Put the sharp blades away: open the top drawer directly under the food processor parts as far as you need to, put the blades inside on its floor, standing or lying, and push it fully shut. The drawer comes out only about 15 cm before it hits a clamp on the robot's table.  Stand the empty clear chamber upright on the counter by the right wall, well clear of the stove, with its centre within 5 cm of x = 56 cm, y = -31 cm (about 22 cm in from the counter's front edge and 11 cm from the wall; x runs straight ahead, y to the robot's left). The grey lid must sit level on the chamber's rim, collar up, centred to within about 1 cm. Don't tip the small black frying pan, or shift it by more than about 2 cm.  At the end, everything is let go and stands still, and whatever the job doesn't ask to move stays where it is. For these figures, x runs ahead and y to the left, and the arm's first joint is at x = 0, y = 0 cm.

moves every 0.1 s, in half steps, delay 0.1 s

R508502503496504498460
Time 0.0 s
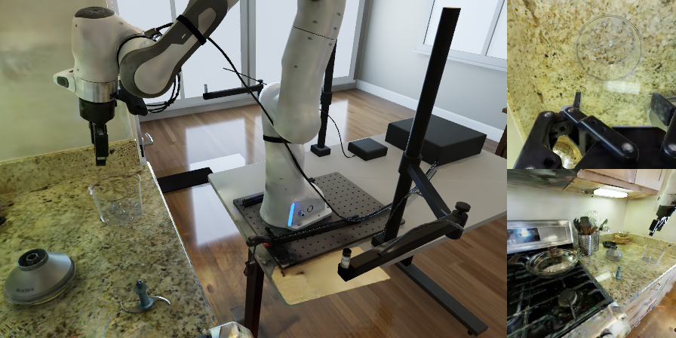C530 R404598435475596512543522413088e528492456

R515506507492508497460
R532512515483516493460
R544514522477522492460
R559516529471528491460
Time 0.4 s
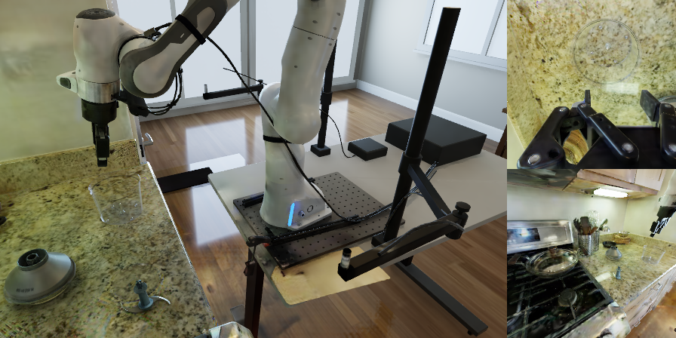C530 R407601437480598507536514408053e529492457

R569514530467530491465
R575514529465532491475
R579514529463532491484
R581514527463532489493
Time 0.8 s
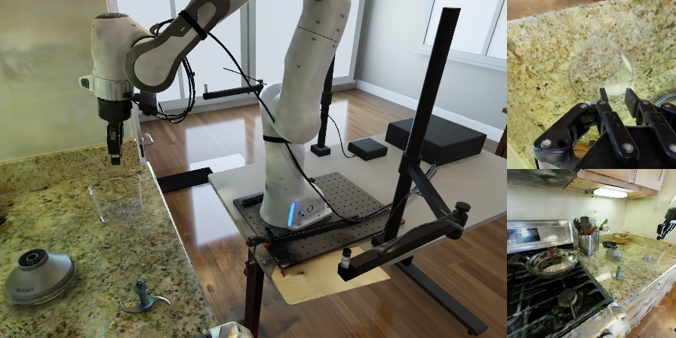C530 R415604442484599496521499402023e533492460

R581514527461532489500
R583516525461532489500
R587518524461532489500
R584520520461532489500
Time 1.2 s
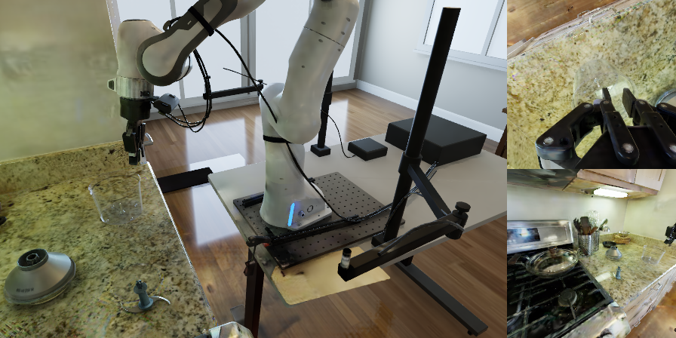C530 R425609447487597480502480402023e540494464

R582522521461532489500
R578524519461532489500
R574524517461532489500
R567526512461532489500
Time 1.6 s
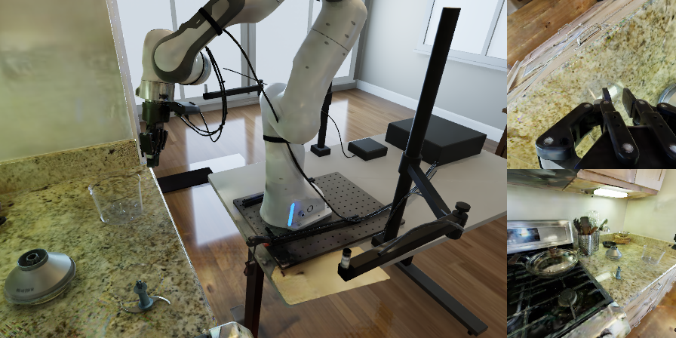C530 R435614451488593465482463409023e547496468

R561526509461532489500
R557530505459532490500
R555534503459532490500
R552548499461532489500
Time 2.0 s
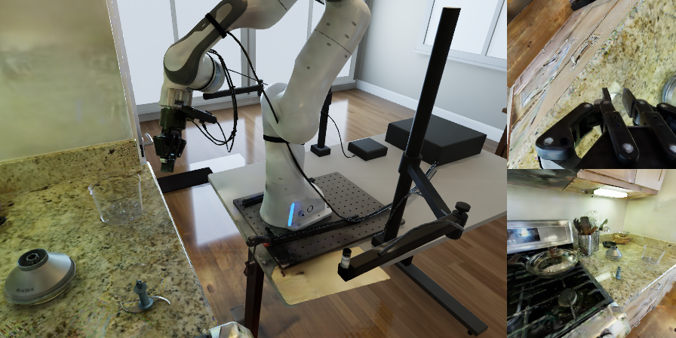C530 R443620453486586451464449422023e549497471

R552560497463530491500
R540554498471524493500
R528564493475522494500e435486518
R519574488475524492500e398482521
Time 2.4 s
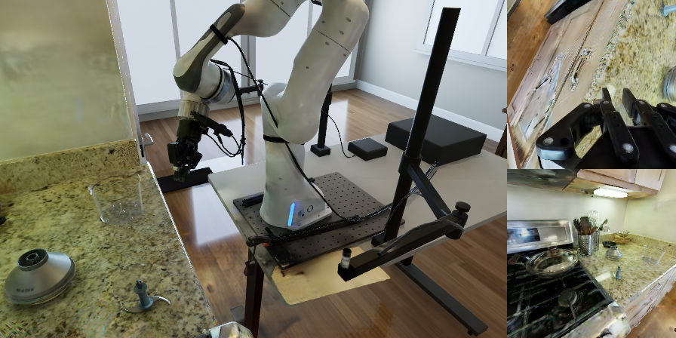C530 R450628453481576438452438438023e546497474

R513574489481520492500
R513586491483518489500
R511592493485518489500
R508596497485520489500
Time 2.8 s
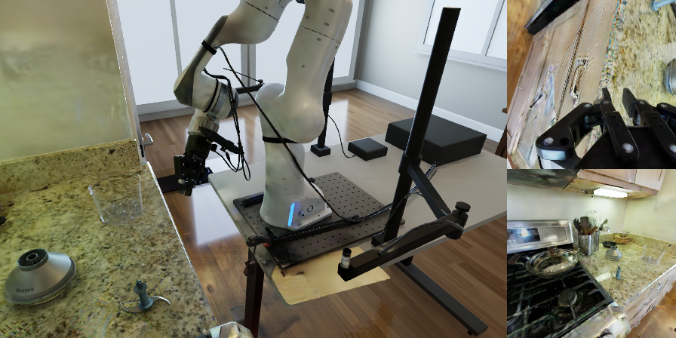C530 R454640447474566429441431457023e526495472

R504600502487516489500
R495606511493512491500e170574251
R491616517497510492500e192610273
R506610526503506490500e258612329
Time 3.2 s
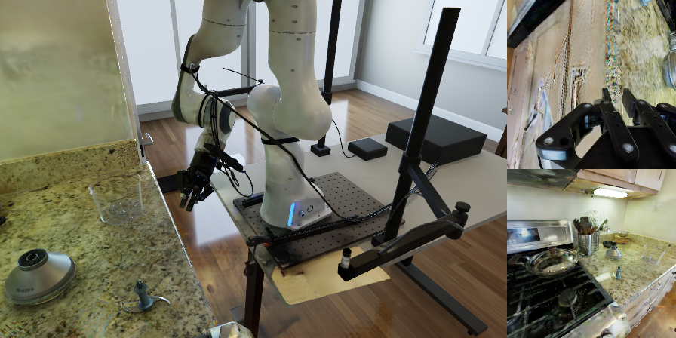C530 R450645442467558425439426470023e500498459

R527618528507502483500
R522600524505500488500
R501572510
R488554503
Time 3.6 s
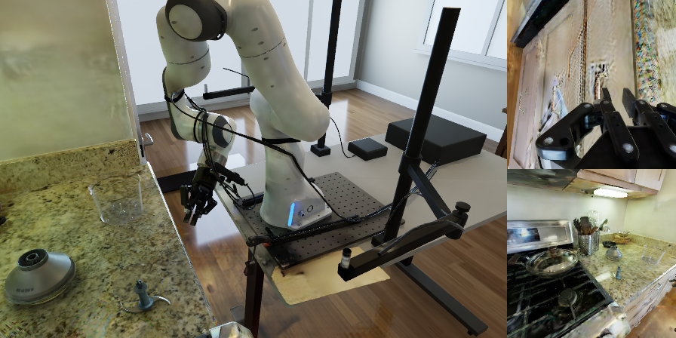C530 R455661444472563427434432468023e475510442

R486540501
R486528501
R486522501
R486518501
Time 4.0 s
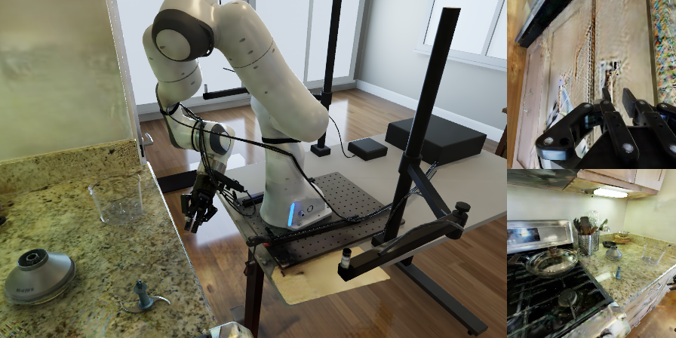C530 R454666443473563427433433467023e468517438

R486518499
R486520499
R486520497
R488516499e483516514
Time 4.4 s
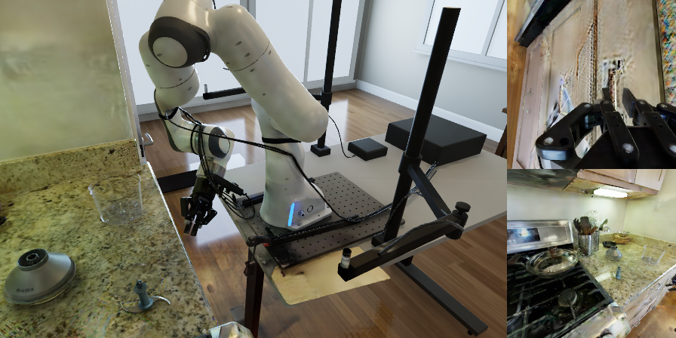C530 R454669443472563427433433467023e466519438

R488510501e487510515
R488504503
R486502505
R488500503
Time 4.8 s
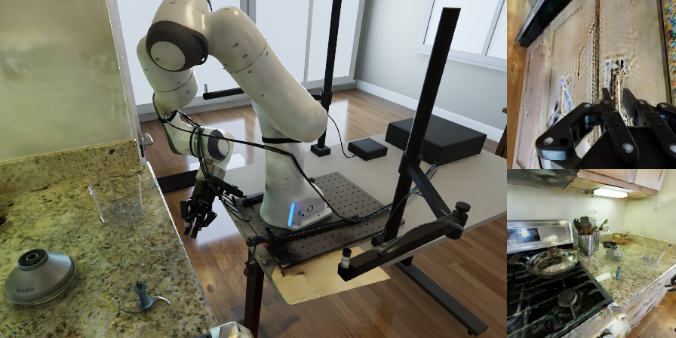C530 R454670443473563427433433467023e465521438

R490500503
R492500503
R494500501
R496500500
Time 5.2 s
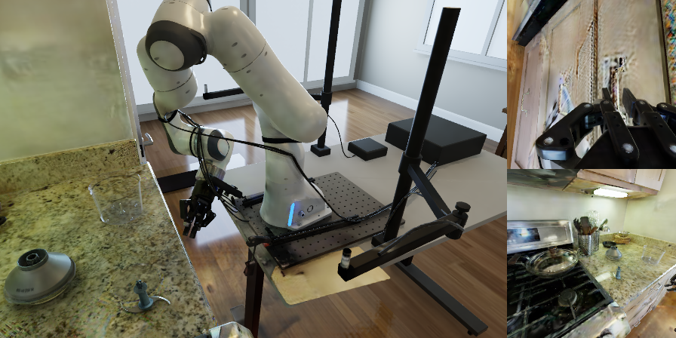C530 R453670443471562427434432468023e464521439

hold
hold
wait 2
R491508491498500504500
R482514484497500510500
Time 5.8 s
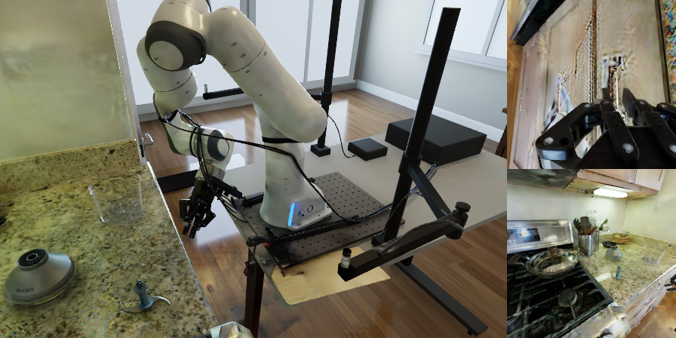C530 R451670442470561427435431469023e463522440

R485514485497500508500
R489520487499500506500
R489520489498500504500
R487518487
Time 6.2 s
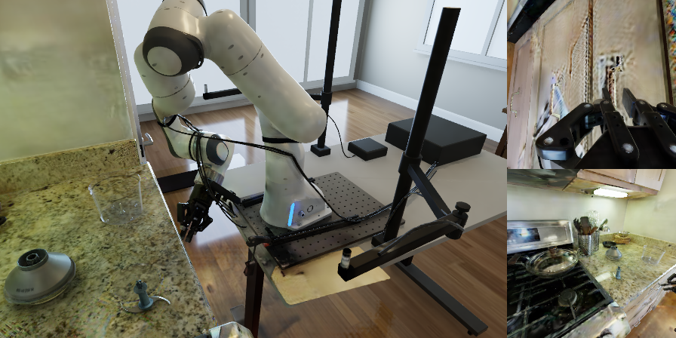C530 R450672440468559426437428470023e461524439

R489514489498498502500
R491512489
R493512491
R493512491
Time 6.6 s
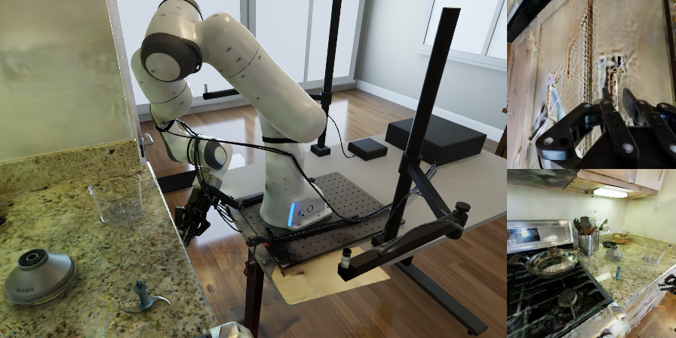C530 R448675437468558425438427470023e460527438

R495512488
R495510492
R498506496
hold
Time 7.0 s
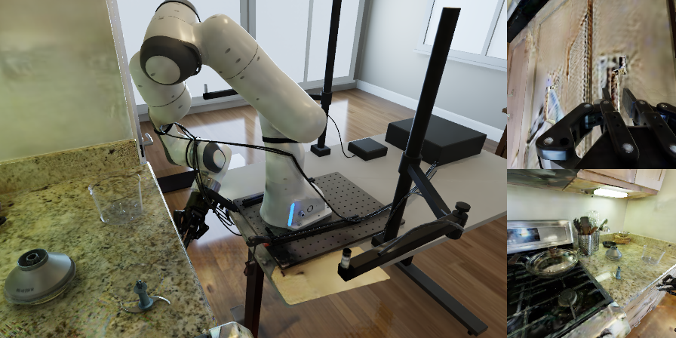C530 R447676436468558425438427470023e459528437

hold
hold
hold
R500500502500502500477
R500500502500502500477
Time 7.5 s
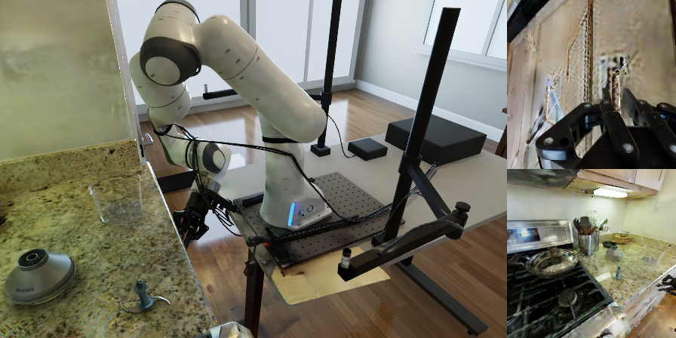C530 R447676436468558425438427470021e459528437

R500500502500500500479
R502500500500500500489
R502500500500500500489
R502500500500500500489
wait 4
R512500505503500494490
R521500510507500487490
R540502518512500475490
R557502527519500464490
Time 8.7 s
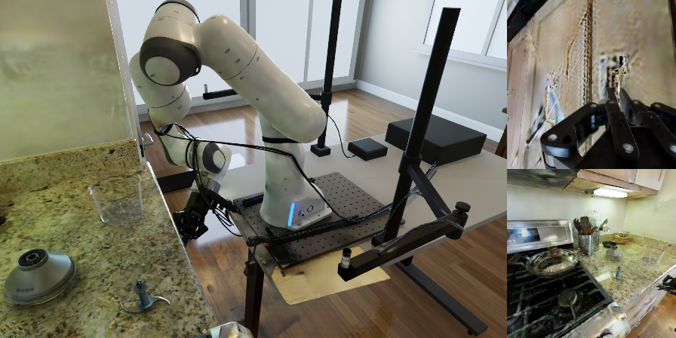C530 R447676436468558425437428471011e460527437

R557502527519498466490
R561502529519498468490
R561502529517498470490
R559502527516498472490
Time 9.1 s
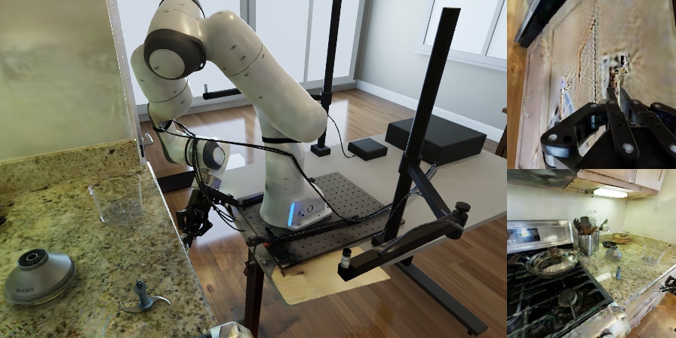C530 R452676439475565429430437467011e462524436

R554502525514498475490
R548502522512498479490e520478496
R544502520510498481490e518480498
R542502520511498483490
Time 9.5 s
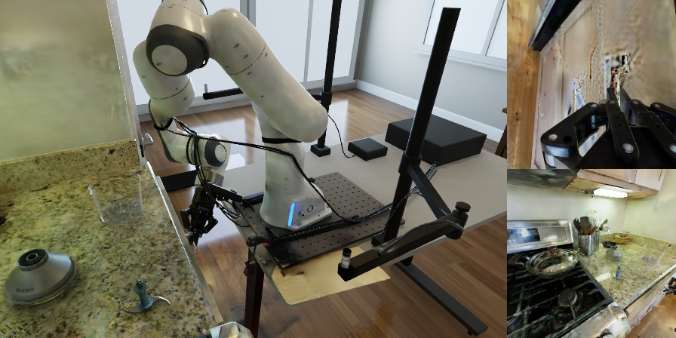C530 R456676440479569431426442465011e464522435

R542502520511498483490
R544502520511498483490
R542502520509498485490
R538502517509498487490
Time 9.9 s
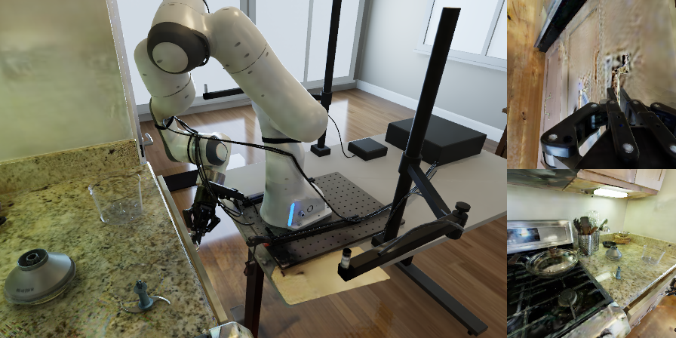C530 R459676442480570431425445465011e464521436

R532502515507498487490
R527502514507498489490
R525502512507498489490
R525502512507498489490
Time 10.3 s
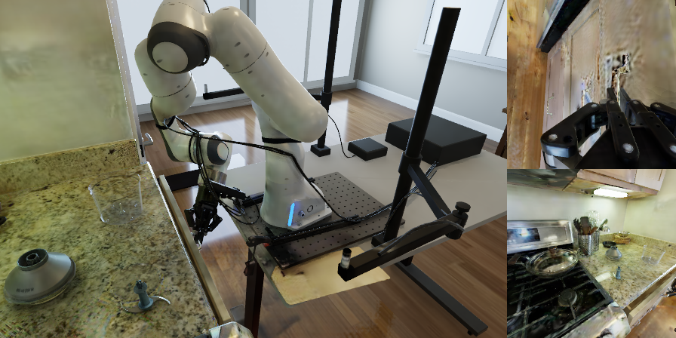C530 R460676442481570432424445465011e464521436

R525502512507498489490
R525502512507498489490
R525502512507498489490
R529502513507498489490
R536502517507498489490
R538502519507498489490
R544502520507498489490
R546502522507498489490
R544502520507498489490
R538502519505496491490
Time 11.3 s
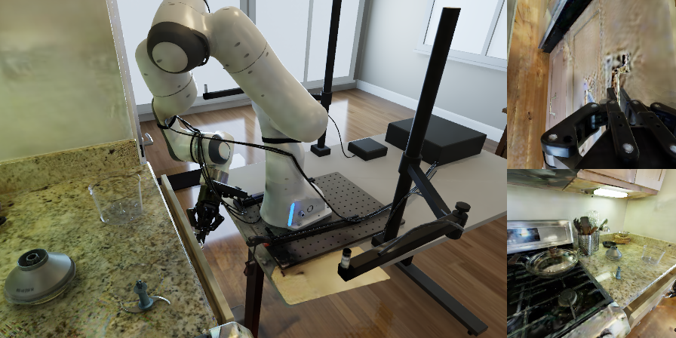C530 R462676443481571432423447465010e464521436

R533502515505496491490
R529502513505496493490
R527502512505496493490
R525502512505496493490
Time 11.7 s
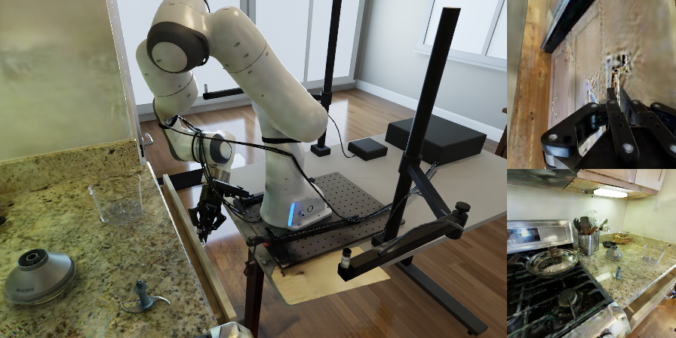C530 R463676444482571432423447465010e464521436

R525502512505496493490
R521502510505496493490
R517502509506498495490
R512502505504498496490
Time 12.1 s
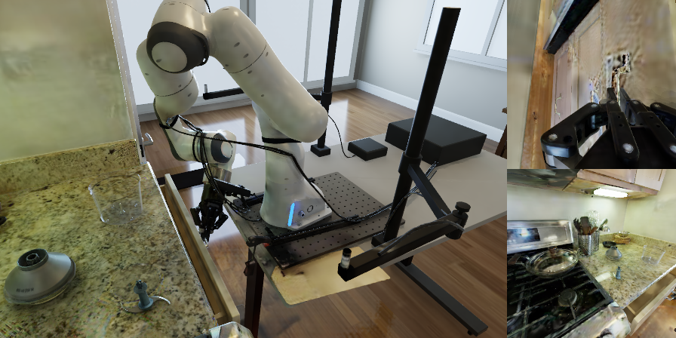C530 R465676444483572433422448464010e464521436

R509502505
R508502503
R508502503
R507488513502496496534
R506476522499496494534
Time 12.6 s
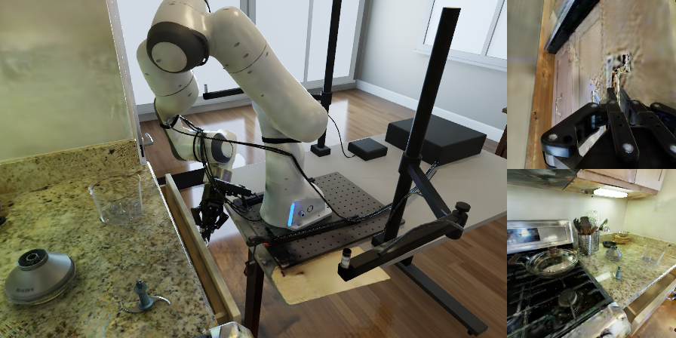C530 R465676445483572433422448464011e465521437

R503442536501496492533
R494412543503500492524
R500500500500500500516
R500500500500500500507
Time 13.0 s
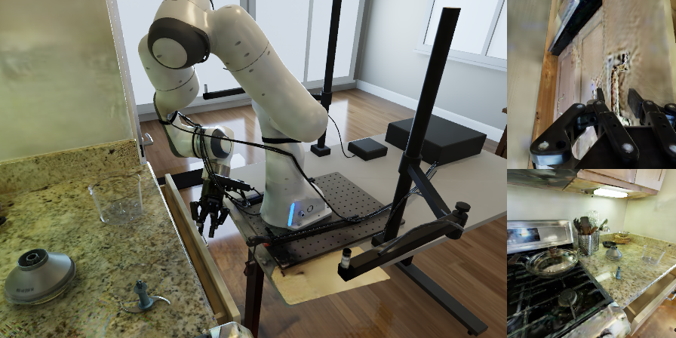C530 R465673449487573433423450461044e466519438

R499510486
R497516486
R497516490
R495514492
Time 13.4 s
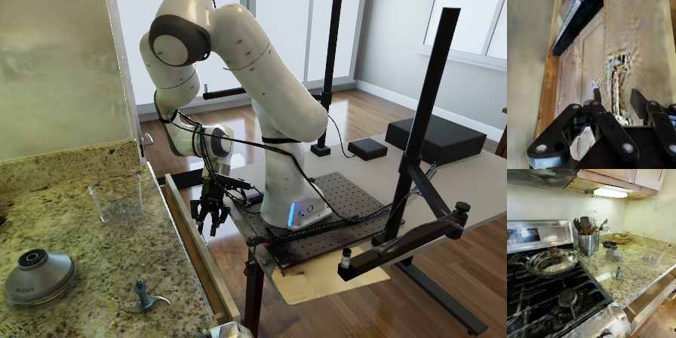C530 R466673447487572432423450461044e466518438

R497514494
R497514494
R498500496502504498500
R498488498506506495500
R497468506508508495500
R497448512509508493500
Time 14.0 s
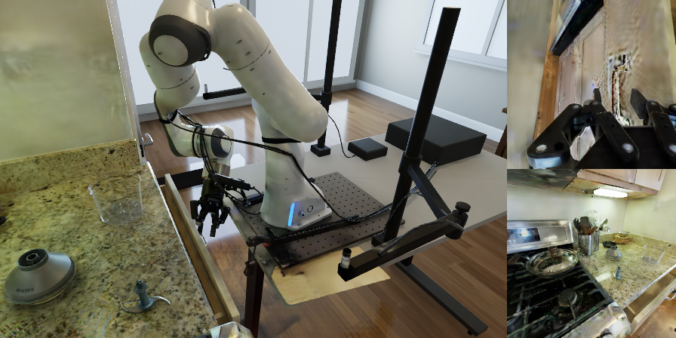C530 R466673448487574434422451461044e469516439

R494418519506508495500
R484392518502508498500
R450388503500510502500e685372614
R420392485496512504500
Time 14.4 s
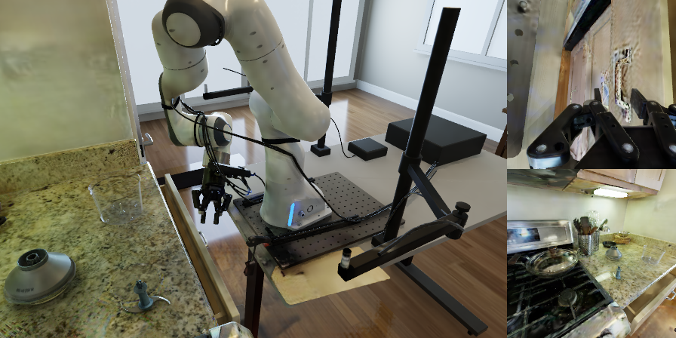C530 R466662457491580441420459457044e483505444

R400422465494512505500
R394450457496510504500
R413480474496508500500
R433502496
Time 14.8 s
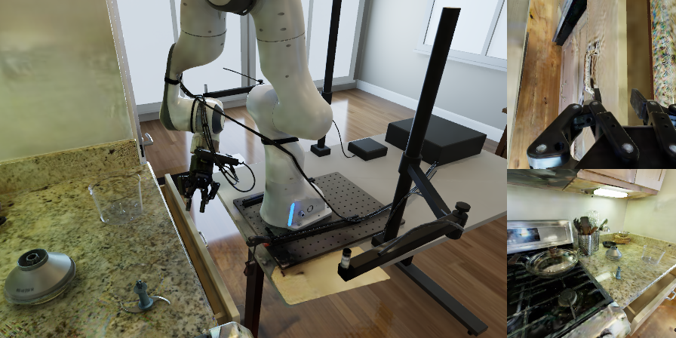C530 R455655455487579440419456460044e493498451

R451518510e431536448
R462530520
R468536519
R471536517
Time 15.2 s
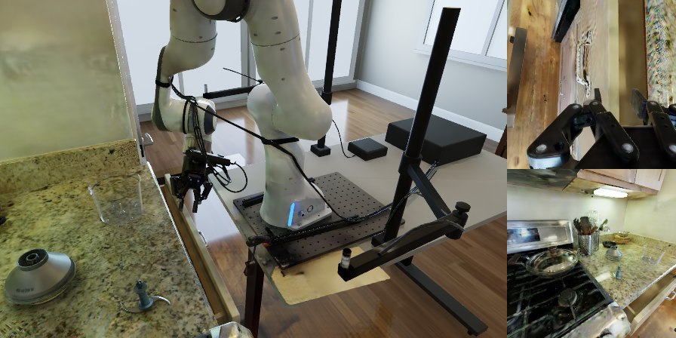C530 R451659458488580441418458461044e487502446

R475534508
R474526502
R474522498
R474518496
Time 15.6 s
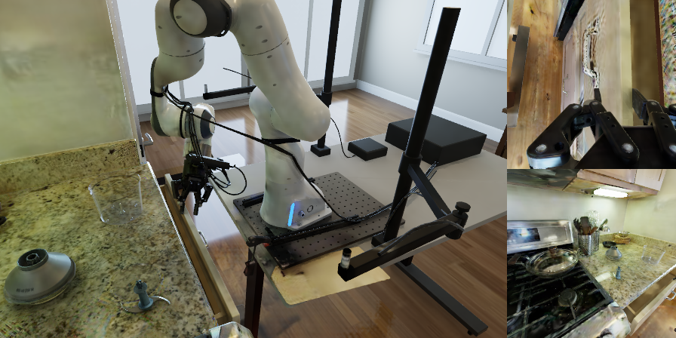C530 R451663460488580441418459460044e479507443

R476518496
R478520498
R480520500
R482516500
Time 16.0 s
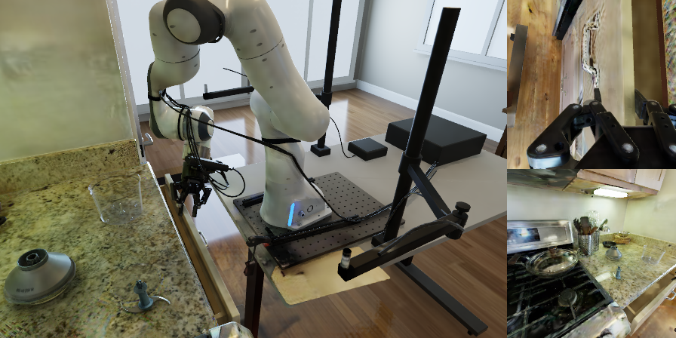C530 R449665460488580441418458461044e476509442

R486512497
R486510497
R488508497
R488508497
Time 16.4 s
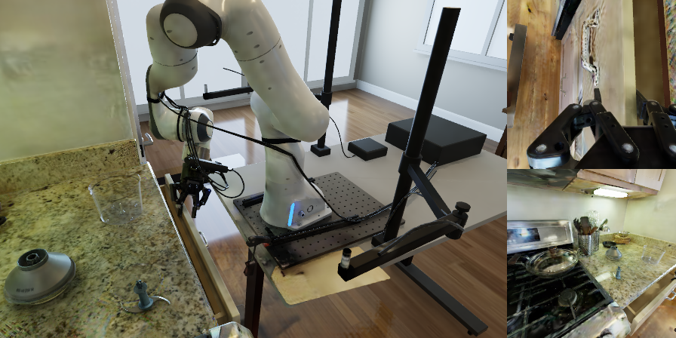C530 R449666461488579440418458461044e474511441

R488508497
R490506497
R492502497
R492500497
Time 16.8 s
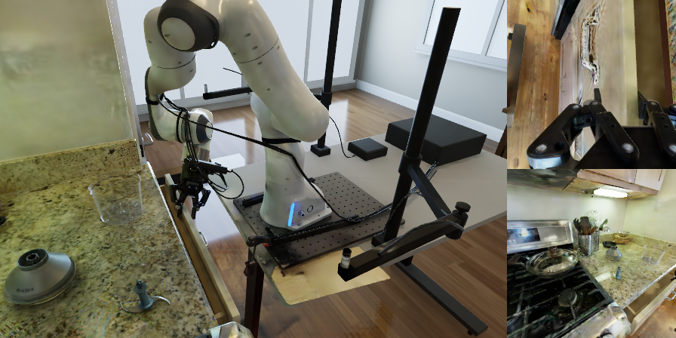C530 R448667461487579440418458462044e473512441

R494498497
R494498497
R494498497
R500498500
R506496503
R515494509
R523492512
R534490519
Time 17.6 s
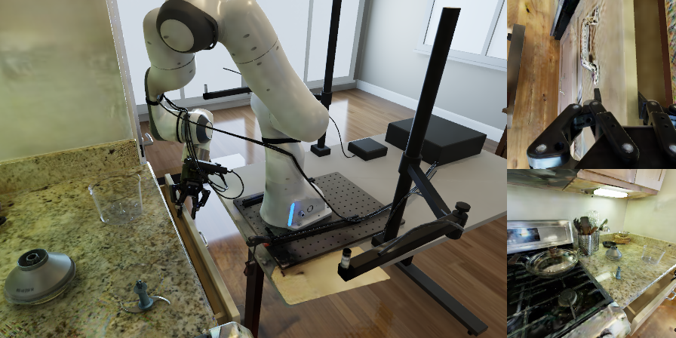C530 R449667461487579440418457462044e472512441

R542488524
R549486526
R547486526
R540484522
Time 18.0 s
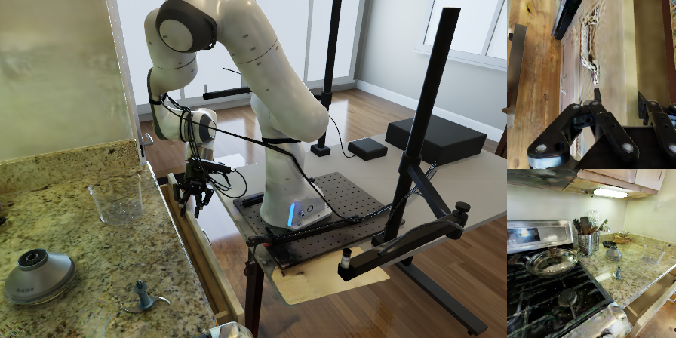C530 R452667463487579440418457462044e472512442

R534484519
R530484517
R529484513
R529482513
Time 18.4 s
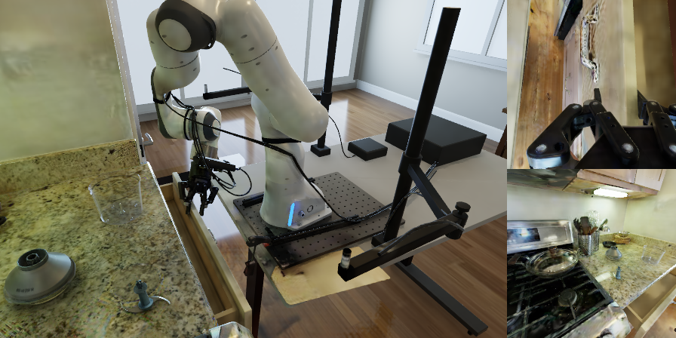C530 R455667465487579440418457462044e472512443

R527484512
R523484510
R519484506
R516484505
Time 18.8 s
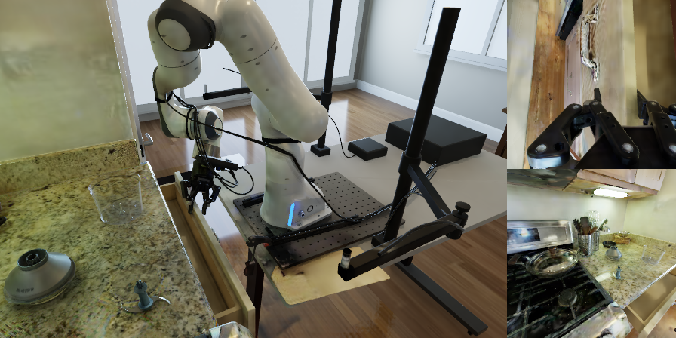C530 R457666466487579440418458462044e472512443

R514484503
R514484503
R512486501
R508488497
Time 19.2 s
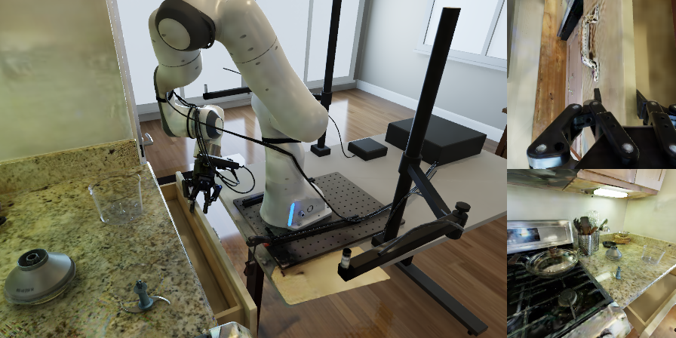C530 R458666467488579440418458462044e473511444

R504490496
R501492494
R499494494
R498498496
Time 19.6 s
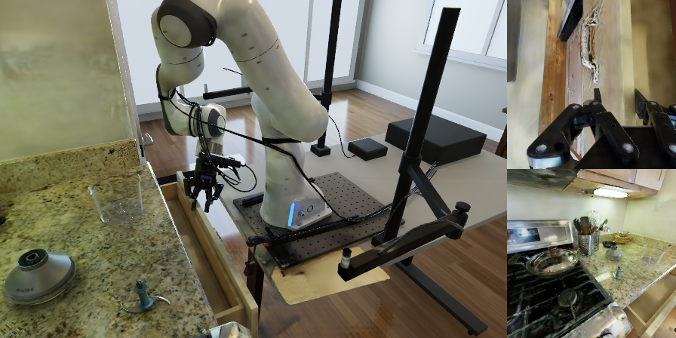C530 R459665467487579440418457462044e474510445

R496500496
R494500499
R494500499
R494502501
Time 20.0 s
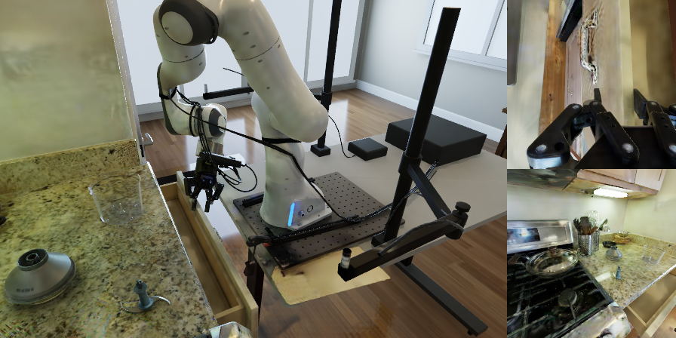C530 R459664466487579440418457462044e475510445

R496502500
R496502500
R496502500
R496502500
R496502500
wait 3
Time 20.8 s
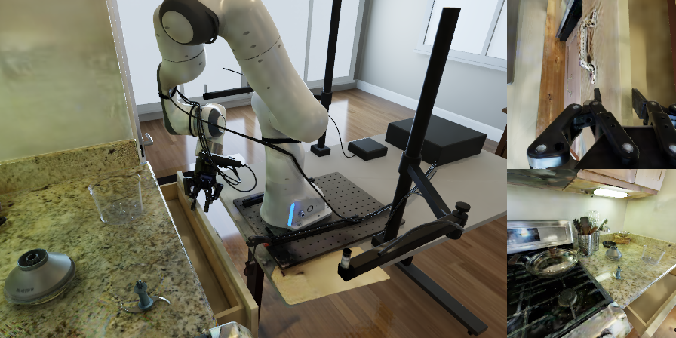C530 R458664466487579440418457462044e475509445

hold
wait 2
R500484500502500500512
R500466500502500500512
R495428494500500500510
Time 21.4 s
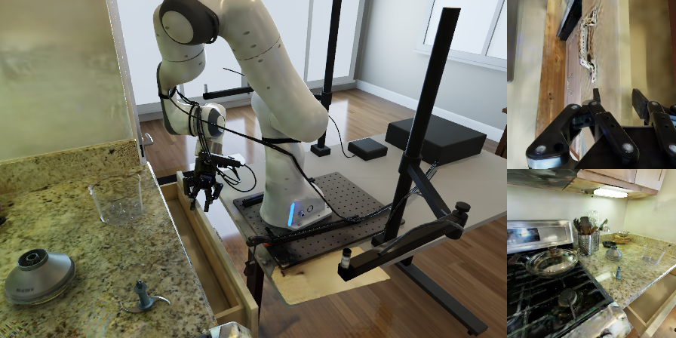C530 R458664467488580441418458461055e478507446

R493394485
R482374451506508501500
R470368412510514503500e914430752
R463374375522518500500e889454696
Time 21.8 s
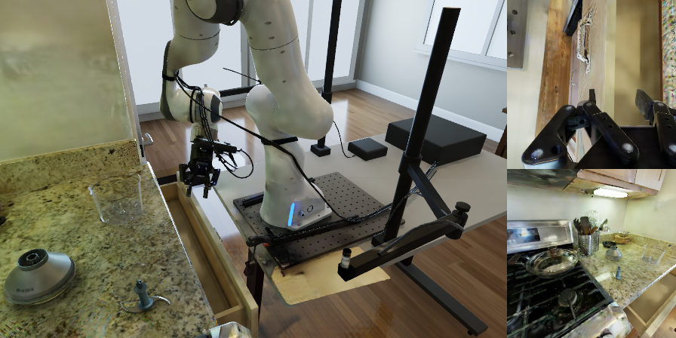C530 R456652469488582444417460460056e492499446

R468396388526514498500e845468676
R463406403524510498500e819478678
R443384383536512501500e812476622
R444392393530510503500e789478606
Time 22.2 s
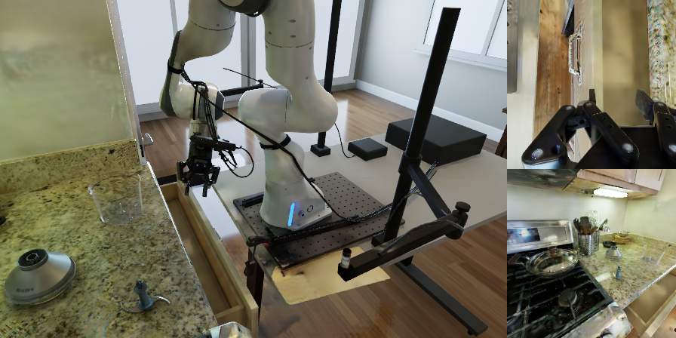C530 R456648464490586450414467461056e506495441

R449400398525508506500e766482622
R455412404517508509500e738484639
R447398376525512508500e738494605
R455414384517510507500e704498606
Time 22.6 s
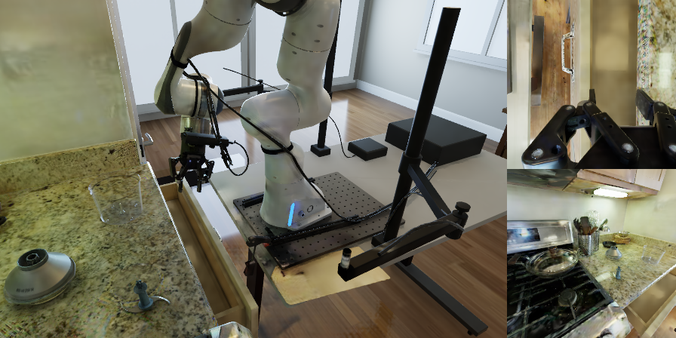C530 R452641461490591461413473460056e522494437

R449404362526514504500e700510580
R461418379520510504500e663512574
R467420376524512502500e643520547
R475428384526512502500e616524516
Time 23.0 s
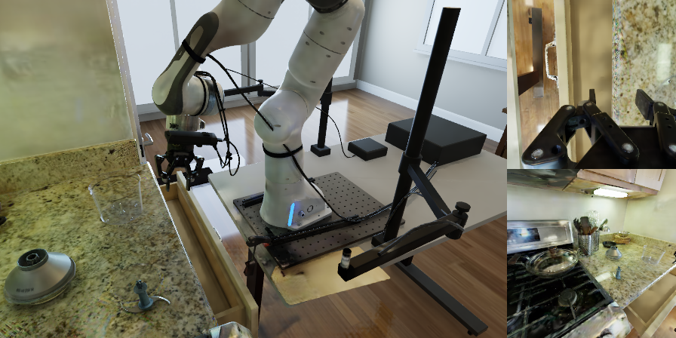C530 R445630444488596475410479462056e541495441

R483440403528512499500
R486452417526512498500
R487458419526510496500
R490460413521510492500
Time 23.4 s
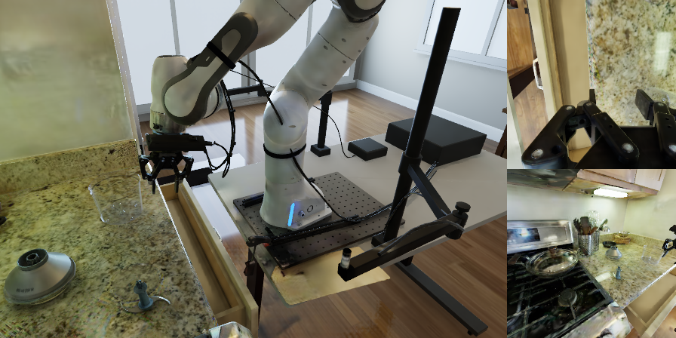C530 R442624432486598489408483464056e551497440

R494466406517508490500
R497470406513506491500
R500474408511504491500
R500482436507504489500
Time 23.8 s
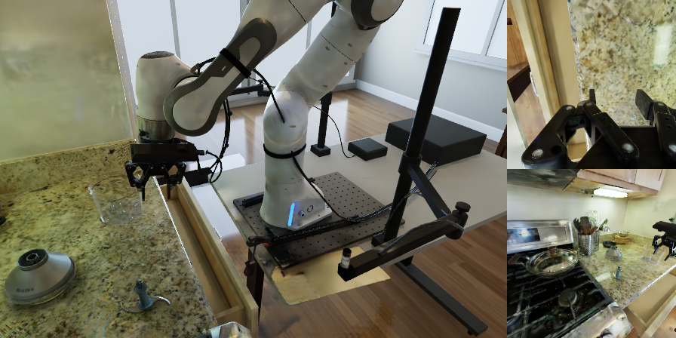C530 R441619418485599498407486466056e553499436

R504488433507504489500
R505492427507504487500
R508494413509504487500
R508496429507502487500
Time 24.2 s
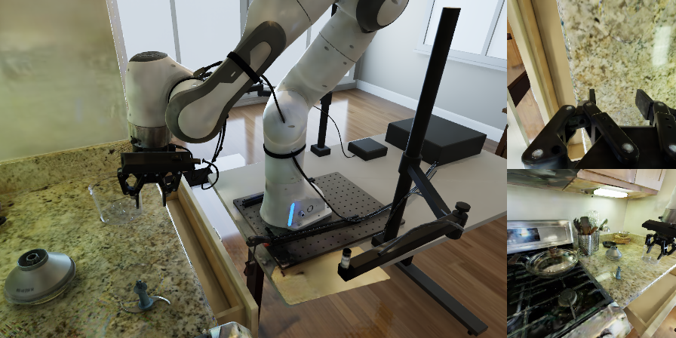C530 R441618407486599503406487468056e553500433

R509498427507502487500
R509498423507504487500
R512500413509504487500
R510498431507504487500
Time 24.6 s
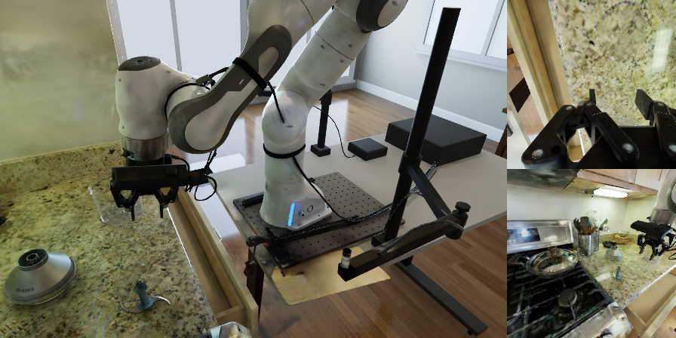C530 R443618394486599508406489469056e550500430

R511498427507504487500
R511498425509504487500
R512498413509504487500
R510498431507504487500
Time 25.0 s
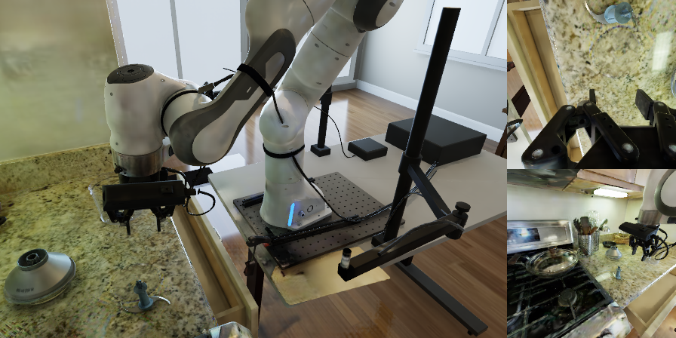C530 R444618384487598512405491470056e546499427

R512496429507504485500
R511496425509504485500
R514496412511504485500
R514510412511504485500
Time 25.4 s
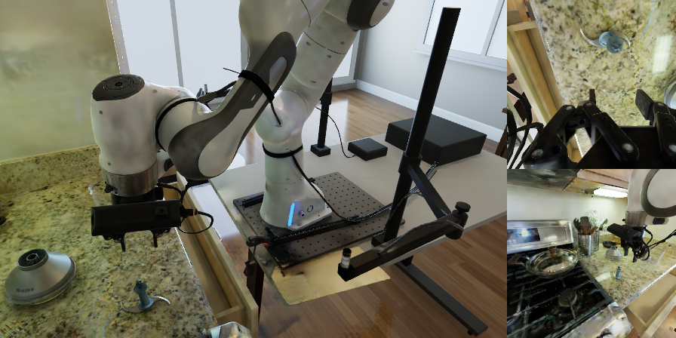C530 R445618372488598516404492471056e540500423

R513520423509506485500
R509518449507504485500
R506522479507504487500
R506526499505502489500
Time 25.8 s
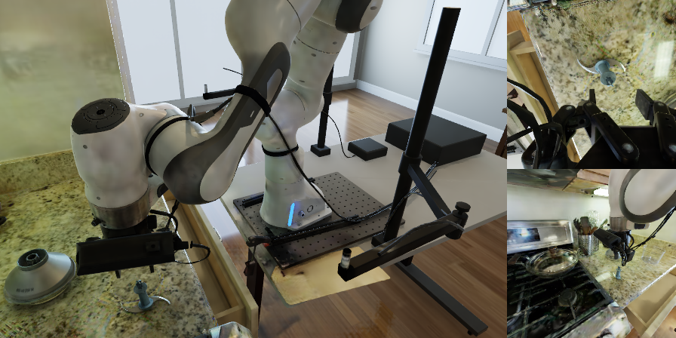C530 R446623362490598518404495473056e533501418

R509530509505502489500
R509530509505502491500
R507522507503500492500
R503520508501500494500
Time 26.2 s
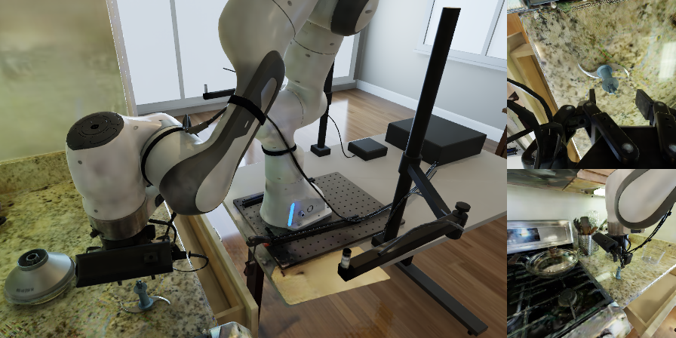C530 R446627362492598519404497474056e531502415

R501518508
R501522510
R501524512503498494500
R501526516503498494500
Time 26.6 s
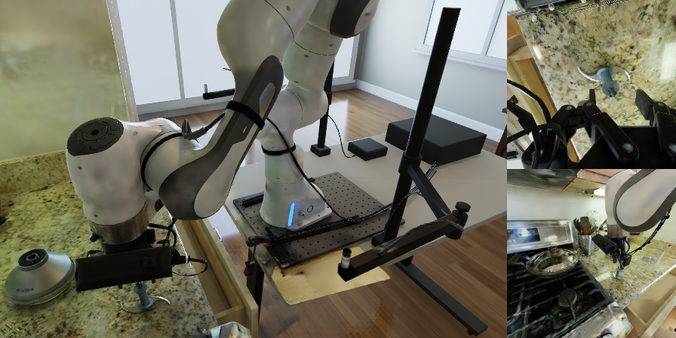C530 R446629362492598519403497475056e531503414

R501522516504498496500
R503518514504496496500
R503514514503496494500
R505512514501496494500
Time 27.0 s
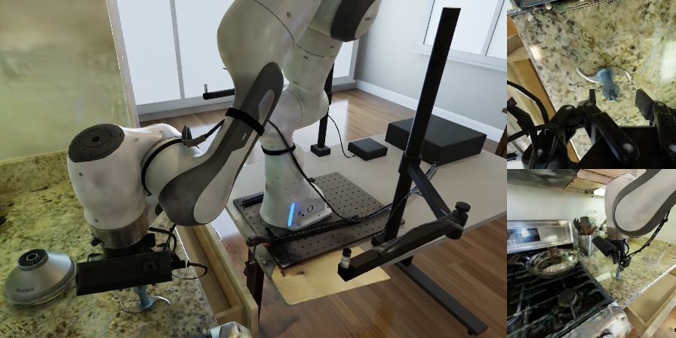C530 R446630362492598520403497475056e531504412

R503510514501496494500
R503508514501496494500
R503508512501498494500
R503506508
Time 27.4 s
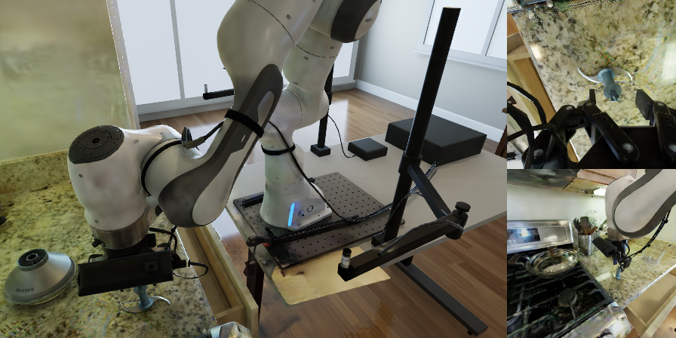C530 R446631363493598519404499474056e531504412

R505502506
R504500504
R506498501
R506498499
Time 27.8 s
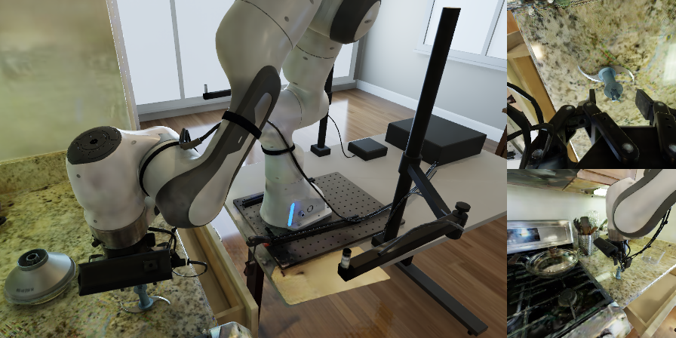C530 R446632364494598520404499473056e531504412

R504498500
R502498498
R502496498
R500496498
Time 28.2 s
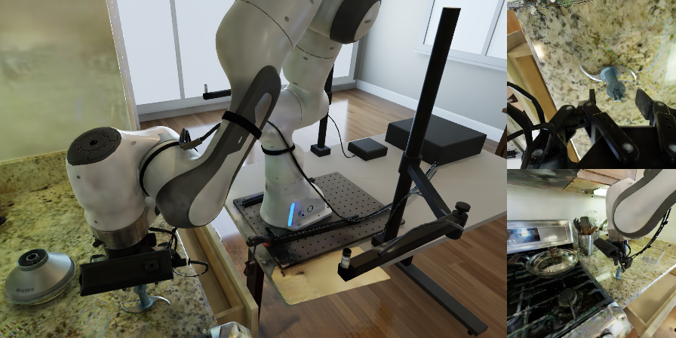C530 R446632364495598520404500474056e531504412

R500496496
R500496496
hold
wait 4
R500500502500500502460
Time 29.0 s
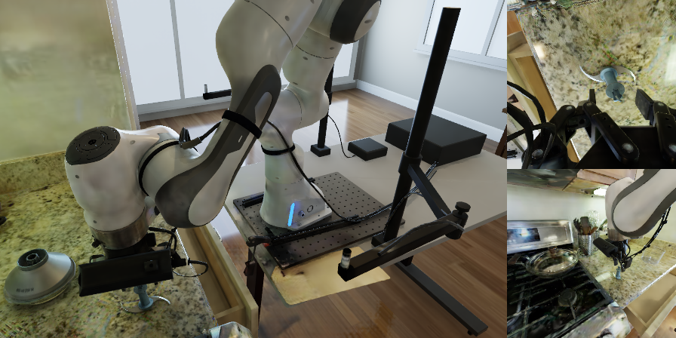C530 R446631363495598520404500473056e531504412

R500500502500500502460
R500500502500500502460
R498500502500500502460
R498502502500500500465
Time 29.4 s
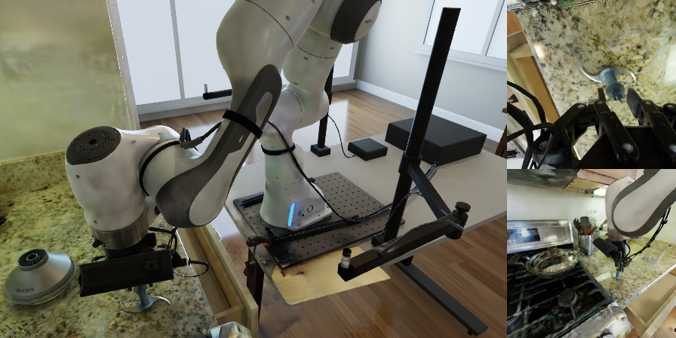C530 R446631363494598520404500473021e531504412

R498502504500500500475
R500502502500500500484
R500502502500500500488
R500502502500500500488
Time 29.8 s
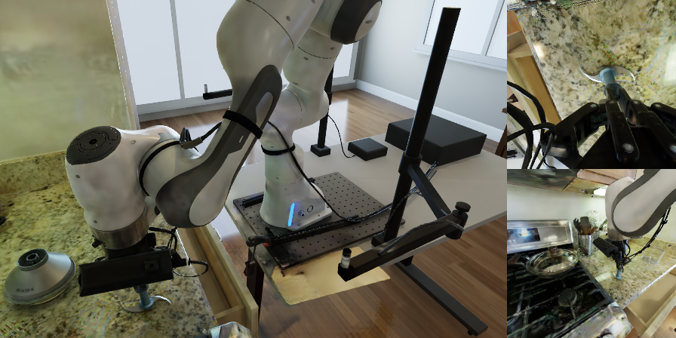C530 R446631363494598520404500473012e532504412

R500502502500500500488
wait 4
R500490502500494500490
R500480502500488500490
R498460504500476500490
R501444506500464500490
R503442530498456496490
R507448554497452494490
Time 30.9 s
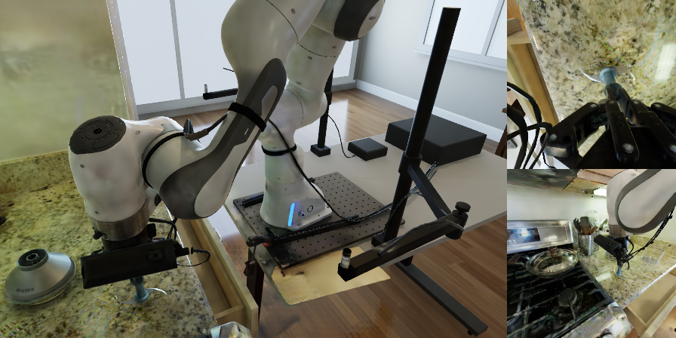C530 R444624365488597521408497461012e534502416

R510470549497462490490
R509492557495466490490e492470571
R504504564495466492490
R495506577496464496490
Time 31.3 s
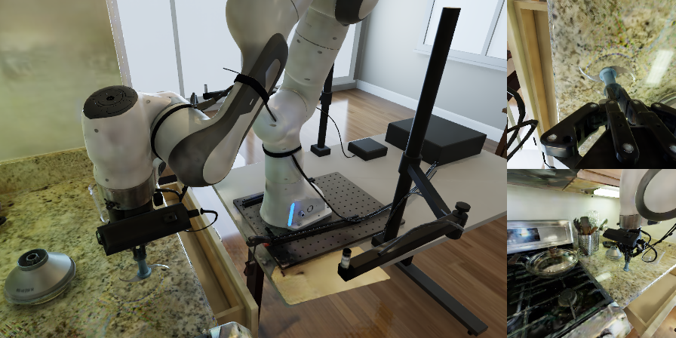C530 R445620376488597519416500446012e536498426

R495504555496472498490
R491502557496472502490
R489496561496470502490
R487494574496466504490
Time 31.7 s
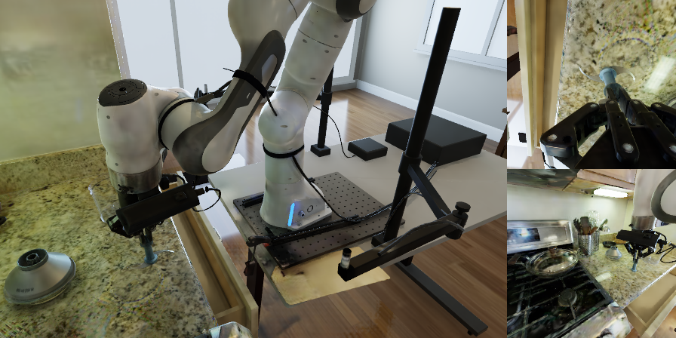C530 R444622389488598517425502434012e539496431

R487492555498474504490
R487490557499474506490e553512503
R485490562497470506490e553514503
R483488576497466506490
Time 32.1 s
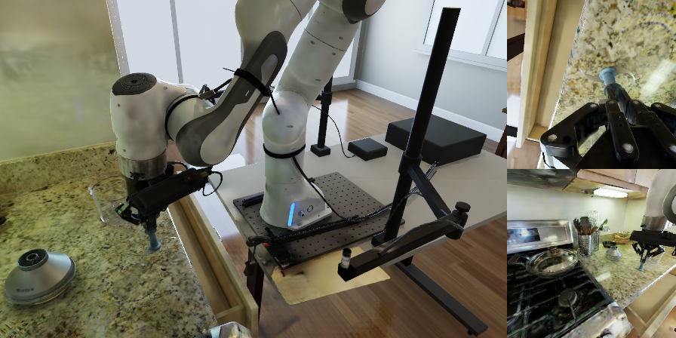C530 R443622400487598515434502425012e545497433

R483488560499474506490
R484490562499474506490
R484490564497472506490e536512503
R483492576496468504490e536512503
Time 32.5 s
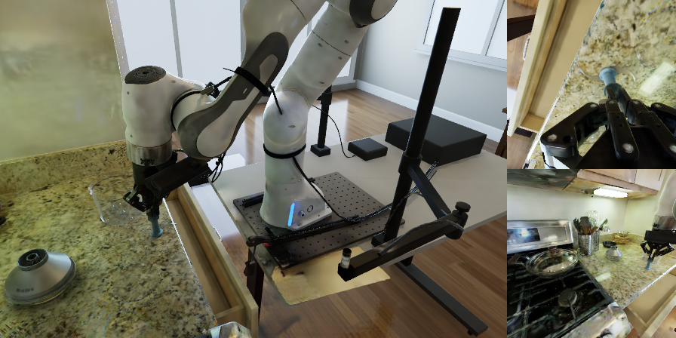C530 R442622411485598512443502418012e550498434

R483490558496474504490
R480488564499474506490
R476488570499472506490
R475490583499468506490e516506501
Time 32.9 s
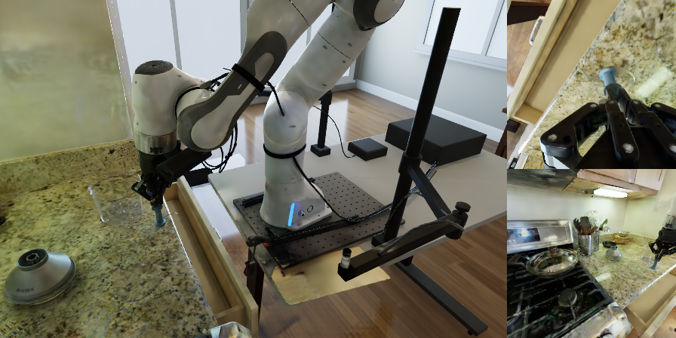C530 R441622422484598510454501411012e553499435

R479492560499474506490e514506495
R480490562499474506490
R476488572501472506490
R472488587499468506490
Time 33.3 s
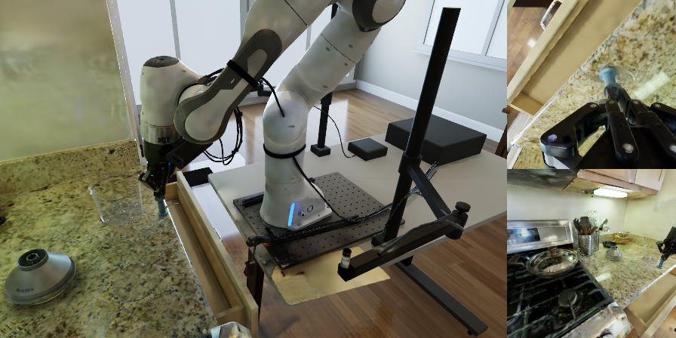C530 R441622431483598508464501407012e554499436

R474490569499476506490e495502488
R474490573501476506490e490500483
R473490577503472506490
R470488591503468506490
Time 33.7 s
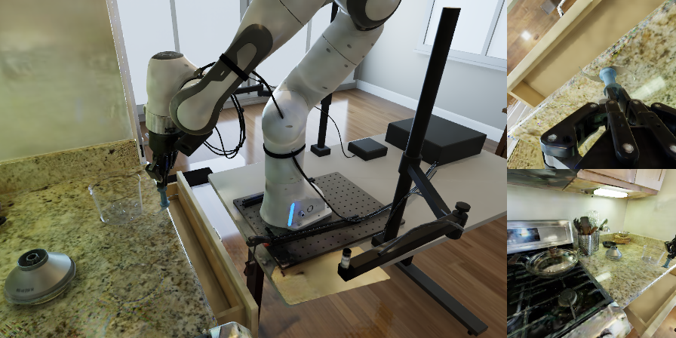C530 R440622442482598504476500403012e554499436

R472488571501476506490
R473490575501476506490e470496479
R471492581503472506490e459492474
R470494595503468506490
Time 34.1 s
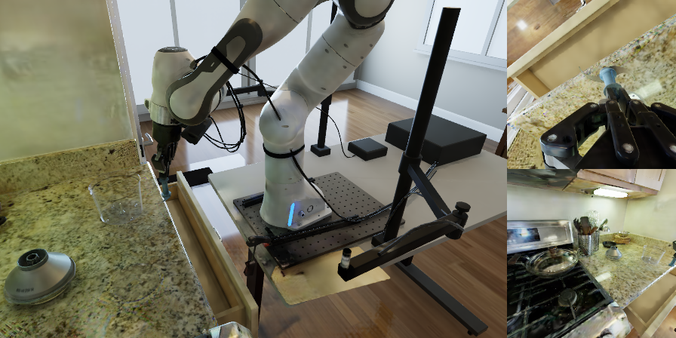C530 R439621453481598501488499401012e552499435

R473494575502476504490
R469494575500476504490e443486489
R465494577500474504490e431482494
R460492592500470504490
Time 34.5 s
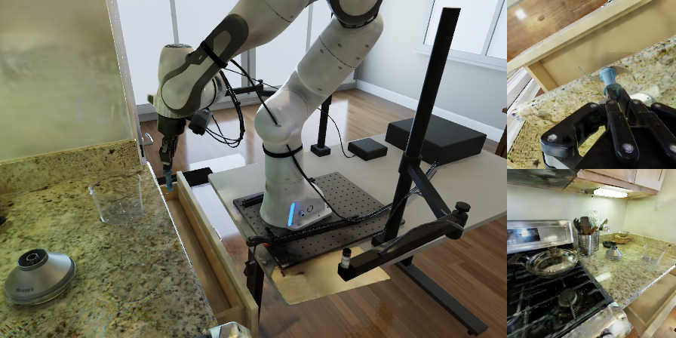C530 R439621465480598499500499400012e547498433

R462492572500476502490
R461498574498474502490e417478514
R461504580500472502490e408478522
R462508590500468502490
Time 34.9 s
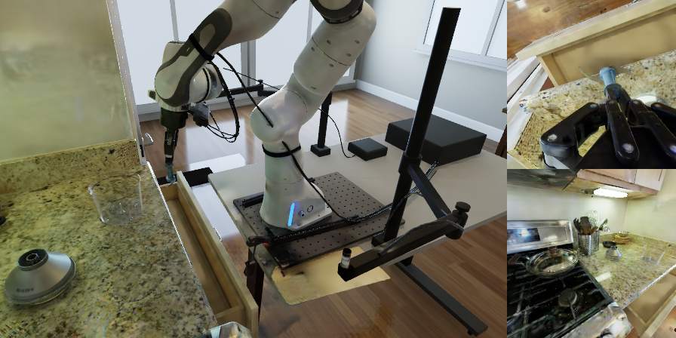C530 R438622477480598497515500401012e539496434

R463524576498462502490
R461540556498454502490
R461562538498454502490e384482573
R462578526498458502490e376488577
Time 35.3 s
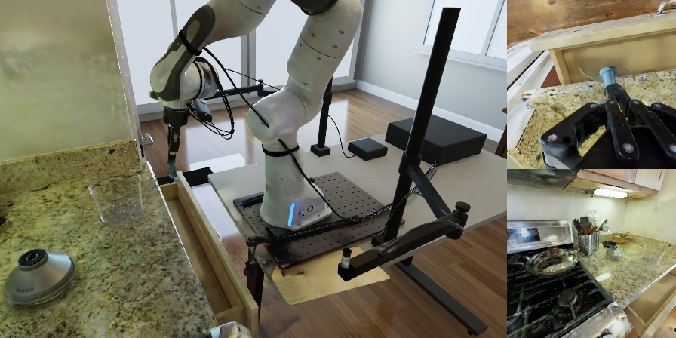C530 R437627483482598493532499405012e529494439

R463590517500472504490
R461596514500482504490
R463574511500490504490
R463576511498494504490
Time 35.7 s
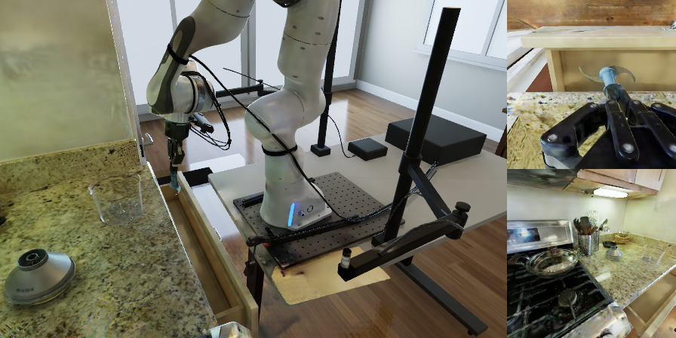C530 R437640484484598491543499410012e516493448

R461580514499498506490
R461566516501498506490
R463570513
R463566511
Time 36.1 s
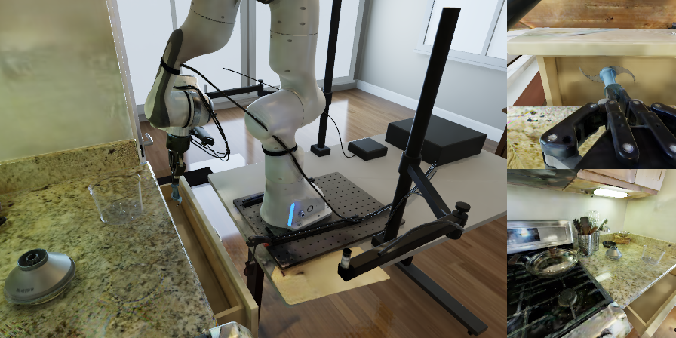C530 R437650484484598490543498410012e505494459

R463552511503498506490
R465548511503498506490e443534585
R465542513503498506490e453534583
R465536517501498506490
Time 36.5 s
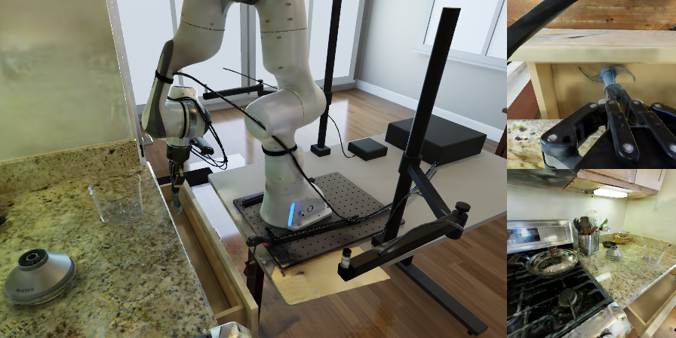C530 R436657483484598490544498410012e497498468

R465530517501500506490
R465526517503500506490
R465522515503498508490
R467522515503496508490
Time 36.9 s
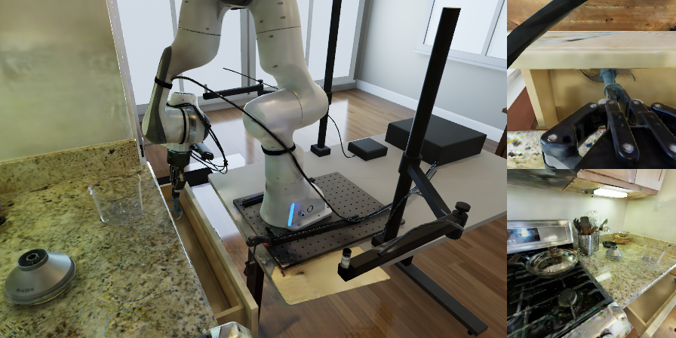C530 R436661483484598489542497409012e493501474

R467520515503496508490
R469520517503498506490
R469514517503498506490
R470508519505498506490
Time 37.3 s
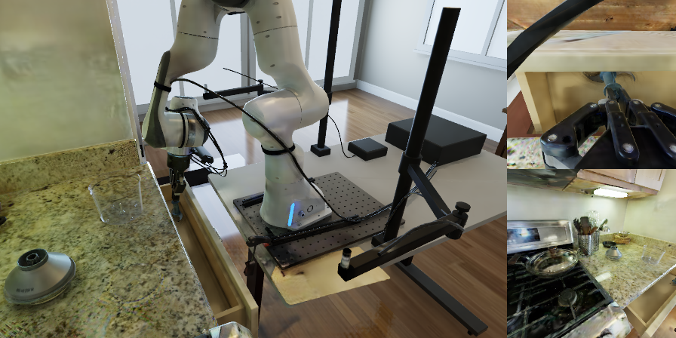C530 R436664483484598489543497410012e491503478

R470504521505498508490
R472502521505496508490
R472500521505496506490
R472500519505498506490
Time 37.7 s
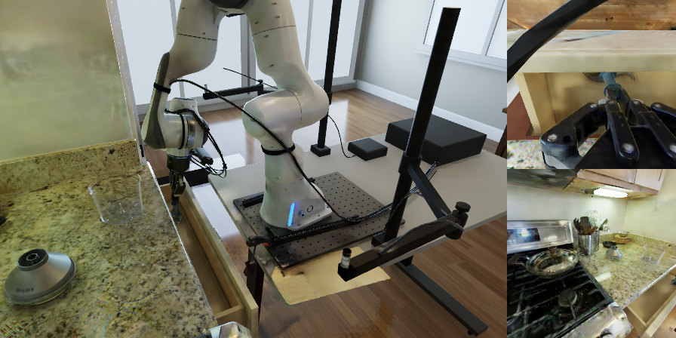C530 R435665483483598489543497410012e490504480

R475500516503498506490
R485502511
R494502505
hold
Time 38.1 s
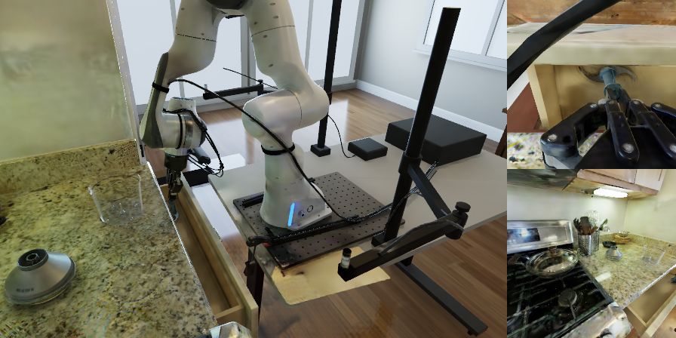C530 R432665486481598490544499410012e489505481

hold
R500498496
R500496498
hold
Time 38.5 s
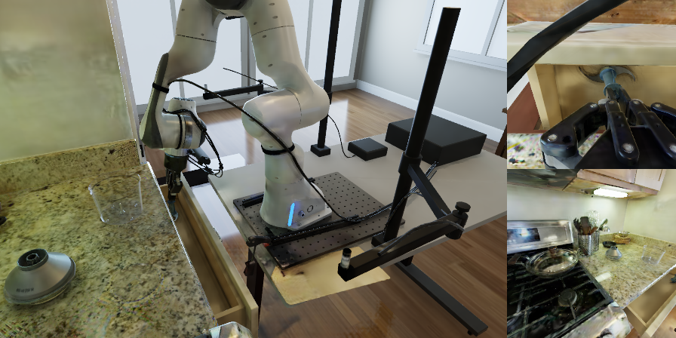C530 R432665485481598490544499410012e489505482

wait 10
R504500498
R504500498
R504500498
R500500498500500500524
R494498497500498500524
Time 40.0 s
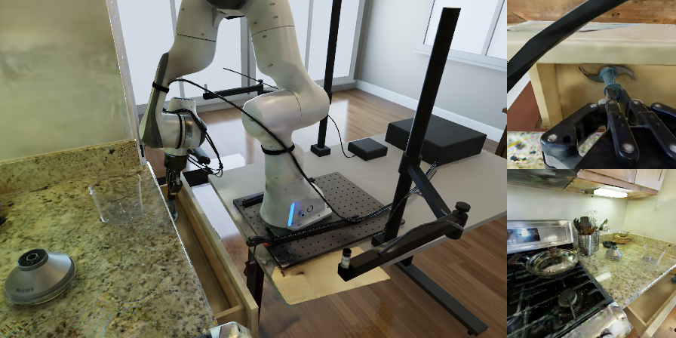C530 R432665486481598490544500410016e490505482

R492498497500498500524
R494498497500498500515
R498482496496496500506
R502466498494494499500
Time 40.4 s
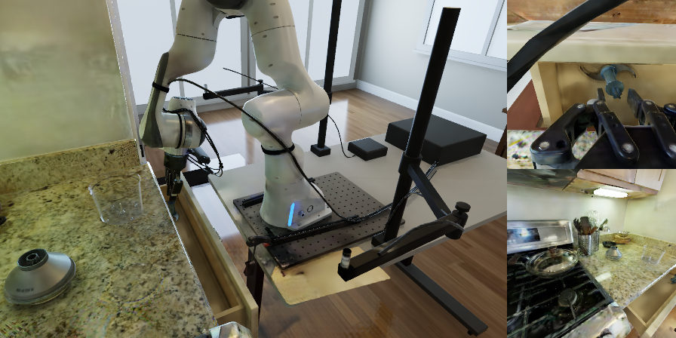C530 R431664486481598490544500410036e491504480

R518434504490486497500
R535408515488480495500
R563418530489478493500
R586438540491478493500
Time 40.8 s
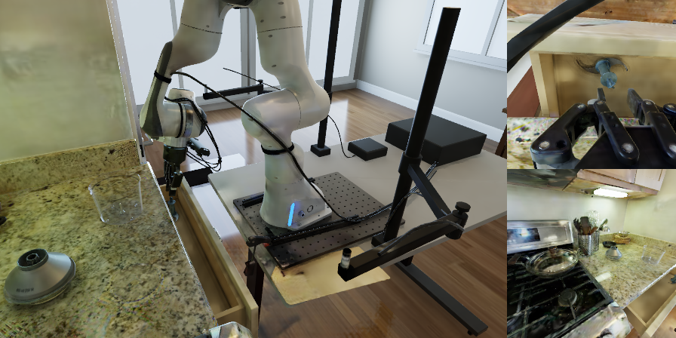C530 R433655486483597482550493414035e498499473

R598462541491478493500
R575482525492484497500
R571496526490484497500
R571504526488482497500
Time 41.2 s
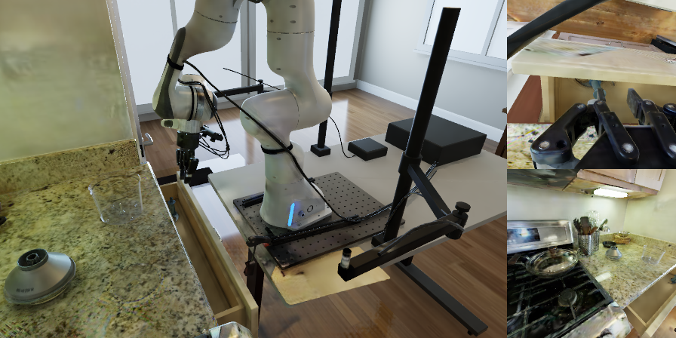C530 R446651492487597478556489418035e506494464

R573508528486480495500
R558536525490484497500
R540562516492490499500
R518562504494492501500
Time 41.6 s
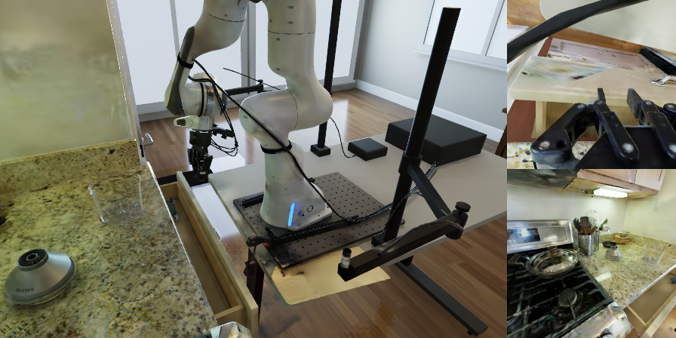C530 R457654497492596474561484423035e507495469

R500576498494494503500e473538621
R490584499496496502500e470550637
R476570496491498509500
R461552489485500515500
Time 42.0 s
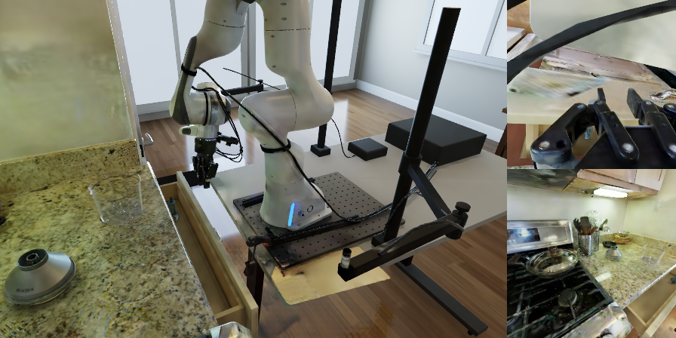C530 R459662496493596473563483424035e505498478

R449534489484500518500
R445522491486498519500
R445516491486500519500
R447514489486500521500
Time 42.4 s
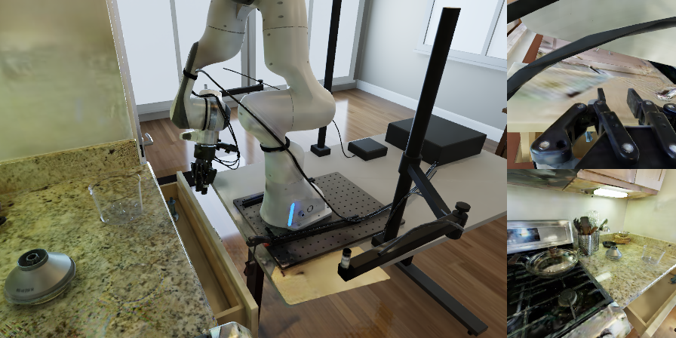C530 R455665494487593467564482426035e505502488

R449514487486500521500
R451514486486500521500
R446516483484498522500
R436516480482498526500
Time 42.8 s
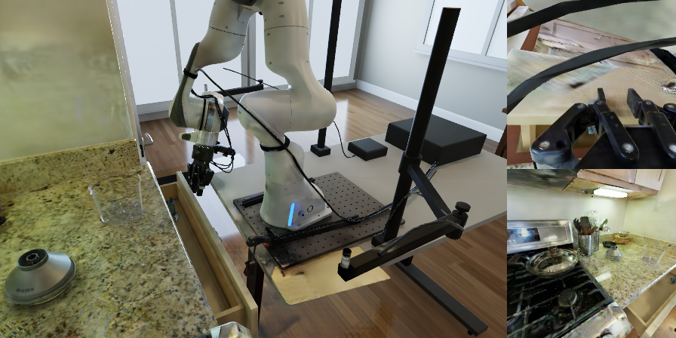C530 R452666493481591462566483427035e507504494

R415520470475498532500
R398522461469498539500
R390524456468498543500
R387524454466500543500e547624642
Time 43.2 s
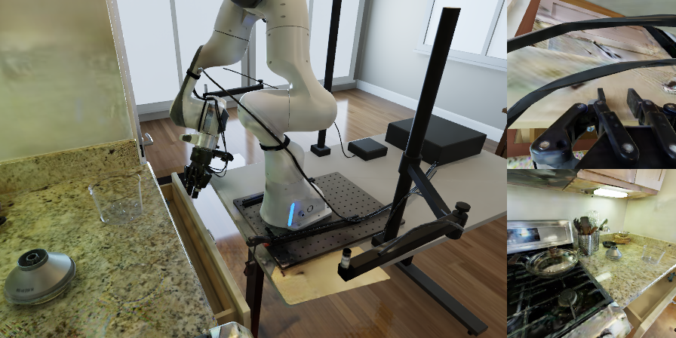C530 R444668489470583453570485430035e511512505

R390520456471500535500
R394518457478502526500
R404514462488500517500
R413510466493500513500
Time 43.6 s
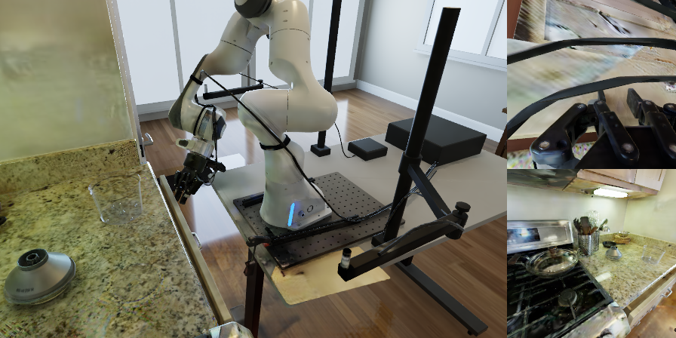C530 R434669485462575446571486431035e513520515

R425510471497500508500
R434508476497500506500
R440508477
R444508479
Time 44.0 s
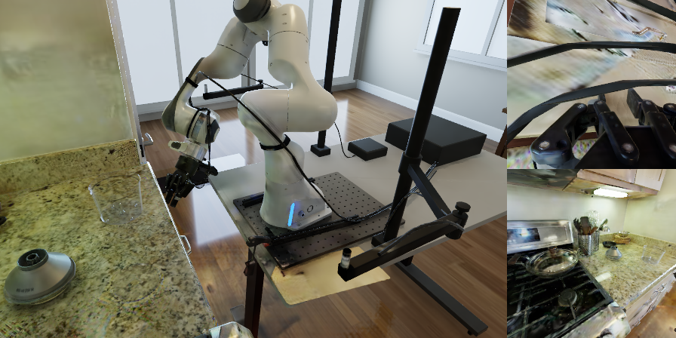C530 R429669482461574445572487432035e511524518

R450508482
R452508482
R452508482
R452508482
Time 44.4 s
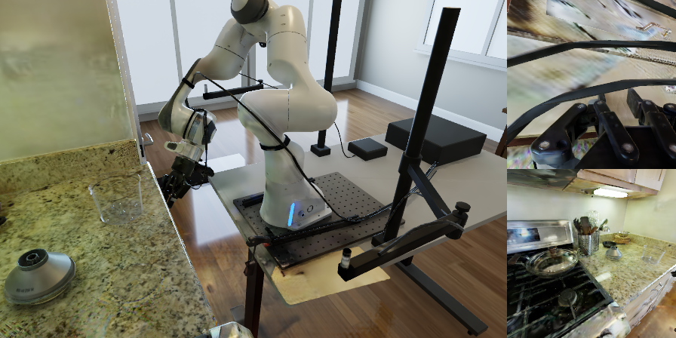C530 R426669481461574445573488432035e510525518

R452508482
R450508482
R450508482
R452508482
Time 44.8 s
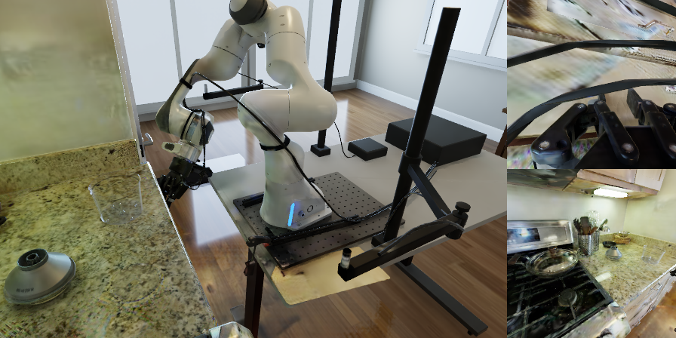C530 R425669481461574445572487432035e509525518

R452506482
R452506482
R452506482
R452506482
R452506482
R452506482
R452506482
R479502494498502500509
R509498505502502500509
R525494514504502498507
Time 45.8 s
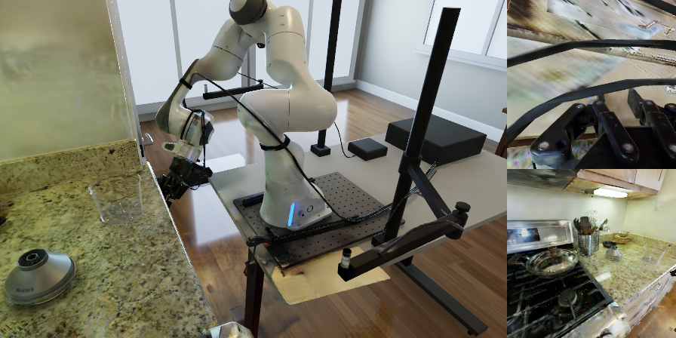C530 R425670481461574445572487432044e509524518

R551488526508504495500
R571486534510506495500
R571456526513508493500e551428445
R560428515515510491500
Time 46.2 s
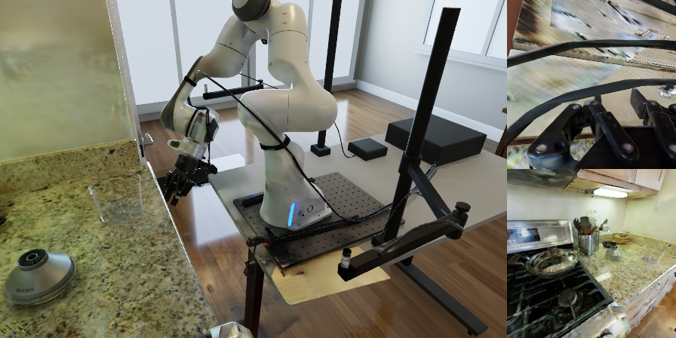C530 R432668486461577449569488429044e514519514

R544392496517510488500
R535368483521512484500
R535358469522512480500
R543360462524512476500e590386269
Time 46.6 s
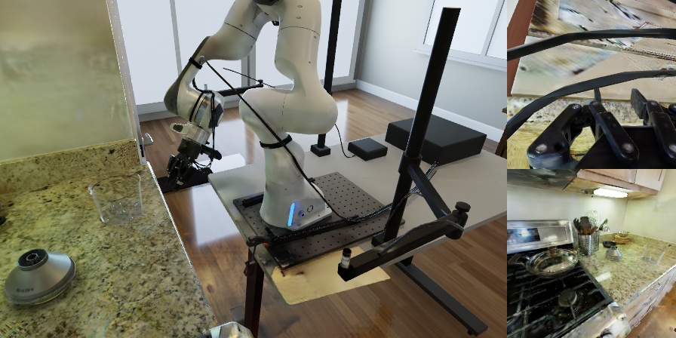C530 R432649485458580457565494424044e522506499

R548360453524516472500e640426291
R545346446524520472500e685460303
R536364459520518478500e676478341
R524340450526522482500e700498331
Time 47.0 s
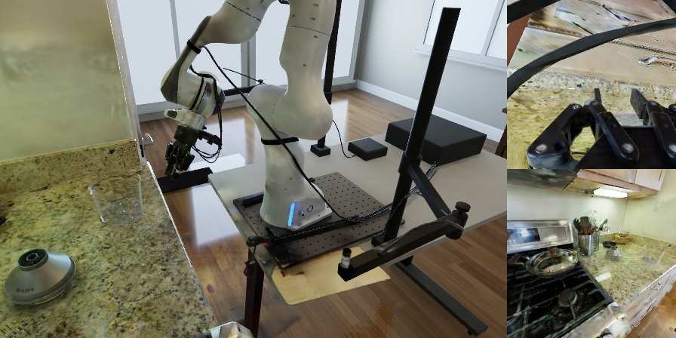C530 R435638479465586462563491423044e529496479

R519360464525520488500e678504353
R512344453531524487500e688520340
R505360441531526487500e661526353
R495378428531526489500e629528370
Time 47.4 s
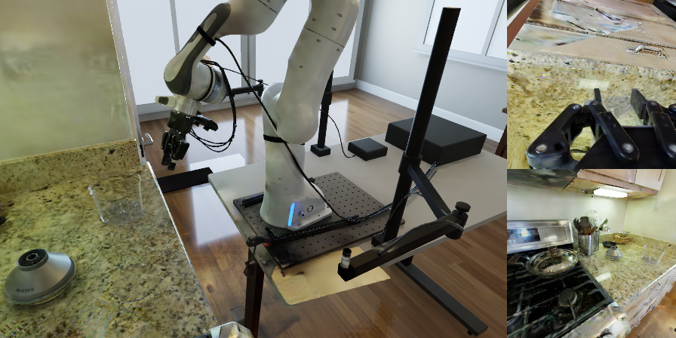C530 R435621472470592474556495418044e545495463

R489400421529524489500e595526395
R492434438520516494500
R487460441514512495500
R478478440509512493500
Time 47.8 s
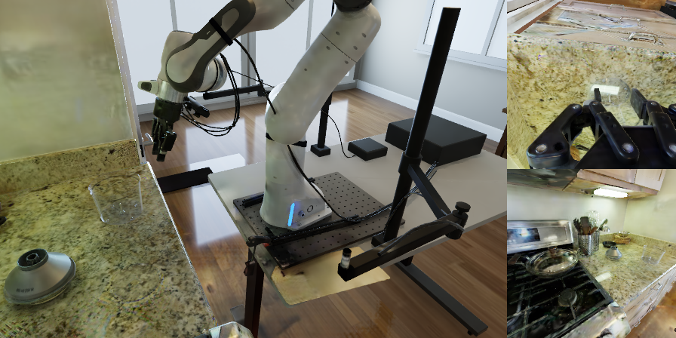C530 R432612461472595487549503413044e553497452

R467482429511512491500
R467484443509508493500
R458488438507508493500
R452496434507508493500
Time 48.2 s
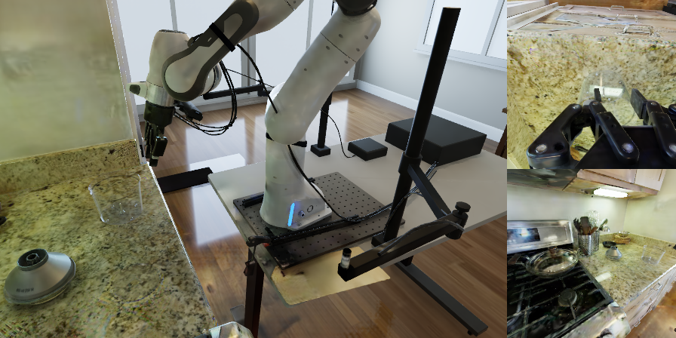C530 R430611452474596493545506411044e551496449

R445500423509508491500
R452498438507506493500
R448500434507508493500
R444502433509508493500
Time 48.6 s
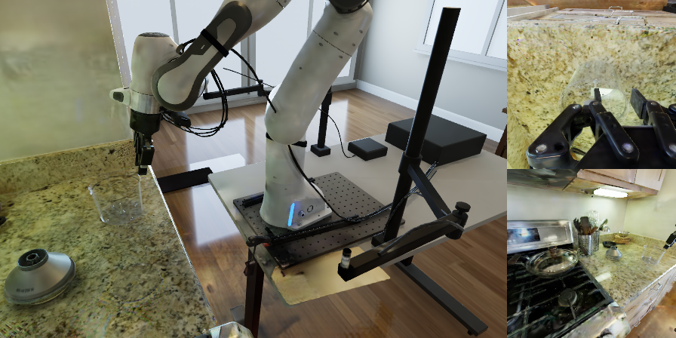C530 R424613441478597499542508410044e542494446

R439502423511510493500
R450500438507506493500
R451516444505506493500
R454526454505506493500
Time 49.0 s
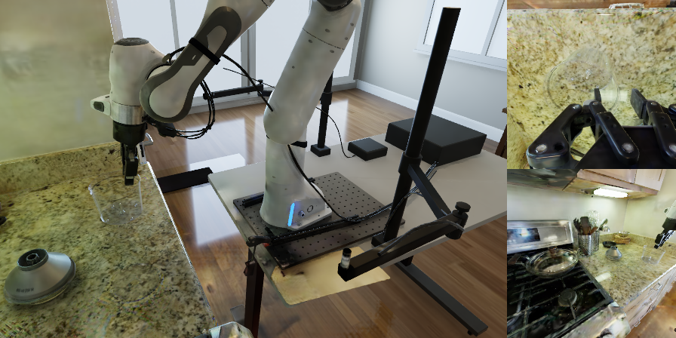C530 R419615433480598504540512409044e534493444

R458524462504506496500
R461530469
R464530479
R469530487
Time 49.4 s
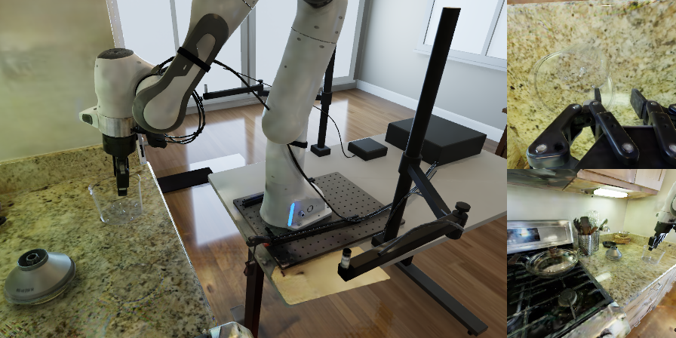C530 R416620430483598506538513408044e525492444

R471526489
R475514488
R477510488
R477506488
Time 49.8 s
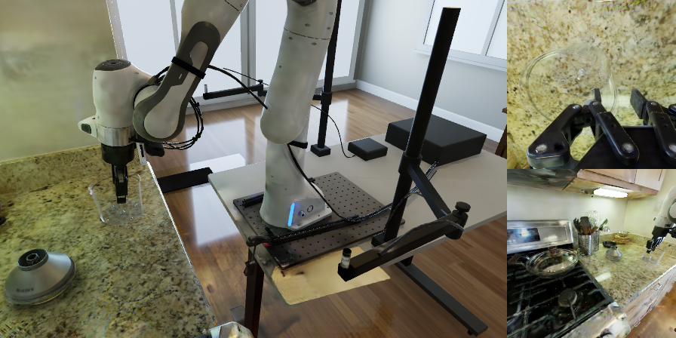C530 R415625430483598506538512408044e518492445

R477506490
R477508490
R479508490
R479506490
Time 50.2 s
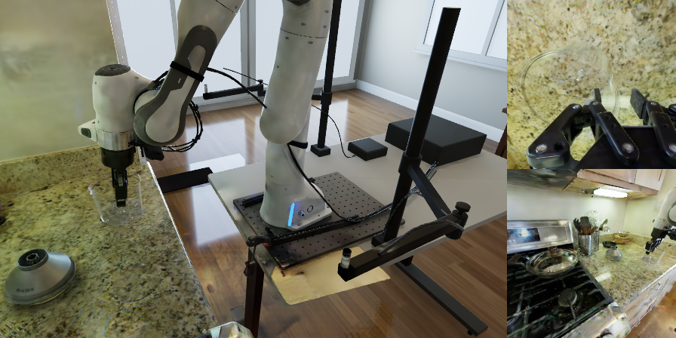C530 R414628430483598506538512408044e515493445

R481500490
R481494490
R481490490
R481488490
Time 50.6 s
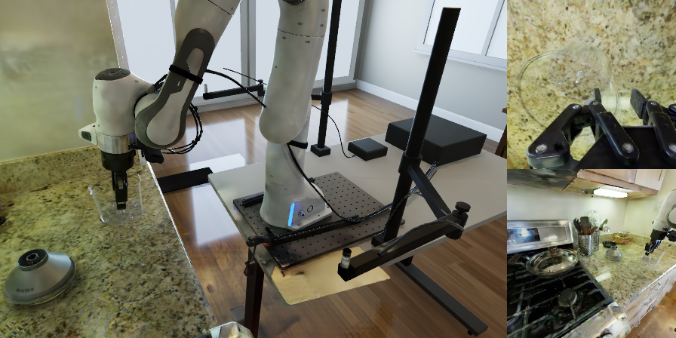C530 R414629430483598506538512408044e514493446

R481488490
R485490491
R491494495
R496498498
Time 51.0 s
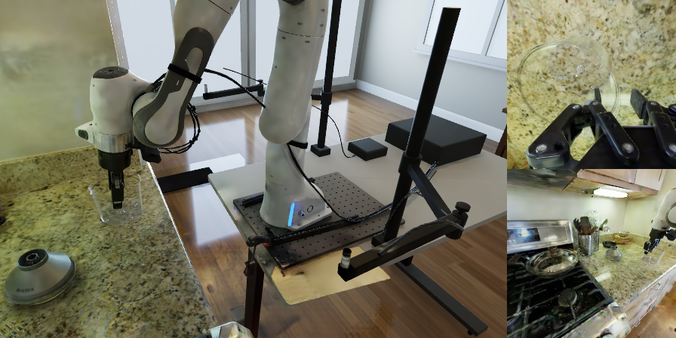C530 R412628428482598506538512408044e513493446

hold
hold
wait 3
R500500500500500500460
R500500500500500500460
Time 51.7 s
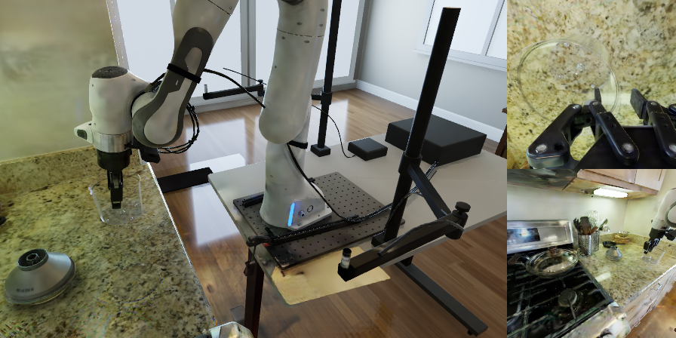C530 R412628428482598506538512408041e513493446

R500500500500500500460
R500500500500500500468
R500500500500500500477
R500500500500500500486
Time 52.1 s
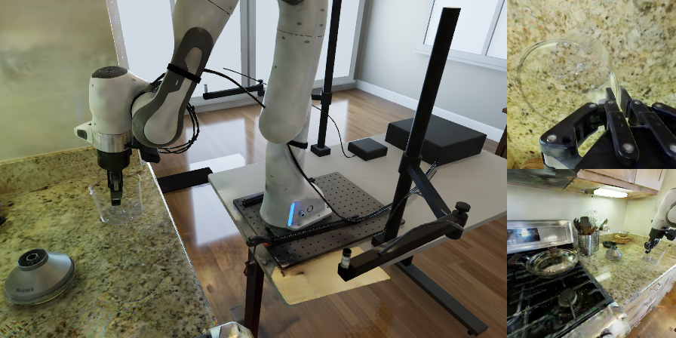C530 R412628428482598506537512408005e513493446

R500500500500500500495
R502500500502500500495
R502500500502500500495
hold
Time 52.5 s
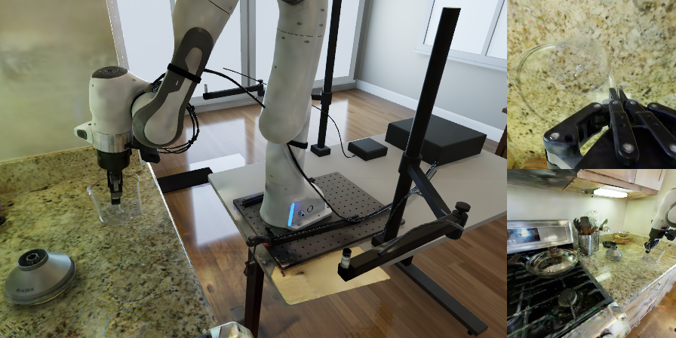C530 R412628428482598506538513408005e513493446

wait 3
R498482504
R497462506
R474452522
R453446538
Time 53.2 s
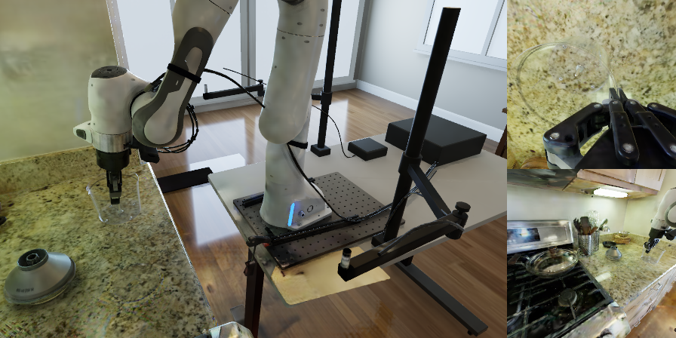C530 R410626429481598506537513408005e513493446

R448450545
R438464552
R433480554
R425492555497496494495
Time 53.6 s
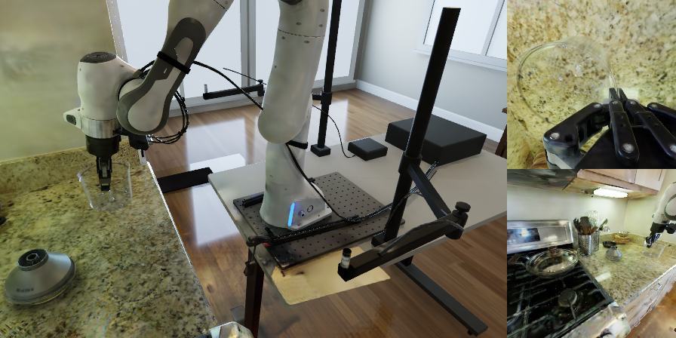C530 R402620436480598507535514408005e511493448

R438500544497496494495
R434502544497496494495
R430502545500494496495
R420500549500494496495
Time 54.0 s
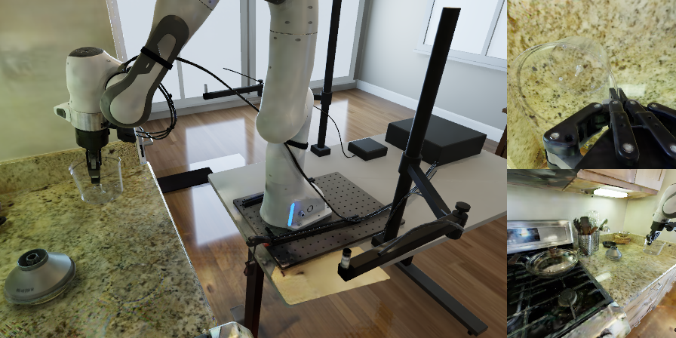C530 R392620443481598506535513407005e504494452

R436500542500494496495
R432500544500496496495
R432502544502496496495
R432500544502494496495
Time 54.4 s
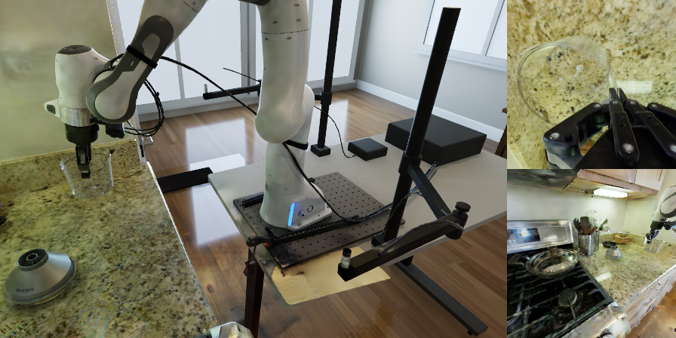C530 R382620451481598506535513407005e496497457

R441500535502494496495
R452512528500494496495
R464520519500494496495
R473526514500494496495
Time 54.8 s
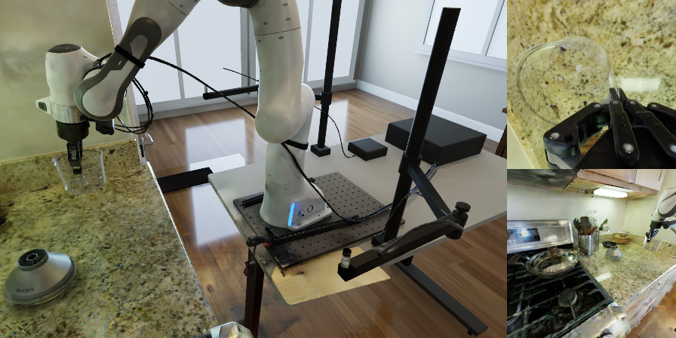C530 R375621455481598506535513407005e490499460

R479522510502494496495
R485520507502494498495
R488516503
R492516501
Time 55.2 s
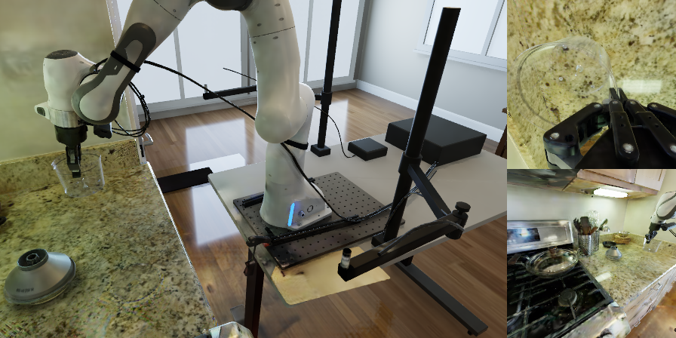C530 R374625457482598506536512408005e486501461

R492516499
R492516497
R491514495
R491508495
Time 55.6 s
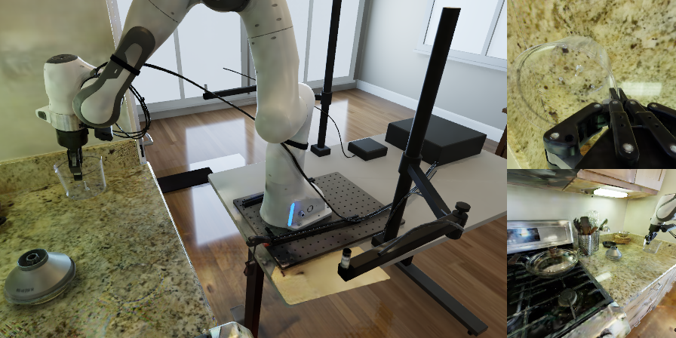C530 R374628457483598506537512408005e485502462

R491504495
R493504495
R493504495
R493504495
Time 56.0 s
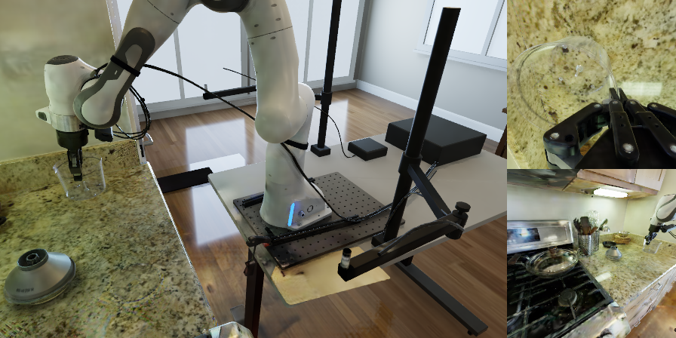C530 R373628457482598506537512408005e485503462

R493504495
R495504494
R498502496
hold
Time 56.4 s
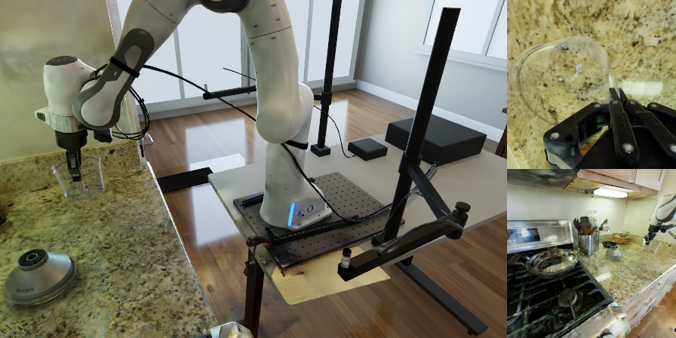C530 R373628457482598506538513408005e484503462

hold
hold
hold
R498500498500500500540
R494498497500498500540
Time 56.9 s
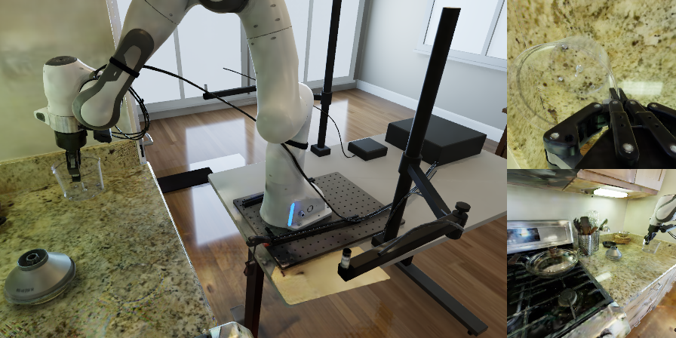C530 R373628457482598506538513408006e484503462

R494498497500498500540
R494496499500498500540
R500476498500498500540
R504456500500498500540
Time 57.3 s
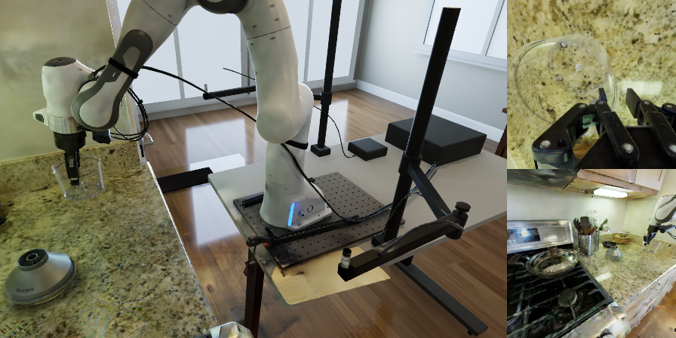C530 R371628456482598506538513408045e484503461

R515422491500498500540
R528390479500498498531
R540400452500498496523
R546422430498498496514
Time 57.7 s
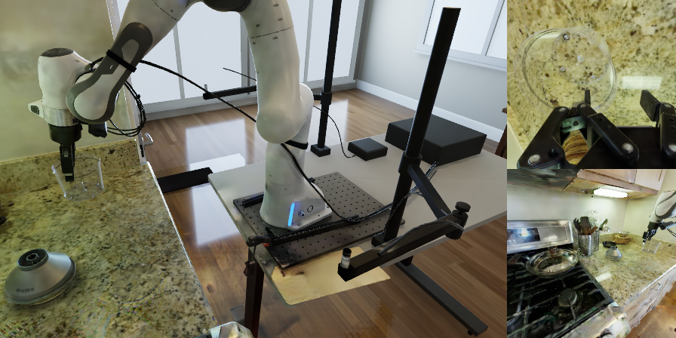C530 R371617452480598505537513408079e488501459

R550450413496498496505
R548476433495498494500
R548490435497500494500
R546494432497502494500
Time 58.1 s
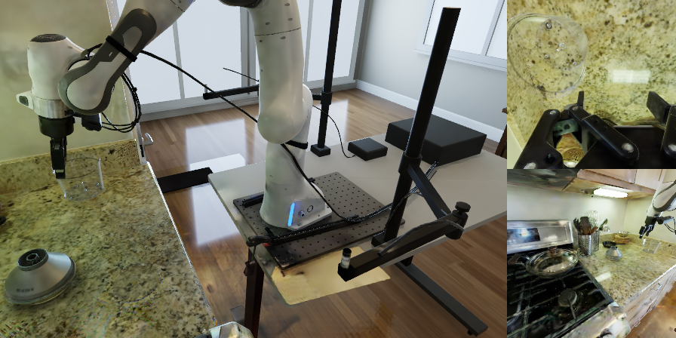C530 R373614440479598503539511409081e492499455

R547496419495502494500
R542492434498502496500
R542492432496502496500
R542492430
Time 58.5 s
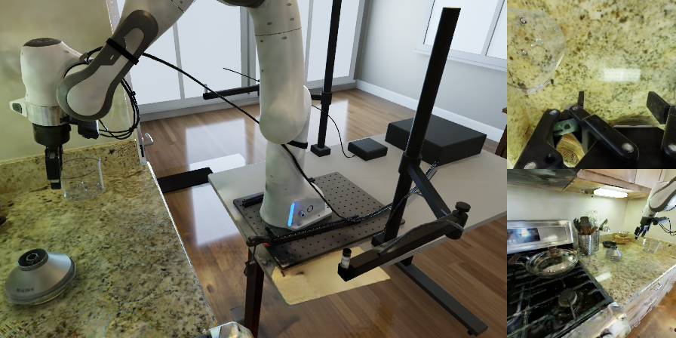C530 R376614430480598501540509409081e492498454

R543492420496502496500
R538492436
R538492434
R538494430496502496500
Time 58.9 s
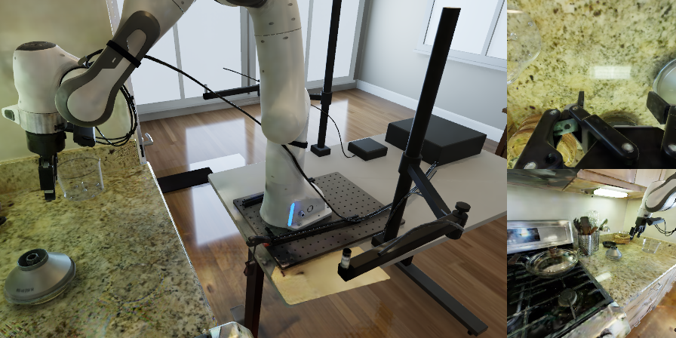C530 R378614417480598499540507409081e492498451

R539496420
R534496437
R532498433496502498500
R530500431
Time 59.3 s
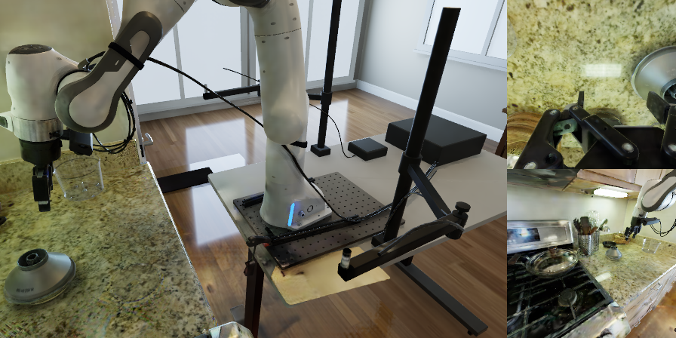C530 R382614405480598497540505408081e492498449

R529500419496502498500
R522500436
R518500430496500498500
R513500426
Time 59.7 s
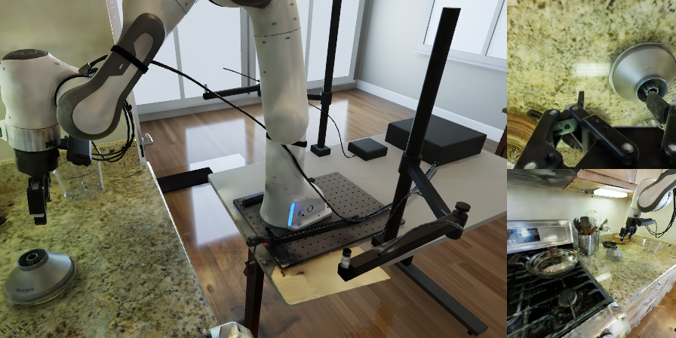C530 R386615394481598494539502408081e492499447

R515500416496500500500
R510500435
R507514439496500500500
R503526445
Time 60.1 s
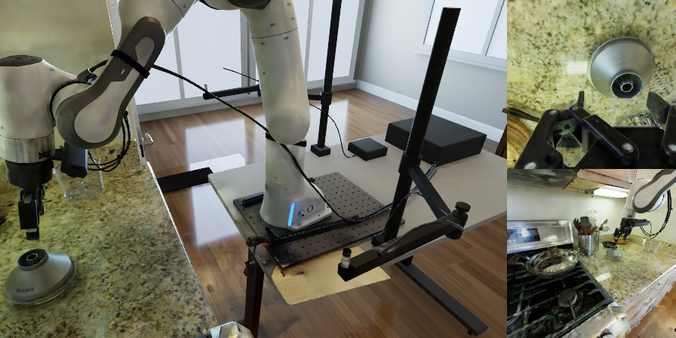C530 R387616384481598493539501408081e489500445

R500526456
R497536468
R492536481
R489536491
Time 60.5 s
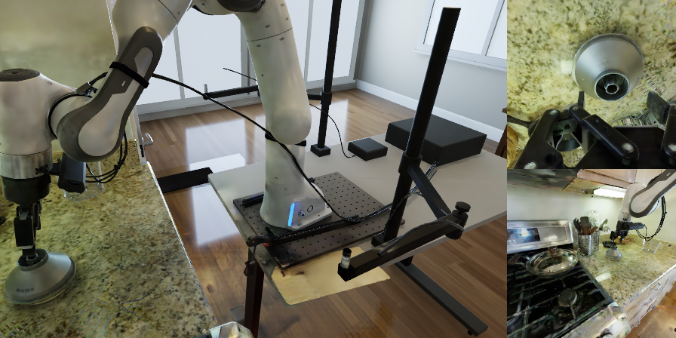C530 R388621378481598492540500408081e485503444

R489530493
R491518495
R494512497
R494510499
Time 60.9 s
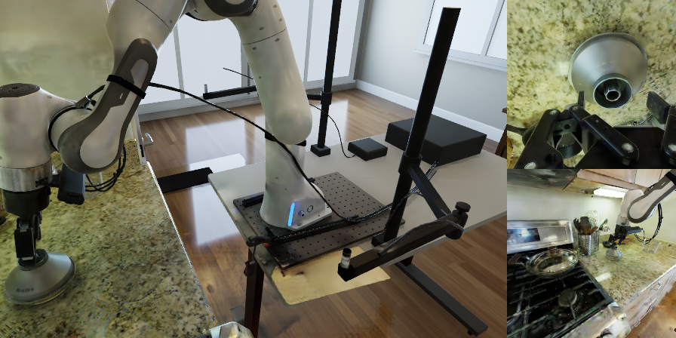C530 R387626377481598492539500408081e482505443

R494510499
R494512499
R494512499
R496510498
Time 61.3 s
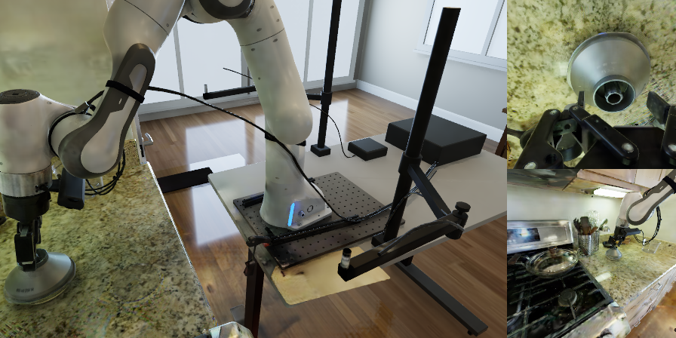C530 R386629377481598492539500408081e480506443

R496504498
hold
R498494500
R498492502
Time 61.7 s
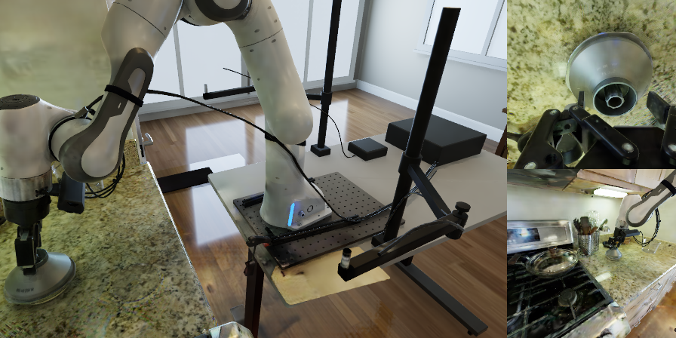C530 R386630377481598492539500408081e479507443

R498492502
R498492502
R500494502
R502494504
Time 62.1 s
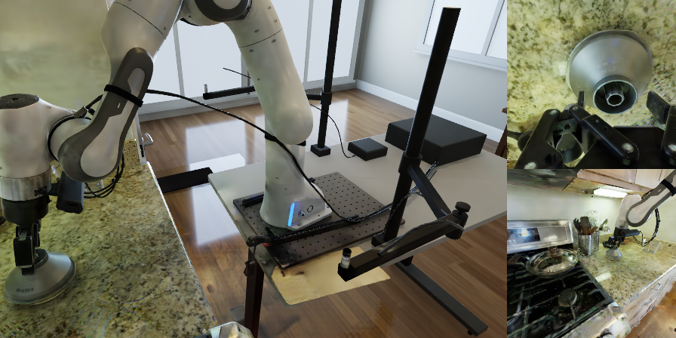C530 R385630376481598491539500408081e479507443

R502496504
R502496504
R502496504
R504496504
R504496504
R504498504
R504500504
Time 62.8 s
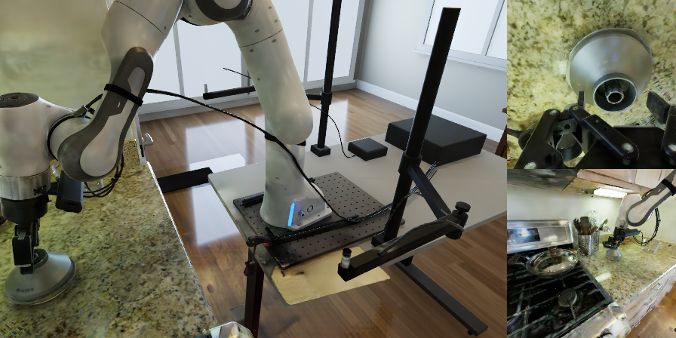C530 R385629376480598491539500408081e479507443

R506502503
R506502503
R506502503
R504500504
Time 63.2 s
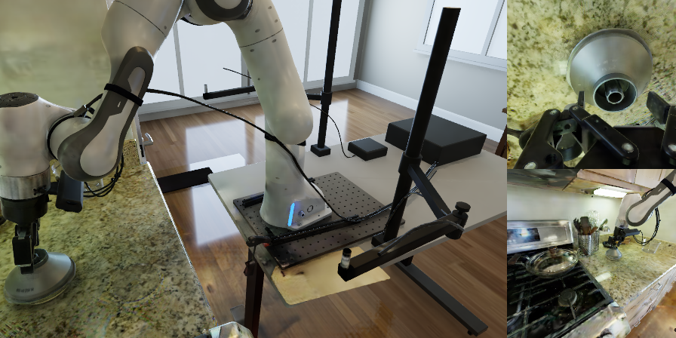C530 R385629377481598492539500408081e479507443

hold
hold
hold
hold
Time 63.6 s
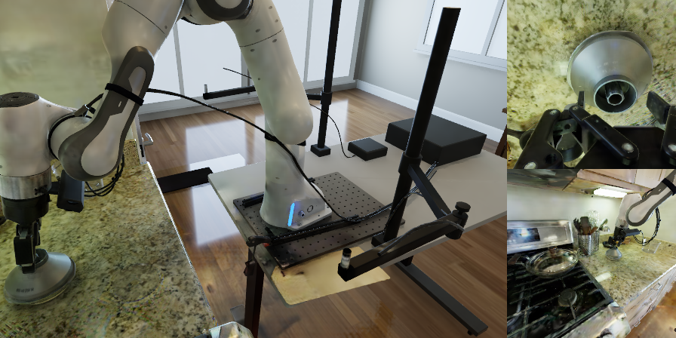C530 R386629377481598492539501408081e479506443

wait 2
R500502498498500500460
R500502498498500500460
R500500498498500500460
R498500498498500500460
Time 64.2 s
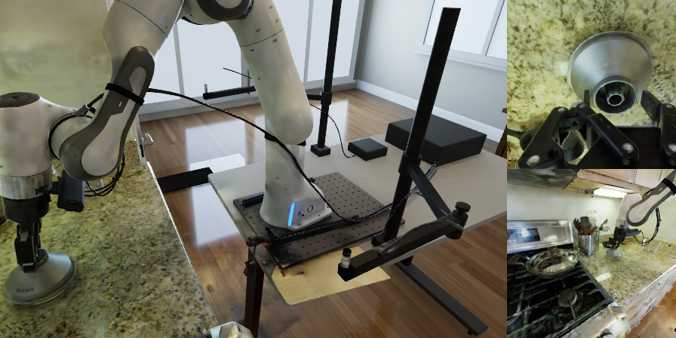C530 R386629377481598492539501408058e479506443

R498500498498500500460
R498500498498500500460
R498500498498500500460
R498500498498500500460
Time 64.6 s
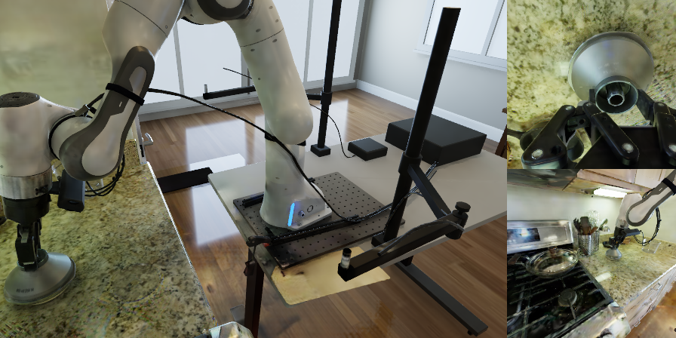C530 R386629377481598492539501408056e480506443

hold
hold
hold
hold
R498484498
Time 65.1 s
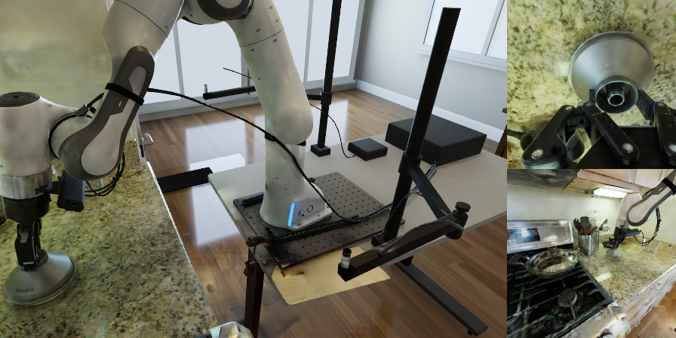C530 R386629377481598492539500408056e480506443

R498466498
R498430502
R499398508
R494384543
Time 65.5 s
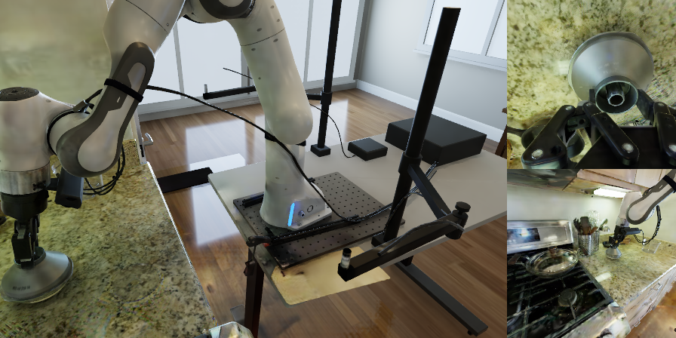C530 R385624377480598490538498408056e483504444

R491380575
R489404597506496499490
R489432603506496497490
R495454601504496498490
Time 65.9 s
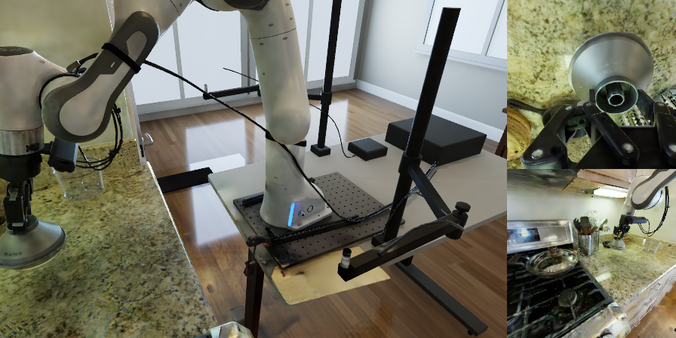C530 R381609388479597490538499408056e490500446

R502474568504496496490
R502476566
R500472570
R497466583
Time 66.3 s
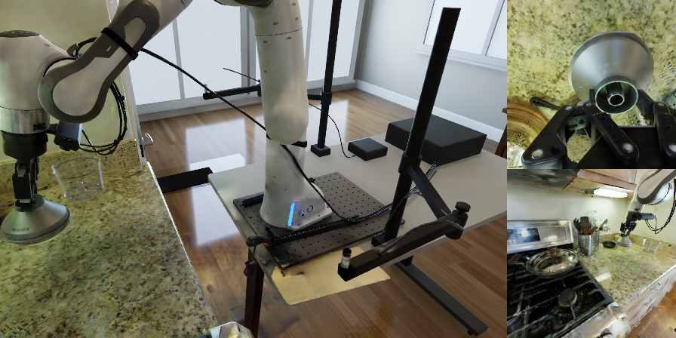C530 R380606399480597490539498408056e494498448

R500470566
R498466570
R499466572
R497462583
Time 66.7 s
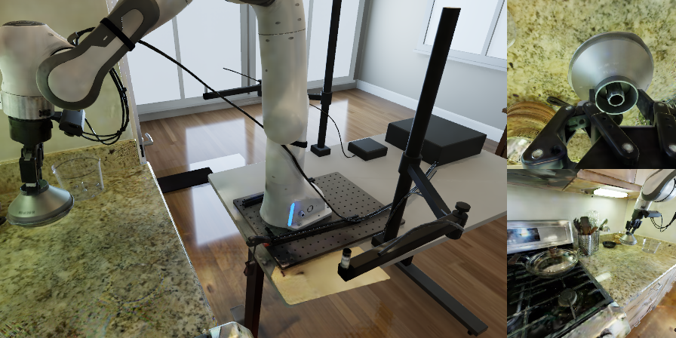C530 R377602410480597490539499408056e497497450

R500468564
R498470566
R496470571
R493468581
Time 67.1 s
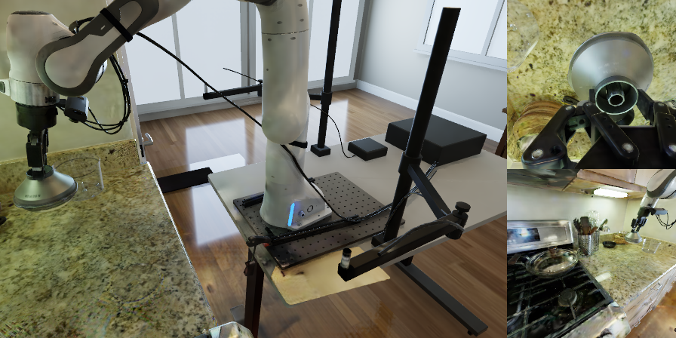C530 R376599422480597491539499408056e499496451

R496472563
R494474567
R490476569
R487478581
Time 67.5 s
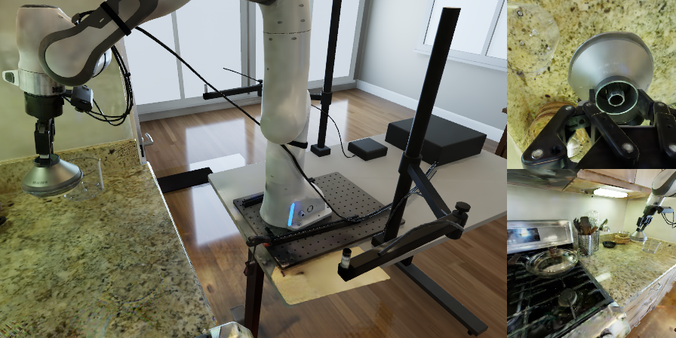C530 R374597433480598491538500408056e500496453

R489480561
R488482565
R484486568
R481488578
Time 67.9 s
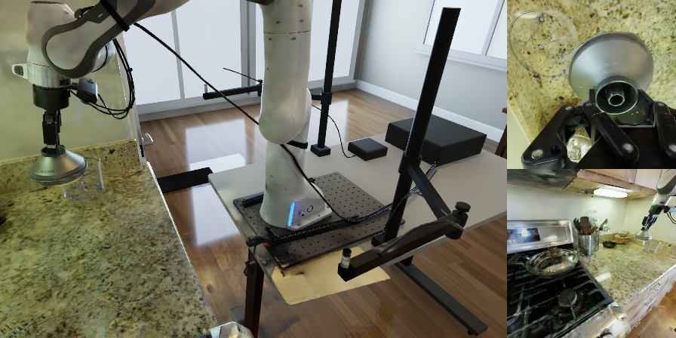C530 R373596443479598492538500408056e500495454

R483490560
R480494562
R476496566
R473498575
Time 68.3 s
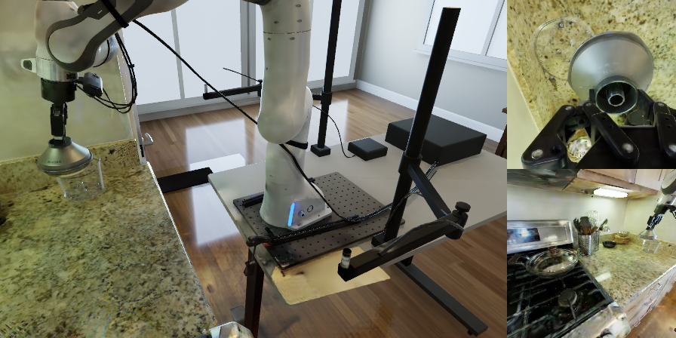C530 R372596454479598492538501408056e499496456

R475498560
R477500554
R478500544
R480500540498496498490
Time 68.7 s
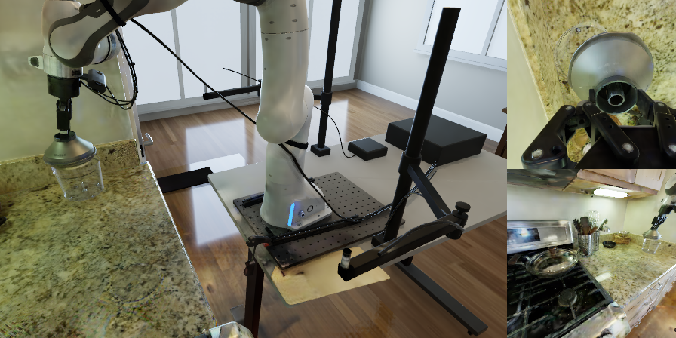C530 R370597464479598492538501408056e497497458

R479500536
R481500532
R482498522
R483502514
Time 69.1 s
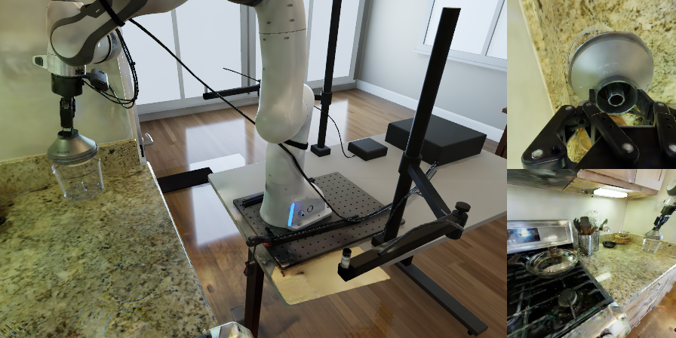C530 R369598469479597492538501408056e496497460

R483506510
R483512508
R483514508
R481514510
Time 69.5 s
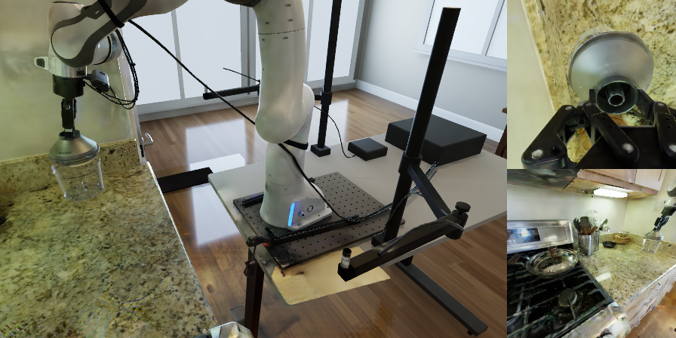C530 R369599470480598492538500408056e495497460

R481508508
R480502506
R480498506
R480496504
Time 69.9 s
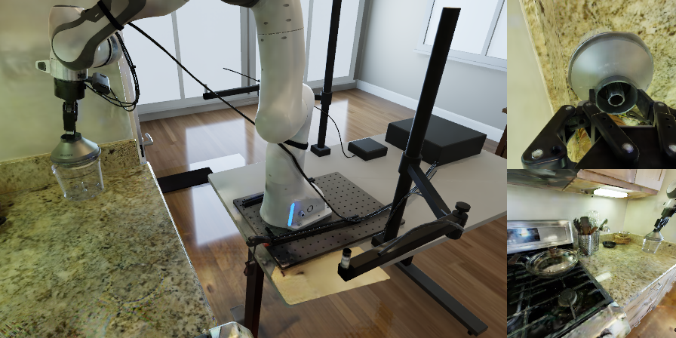C530 R369601471481598492538500408056e494498461

R480496504
R482498504
R488500503
R494500501
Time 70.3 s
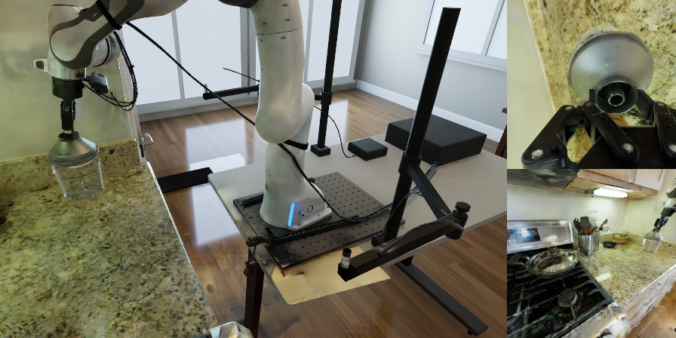C530 R367600471480598491540500408056e493498461

hold
hold
R504498500
R506498499
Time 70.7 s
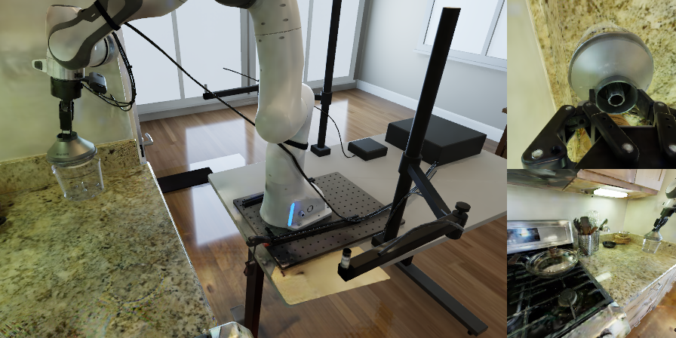C530 R366600471480598491540500408056e492499462

R506500499
R506500499
R506500499
R506500499
R504498500
R504498500
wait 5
R502508500
R502520500
R502530500
R500538500
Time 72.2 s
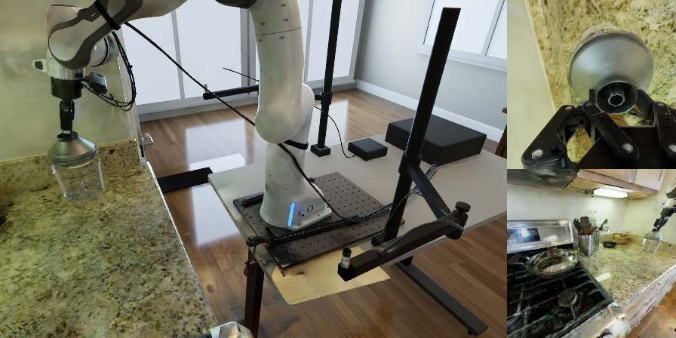C530 R367601471481598491540499408056e492499462

R498534500
R494534501
R490532501
R488532501
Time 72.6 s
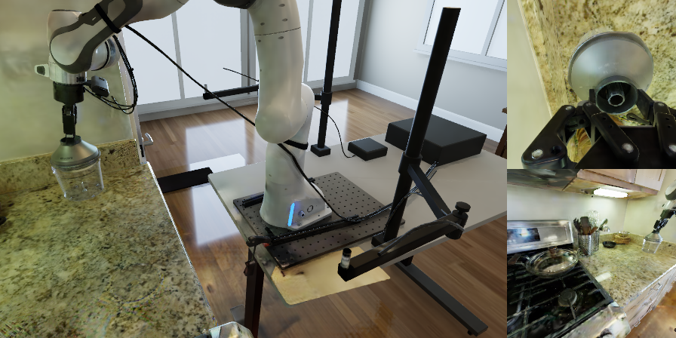C530 R368604471482598491540498408056e491499462

R488534501
R488534501
R490534501
R490528501
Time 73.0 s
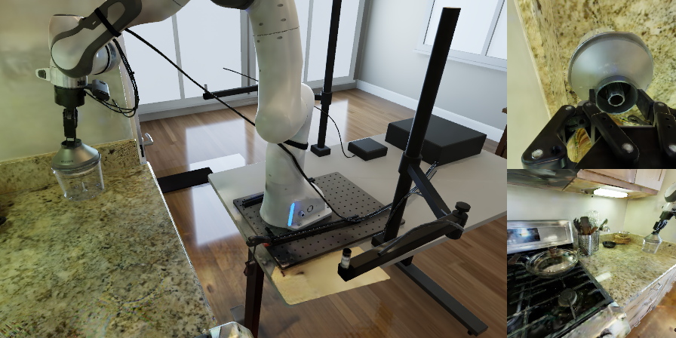C530 R368607471482598490540498408056e490500462

R492524501
R492520501
R492516501
R492516501
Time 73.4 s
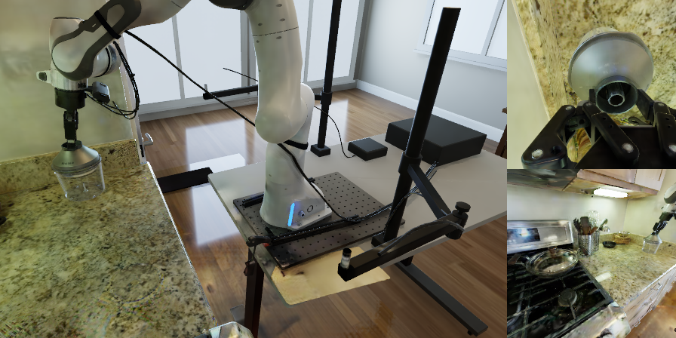C530 R368608471482598490540498408056e490500463

R492516501
R494514501
R494510499
R498508498
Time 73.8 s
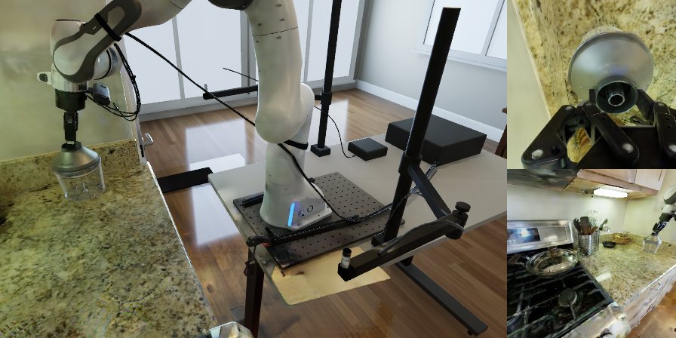C530 R367609471480598491540500408057e489500463

R500508498
R500508500
R500508500
R500506500
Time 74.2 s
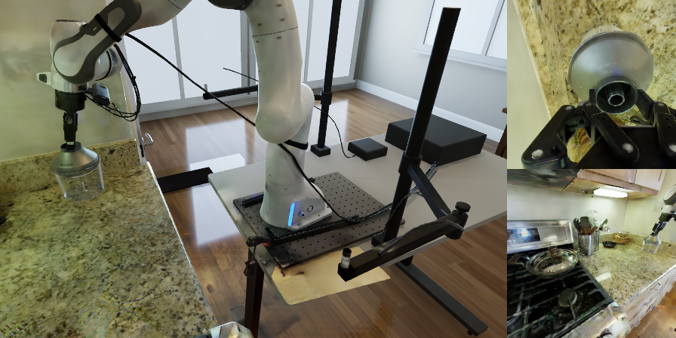C530 R367609471480598491540500408057e489500463

R500506500500502498521
R502506500500502498521
R502506500500502498521
R500502500500502498515
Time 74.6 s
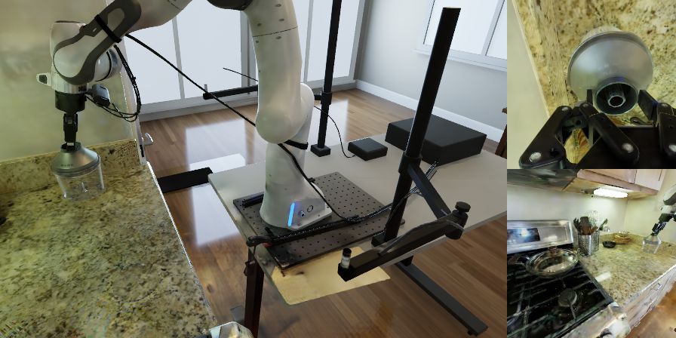C530 R367611471481598491540500408071e489500463

R498478502500502500506
R498458502
R504434504
R514414503
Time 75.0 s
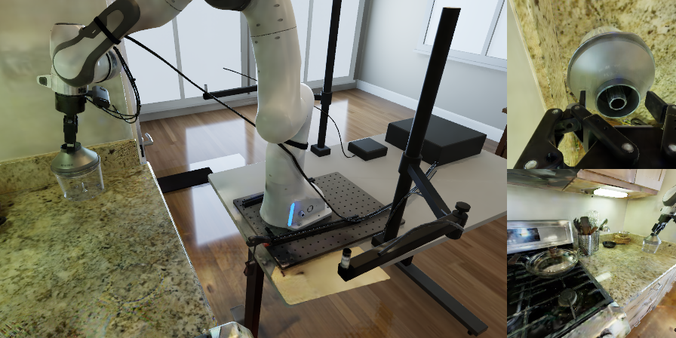C530 R366609471480598491540500408077e489500463

R530404501
R542400498
R546414496
R544430494
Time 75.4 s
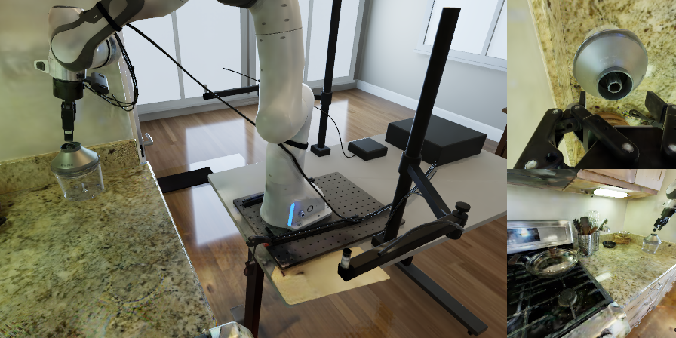C530 R368598472479598493540502408077e494498461

R535454493
R530474493
R526486494
R523490492
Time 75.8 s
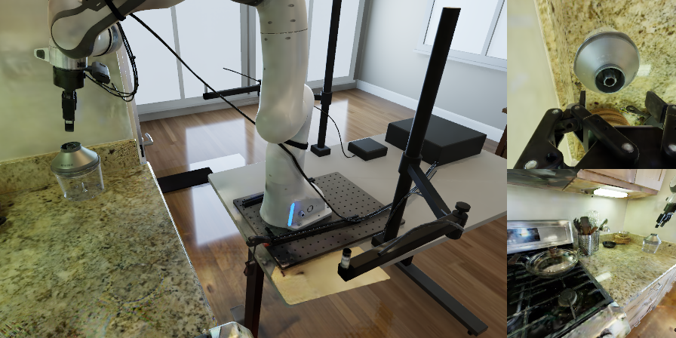C530 R370594472479598493539502408077e498496459

R523488492
R520486494
R514488499
R508492501
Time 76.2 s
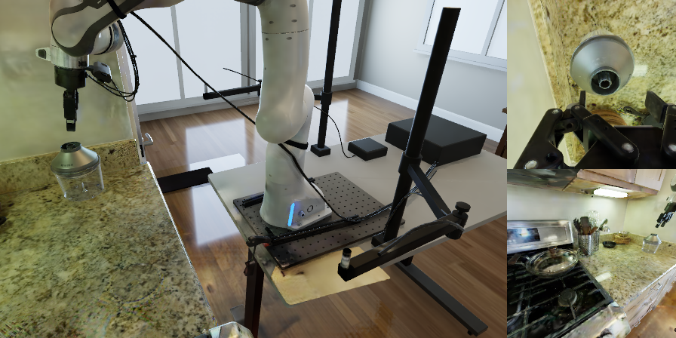C530 R372592471481598492538500408077e499496459

R504498502
hold
R498504498
R496504498
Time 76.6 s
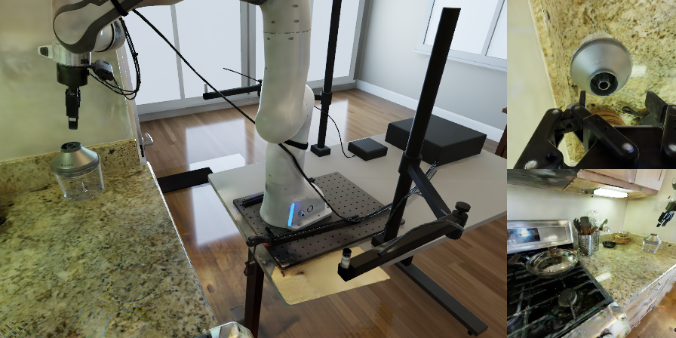C530 R373592472481598491539500408077e500496459

R496502498
R494502499
R494502501
R494502501
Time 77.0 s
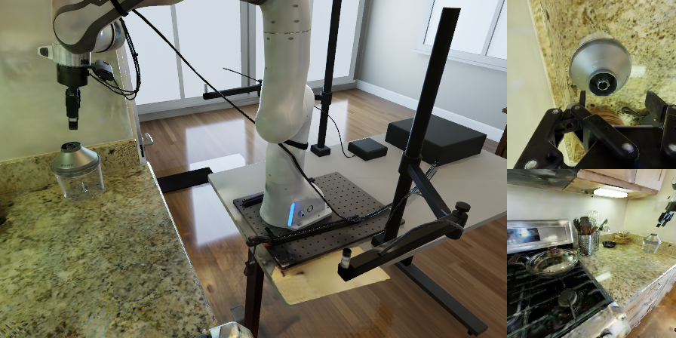C530 R373592471481598491539499408077e500496459

R494502501
R494502501
R494502501
R494500501
R494500501
R494500501
R494498501
R494498501
R494498501
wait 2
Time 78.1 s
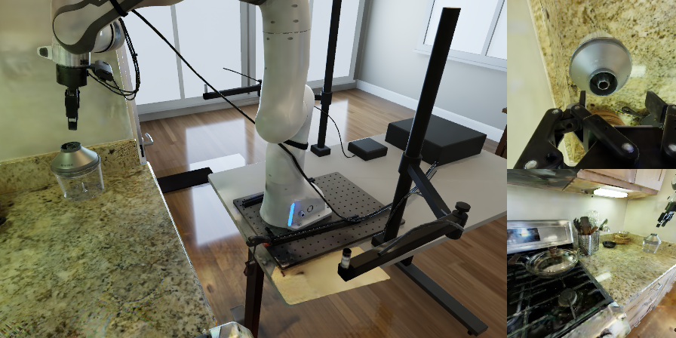C530 R373592471481598491539499408077e500496459

hold
hold
hold
hold
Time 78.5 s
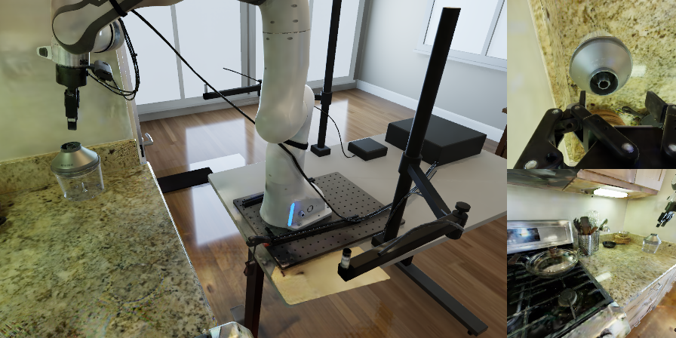C530 R373592471481598491539499408077e499496459

hold
hold
hold
hold
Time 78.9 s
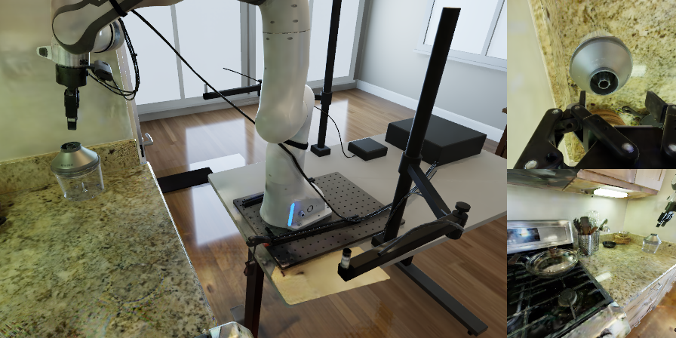C530 R373592471481598491539499408077e499496459

hold
hold
hold
hold
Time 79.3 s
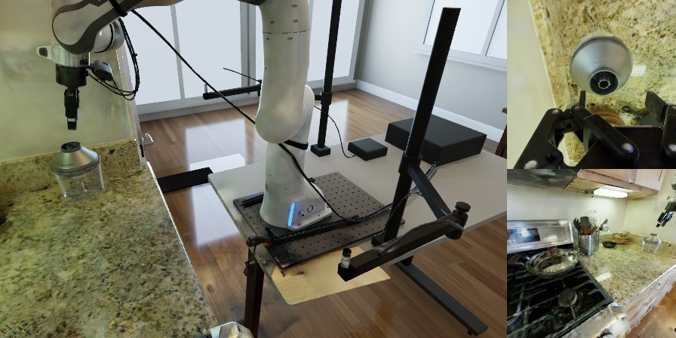C530 R373592471481598491539499408077e499496459

done
